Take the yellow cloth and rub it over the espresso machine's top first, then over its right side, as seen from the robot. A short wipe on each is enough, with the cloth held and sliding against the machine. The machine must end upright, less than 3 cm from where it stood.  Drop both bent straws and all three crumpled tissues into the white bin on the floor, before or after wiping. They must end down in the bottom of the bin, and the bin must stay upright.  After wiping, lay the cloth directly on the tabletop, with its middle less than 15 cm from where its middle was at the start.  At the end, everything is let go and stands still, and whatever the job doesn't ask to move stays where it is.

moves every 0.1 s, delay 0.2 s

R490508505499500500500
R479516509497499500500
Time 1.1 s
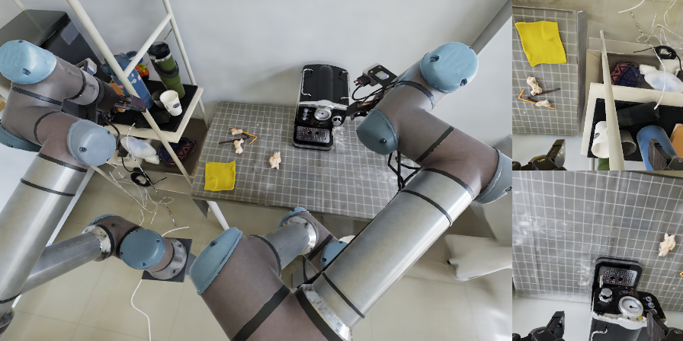C560 R578630369504587549400502505088 L397630383505586550400500509088

R459531519494498500500
R443544526492497499500
R429554532490497499493
R420561536489497499493
R415565538489496499490
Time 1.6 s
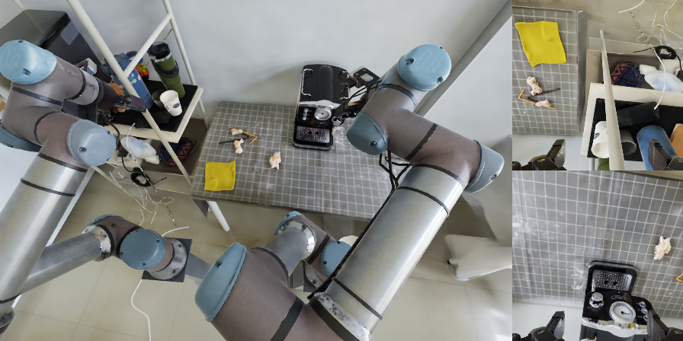C560 R570637373504589545400502504088 L397630383505586550400500509088

R412567539489496499490
R410568539488496499491
R409568539488496499493
R409568539488496499492
R409568539488496499493
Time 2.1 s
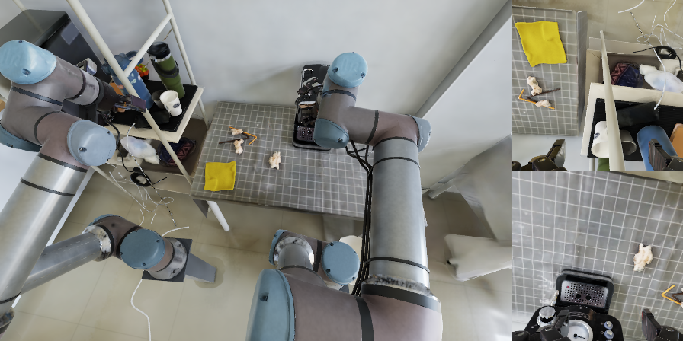C560 R543658386502594533400503499078 L397630383505586550400500509088

R409567539488496499492
R409568539488496500494
R409568539488496500493
R410568539488496500494
R410568539488496500493
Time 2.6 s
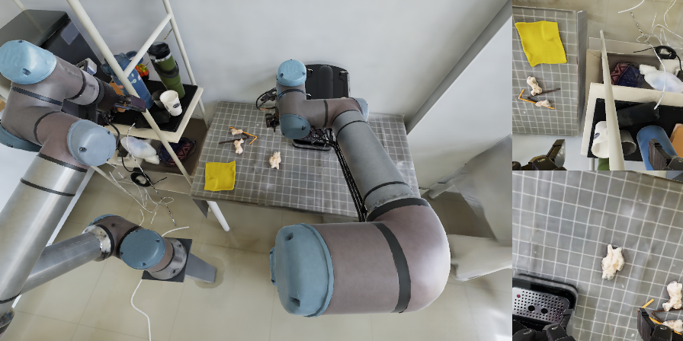C560 R518676397502598522400503495070 L397630383505586550400500509088

R410568539488496500494
R412567538489496500493
R414565537489496500494
R424558532490496501494
R433551529491497501500
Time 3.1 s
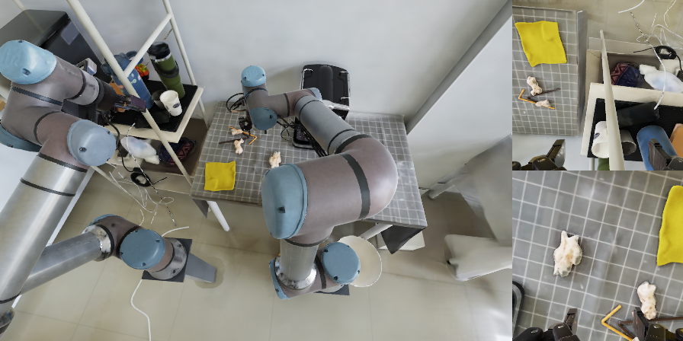C560 R492696409501600510400502491062 L397630383505586550400500509088

R448540522493497501500
R460531517495498500500
R474520510497499500500
R484512506
R491506503
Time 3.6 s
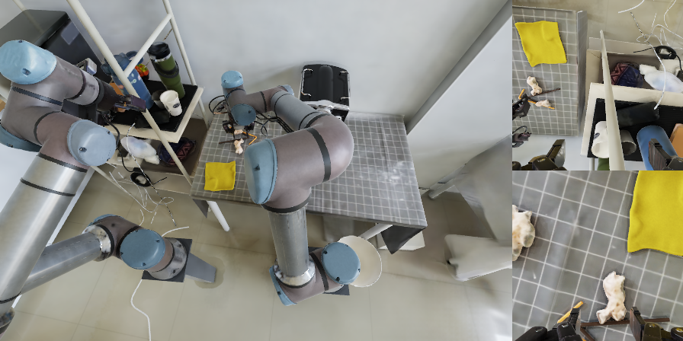C560 R473711418500600501401500487057 L397630383505586550400500509088

R495503501
R497502501
R498501500
hold
hold
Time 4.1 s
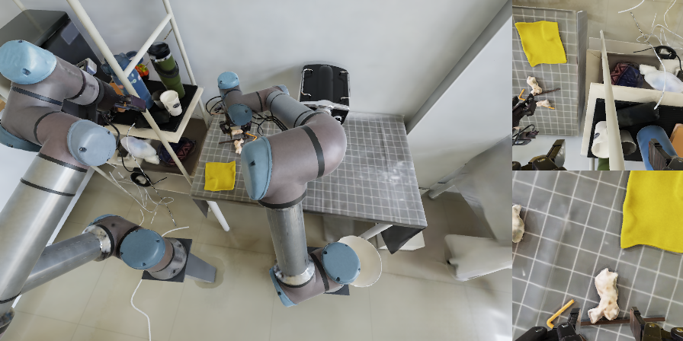C560 R471713418500600500401500487057 L397630383505586550400500509088

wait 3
R499514499500495500500
R498529499500491500500
R497544499500490500500
R497554498500490500500
R498550498500492500500
R499544498500495500500
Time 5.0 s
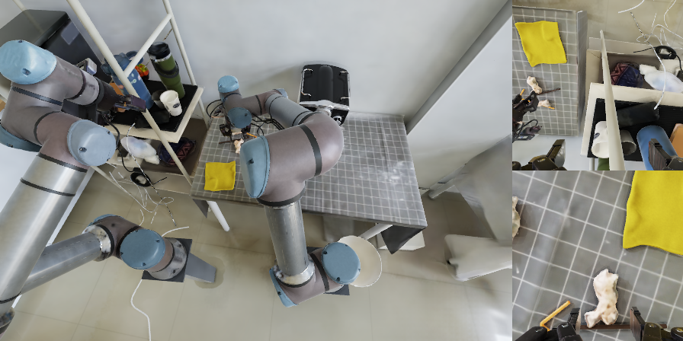C560 R470718418500600500402500482057 L397630383505586550400500509088

R500534499
R500526499
R500517499
R500511499
R500506499
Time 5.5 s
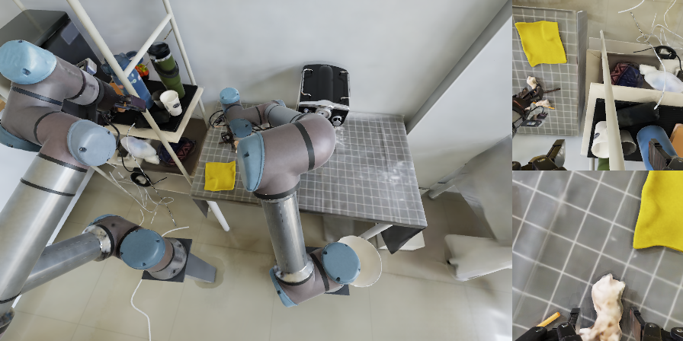C560 R469731418500600500403500477057 L397630383505586550400500509088

R500503499
hold
hold
hold
hold
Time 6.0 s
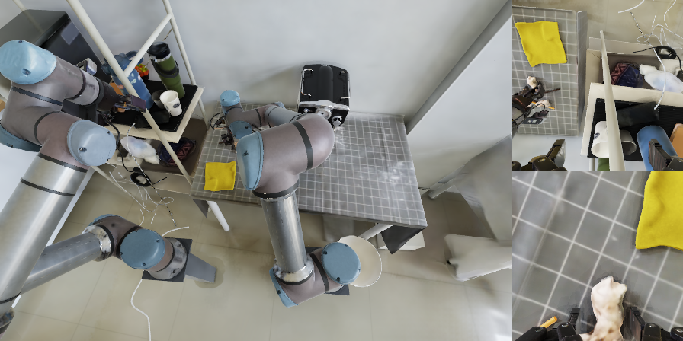C560 R469732418500600500403500477057 L397630383505586550400500509088

hold
R500499501500500500460
R500499500500500500460
R500499500500500500460
hold
R500499501500500500460
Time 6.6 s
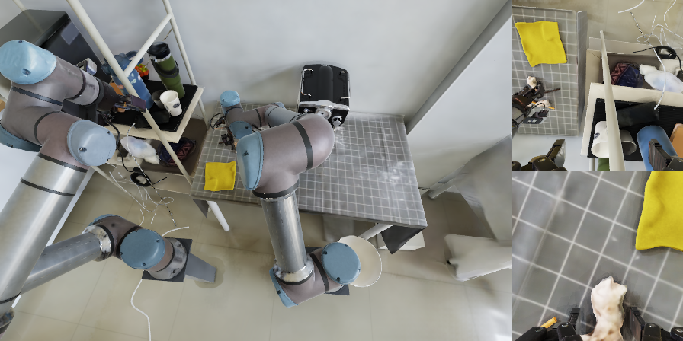C560 R469732418500600500403500477052 L397630383505586550400500509088

R500499501500500500468
R500499501500500500476
R500499501500500500476
R500500501500500500476
hold
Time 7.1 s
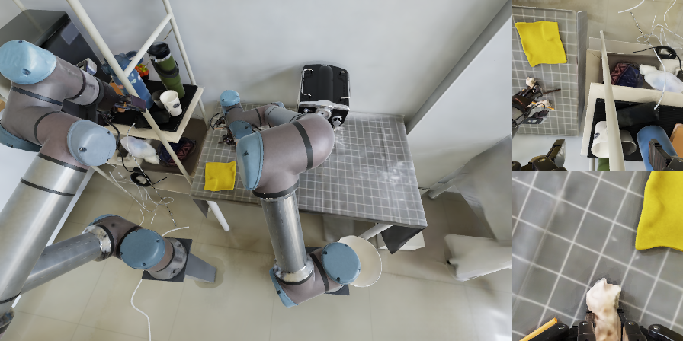C560 R469732418500600500403500477025 L397630383505586550400500509088

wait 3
R501488499
R501475499
R501461499
R500449500
R500453501
R500459501
R500471500
R500482500
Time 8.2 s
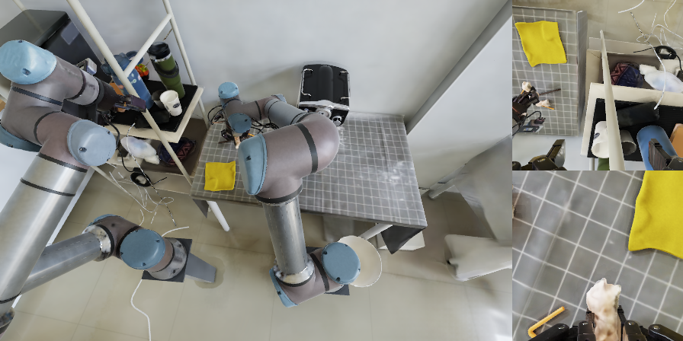C560 R469722418500600500403500477025 L397630383505586550400500509088

R500489500
R500494500
R500496500
R500497500
R500498500
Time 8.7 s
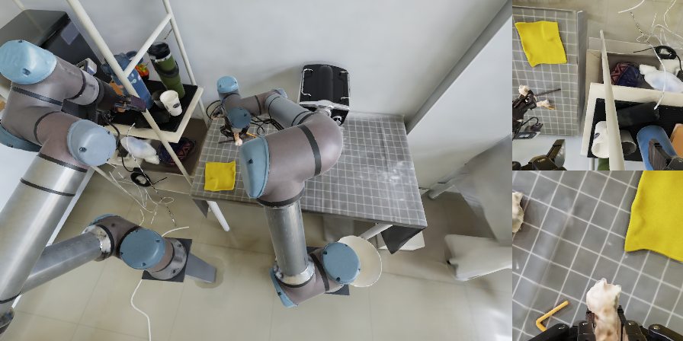C560 R469717418500600500403500477025 L397630383505586550400500509088

hold
hold
hold
hold
hold
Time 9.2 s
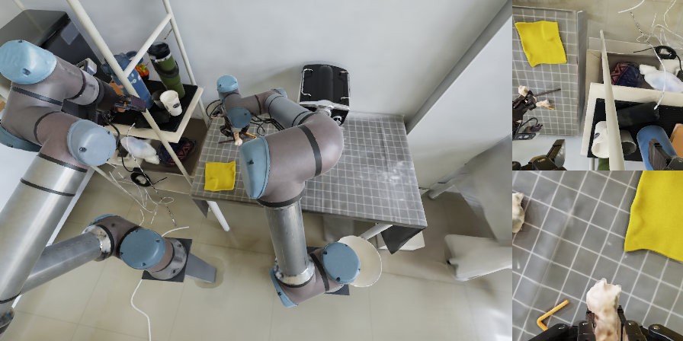C560 R469716418500600500403500477025 L397630383505586550400500509088

R513498492500502500490
R525496485501505500490
R549493470502509500490
R569490458502512500490
R585488448503515500490
R595488442503517500490
R601489439503518500490
R604490438504518500490
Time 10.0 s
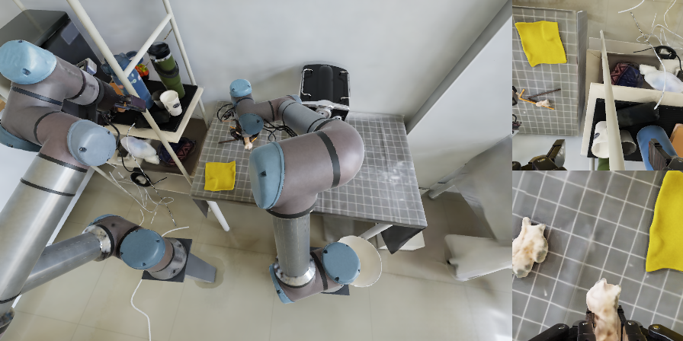C560 R487713407500600502401500488025 L397630383505586550400500509088

R606492438504518500490
R607493438504518501490
R608495439504519501490
R608497440503519501490
R608499442503519501490
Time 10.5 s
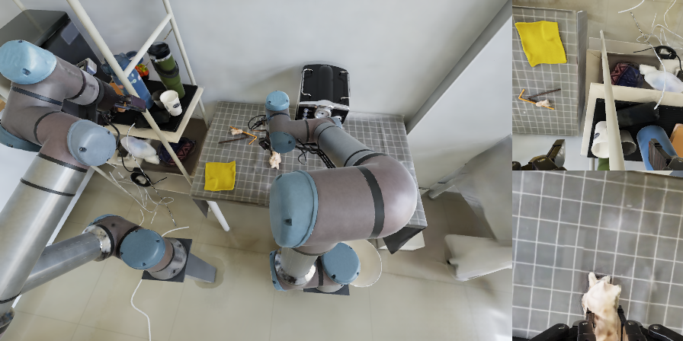C560 R519709389501600506400500507025 L397630383505586550400500509088

R608501443503519501490
R609502444504518501490
R609503444504518502490
R609504444504518502490
R609504444504518502490
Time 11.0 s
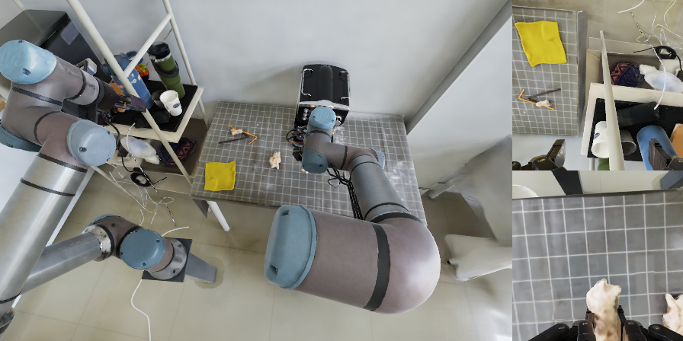C560 R549709373501600509403499524025 L397630383505586550400500509088

R609505444504518502490
R609505443504519502490
R606506439504519503490
R604507435504519503490
R598508427504519503490
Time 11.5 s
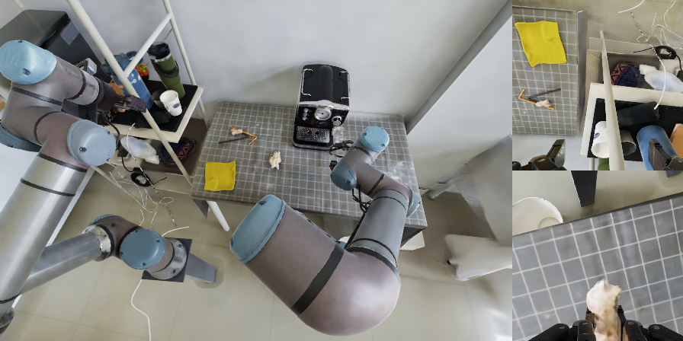C560 R583710357501599514410495542025 L397630383505586550400500509088

R594510422504520503490
R586512414504520503490
R579515408504520504490
R570517401504520504490
R562519396504520504490
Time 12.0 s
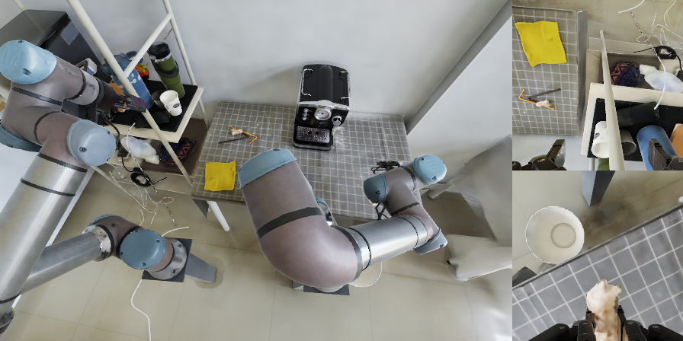C560 R613712335502598517420491560025 L397630383505586550400500509088

R551521393504520504490
R542522392505519504490
R531521402504517504490
R523519412504514504490
R515515431503511503490
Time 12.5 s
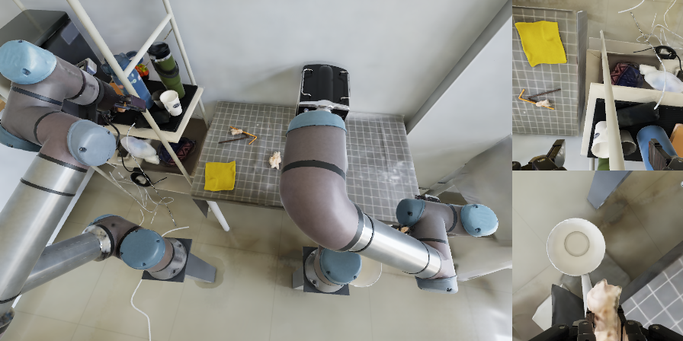C560 R632717304502598521435485574025 L397630383505586550400500509088

R510512447502508502490
R506507465502505501490
R504505479501503501490
R502503489
R501501495
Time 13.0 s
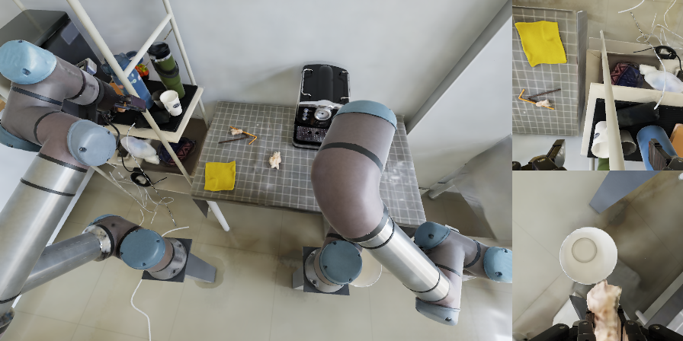C560 R636722284502597524444481581025 L397630383505586550400500509088

R501501497
hold
hold
hold
hold
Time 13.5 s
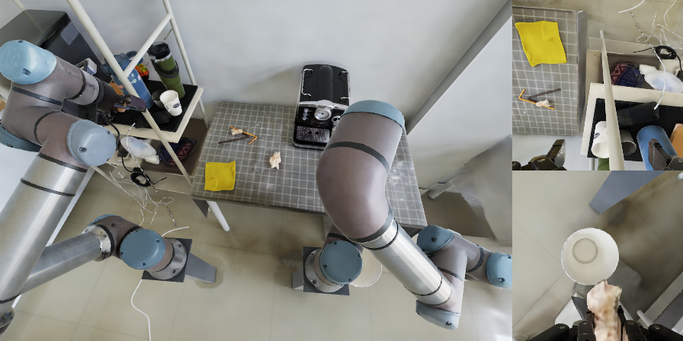C560 R637722282502597524445481581025 L397630383505586550400500509088

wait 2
R499513503
R498526504
R496552508
R494573511
R492591514
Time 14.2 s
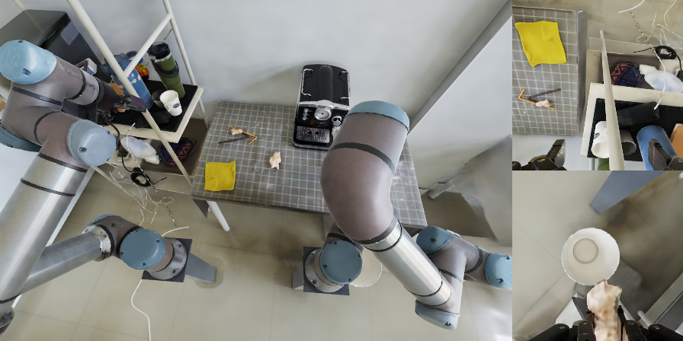C560 R637725282502597524445481581025 L397630383505586550400500509088

R491602515
R490608517
R489610517
R488612518
R487612518
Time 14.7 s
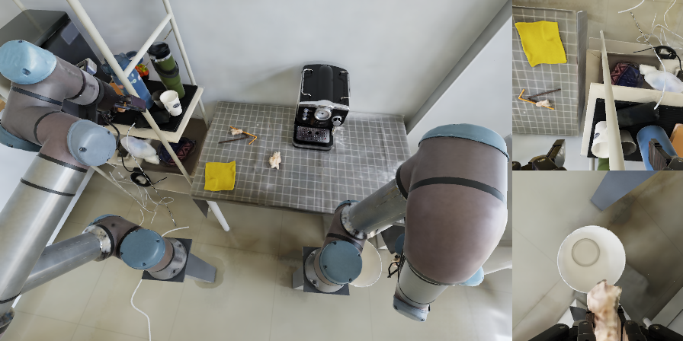C560 R636752285502597524445481581025 L397630383505586550400500509088

R487613518
R487613518
R489610517
R489607517
R490595515
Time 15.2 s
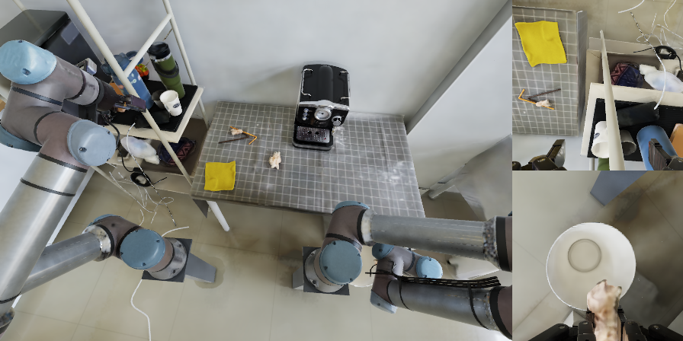C560 R633785290501597524445481581025 L397630383505586550400500509088

R490583514
R492564511
R494549509
R496531506500500500526
R497519504500500500526
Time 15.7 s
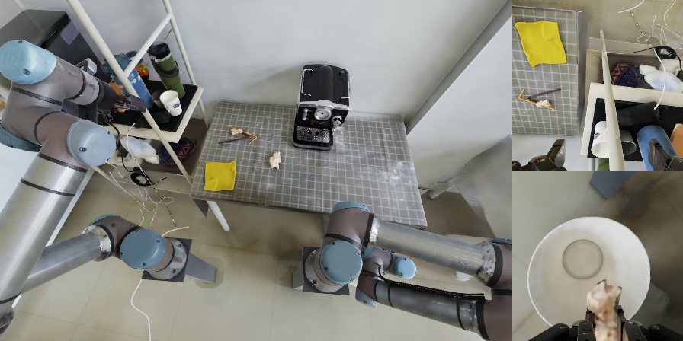C560 R631813294501597524445481581025 L397630383505586550400500509088

R498510502500500500526
R499505502500500500526
R499502501500500500522
R500501501500500500508
hold
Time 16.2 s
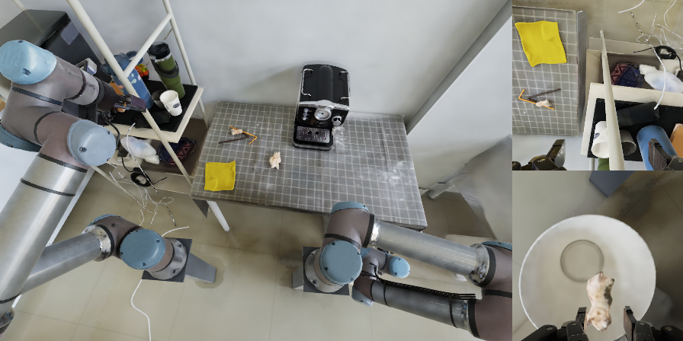C560 R630819295502597524445481581051 L397630383505586550400500509088

hold
hold
hold
hold
hold
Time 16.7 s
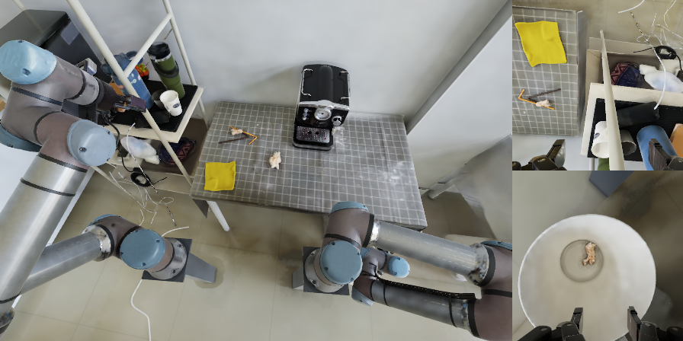C560 R630819295502597524445481581051 L397630383505586550400500509088

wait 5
R501485497500499499500
R503471495499498499500
R505444490499495499500
R507422486498494499500
R508403483498492499500
R508392482497492498500
R508386481497491498506
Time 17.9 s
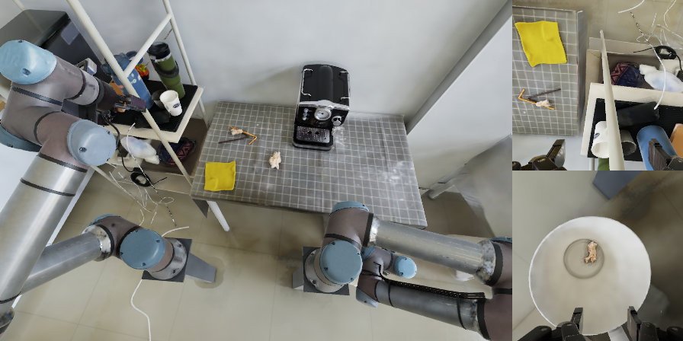C560 R632807293502597523442482579051 L397630383505586550400500509088

R508383481497491498506
R507382481497491498508
R507381481497491498508
R505380484497490499506
R503380488497490499500
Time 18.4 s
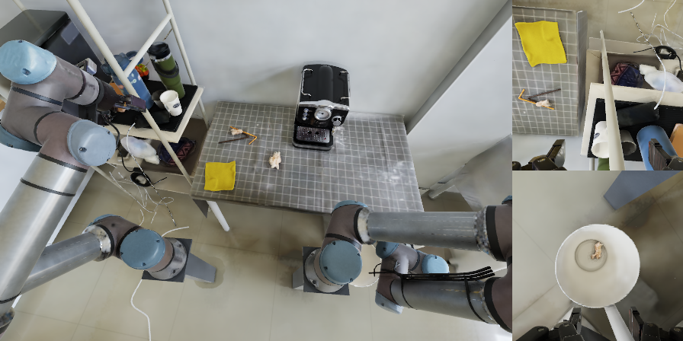C560 R636773287502598520435486574056 L397630383505586550400500509088

R496382503496489498505
R489384518496488498505
R477398543496488498505
R467412563496487498505
R458434581496488498505
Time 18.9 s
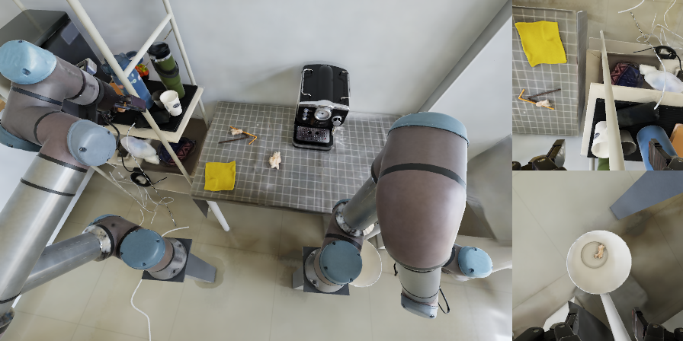C560 R636735286501599517426490566062 L397630383505586550400500509088

R452451592496489499500
R447466599496489499500
R443475602496490499500
R438480601497490499500
R433482599497490499500
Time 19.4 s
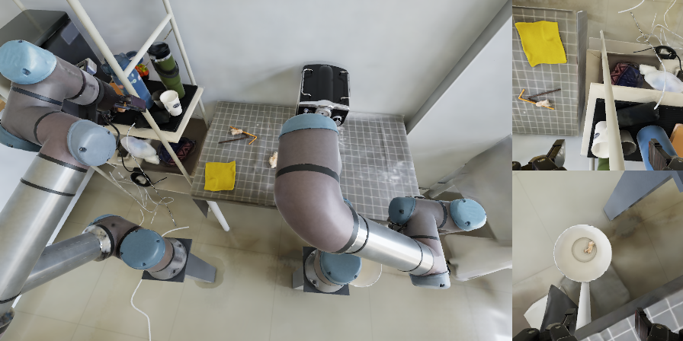C560 R623718313501599513418493557067 L397630383505586550400500509088

R426484594497490499505
R420485590497490499505
R412486583497490499507
R406486576497489499507
R399487567497489499506
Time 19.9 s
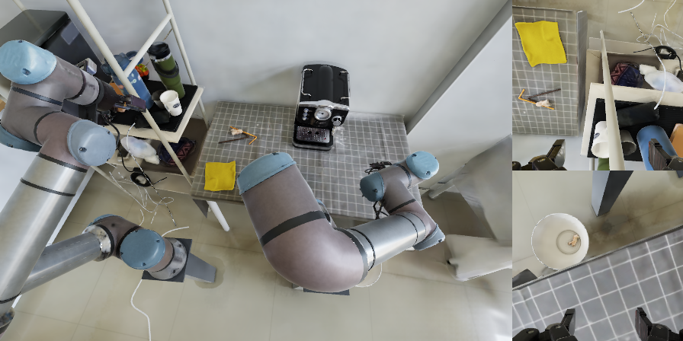C560 R602713342500600510413496548071 L397630383505586550400500509088

R394488559497489499500
R389490548497490499505
R385491539496490499500
R383493535496490499500
R383495534496490499500
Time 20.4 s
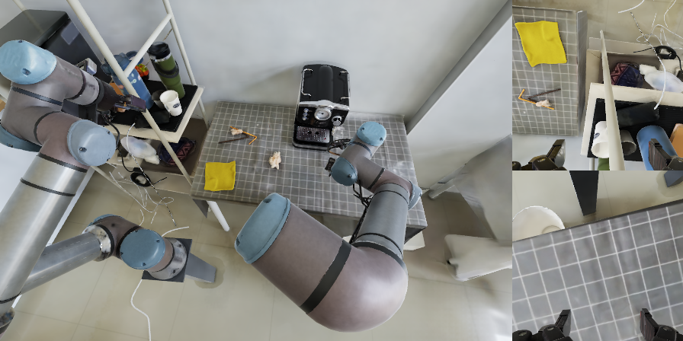C560 R571709361500600506408498538077 L397630383505586550400500509088

R385498539497490499500
R387501545497489500500
R396506555497489500505
R405511564497489500505
R423514565497491500506
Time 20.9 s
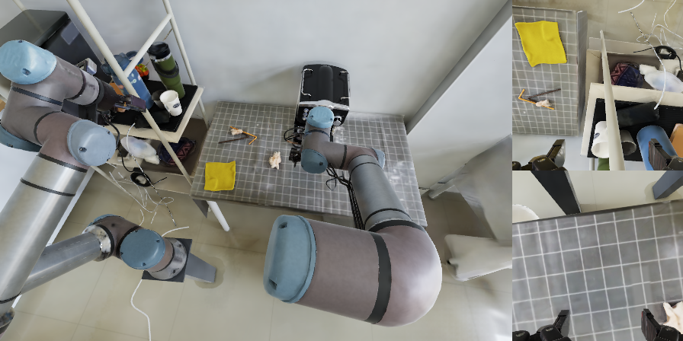C560 R540708372500600503404499529078 L397630383505586550400500509088

R438516565498492500506
R456515554498494500500
R469513544499496500500
R481509529499497500500
R489506518
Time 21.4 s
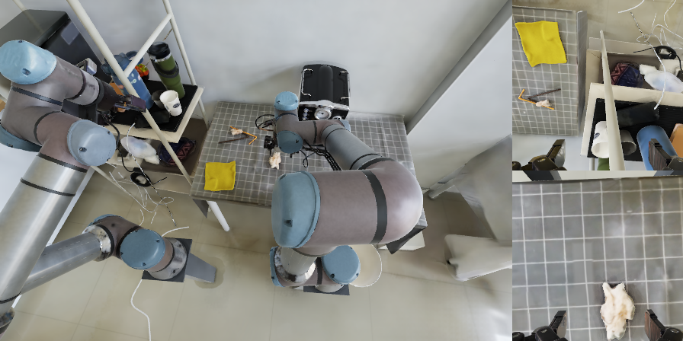C560 R518711391500600500402500520084 L397630383505586550400500509088

R494504510
R497502505
R499502503
hold
hold
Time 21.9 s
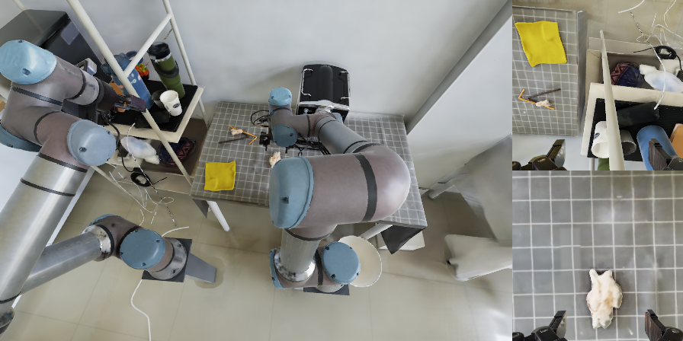C560 R515713396500600500402500518084 L397630383505586550400500509088

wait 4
R500514499
R500529498
R501544498
R501555498
R501551499
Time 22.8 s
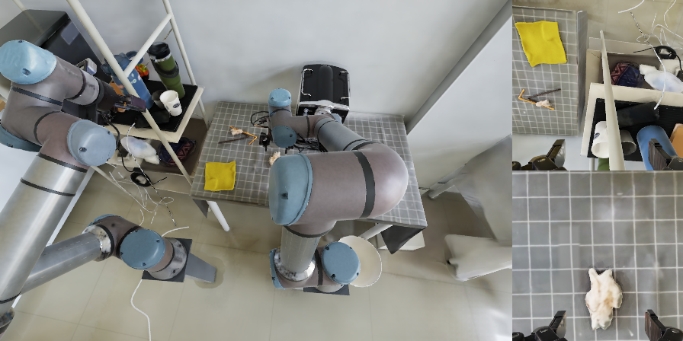C560 R515717396500600500402500518084 L397630383505586550400500509088

R500544499
R500534499
R500526499
R500517499
R500511499
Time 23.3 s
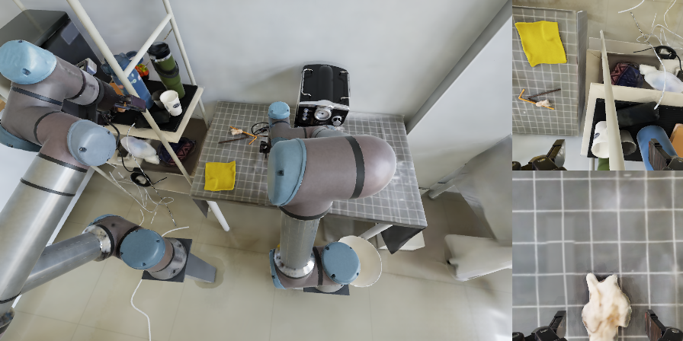C560 R515730396500600500402500518084 L397630383505586550400500509088

R501506499
R501503499
R501502500
hold
hold
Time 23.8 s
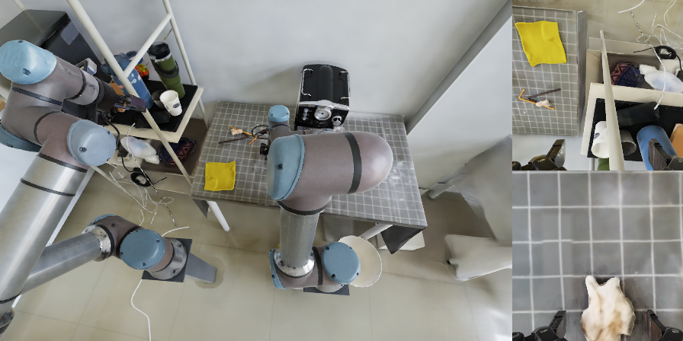C560 R515733396500600500402500518084 L397630383505586550400500509088

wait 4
R499500500500500500460
R499500500500500500460
R499500500500500500460
hold
R499499500500500500460
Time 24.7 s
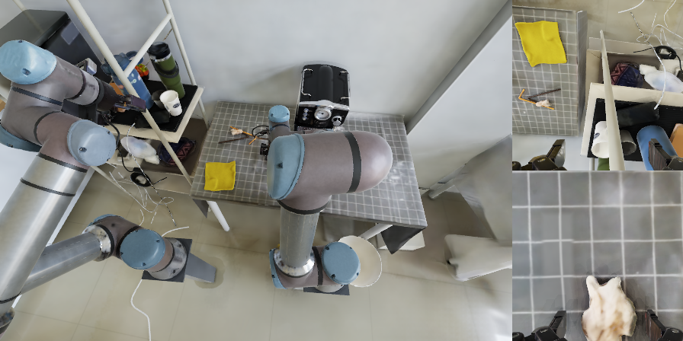C560 R515733396500600500402500518079 L397630383505586550400500509088

R500499500500500500460
R500499500500500500460
R500499500500500500460
R500499500500500500460
hold
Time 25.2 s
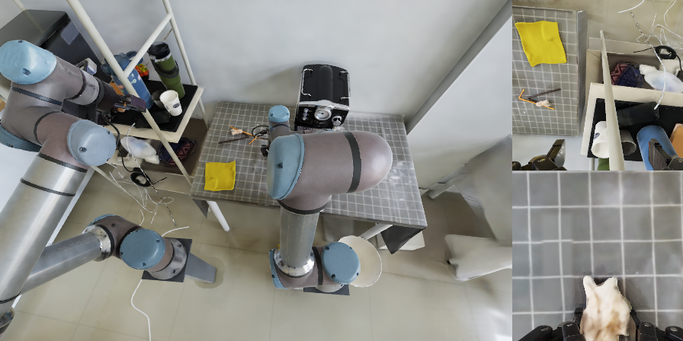C560 R515733396500600499402500518049 L397630383505586550400500509088

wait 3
R500487500
R500475500
R500461500
R500452500
R500455500
R500461500
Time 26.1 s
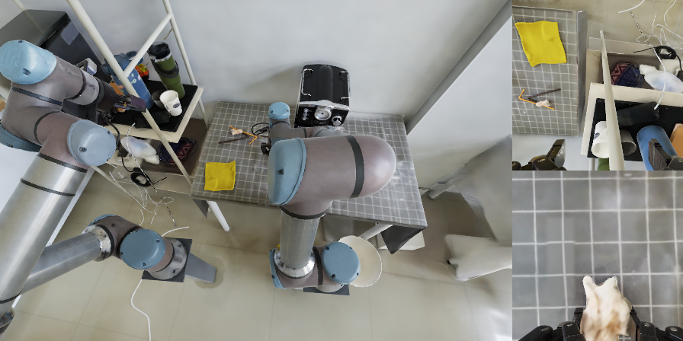C560 R515726396500600499402500518049 L397630383505586550400500509088

R500474500
R500484500
R500492500
R500496500
hold
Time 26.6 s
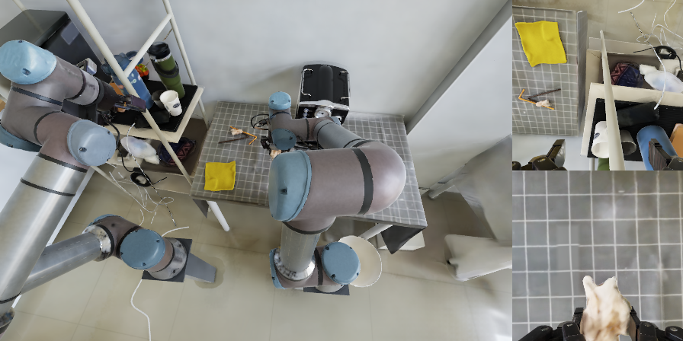C560 R515717396500600500402500518049 L397630383505586550400500509088

hold
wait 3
R494494489501502500490
R489486479501504500490
R498479462502508500490
R510474449502512500490
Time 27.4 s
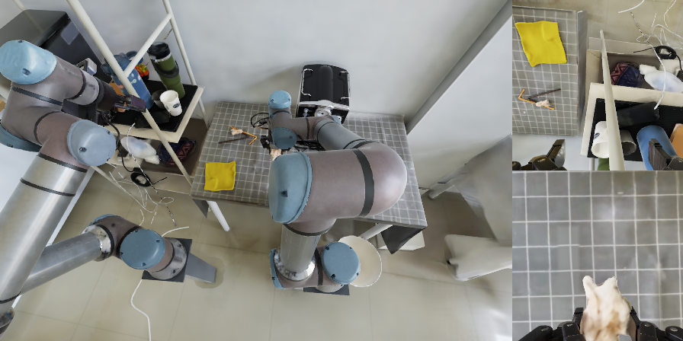C560 R515716395500600500402500519049 L397630383505586550400500509088

R538477444503515500490
R563481442503517500490
R585489447503517500490
R599495452503516500490
R607500458503515500490
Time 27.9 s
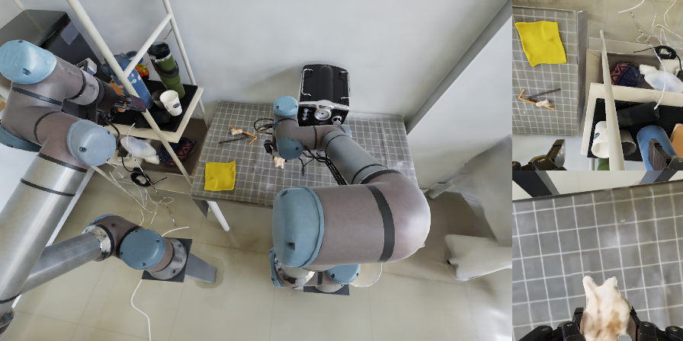C560 R524708380500600503405499532049 L397630383505586550400500509088

R611504462503515500490
R613506462503514501490
R613507462503514501490
R612508457503514501490
R610509453503514501490
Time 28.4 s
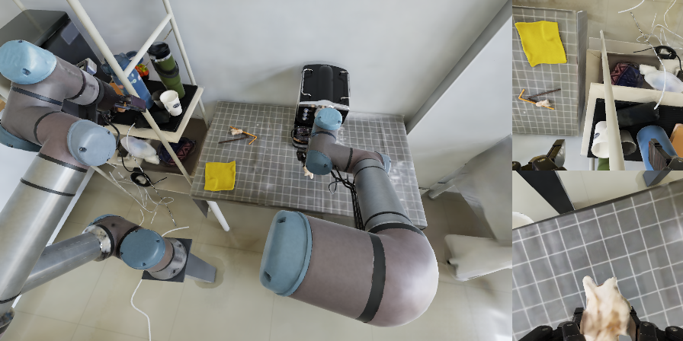C560 R557708368500600506412498547049 L397630383505586550400500509088

R606510445503515501490
R602511439503515501490
R597512431503515501490
R592513425503515501490
R585514417503515501490
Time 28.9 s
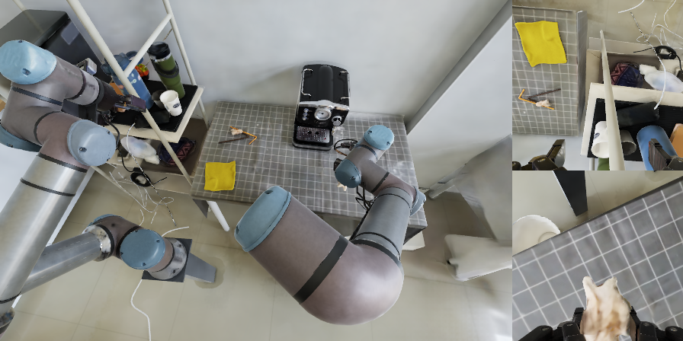C560 R586711355501600509419495558049 L397630383505586550400500509088

R579514412503515502490
R572515406503514502490
R566515402503514502490
R560517398503514502490
R555518395503514502490
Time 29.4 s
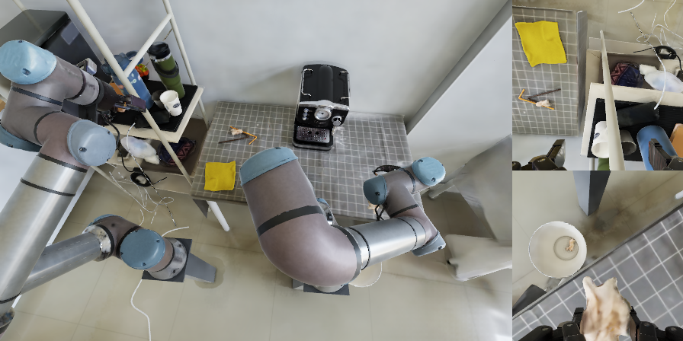C560 R614715327501599512430492571049 L397630383505586550400500509088

R551527396503515502490
R548537398503516502490
R541557411504517502490
R534574423504518503490
R522592447504518503490
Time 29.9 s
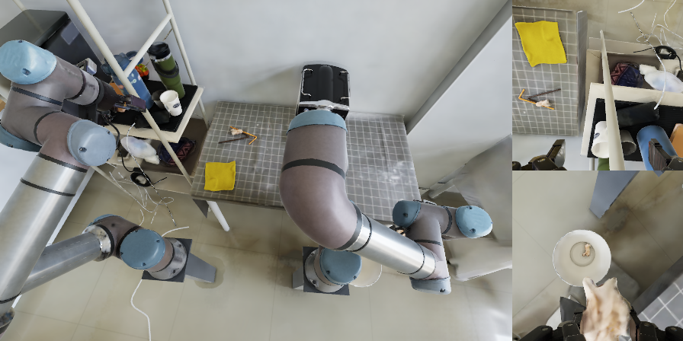C560 R630721300501599515440489579049 L397630383505586550400500509088

R512604467504517503490
R501612488504516503490
R494616502503515503490
R489617512503514503490
R486617517503514503490
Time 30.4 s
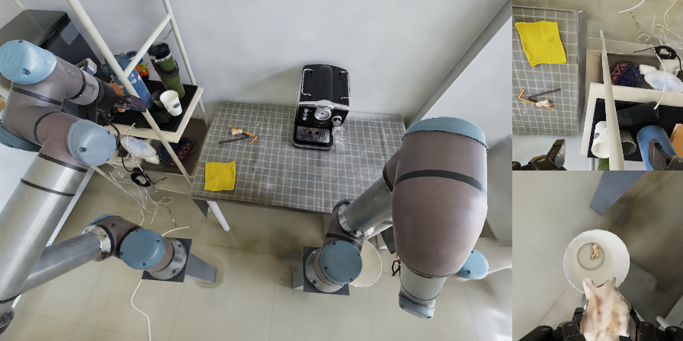C560 R637752284502598519457484589049 L397630383505586550400500509088

R485618520503514503490
R484618522503513503490
R485615522503513503490
R485613522503513503490
R486601520503511502490
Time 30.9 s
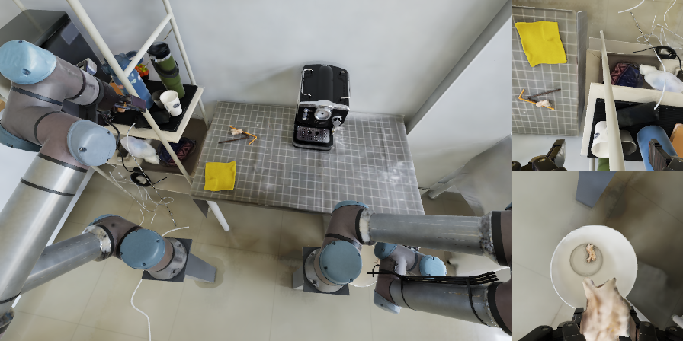C560 R635787289502598521471480594049 L397630383505586550400500509088

R487589518502510502490
R489569514502508502490
R491553511501506501490
R494534507501504501526
R496521504501502501526
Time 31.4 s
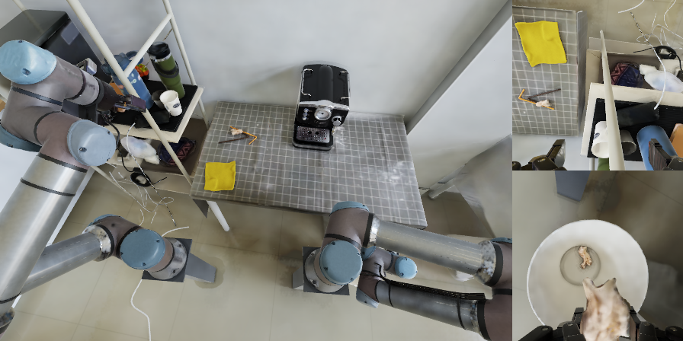C560 R632812293502597523481477595049 L397630383505586550400500509088

R497511502501501500526
R498505502500500500526
R499503501500500500525
R499501500500500500510
hold
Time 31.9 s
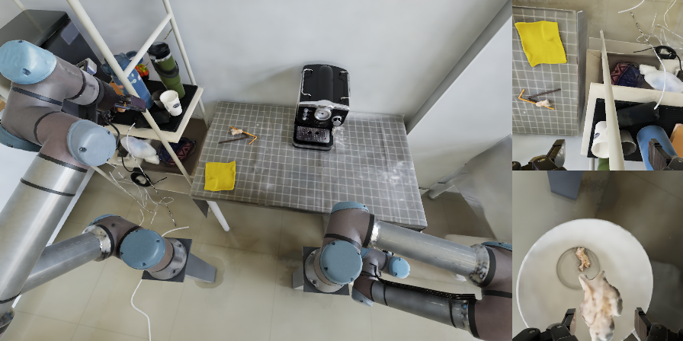C560 R631819295502597524483477596075 L397630383505586550400500509088

hold
hold
hold
hold
hold
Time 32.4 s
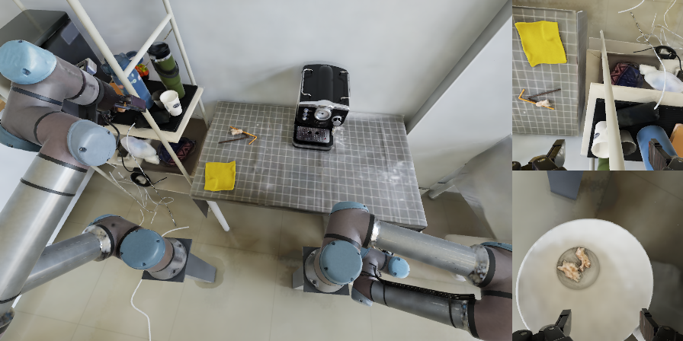C560 R630819295502597524483477596075 L397630383505586550400500509088

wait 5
R502486498
R503471495
R506444491499500500500
R508421487
R509403484498500500495
R509391482497500500495
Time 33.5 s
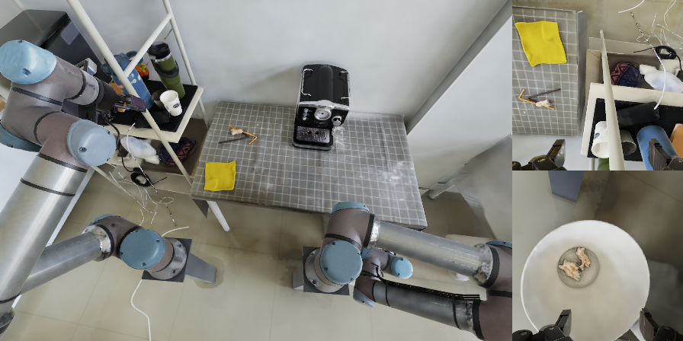C560 R631813294502597524483477596075 L397630383505586550400500509088

R509385481497500500494
R509382481
R508380481497499500495
R508380481
R505379485497499500495
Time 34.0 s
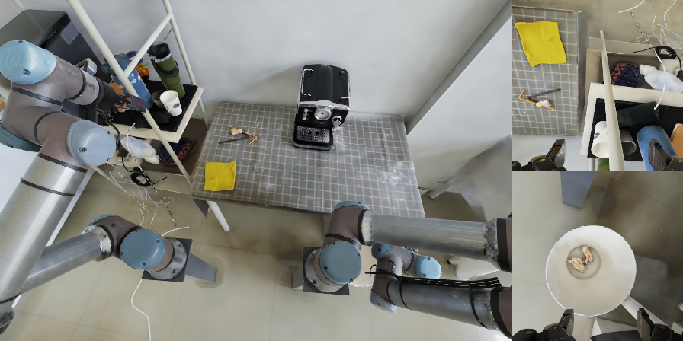C560 R635777287502598521483479596070 L397630383505586550400500509088

R503378489497499500495
R496381505497500500495
R489384520497500500500
R476399546497500500494
R466413566497499500495
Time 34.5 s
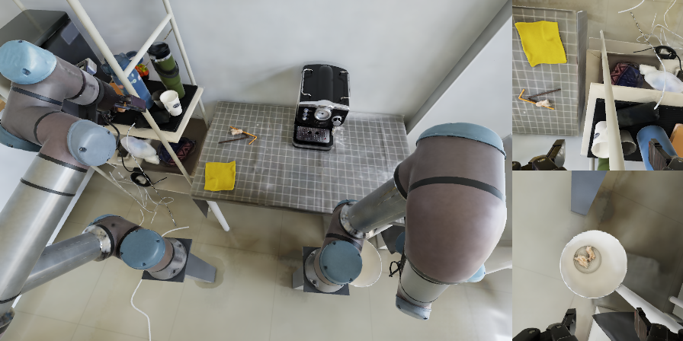C560 R637744284501598519483482597065 L397630383505586550400500509088

R457435584497499500495
R452452595497499500500
R447466601
R443475604497499500500
R437480603
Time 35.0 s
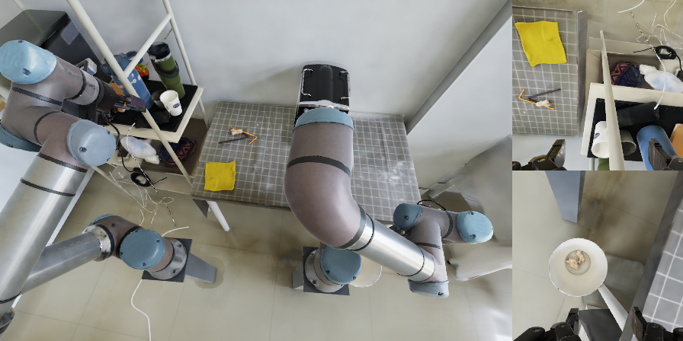C560 R627720304501599516482485597059 L397630383505586550400500509088

R433483601497500500500
R426485597497500500494
R421486594497500500494
R415488588498499500492
R410489584498499499490
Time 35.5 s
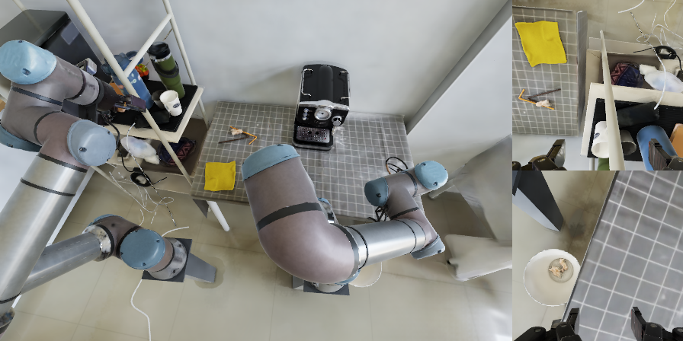C560 R609714335500599512482488598059 L397630383505586550400500509088

R404490577498499499494
R399491572
R394492565498500500500
R391493559498500500500
R388494553498500500500
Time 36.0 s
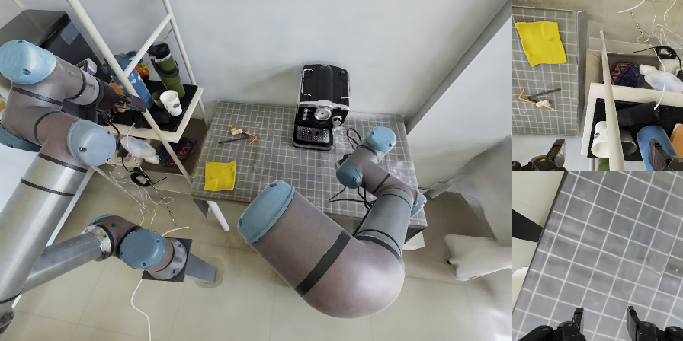C560 R582711360501600510481491598049 L397630383505586550400500509088

R386495549497499500500
R384497548497499500495
R384498548497499500495
R384499549498499500493
R385500551498499500490
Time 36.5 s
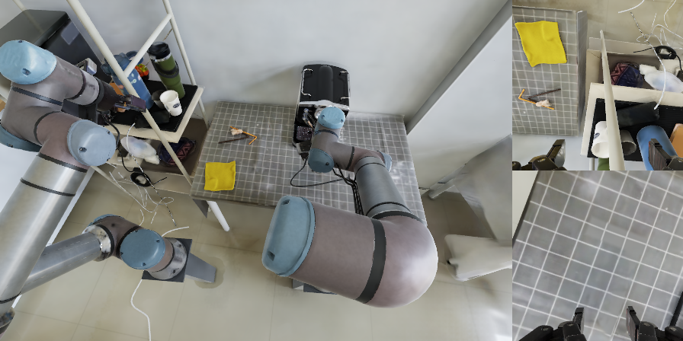C560 R546709378500600507481493598049 L397630383505586550400500509088

R386501553498500500494
R387502555
R388504557497500500495
R389505559
R391506562
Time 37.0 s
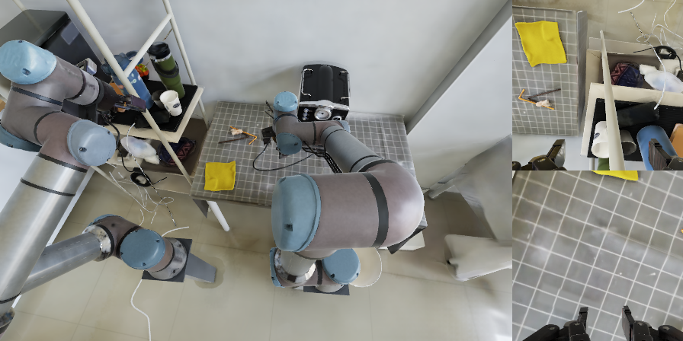C560 R516709392500600505481495598039 L397630383505586550400500509088

R392507564497499500500
R396507564
R399508564
R410507557498499500500
R420507551
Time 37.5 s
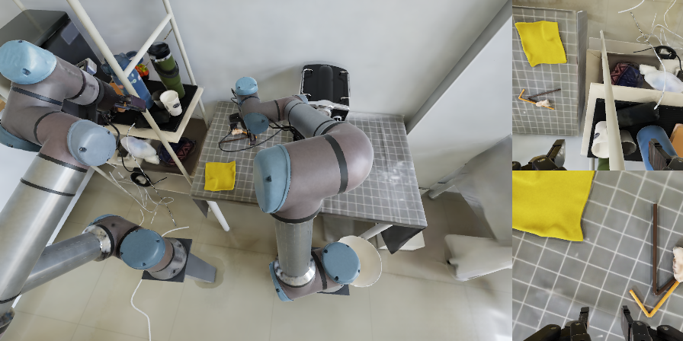C560 R484711412500600502480498598037 L397630383505586550400500509088

R438506539498500500495
R452505530498500500495
R468504519499500500495
R480503511
R489502506
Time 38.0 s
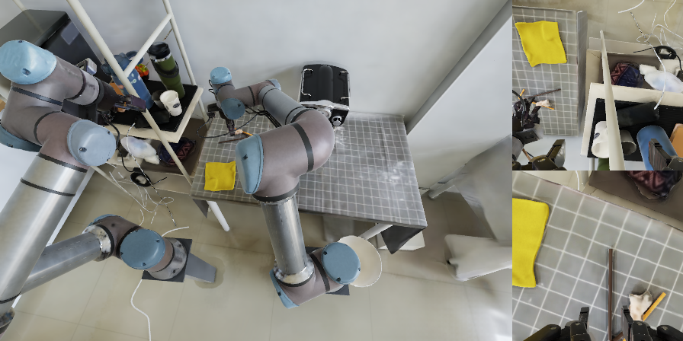C560 R462712426501600500480500598036 L397630383505586550400500509088

R494502503
R496501501
R498501500
hold
hold
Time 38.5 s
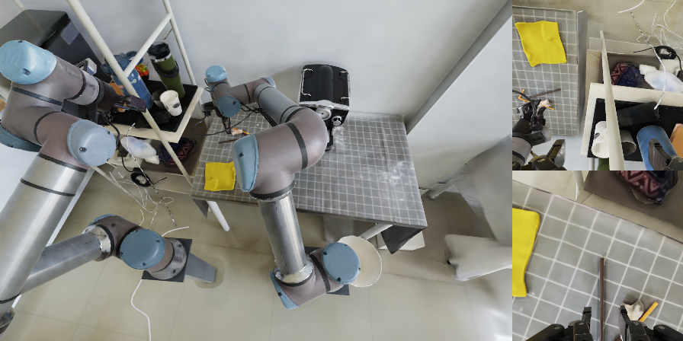C560 R459713428501600500480500598032 L397630383505586550400500509088

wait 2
R511500501
R521499502
R525498503
R527496504
R521497503
R514497503
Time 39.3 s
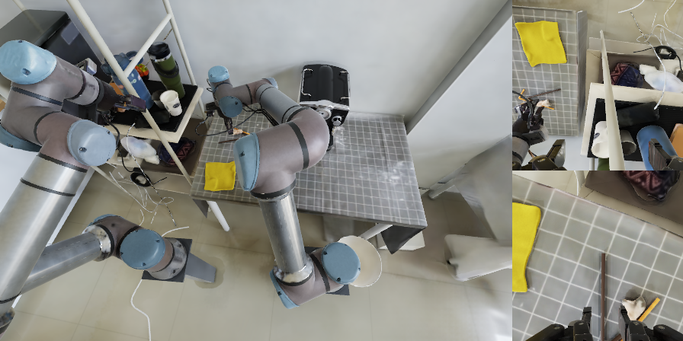C560 R463713429501600500480500598032 L397630383505586550400500509088

R509498502
R505498502
R503498501
R502498501
R501498501
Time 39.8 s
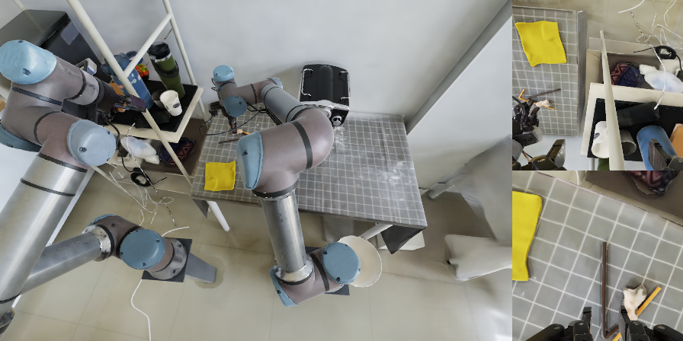C560 R466713429501600500480500598032 L397630383505586550400500509088

R501498501
hold
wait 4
R498515499500499500495
R497529499500499500495
R497545499500499500492
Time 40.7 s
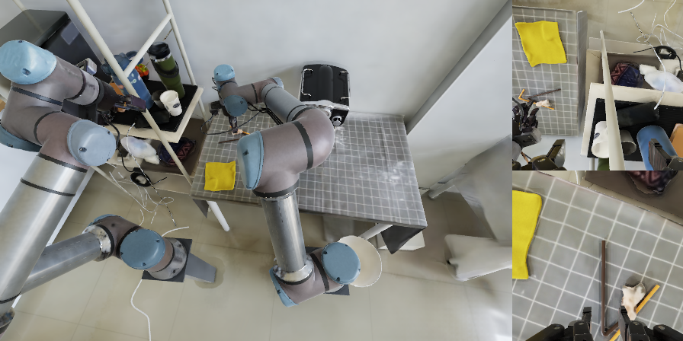C560 R466712429500600500480500598032 L397630383505586550400500509088

R497558498
R497554498
R498547498
R499537498
R499529498
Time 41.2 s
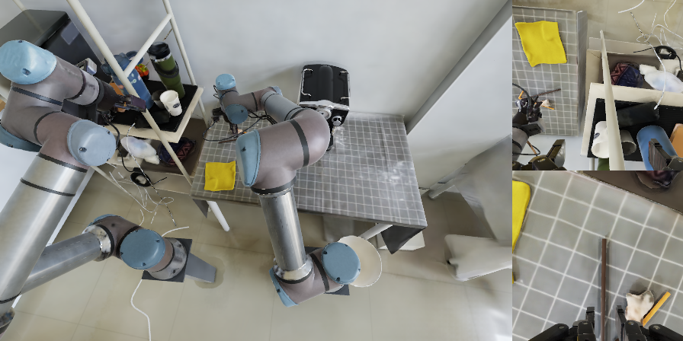C560 R466724430500600501479500598025 L397630383505586550400500509088

R499520498
R499514498
R499509498
R499506498
R499504498
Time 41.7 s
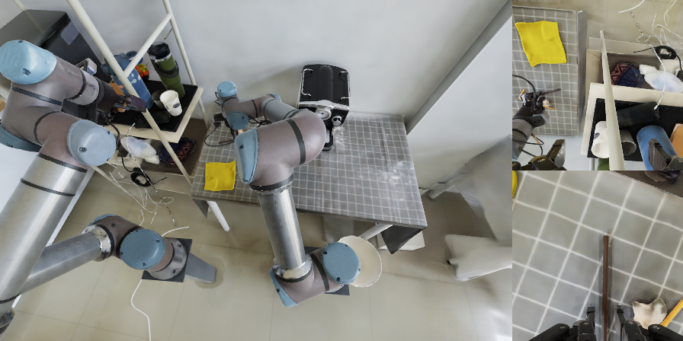C560 R466731429500600501479500598024 L397630383505586550400500509088

R499502499
hold
hold
hold
hold
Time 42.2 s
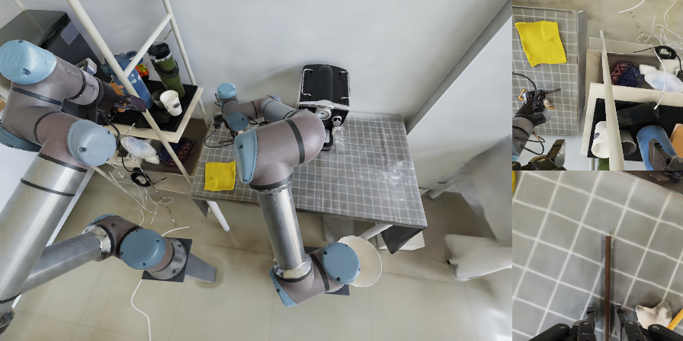C560 R465733429500600500479500598024 L397630383505586550400500509088

hold
R501498501500500500494
R500498501500500501494
R501498501500500501476
R501498501500500501476
R501498501500500500480
R501498501500501500483
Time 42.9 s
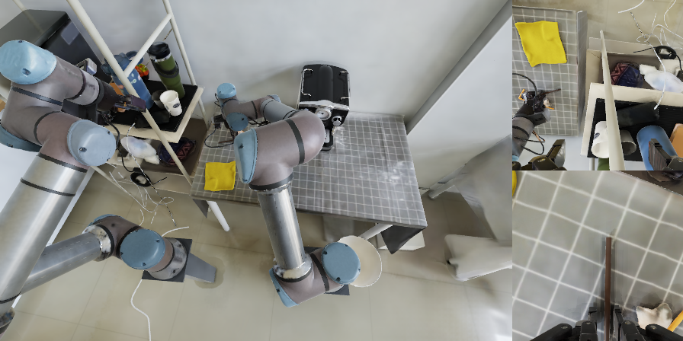C560 R465733429500600500479500598018 L397630383505586550400500509088

R500499500500500500492
R500500500500500500495
R500500500500500500495
R500500500500500500495
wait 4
R500488500
R500475500
R500461500
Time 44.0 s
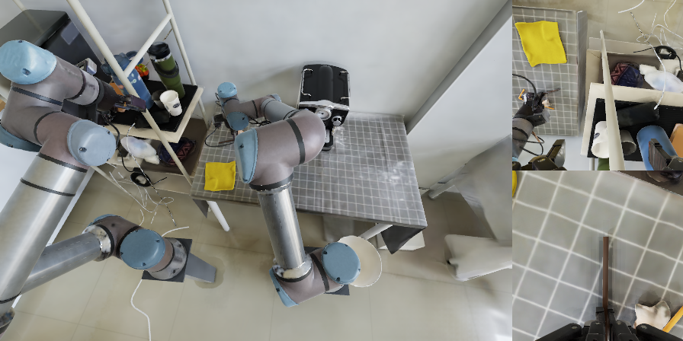C560 R466732429500600500479500598005 L397630383505586550400500509088

R500451500
R500455500
R500461500
R500473500
R500483500
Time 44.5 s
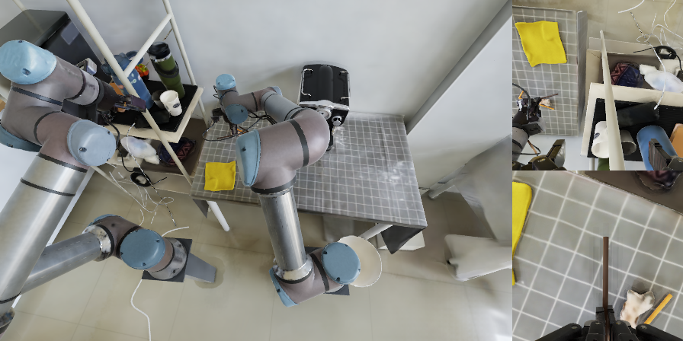C560 R466721429500600500479500598005 L397630383505586550400500509088

R500491500
R500496500
hold
hold
hold
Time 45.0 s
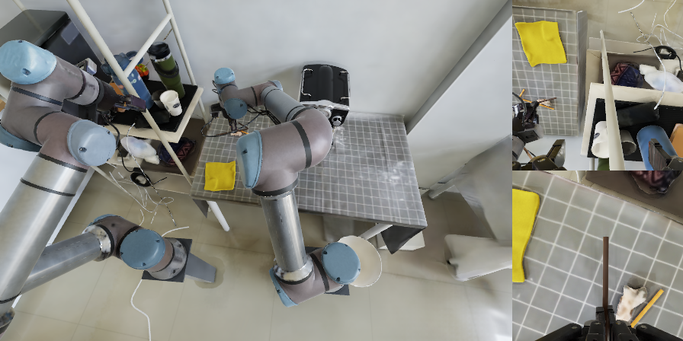C560 R466716429500600500479500598005 L397630383505586550400500509088

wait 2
R511500491
R522498481501501500495
R544495464501502500495
R561491450502503500495
R576489439502503500495
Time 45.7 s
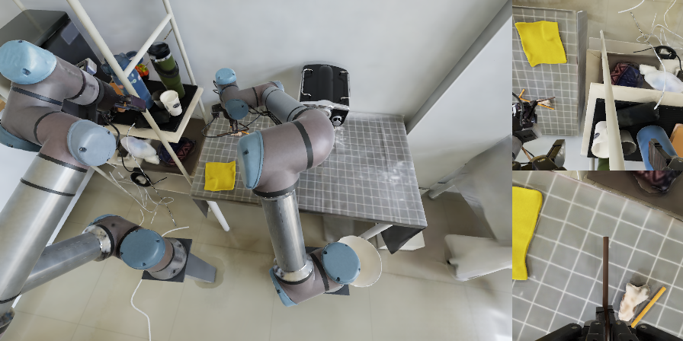C560 R469715427500600500479500598005 L397630383505586550400500509088

R585488432502504499495
R592489430502504499495
R595490429502504499495
R599492431502504500495
R601493432503504500495
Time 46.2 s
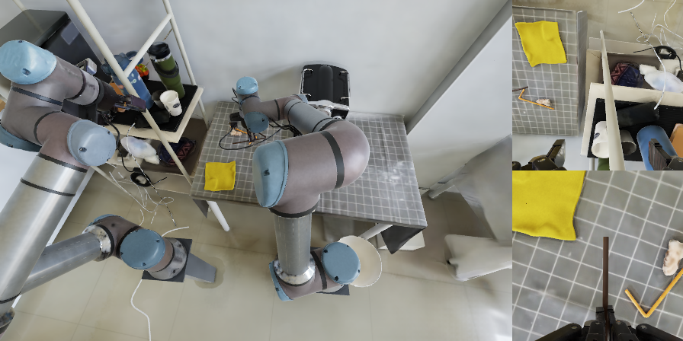C560 R493712408500600502483498599005 L397630383505586550400500509088

R603495435503504500495
R604496438503504500495
R605498441502504500495
R606499444502503500495
R608501447502503500495
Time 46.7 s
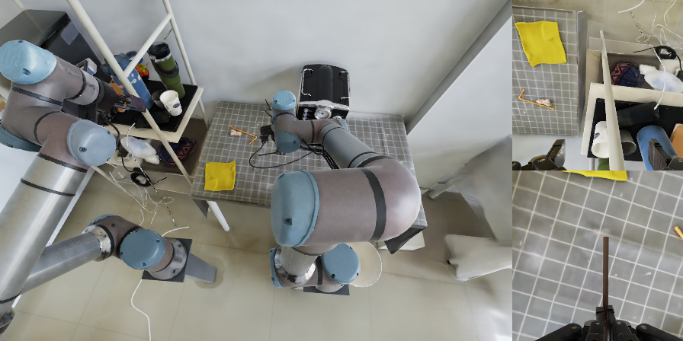C560 R521709390500600505487495599005 L397630383505586550400500509088

R609502449502503500495
R609504450502504500495
R609505450503504500495
R607506447503504500495
R606506443503504500495
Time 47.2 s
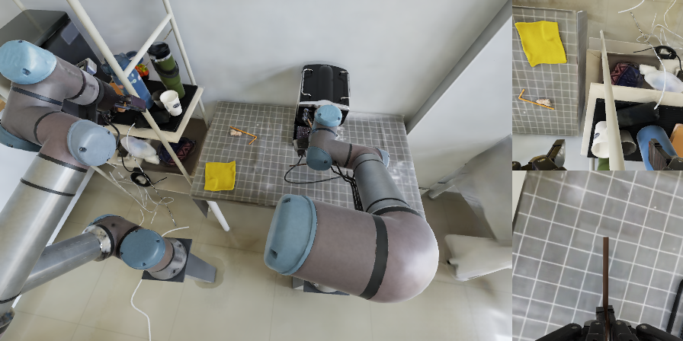C560 R557709374501600508491492599005 L397630383505586550400500509088

R602507437503504500495
R599508432502504501495
R593510425502504501495
R589511420502504501495
R583512414502504501495
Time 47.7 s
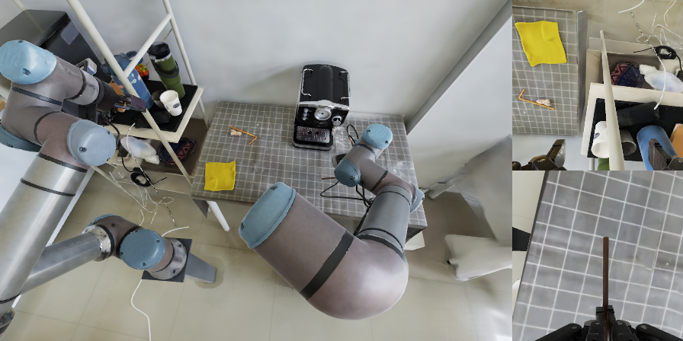C560 R589711356501599511495489599005 L397630383505586550400500509088

R578513410503504501495
R571514405503504500495
R566515401503504500495
R560516398503504500495
R556517395503504501495
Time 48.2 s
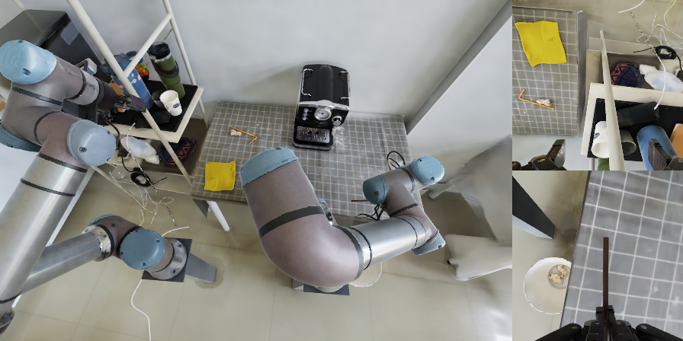C560 R612714332501599513499487599005 L397630383505586550400500509088

R551526396503504501495
R548534397503504501495
R541554408503505501495
R534571419503505501495
R522590442503505501495
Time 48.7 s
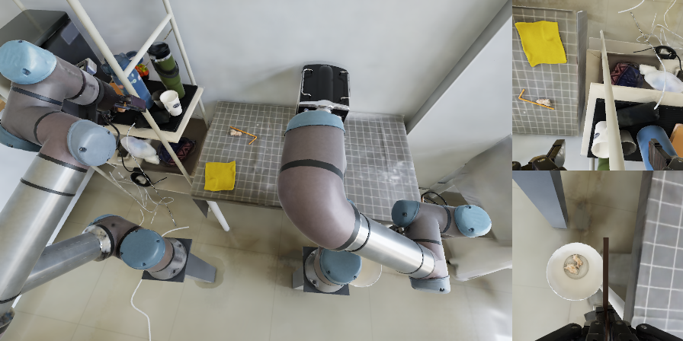C560 R631722298501599516504484599005 L397630383505586550400500509088

R512604462503505501495
R501612483503504501495
R493616499503504501495
R488618509503504501495
R485618515503504501495
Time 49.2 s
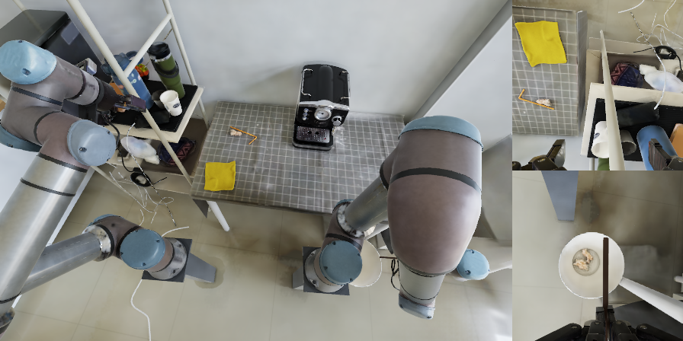C560 R637747284502598518508482598005 L397630383505586550400500509088

R483619518503504501495
R482619520503504501495
R483617520503503501495
R483614520503503501495
R484602518503503501495
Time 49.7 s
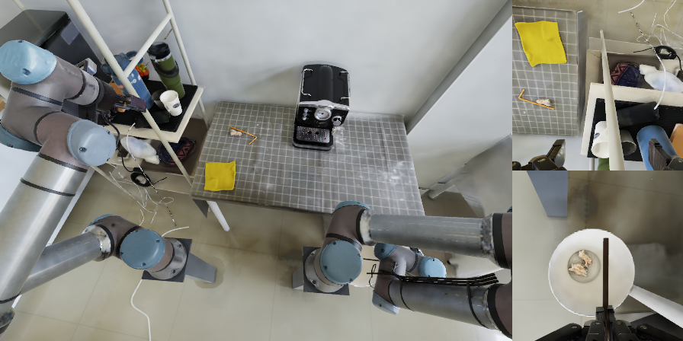C560 R634783287502598521513479597005 L397630383505586550400500509088

R485591516502503501495
R488570513
R491554510
R494535507501501500526
R496521505501500500526
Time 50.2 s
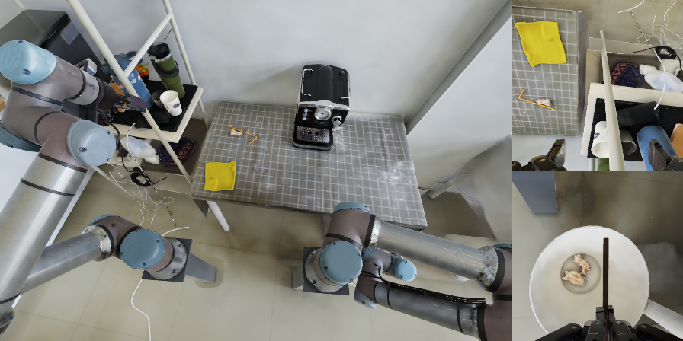C560 R630814292502597523516477596005 L397630383505586550400500509088

R497511503501500500526
R498506502500500500526
R498503501500500500517
R499502501
hold
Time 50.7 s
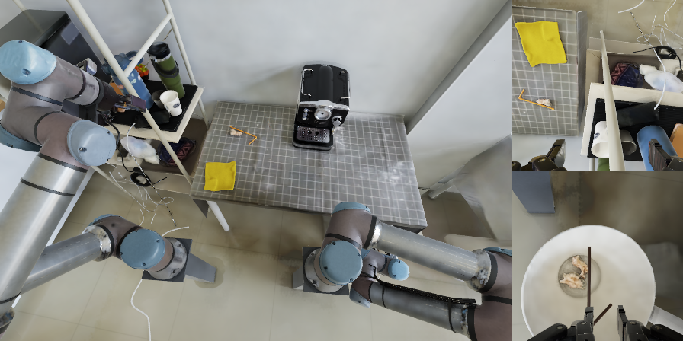C560 R629819293502597524516476596030 L397630383505586550400500509088

hold
hold
hold
hold
hold
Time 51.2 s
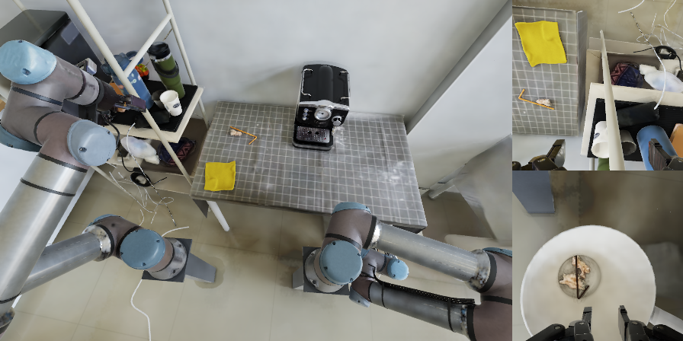C560 R629819293502597524516476596031 L397630383505586550400500509088

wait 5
R502485497
R503471495
R505444492499501500500
R508422488498502500500
R509404486498503500500
R510393484497504500500
R510387484497504500500
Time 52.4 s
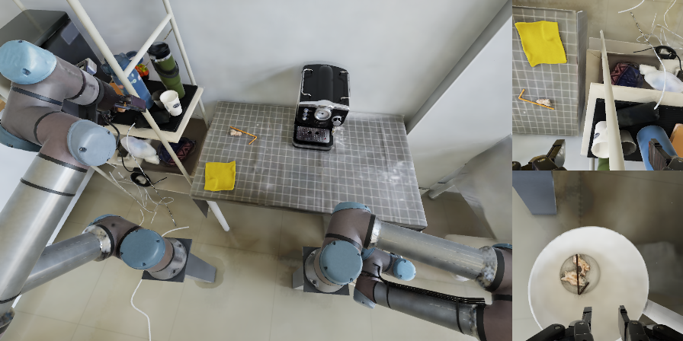C560 R631805291502597523517477596031 L397630383505586550400500509088

R510384484497504500500
R509382484497504500500
R509382484497503500500
R507381487497503500500
R505380490497503500500
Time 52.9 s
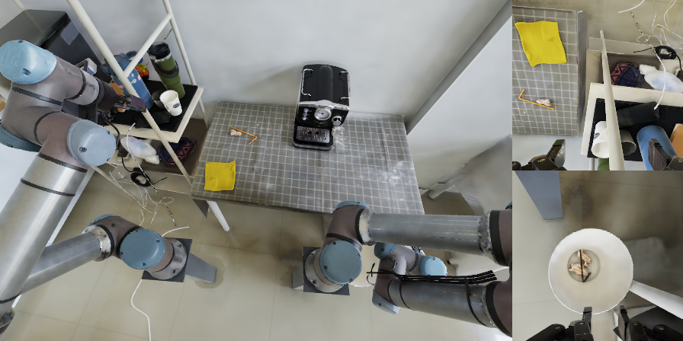C560 R635770286503598520521480596031 L397630383505586550400500509088

R498382505497504499500
R492384518497504499500
R479398543496505499500
R469411562496505499500
R460433580496504500500
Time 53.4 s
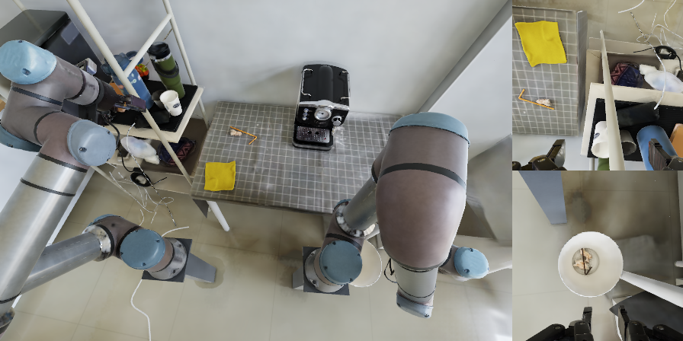C560 R636735286504599517524483596031 L397630383505586550400500509088

R453450592497504500500
R448465598497504500500
R444474601497504499500
R438479600497503499500
R434482599497503499500
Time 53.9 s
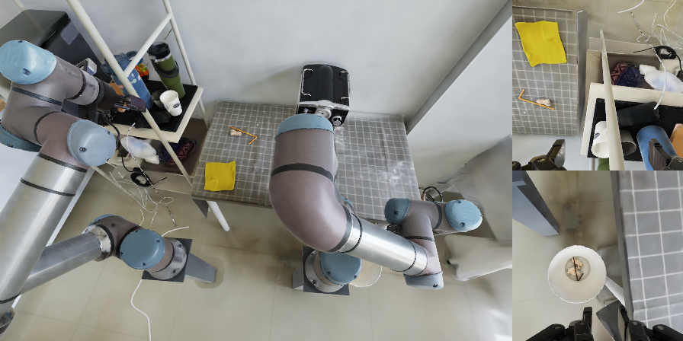C560 R624718312505599513528487595031 L397630383505586550400500509088

R427484595497503499500
R422485591497504499500
R414487584497504499500
R409488579497504499500
R402489571498504499500
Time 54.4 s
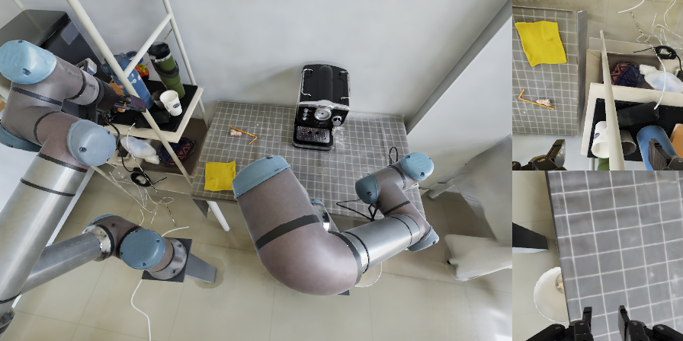C560 R605713338506599509531489594031 L397630383505586550400500509088

R398490565498503499500
R393491556498503499500
R389492549497503499500
R386493542497503499500
R384493537497504499500
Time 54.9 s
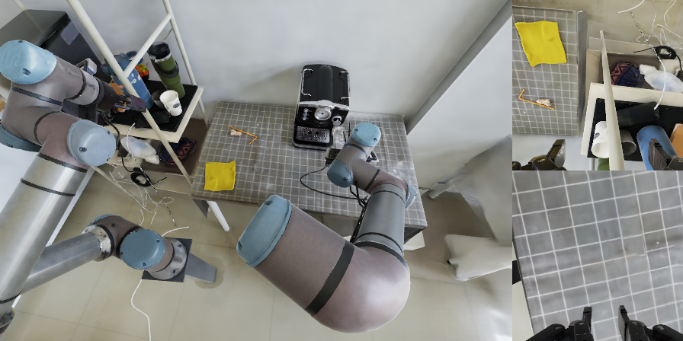C560 R576710360507600506535492593031 L397630383505586550400500509088

R383494535497504499500
R383495535497504499500
R385497540497503499500
R387498546497503499500
R392500555497503499500
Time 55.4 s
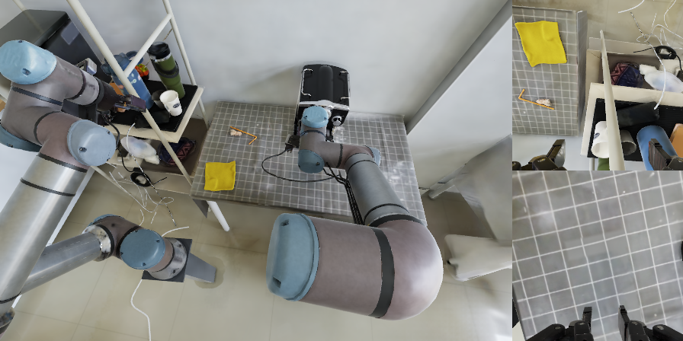C560 R542708372508600503538494592031 L397630383505586550400500509088

R396502563497504499500
R404505573497504499500
R410507580497504499500
R420509589497504499500
R427511595497504498500
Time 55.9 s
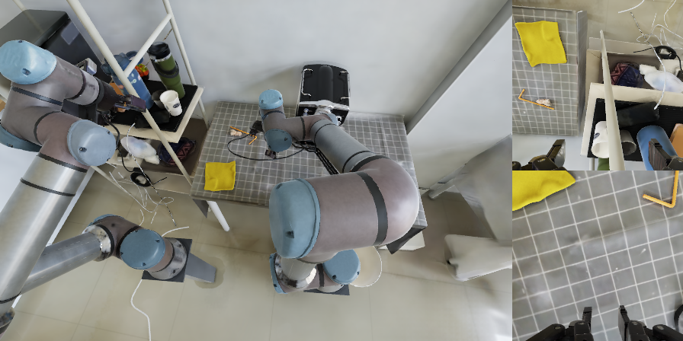C560 R511707390509600500541497591031 L397630383505586550400500509088

R437512599497503498500
R445514600497503498500
R455513591498503499500
R463513582498502499500
R473511564
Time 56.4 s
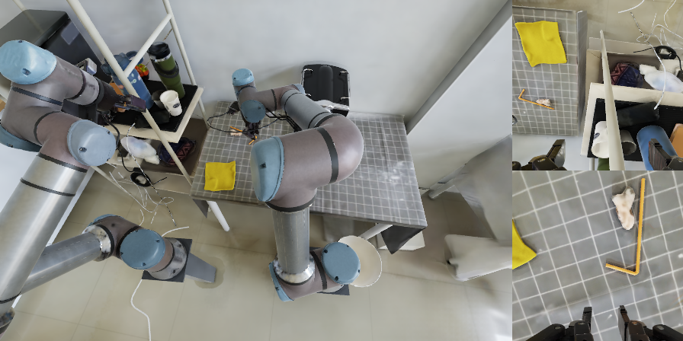C560 R489710422511599496545499589031 L397630383505586550400500509088

R480509549
R487507532
R492505519
R496504510
R498503505
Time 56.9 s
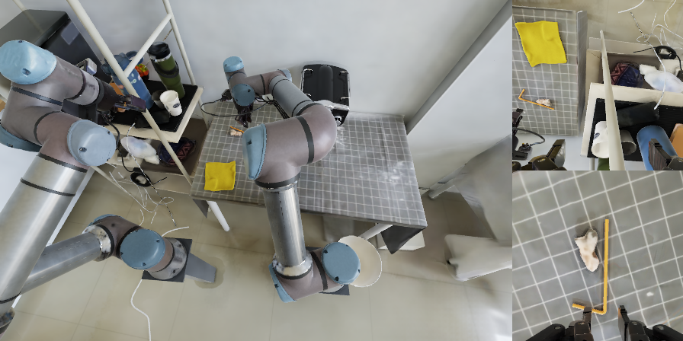C560 R482712437511599495546500589031 L397630383505586550400500509088

R499502502
R499502501
hold
hold
hold
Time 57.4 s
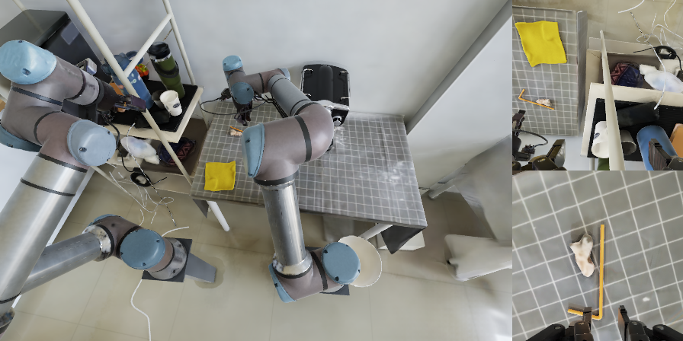C560 R481712439511599495546500589031 L397630383505586550400500509088

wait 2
R500514498
R499529497
R499544497
R499555497
R499551498
R500544499
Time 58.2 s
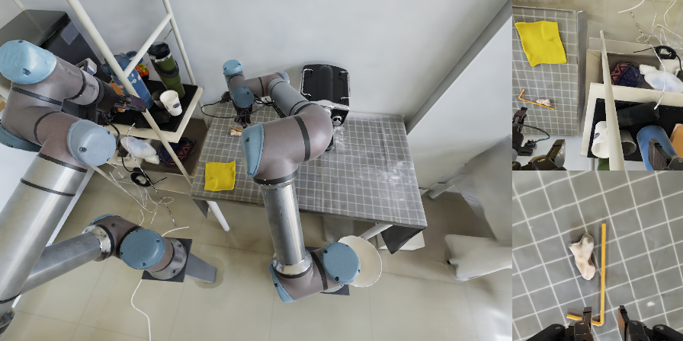C560 R481718439511599495546500589031 L397630383505586550400500509088

R500534499
R500526499
R500517499
R500511500
R500506500
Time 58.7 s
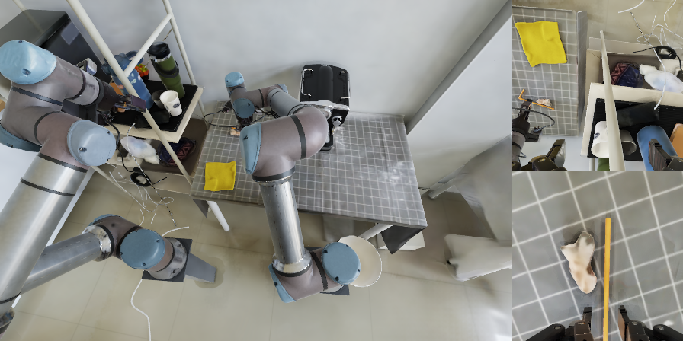C560 R481730438511599495546500589031 L397630383505586550400500509088

R500503500
hold
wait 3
R500501500
R500501500500501500470
R500501500500501500470
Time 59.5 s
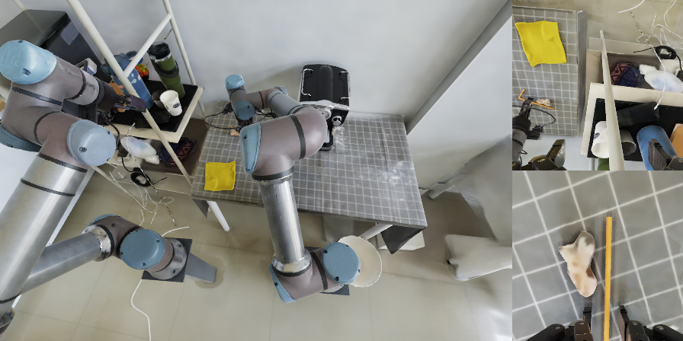C560 R481732438511599495546500589031 L397630383505586550400500509088

R500500500500501500470
hold
R500500500500500500480
R501497500500500500494
R500497501
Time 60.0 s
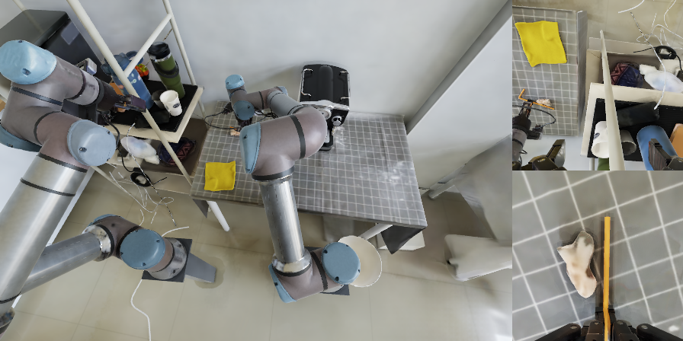C560 R481733438511599494547500588004 L397630383505586550400500509088

R500497501
R500497501
R500497501
R500497501
R500497501
R500498501
R500485501
R500473501
R500460500
R500451500
R501455500
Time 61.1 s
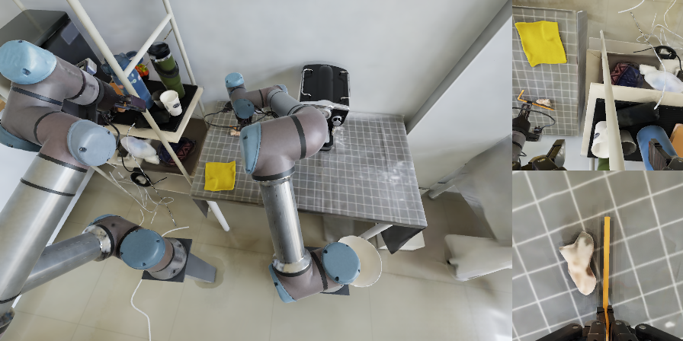C560 R481729438511599495547500588004 L397630383505586550400500509088

R501461499
R501474499
R501484500
R500492500
R500496500
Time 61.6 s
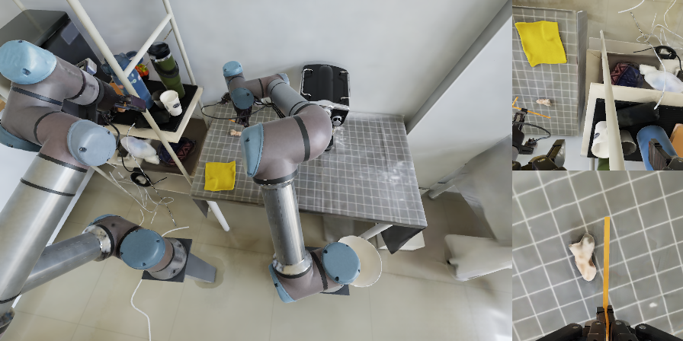C560 R481717438511599495547500588004 L397630383505586550400500509088

hold
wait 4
R506498487
R511496473500499500497
R521492448501498501497
R529489427
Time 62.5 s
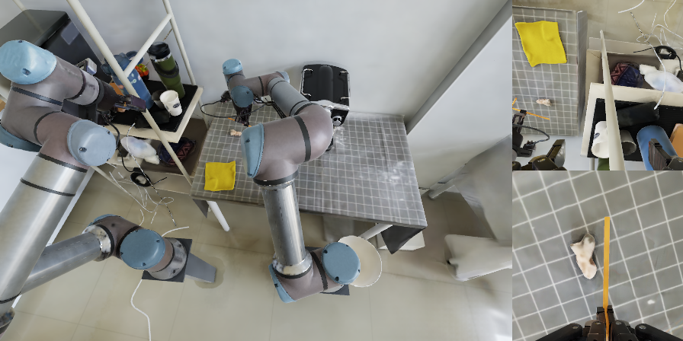C560 R481715438511599495547500589004 L397630383505586550400500509088

R539486411502497501497
R546485401502497501497
R555486399503497501497
R562487399503496501497
R571490404503496501497
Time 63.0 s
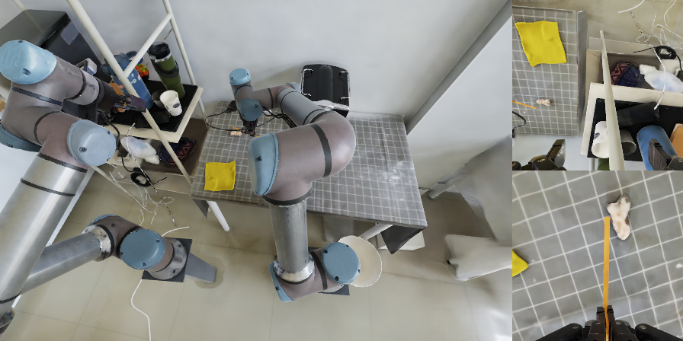C560 R492711413510599497544498590004 L397630383505586550400500509088

R579492409503496501497
R588495418503496501497
R594497425503496501497
R601500435503497501497
R605502443503497501497
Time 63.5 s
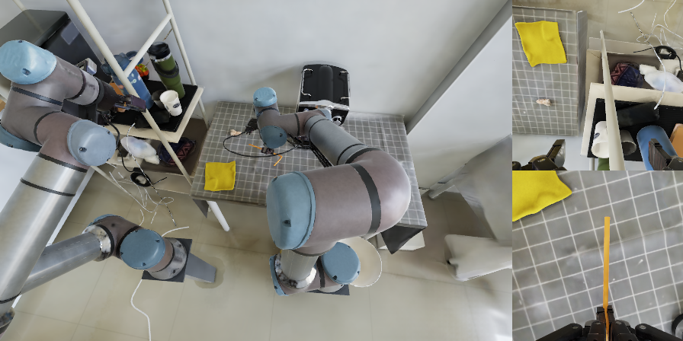C560 R515707386509600500540496591004 L397630383505586550400500509088

R609505452502497501497
R612506458502497501497
R613507461502496501497
R614508462503496501497
R613509458503496500497
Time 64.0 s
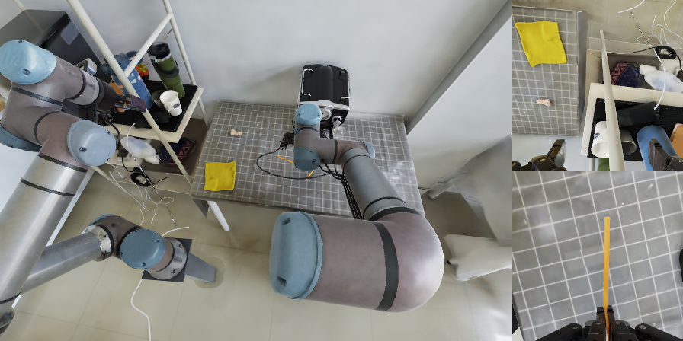C560 R548707371508600503538494592004 L397630383505586550400500509088

R611509454503497500497
R608510446503497500497
R604511440503497501497
R599512432503496501497
R594513426503496501497
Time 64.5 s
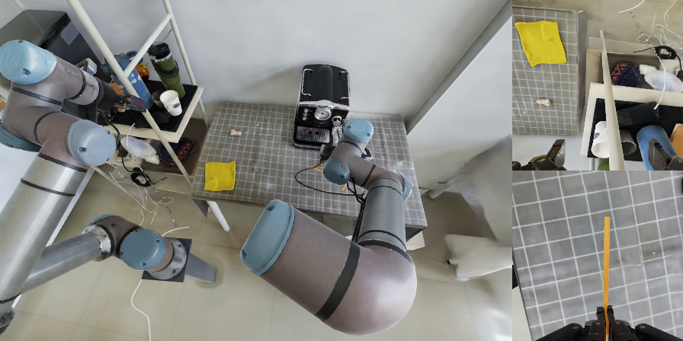C560 R579709359507600507534491593004 L397630383505586550400500509088

R587514418503496501497
R581515412503496501497
R574515406503497501497
R568516402503497501497
R561517398503497500497
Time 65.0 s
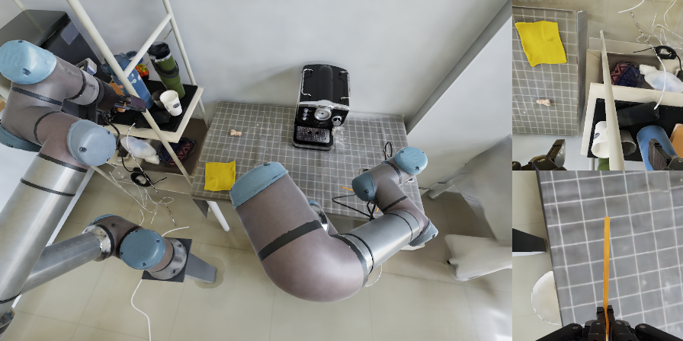C560 R607713337506599510531489594004 L397630383505586550400500509088

R556518395503497500497
R552526395503496500497
R549534396503496501497
R543553408504496501497
R538571419504496501497
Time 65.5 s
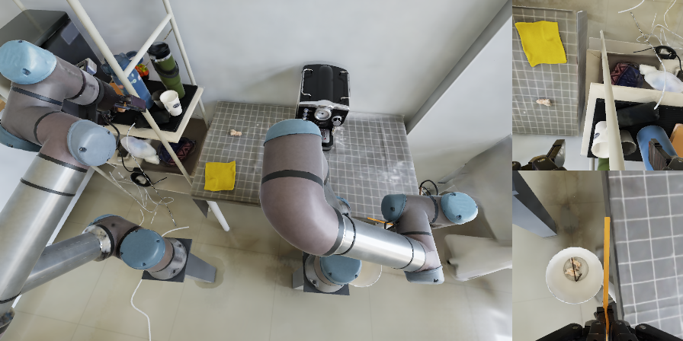C560 R627718307505599513528486595004 L397630383505586550400500509088

R526590443504496501497
R517604463504496501497
R506613485504496501497
R499617501503496501497
R494619511503496500497
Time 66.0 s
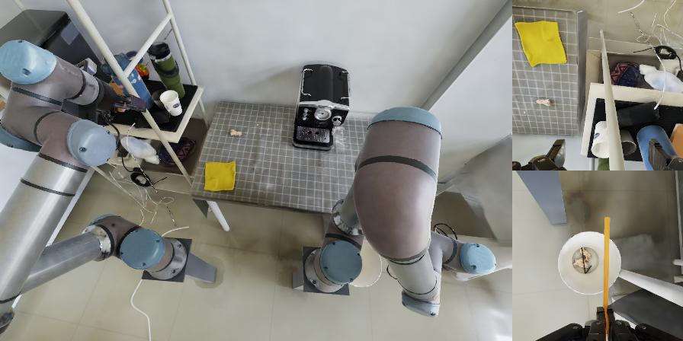C560 R638740284504598517524483596004 L397630383505586550400500509088

R491620518503497500497
R489620521503497500497
R488620523503497501497
R489618523503497501497
R488615523503497501497
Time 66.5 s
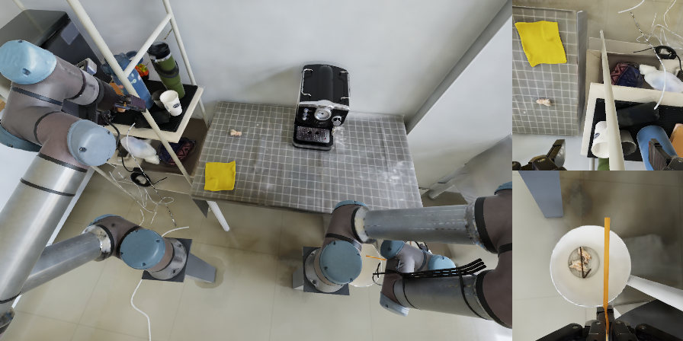C560 R638775286503598520520480596004 L397630383505586550400500509088

R489603521503497500497
R490592518503497500497
R491571515502498500497
R493555511
R495535508501499500526
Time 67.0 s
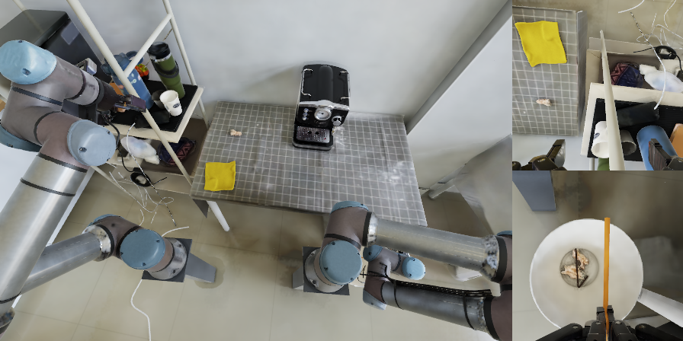C560 R636807292502597523518477596004 L397630383505586550400500509088

R496521505501499500526
R497512503500499500526
R498506502500499500526
R498503502500500500516
R498502501
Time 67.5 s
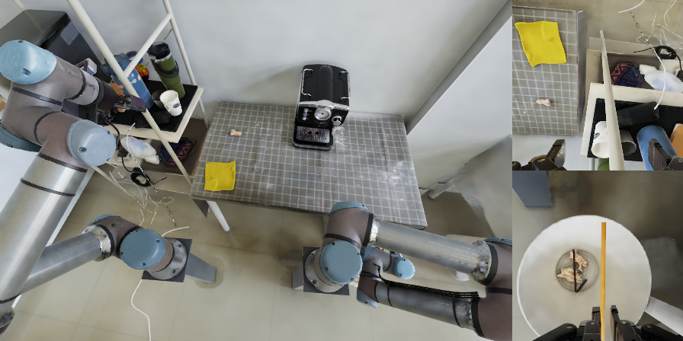C560 R635818294502597524516476596020 L397630383505586550400500509088

R498501501
hold
hold
hold
hold
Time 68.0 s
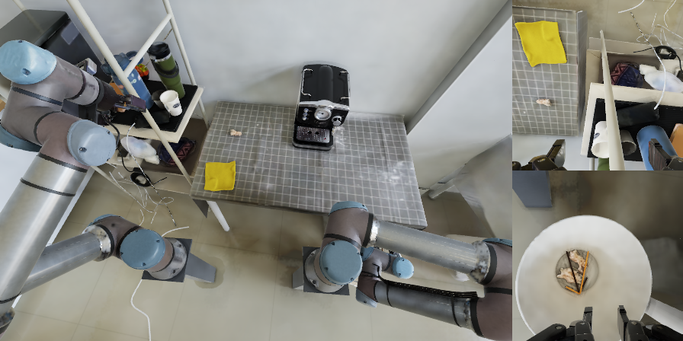C560 R634819295502597524516476596030 L397630383505586550400500509088

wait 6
R502486497500496500500
R503472495499493499500
R504446490499486497500
R505424486498481496500
R505405483497477495500
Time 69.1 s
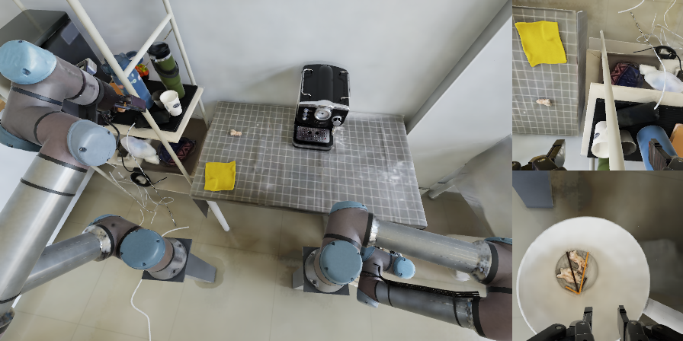C560 R634816294502597524514476596030 L397630383505586550400500509088

R505394481497474494500
R504388480497472494500
R504385480497472494500
R503384480497471494505
R503383480497471494505
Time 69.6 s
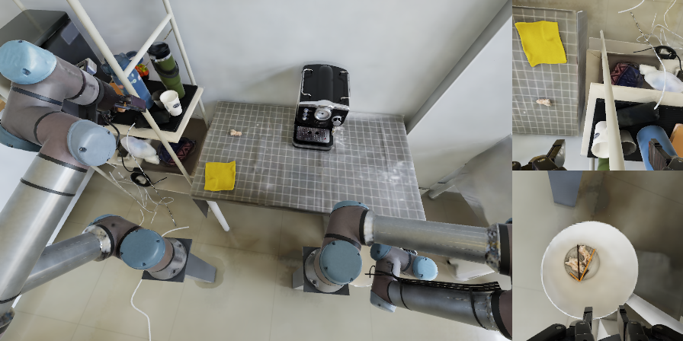C560 R637788289501598522490478597030 L397630383505586550400500509088

R503383481497471494506
R503382481497471494506
R499383490497469494505
R495384498497467494500
R484397522497465494500
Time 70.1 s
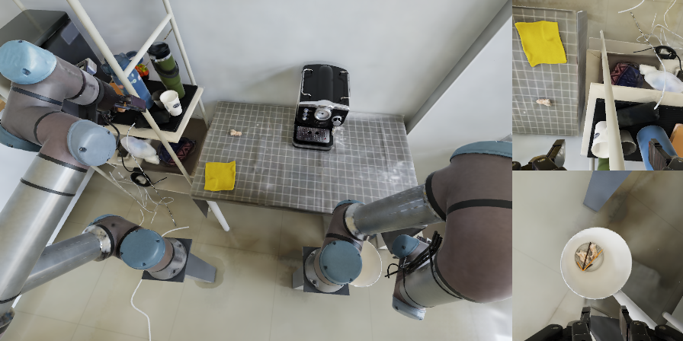C560 R638753283501598520460483590035 L397630383505586550400500509088

R474410544497464493500
R463432568497465494500
R456451584497467494500
R451466595497468495500
R448475600497469495500
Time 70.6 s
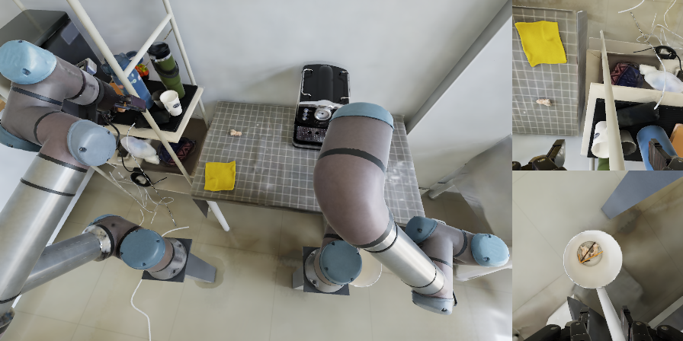C560 R633724291501599517430489570037 L397630383505586550400500509088

R444481602497469495500
R440484601497470496500
R435485599497469496506
R432485596497469495506
R425486592497469496507
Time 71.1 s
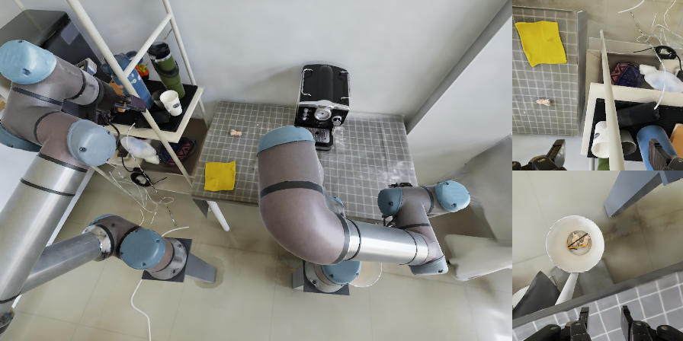C560 R616715324500599514409495541037 L397630383505586550400500509088

R420487588497469496507
R414489582497468496500
R409490578497468496500
R404491571498468496500
R400492566498469497500
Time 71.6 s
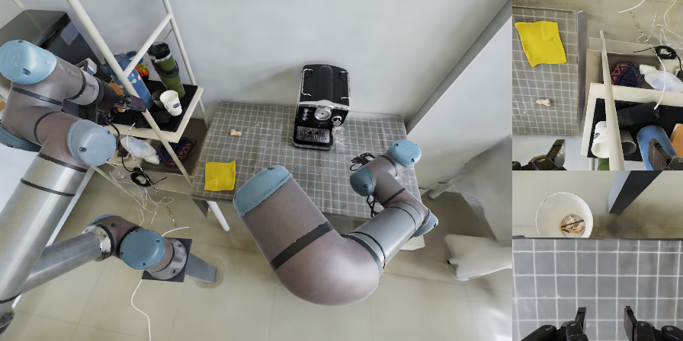C560 R593712351500599511400499509044 L397630383505586550400500509088

R395493559498469497500
R392494554498469497500
R390495550498470497500
R389496548497470497500
R389498548497470498506
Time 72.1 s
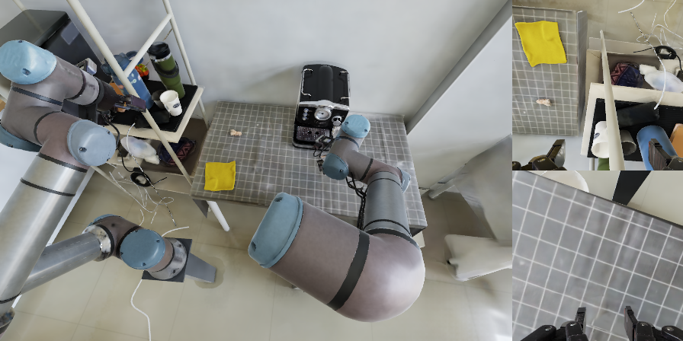C560 R563710370500600508403502477044 L397630383505586550400500509088

R390499550497470498506
R391500553497470498507
R392501556498469498507
R394502560498469498500
R396503563498469498500
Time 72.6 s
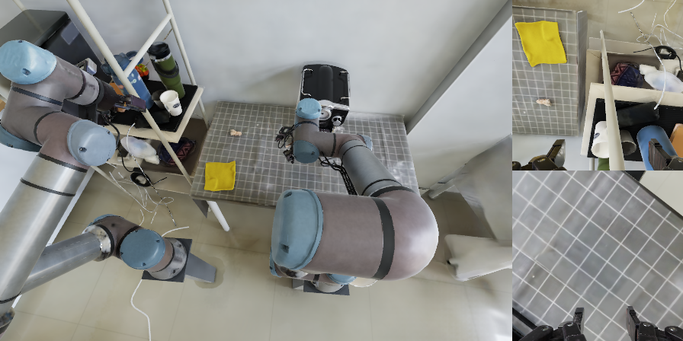C560 R533709384500600506413503450050 L397630383505586550400500509088

R399504568498469499500
R402505571497470499500
R405506575497470499500
R408507578497470499500
R412508578498471499500
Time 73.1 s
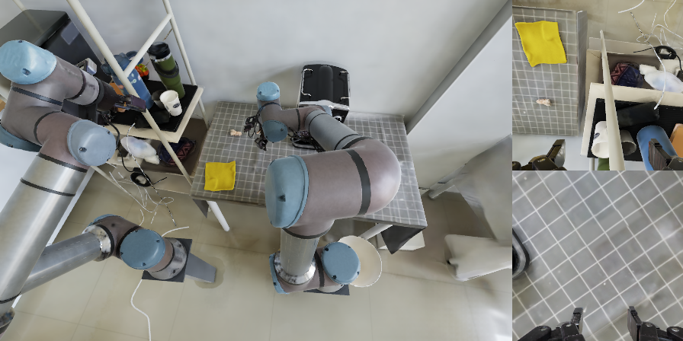C560 R503709404500600503433503425051 L397630383505586550400500509088

R416508578498471500500
R426508570498474500505
R435508563498477500505
R449507549499483500505
R462505537499487500505
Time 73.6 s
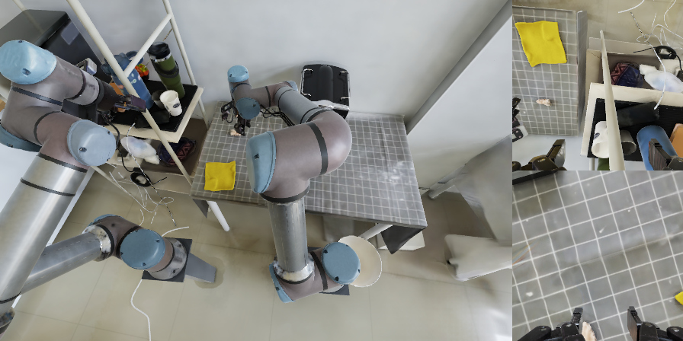C560 R478711427500600501458501409051 L397630383505586550400500509088

R475504524499492500500
R485503514499495500500
R492502508
R496502504
R497502502
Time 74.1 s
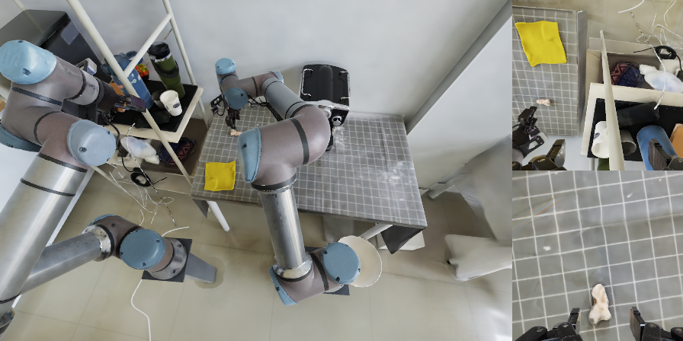C560 R467712438500600500471500404057 L397630383505586550400500509088

R498502501
R499502501
hold
hold
hold
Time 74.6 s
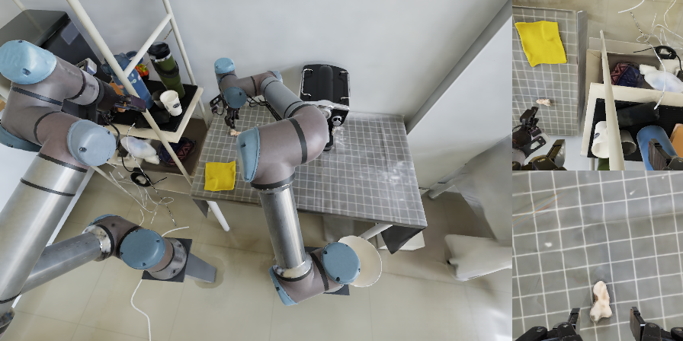C560 R466712438500600499471499404057 L397630383505586550400500509088

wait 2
R499514501
R498528502
R497544502
R497555501
R498551501
R499544500
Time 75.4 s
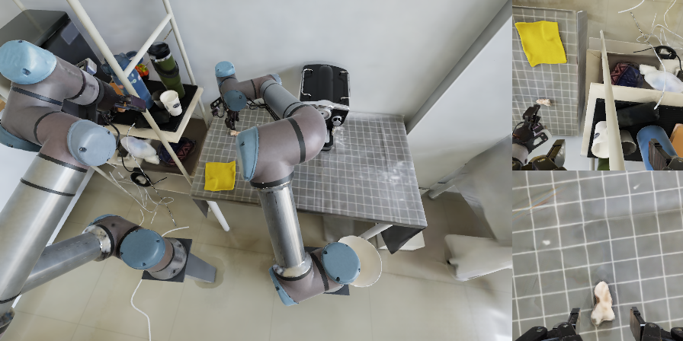C560 R466719439500600500472500404057 L397630383505586550400500509088

R499534500
R500526499
R500517499
R500511499
R500506499
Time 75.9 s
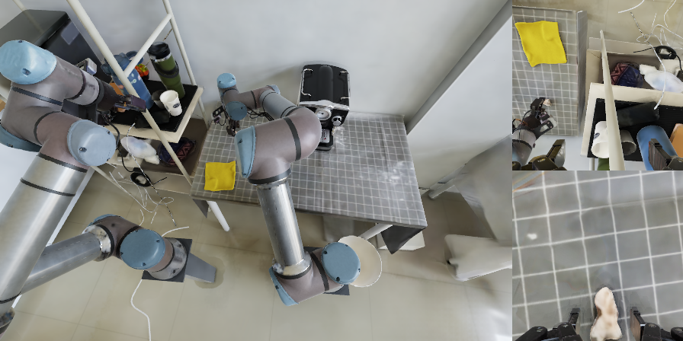C560 R465731439500600500472500404057 L397630383505586550400500509088

R500504499
R500502499
hold
hold
hold
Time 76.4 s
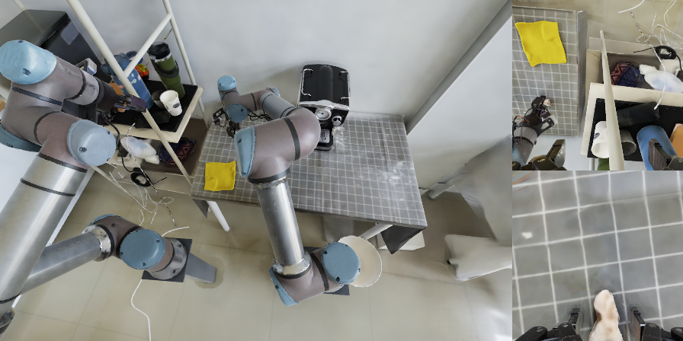C560 R465732439500600499472500404057 L397630383505586550400500509088

hold
R500499500500500500460
R500499500500500500460
R500499500500500500460
hold
R500499501501500500460
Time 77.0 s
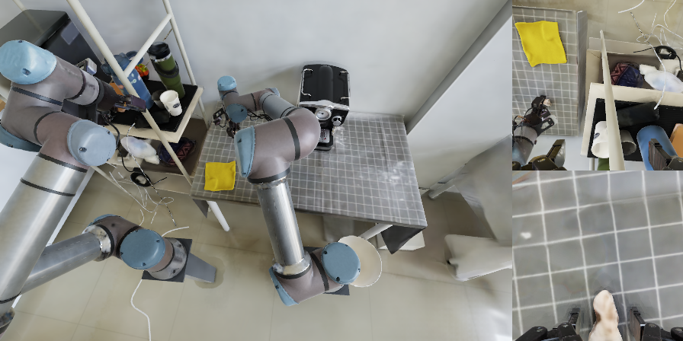C560 R465733439500600499471499404051 L397630383505586550400500509088

R500499501501500500469
R500499501501500500482
R500499500500500500482
R500498500500500500482
hold
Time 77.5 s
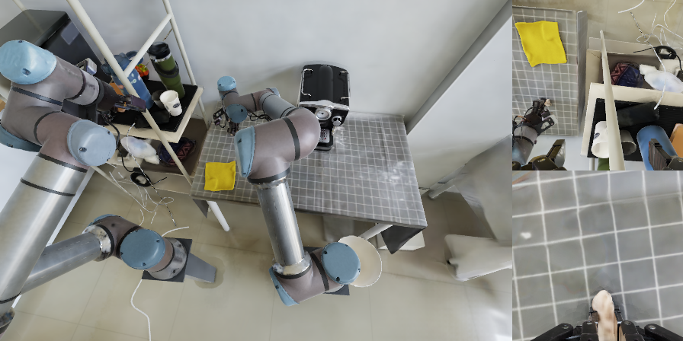C560 R465733439500600500471500404019 L397630383505586550400500509088

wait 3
R500487501
R500474501
R500461501
R500452500
R500455500
R500461500
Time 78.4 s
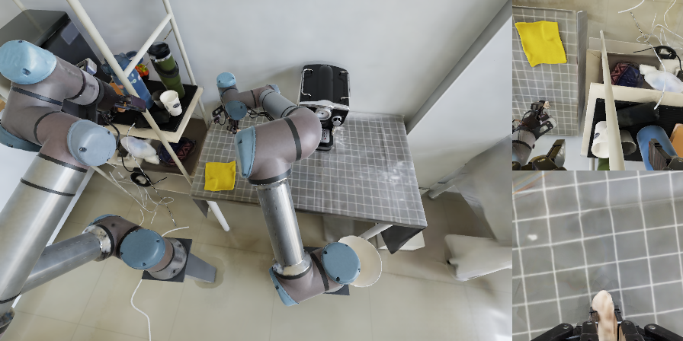C560 R465727439500600500471500404019 L397630383505586550400500509088

R500474500
R500484500
R500492500
R500496500
hold
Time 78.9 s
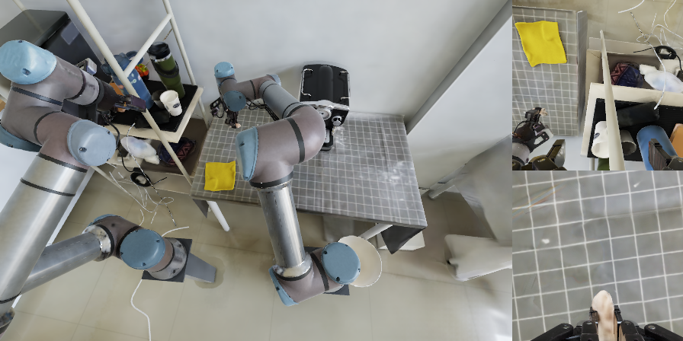C560 R465717439500600500471500404018 L397630383505586550400500509088

hold
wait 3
R509499490501502500490
R518498479501504500490
R536495459501508500490
R552493442501511500490
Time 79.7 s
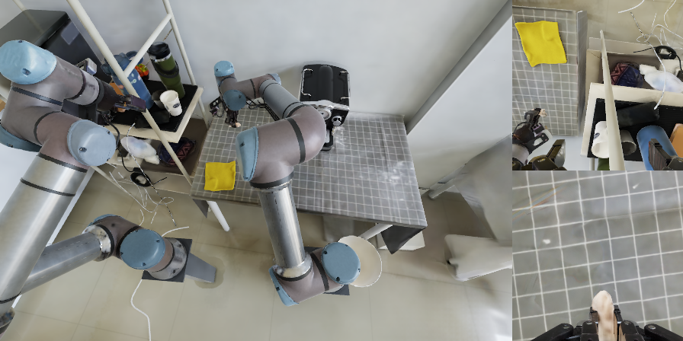C560 R466716438500600500471500404018 L397630383505586550400500509088

R564490428502513500490
R572489419502515500490
R576489414502516500490
R578489411502516500490
R580490411502517500490
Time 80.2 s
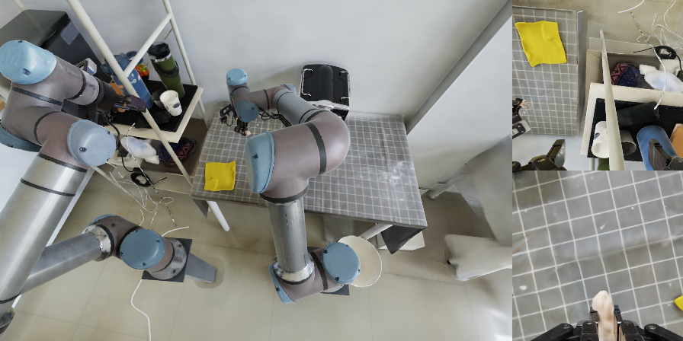C560 R483712419500600502459502409018 L397630383505586550400500509088

R581490412502517500490
R585492415502517500490
R587493418503517500490
R592495423503517500490
R595496428503517501490
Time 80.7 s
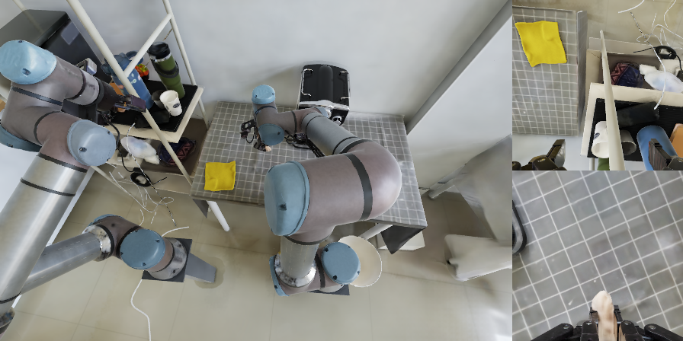C560 R504709395500600504446503416018 L397630383505586550400500509088

R600498435502517501490
R602500440502518501490
R606502448502518501490
R609505454502518501490
R611507459502517501490
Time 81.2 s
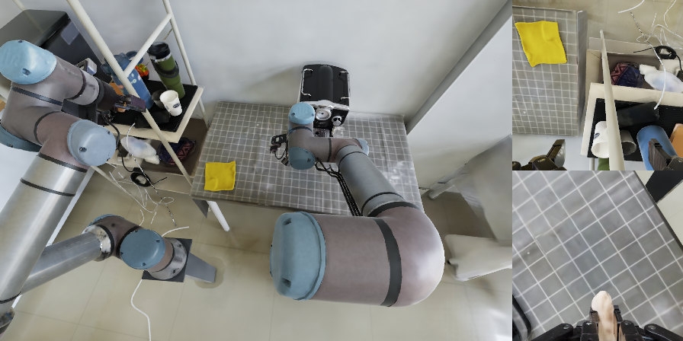C560 R534707375501600507431505427018 L397630383505586550400500509088

R612508463502517501490
R612509461502517501490
R611510458502517502490
R607512450502518502490
R604513444503518502490
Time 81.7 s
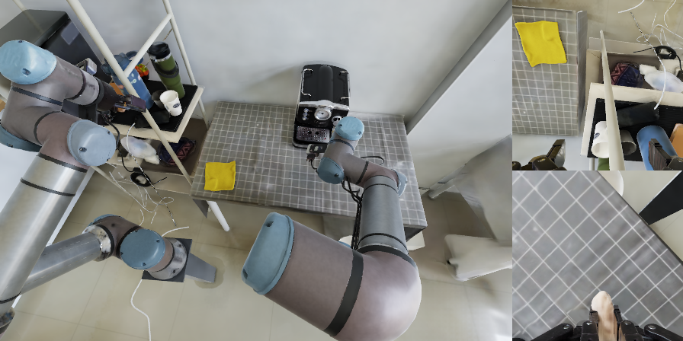C560 R571708362501600509418506443018 L397630383505586550400500509088

R597514434503518502490
R592514427503518502490
R585515419503518502490
R579515412502518502490
R571516406502518503490
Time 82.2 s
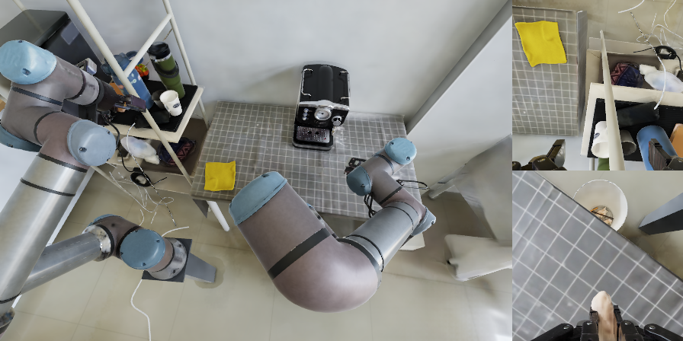C560 R601712343501599512409506459018 L397630383505586550400500509088

R565516402502517503490
R559518398503517503490
R554519396503517503490
R550529397503518503490
R546538399503519503490
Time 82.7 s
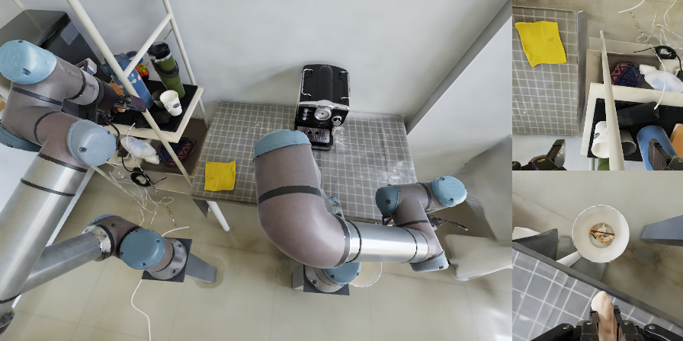C560 R623716315501599514403505476018 L397630383505586550400500509088

R539558412503521503490
R532575425504522504490
R520593448504521504490
R510605468504521504490
R501612488503519504490
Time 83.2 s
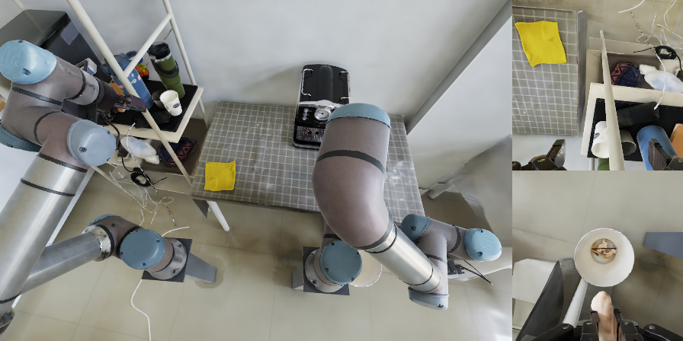C560 R636732288502598517400502497018 L397630383505586550400500509088

R493616502503518504490
R489617511503517504490
R486617516503517504490
R484618519503517504490
R483618521503516504490
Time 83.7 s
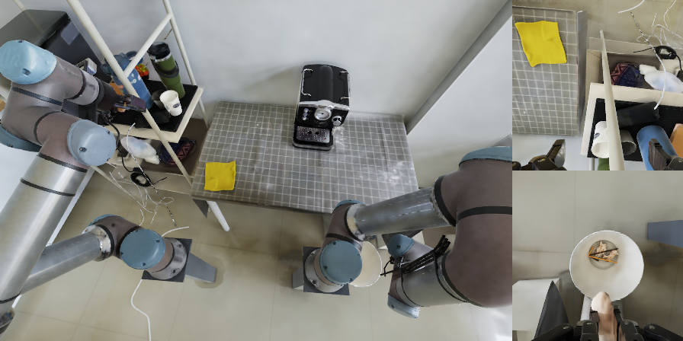C560 R637766285502598520401498516018 L397630383505586550400500509088

R484615520503516503490
R484612520502515503490
R486600518502514503490
R487589516502512503490
R489569513502509503490
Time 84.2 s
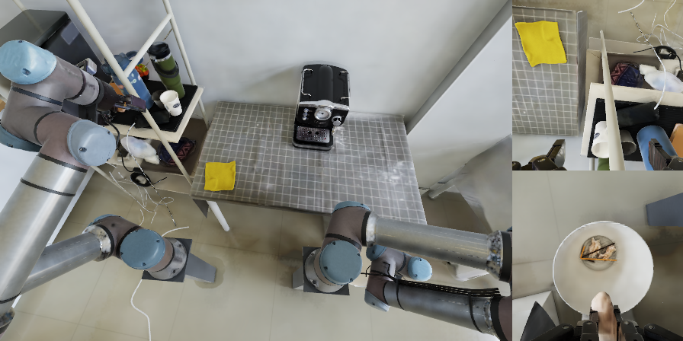C560 R634797290502597523405495531018 L397630383505586550400500509088

R491553510501507502490
R493534507501504501526
R495520504500503501527
R497511503500501501527
R498506502500501501527
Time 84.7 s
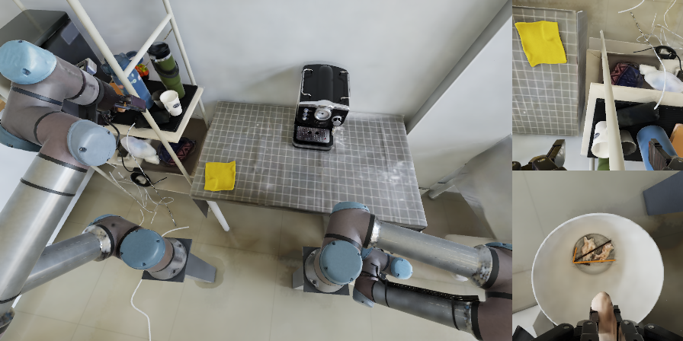C560 R631817293502597524408492540018 L397630383505586550400500509088

R498503501500500500521
R498502501500500500507
R498501501
hold
hold
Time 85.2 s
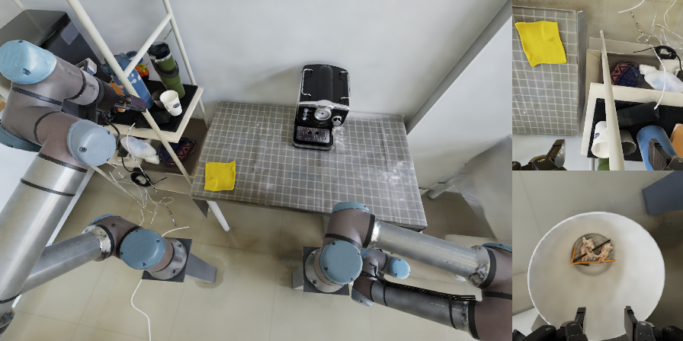C560 R631819294502597524409492540045 L397630383505586550400500509088

hold
hold
hold
hold
hold
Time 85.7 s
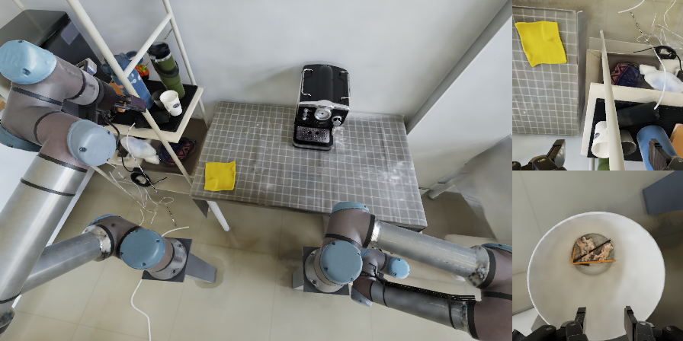C560 R630819294502597524409492540044 L397630383505586550400500509088

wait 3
R502486497
R503472495
R506446491499498500500
R508424487499497500500
R509406484498496500500
R509394483498496499500
R509388482497496499500
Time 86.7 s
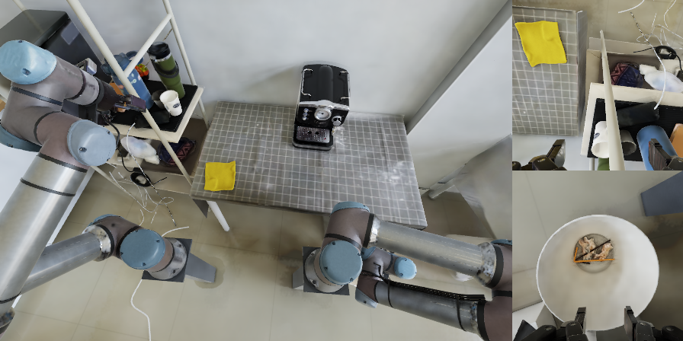C560 R632805292502597523408492539044 L397630383505586550400500509088

R508385482497496499500
R508383482497496499500
R507383482498496499500
R506382485498495499500
R504381488498495499500
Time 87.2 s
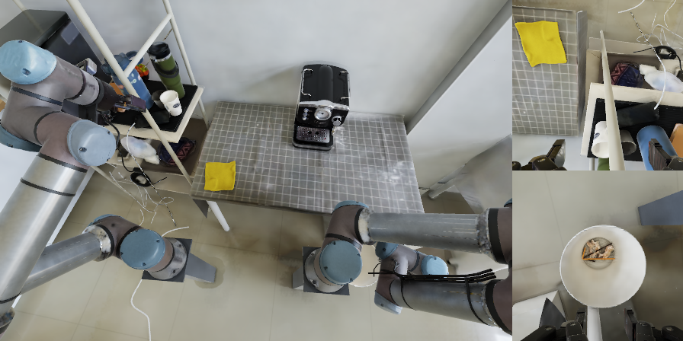C560 R635774287502598521407494535044 L397630383505586550400500509088

R498383502497495499500
R492384514497494499500
R480397538496494499500
R471409558496494499500
R461430576497494499500
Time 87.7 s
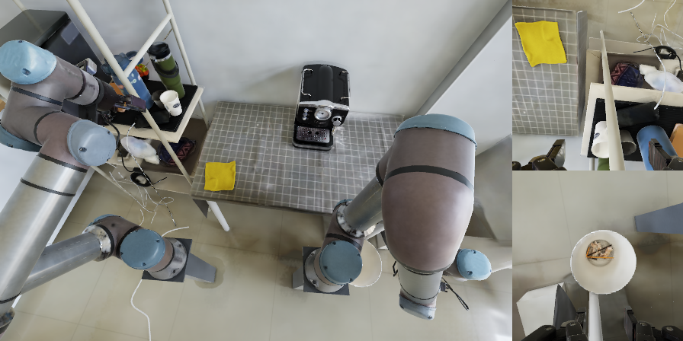C560 R636739285501598519405496530044 L397630383505586550400500509088

R455448589497495499500
R449463596497495499500
R446473600497495499500
R440479599497495499500
R435482598497495499500
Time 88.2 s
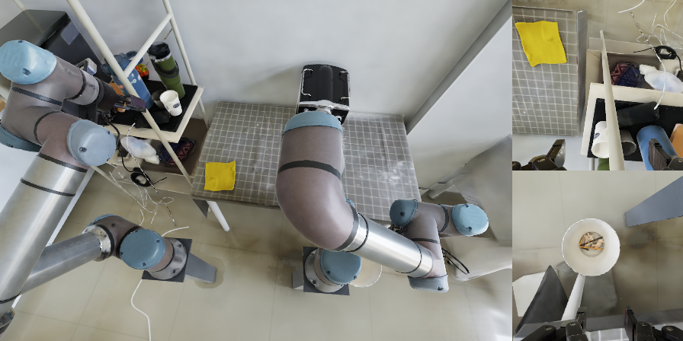C560 R624718311501599515403497524044 L397630383505586550400500509088

R427484592498495500500
R421486588498495499500
R413487580498495499500
R407489573497495499500
R400490564497495499500
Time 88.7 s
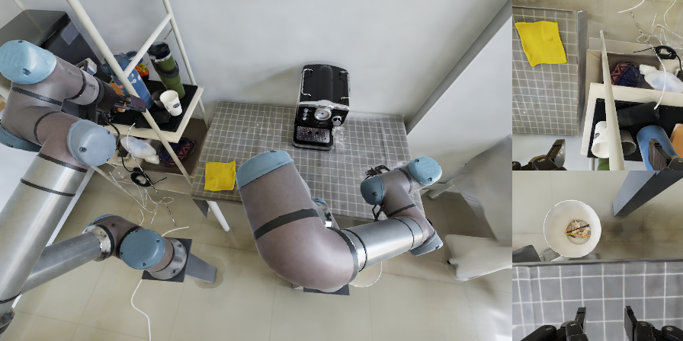C560 R603713340501599512402498519044 L397630383505586550400500509088

R395491556497495500500
R391493546498495500500
R388494538498495500500
R385496530498495499500
R383497524498495499500
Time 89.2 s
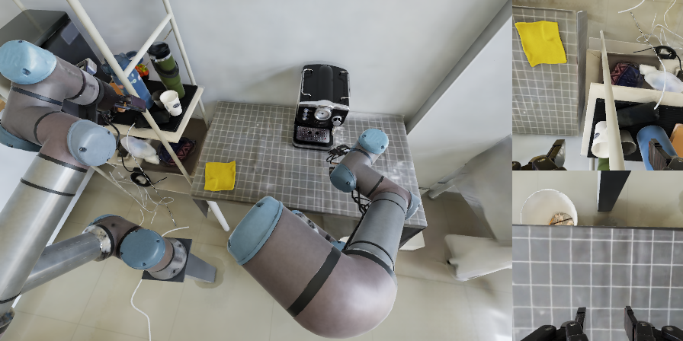C560 R576711356500600510401499514044 L397630383505586550400500509088

R382497520498495499500
R381497517498495499500
R380498516498495500500
R380498515498495500500
R380498515498496500500
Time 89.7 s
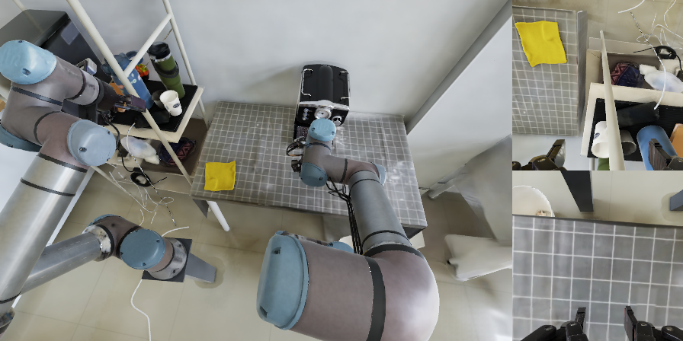C560 R541710364501600507400500509044 L397630383505586550400500509088

R380498515498496500500
R380498515498496500500
R379499515497495500500
R379499515497495500500
R379500515497495499500
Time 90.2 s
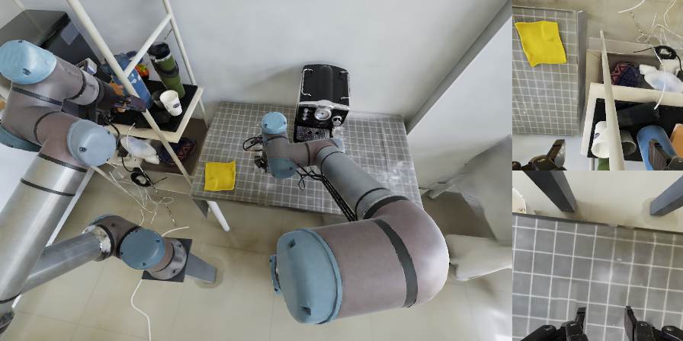C560 R502709370500600505400500504044 L397630383505586550400500509088

R379500515498495499500
R379500514498495500500
R382500514498496500500
R385500513498496500500
R397500512498496500500
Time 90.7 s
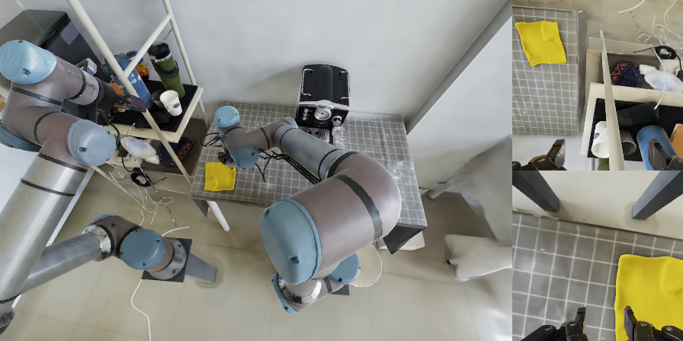C560 R469709374500600502400500499044 L397630383505586550400500509088

R409500511498497500500
R429501508498497500500
R446501506
R465501504
R479501503
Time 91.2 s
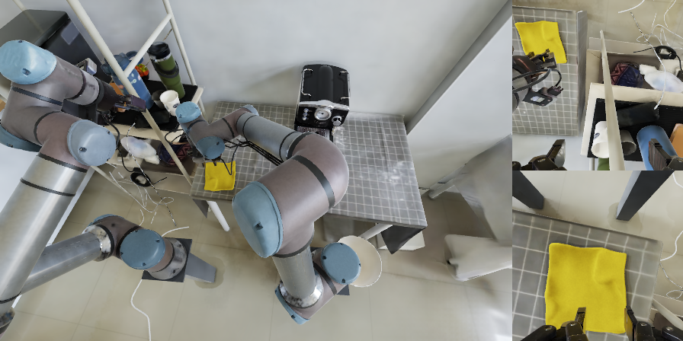C560 R440708378500600500400500495044 L397630383505586550400500509088

R489501502
R494501501
R498501501
hold
hold
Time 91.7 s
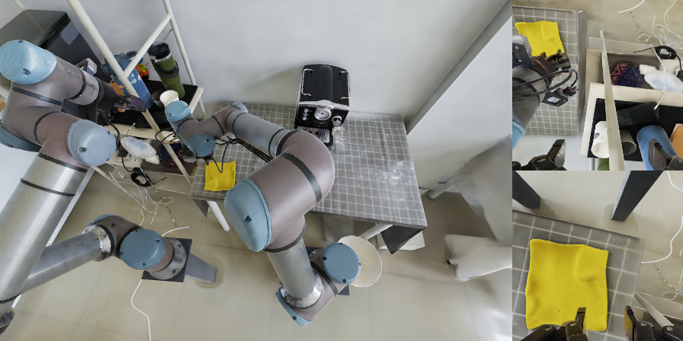C560 R433708379500600500400500494044 L397630383505586550400500509088

hold
hold
hold
hold
hold
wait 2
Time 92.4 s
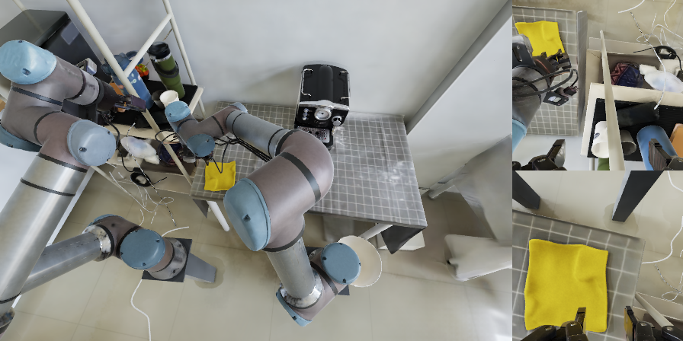C560 R433709379500600499400500494044 L397630383505586550400500509088

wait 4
R499511500
R499521501
R499537502500500500495
R499551502500500500495
R500552502500501500494
R500550502
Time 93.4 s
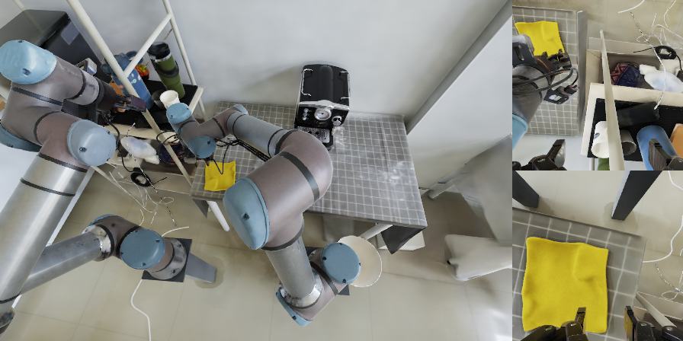C560 R433712380500600500400500494044 L397630383505586550400500509088

R501543502
R501536501
R501530500
R501526500
R501519499
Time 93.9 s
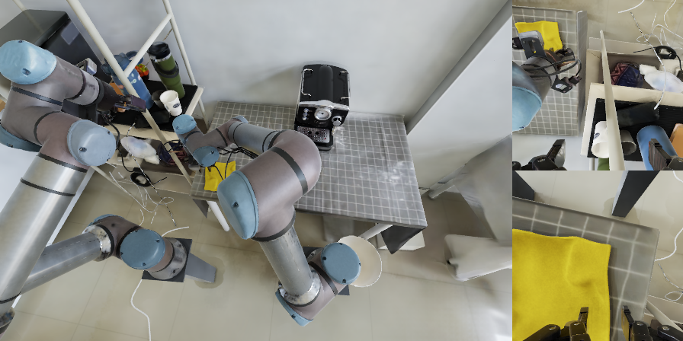C560 R433726380500600500400500495038 L397630383505586550400500509088

R501513499
R501508499
R501505499
R500504499
R500503499
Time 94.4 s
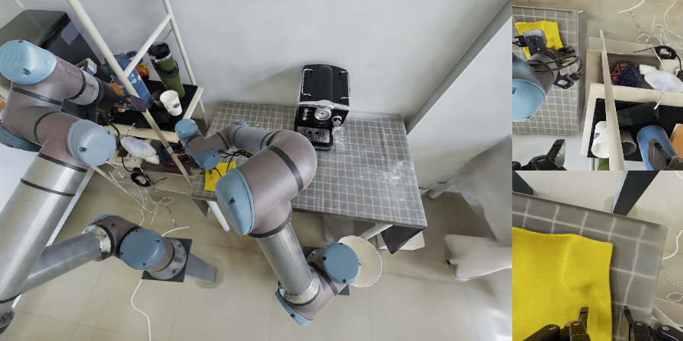C560 R433730380500600500400500495038 L397630383505586550400500509088

R500502500
hold
hold
hold
hold
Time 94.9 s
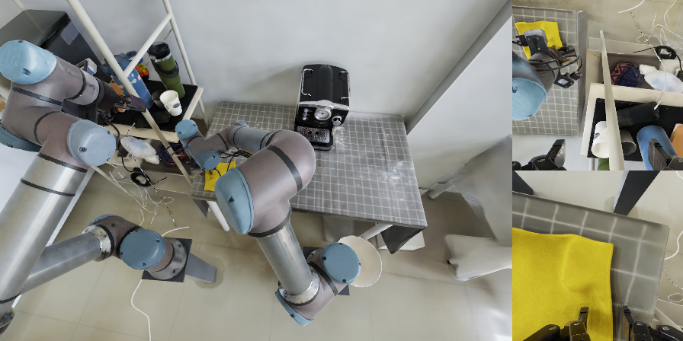C560 R433731380500600500400500495038 L397630383505586550400500509088

hold
R500499500500500500462
R500499500500500500462
R500499500500500500462
hold
R500499500500500500473
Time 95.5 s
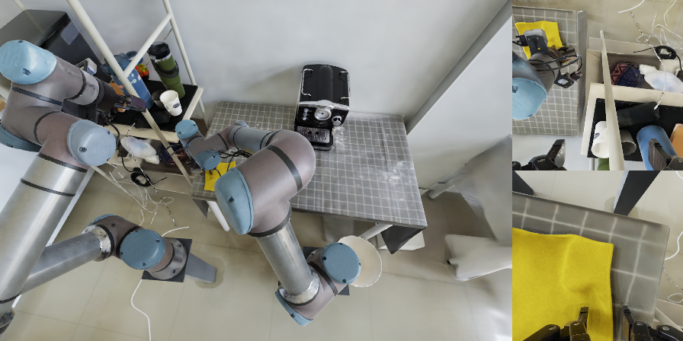C560 R433731380500600500400500495033 L397630383505586550400500509088

R500499500500500500486
R500500500500500500492
R500500500500500500492
R500499500500500500492
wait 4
R503486501
R506471501
R515445502
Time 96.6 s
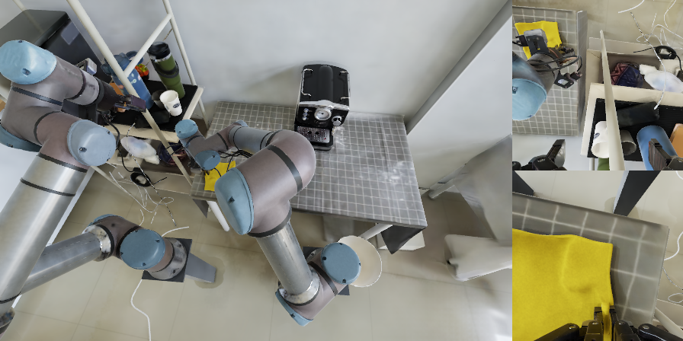C560 R433731380500600500400500495009 L397630383505586550400500509088

R522423503
R532409504
R539402505
R541408504
R540417504
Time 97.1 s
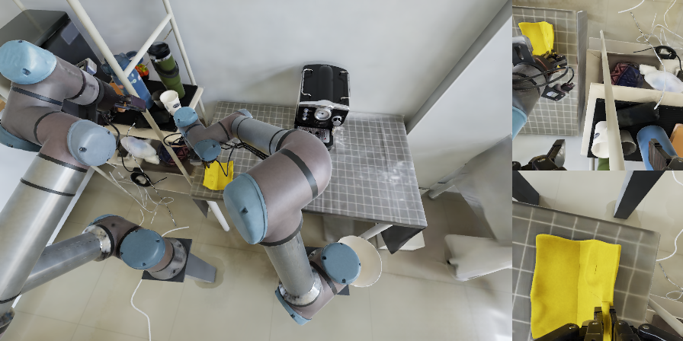C560 R439711381500600500400500495009 L397630383505586550400500509088

R533435503
R526451502
R517469502
R510482501
R505491501
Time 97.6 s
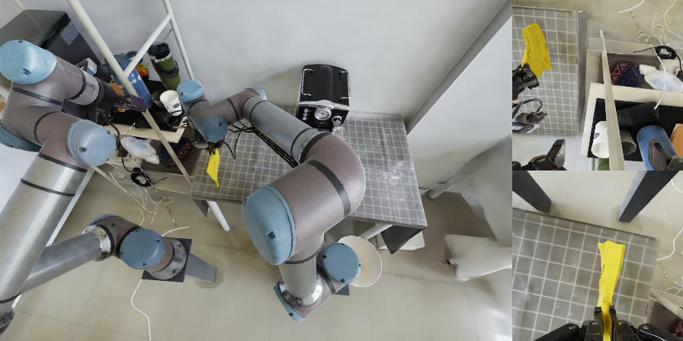C560 R449689382500600500400500495009 L397630383505586550400500509088

R503496501
R501498500
hold
hold
hold
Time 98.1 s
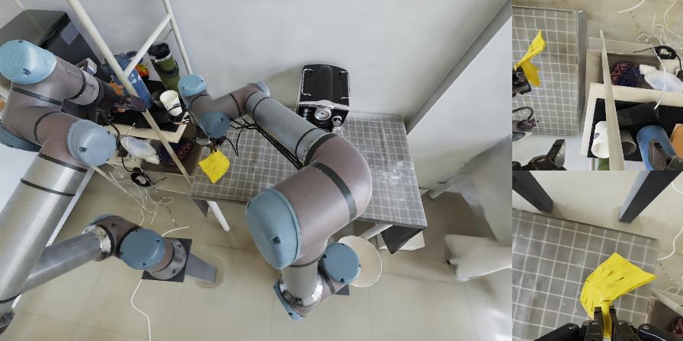C560 R450687382500600500400500495009 L397630383505586550400500509088

hold
hold
hold
hold
hold
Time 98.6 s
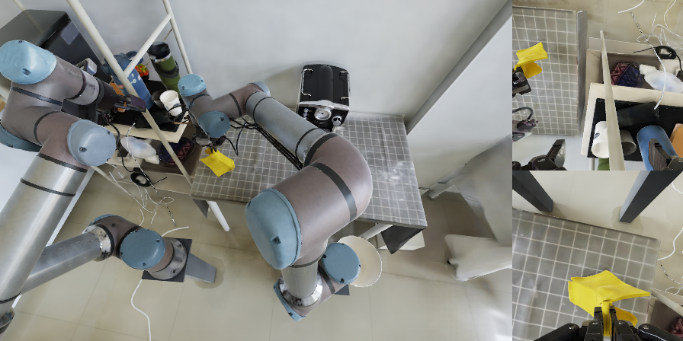C560 R450687382500600500400500495009 L397630383505586550400500509088

hold
hold
hold
R508490505502500502492
R515479510503501504492
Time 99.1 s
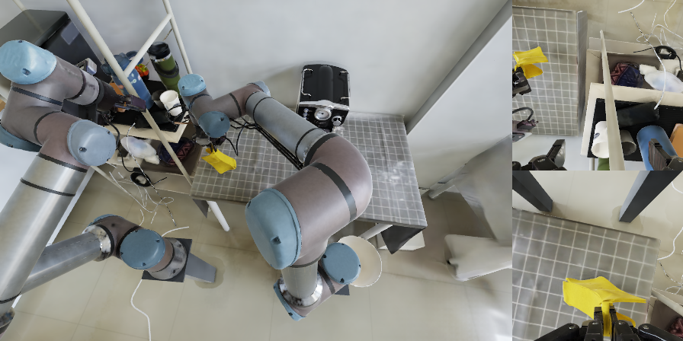C560 R450687382500600500400500495009 L397630383505586550400500509088

R530457520506502507492
R542438529509503510492
R551424535511504513492
R557415539512505515492
R561410541513505516492
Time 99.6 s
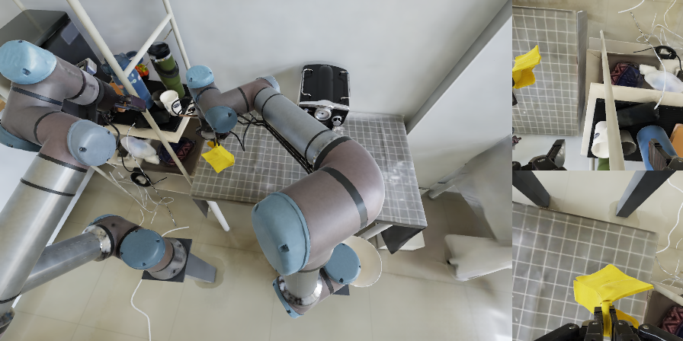C560 R456679386495600504400495496009 L397630383505586550400500509088

R563407542513505516492
R565407545513505517492
R567408547513505517492
R570413551513505518492
R572417555513505518492
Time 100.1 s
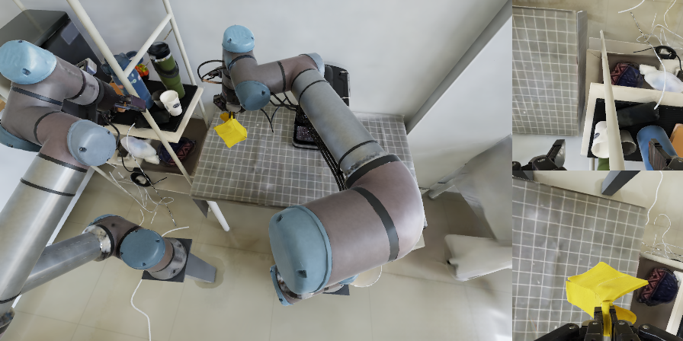C560 R474652399479596517402479500009 L397630383505586550400500509088

R576425560513505518492
R578431564514505519492
R581441569513505519492
R583448573513505519492
R583460576512505519492
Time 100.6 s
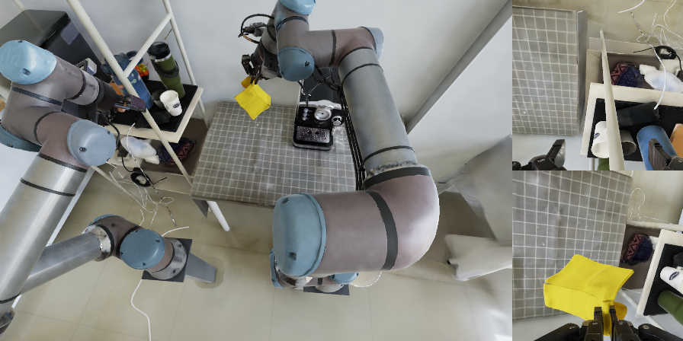C560 R498627418461586533409459501009 L397630383505586550400500509088

R582468576512505518492
R574477570511504516492
R566484563509503514492
R551490549507502511492
R539493538505502508492
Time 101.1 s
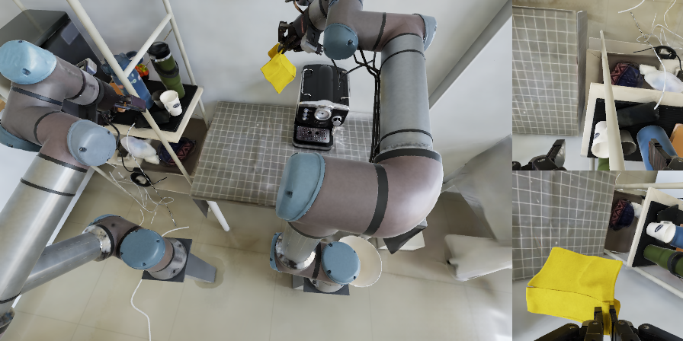C560 R521617440448573544418443499009 L397630383505586550400500509088

R526496525504501505492
R516497515502501503492
R509499508
R505499504
R503499502
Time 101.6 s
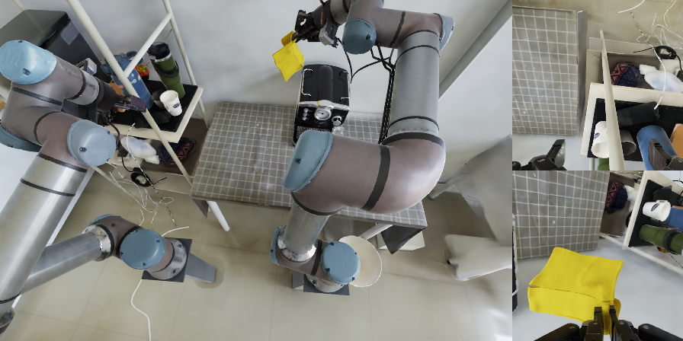C560 R530615449444568548422437497009 L397630383505586550400500509088

R502499501
R502499501
hold
hold
hold
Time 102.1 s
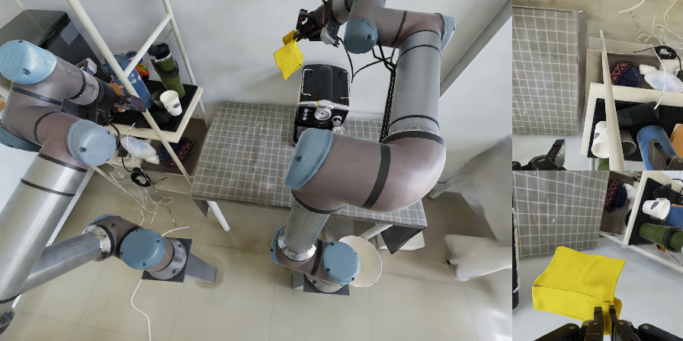C560 R531615449444567548422437497009 L397630383505586550400500509088

hold
hold
hold
hold
hold
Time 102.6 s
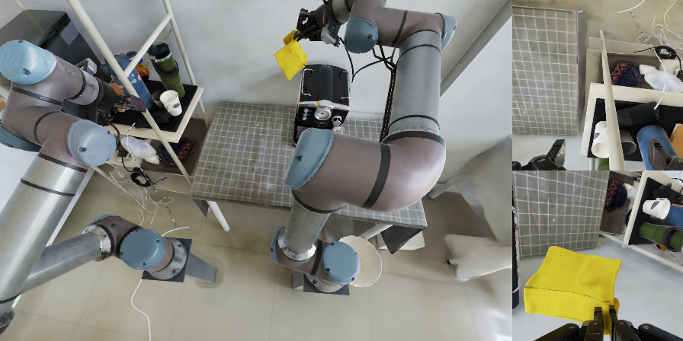C560 R531615450444567548422437497009 L397630383505586550400500509088

hold
hold
hold
hold
hold
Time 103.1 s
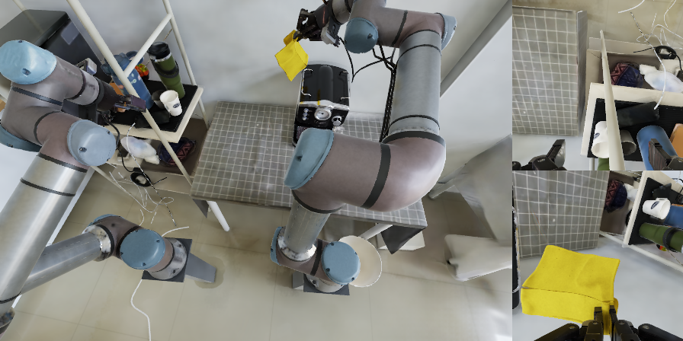C560 R531615450444567548422437497009 L397630383505586550400500509088

hold
hold
hold
hold
hold
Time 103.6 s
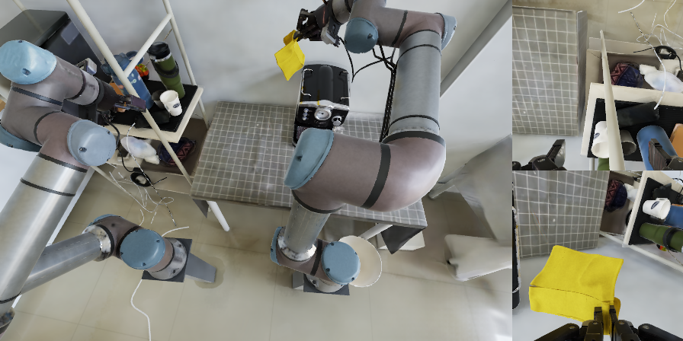C560 R531615450444567548422437498009 L397630383505586550400500509088

hold
hold
hold
hold
hold
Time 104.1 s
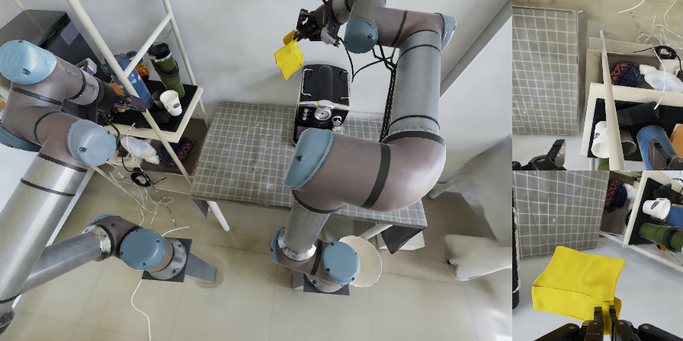C560 R531615450444567548422437497009 L397630383505586550400500509088

hold
hold
hold
hold
hold
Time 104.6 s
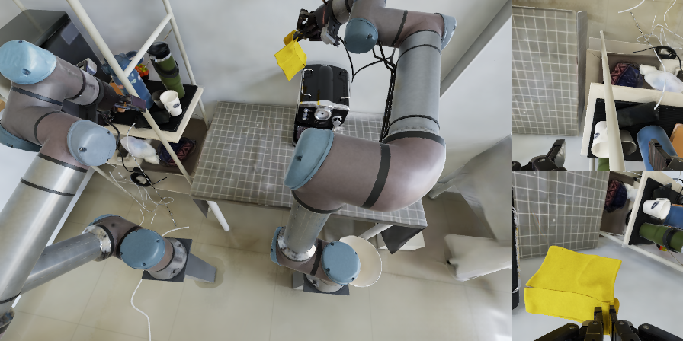C560 R531615450444567548422437497009 L397630383505586550400500509088

hold
hold
hold
hold
hold
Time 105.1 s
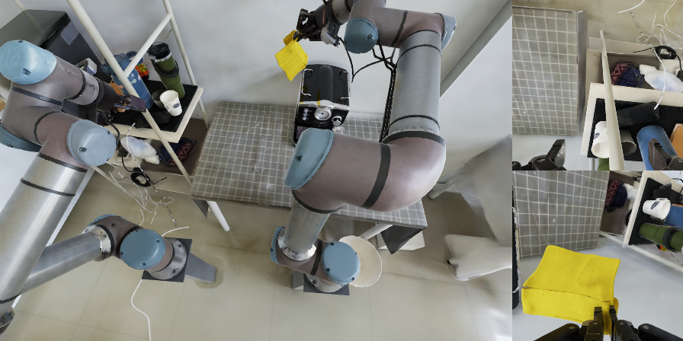C560 R531615450444567548422437497009 L397630383505586550400500509088

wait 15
R509511498
R519521497
R536539494
R551553491
R560559487
R564560484
R566557481
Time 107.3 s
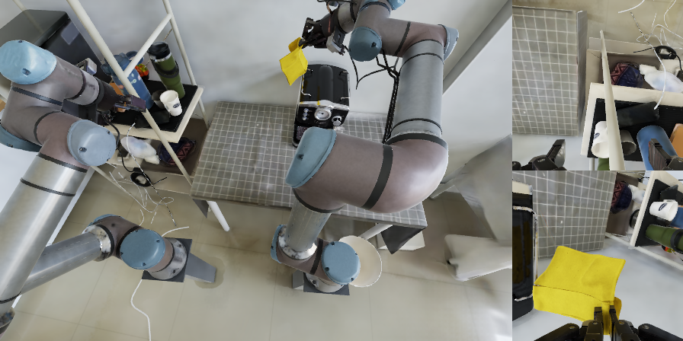C560 R540625448444567548422437497009 L397630383505586550400500509088

R567554478
R568551476
R567550475
R561545481
R554541488
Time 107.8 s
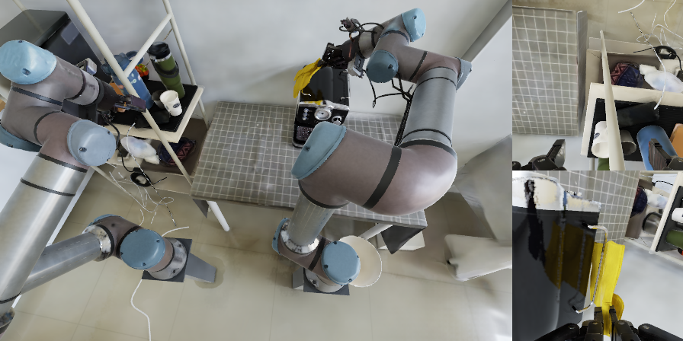C560 R558640442444567548422437497009 L397630383505586550400500509088

R540532509
R528527528
R517520543
R511514552
R504510541
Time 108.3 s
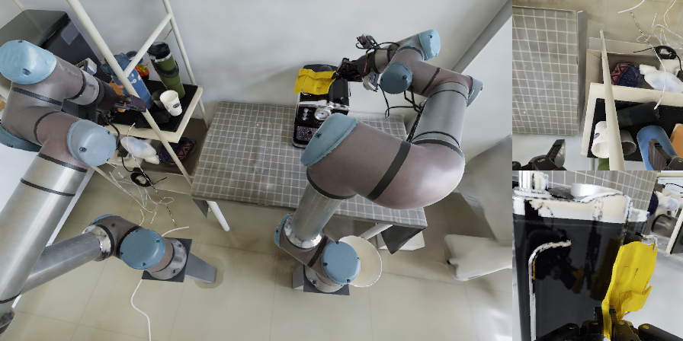C560 R573651443444567549422437497009 L397630383505586550400500509088

R501508528
R497506500
R494504476
R492503458
R491501446
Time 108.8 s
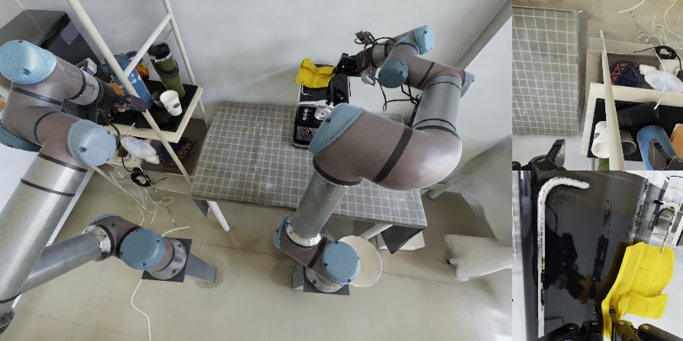C560 R574653451444567548422437497009 L397630383505586550400500509088

R492501451
R493501459
R498501488
R502501513
R504499533
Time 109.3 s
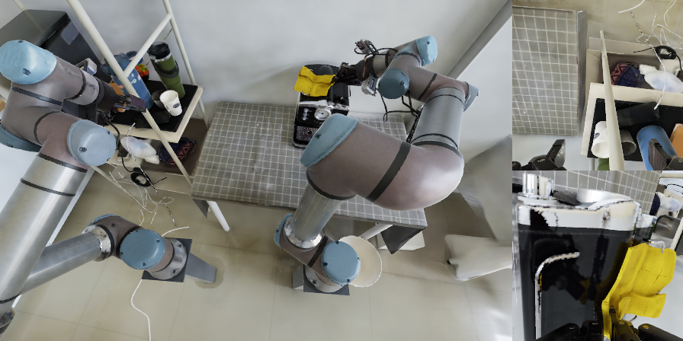C560 R571654438444567549422437497009 L397630383505586550400500509088

R506496546
R504477541
R502460532
R500434519
R498414509
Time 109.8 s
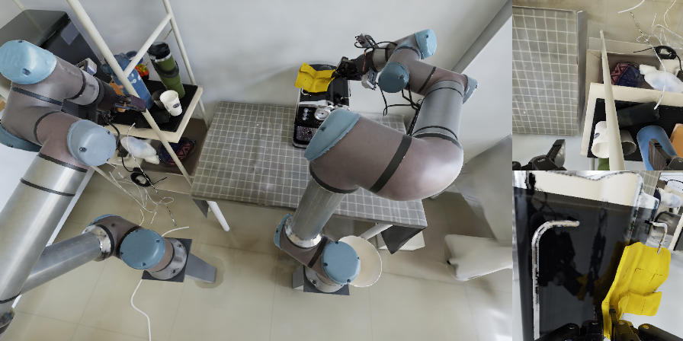C560 R572651446444567549422437497009 L397630383505586550400500509088

R511403501
R523397496
R548408491
R570421487
R586446485
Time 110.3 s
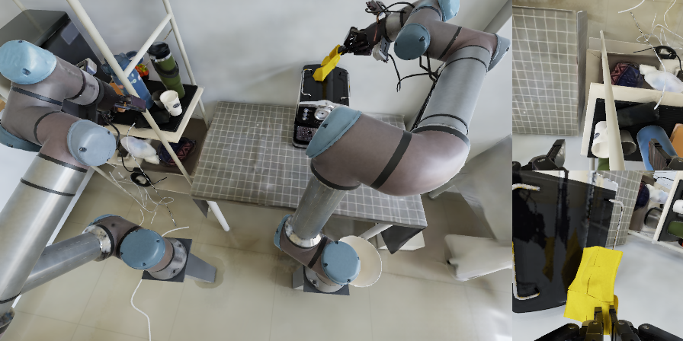C560 R575623449444567548422437497009 L397630383505586550400500509088

R597467485
R590502488
R582529492
R559558498
R540579502
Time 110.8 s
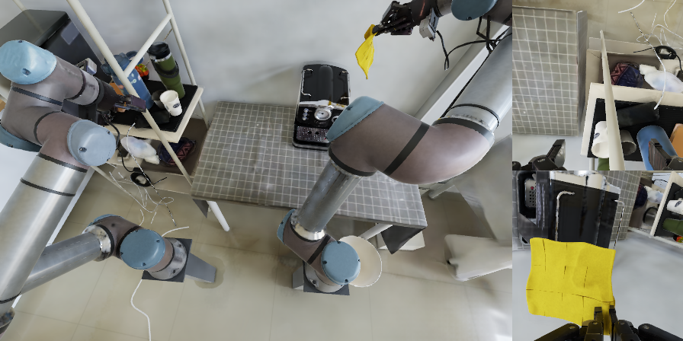C560 R598611445444567548422437497009 L397630383505586550400500509088

R522584505
R510583506
R504567505
R500552504
R499533503
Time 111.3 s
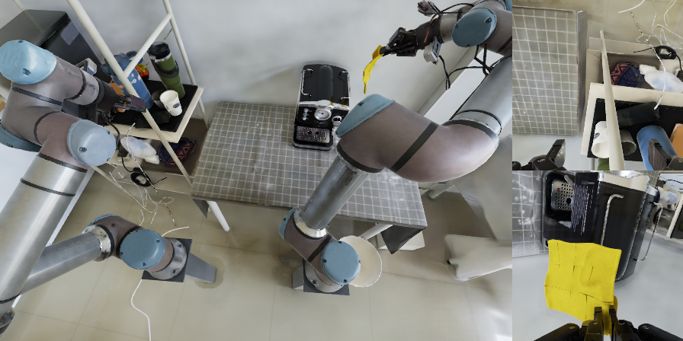C560 R610632446444567548422437497009 L397630383505586550400500509088

R498520502
R499510501
R499505500
R499503500
hold
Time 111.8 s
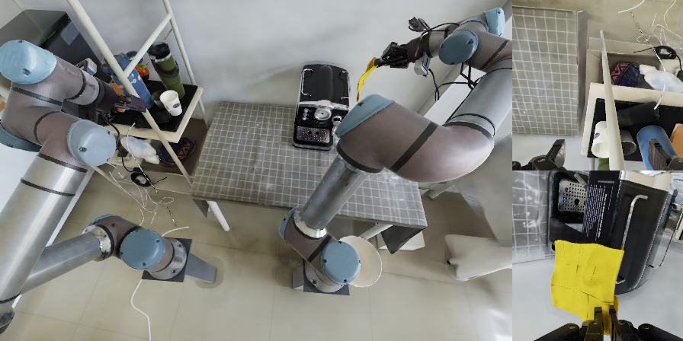C560 R610642447444567548422437497009 L397630383505586550400500509088

hold
hold
hold
hold
hold
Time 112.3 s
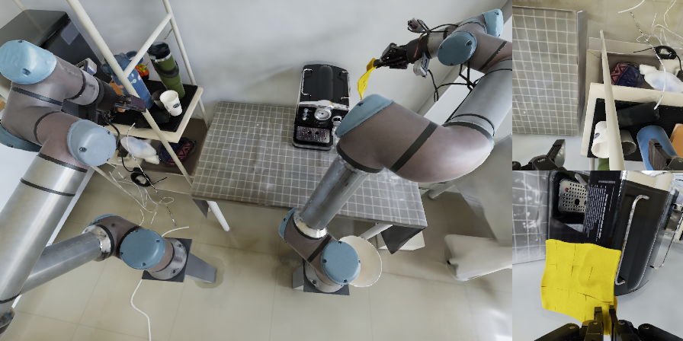C560 R610643447444567548422437497009 L397630383505586550400500509088

hold
hold
hold
hold
hold
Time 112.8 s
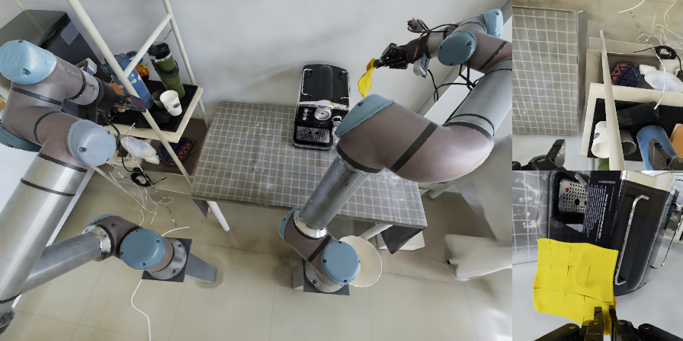C560 R610643447444567548422437497009 L397630383505586550400500509088

hold
hold
R491508502
R482517504
R470529507
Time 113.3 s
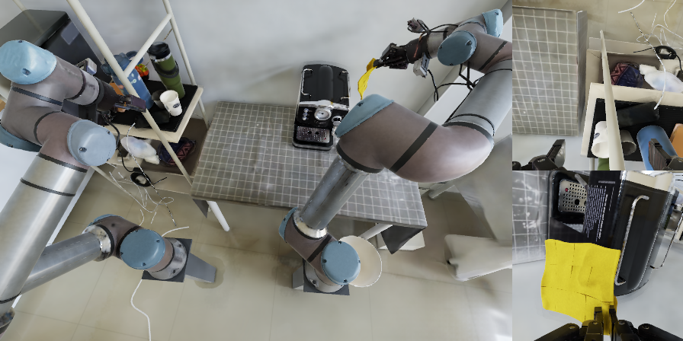C560 R610643447444567548422437498009 L397630383505586550400500509088

R461539509
R461545509
R464549508
R474552505
R482554503
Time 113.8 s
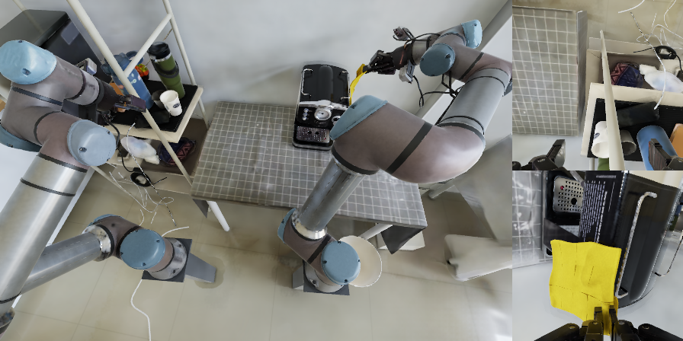C560 R602651449444567548422437498009 L397630383505586550400500509088

R489554501
R494555501
R496543500
R498529500
R498503500
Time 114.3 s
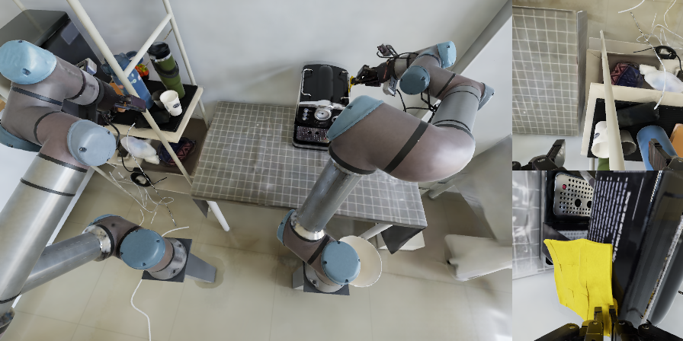C560 R597666450444567549422437497009 L397630383505586550400500509088

R499482500
R499469500
R499460500
R499477500
R499496500
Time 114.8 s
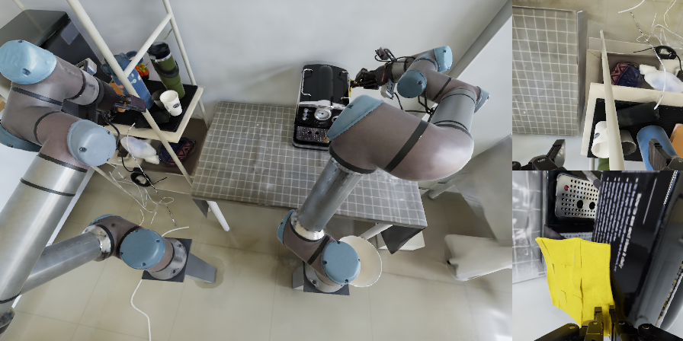C560 R596666450444567548422437498009 L397630383505586550400500509088

R500518500
R500533500
R500538500
R500537500
R500527500
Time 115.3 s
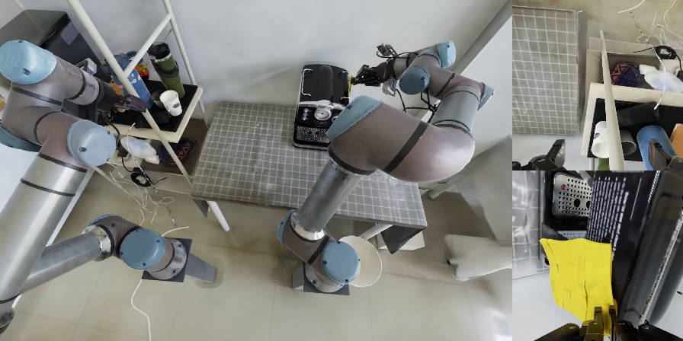C560 R596666450444567549422437497009 L397630383505586550400500509088

R500519500
R499512500
R499507500
R499505500
R500504500
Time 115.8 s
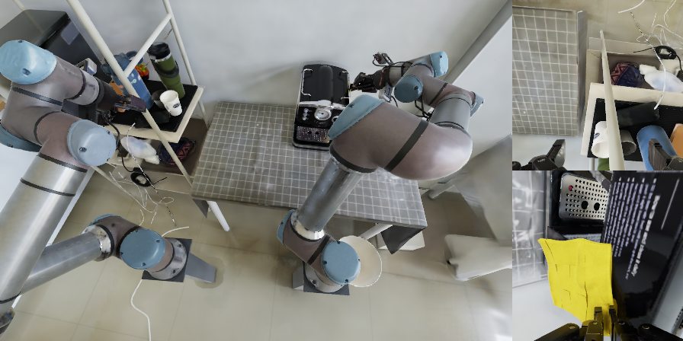C560 R596673450444567549422437497009 L397630383505586550400500509088

R500503500
R500502500
hold
hold
hold
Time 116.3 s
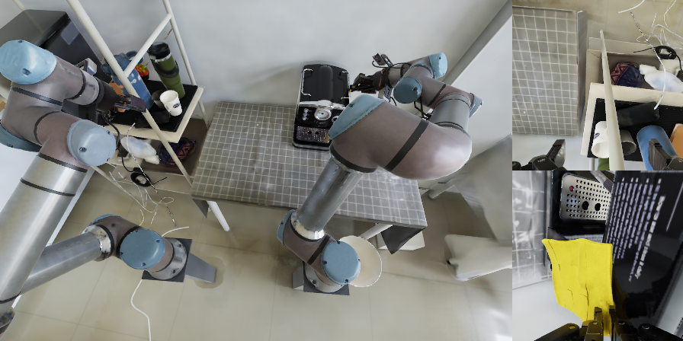C560 R596674450444567548422437497009 L397630383505586550400500509088

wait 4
R513498495499501499492
R526496489499500497492
R544493480497500495492
R558491471496499492492
R552490455495499491492
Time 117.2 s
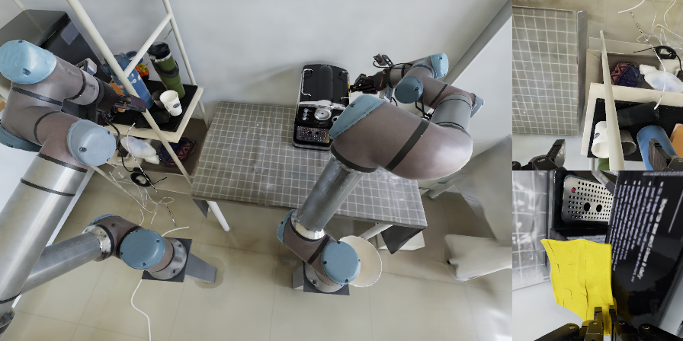C560 R599674448445568548422438498009 L397630383505586550400500509088

R542491440494498489492
R520492421494498489492
R500495406493497488492
R485497395493497488492
R476498389492497488492
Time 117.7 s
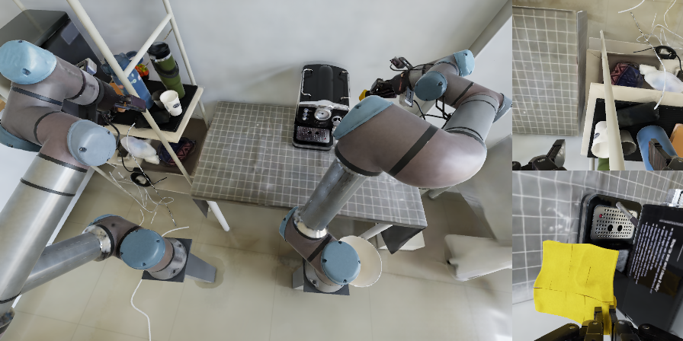C560 R611671432451576543416446500009 L397630383505586550400500509088

R467500388492497487492
R461501388491497487492
R449504394491497486492
R439507400490497485492
R424511415490496485492
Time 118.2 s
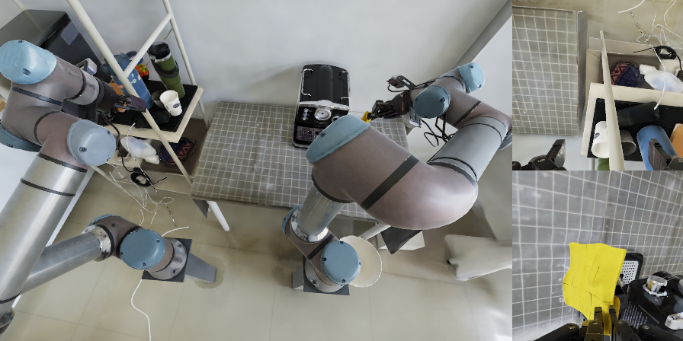C560 R602671399460585534409458501009 L397630383505586550400500509088

R413514427489496484492
R402517447489496485492
R396520463490496485492
R391521481490496486492
R389522494491496486492
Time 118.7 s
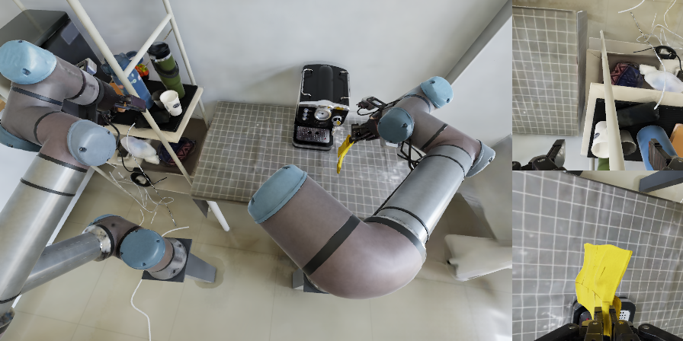C560 R580674378472593524404471501009 L397630383505586550400500509088

R388523505491496487492
R387523511492496488492
R386524515492496488492
R386524517492497488492
R385522518492497488492
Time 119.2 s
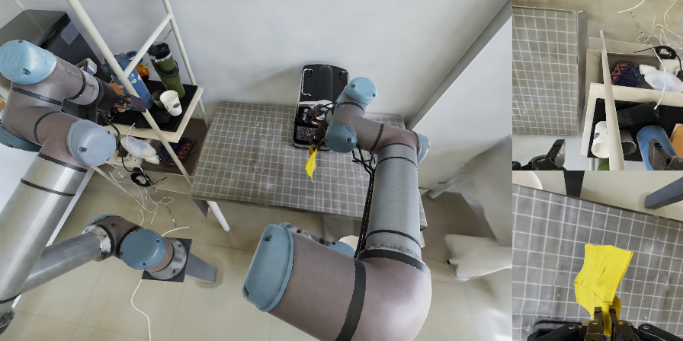C560 R543681377485598512401485499009 L397630383505586550400500509088

R385522518492497489492
R384522515493497490492
R383522513494497491492
R382521507495498494492
R381520503497499495492
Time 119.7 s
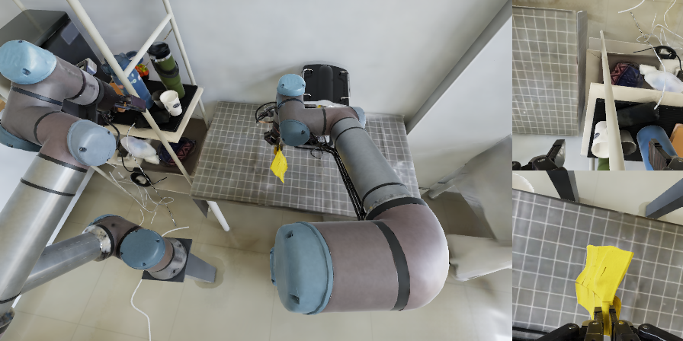C560 R509688383496600503400496496009 L397630383505586550400500509088

R382521499498499497492
R382523496
R387530495
R392537494
R402547494
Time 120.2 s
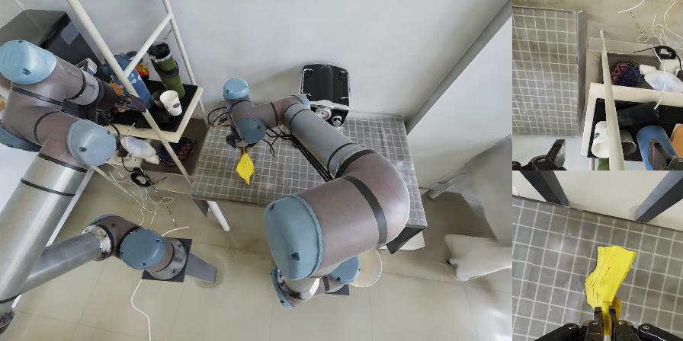C560 R477694384500600499400500495009 L397630383505586550400500509088

R411555494
R425562495
R436567496
R452565497
R464562498
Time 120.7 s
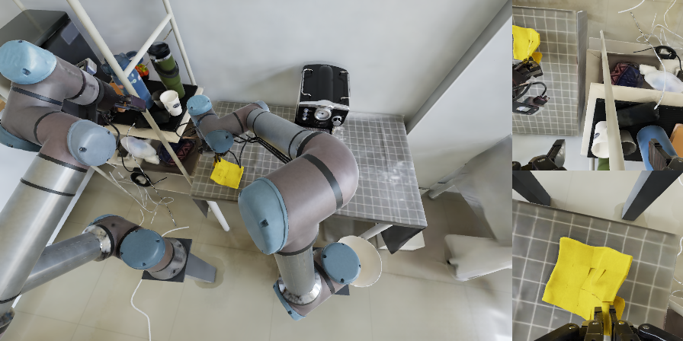C560 R449708382500600499400500495009 L397630383505586550400500509088

R476551499
R484542499
R491528499501500500524
R495518499500500500524
R498510499500500500524
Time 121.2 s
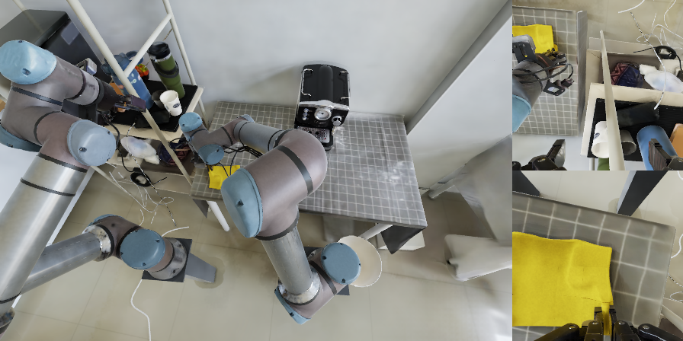C560 R438725382500600500400500495009 L397630383505586550400500509088

R499505500500500500524
R499503500500500500517
hold
hold
hold
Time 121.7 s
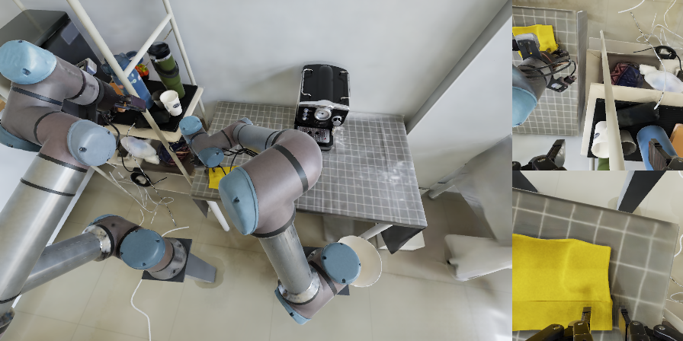C560 R437728382500600500400500495033 L397630383505586550400500509088

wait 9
R501486500500500500506
R501472500500500500506
R506445501500500500522
R510422503501500501522
R518408504501500501536
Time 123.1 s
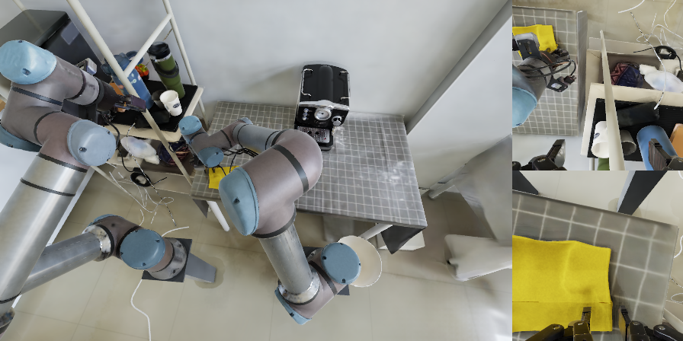C560 R438725381501600499400501495037 L397630383505586550400500509088

R525401506501501501534
R526408506500500500536
R526417505500500500529
R521434504500500500524
R516449503500500500515
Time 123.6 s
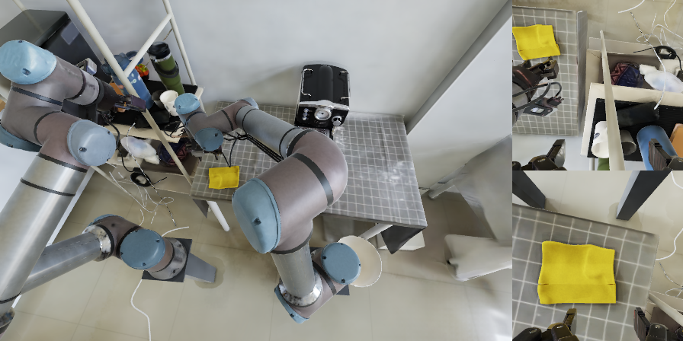C560 R443701382500600500400500495069 L397630383505586550400500509088

R511466503501500500508
R507479502
R504488502
R502493502
R501496502
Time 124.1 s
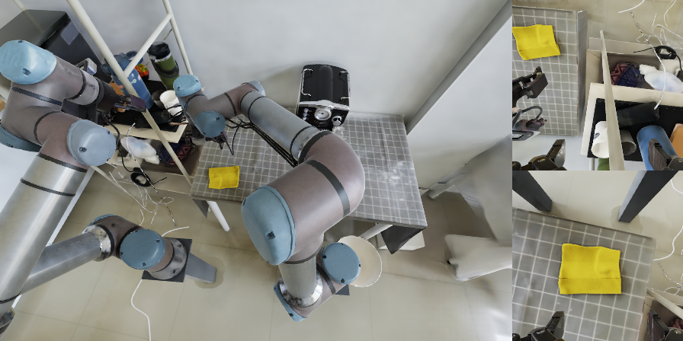C560 R447687383501600500400501495088 L397630383505586550400500509088

R501497502
R501498501
R500498501
hold
hold
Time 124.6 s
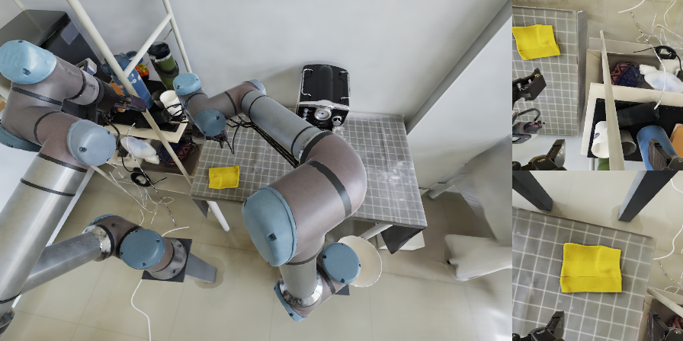C560 R448686383501600500400501495088 L397630383505586550400500509088

hold
hold
hold
hold
hold
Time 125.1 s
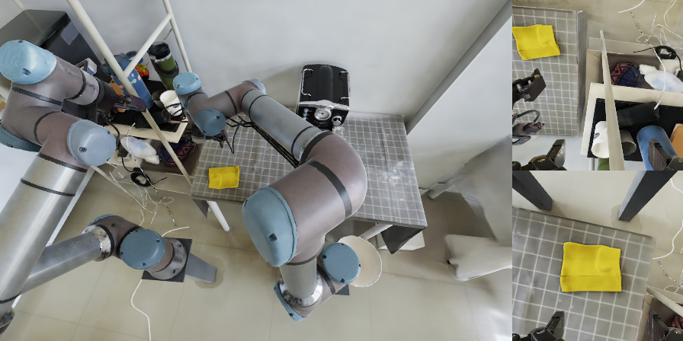C560 R447686383500600500400500495088 L397630383505586550400500509088

hold
hold
hold
hold
hold
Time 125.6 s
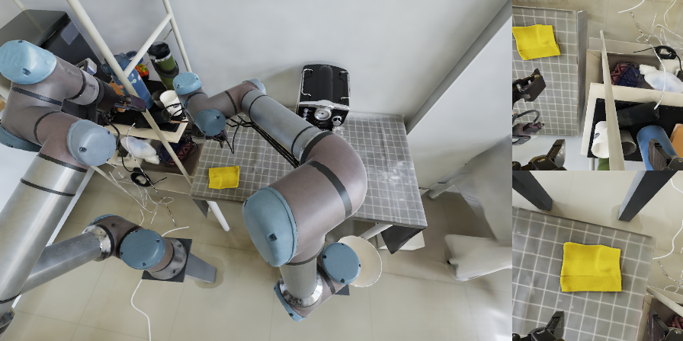C560 R447686383500600500400500495088 L397630383505586550400500509088

hold
hold
hold
hold
hold
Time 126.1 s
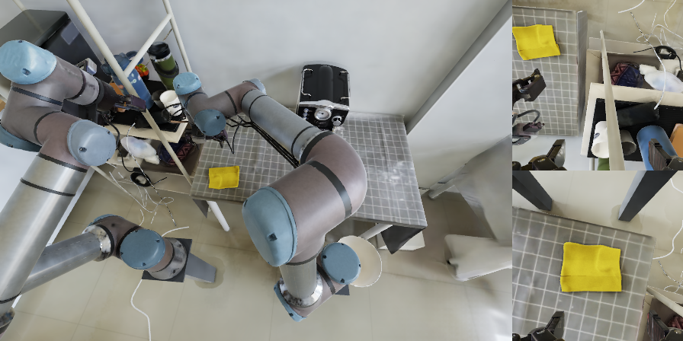C560 R447686383500600500400500495088 L397630383505586550400500509088

done
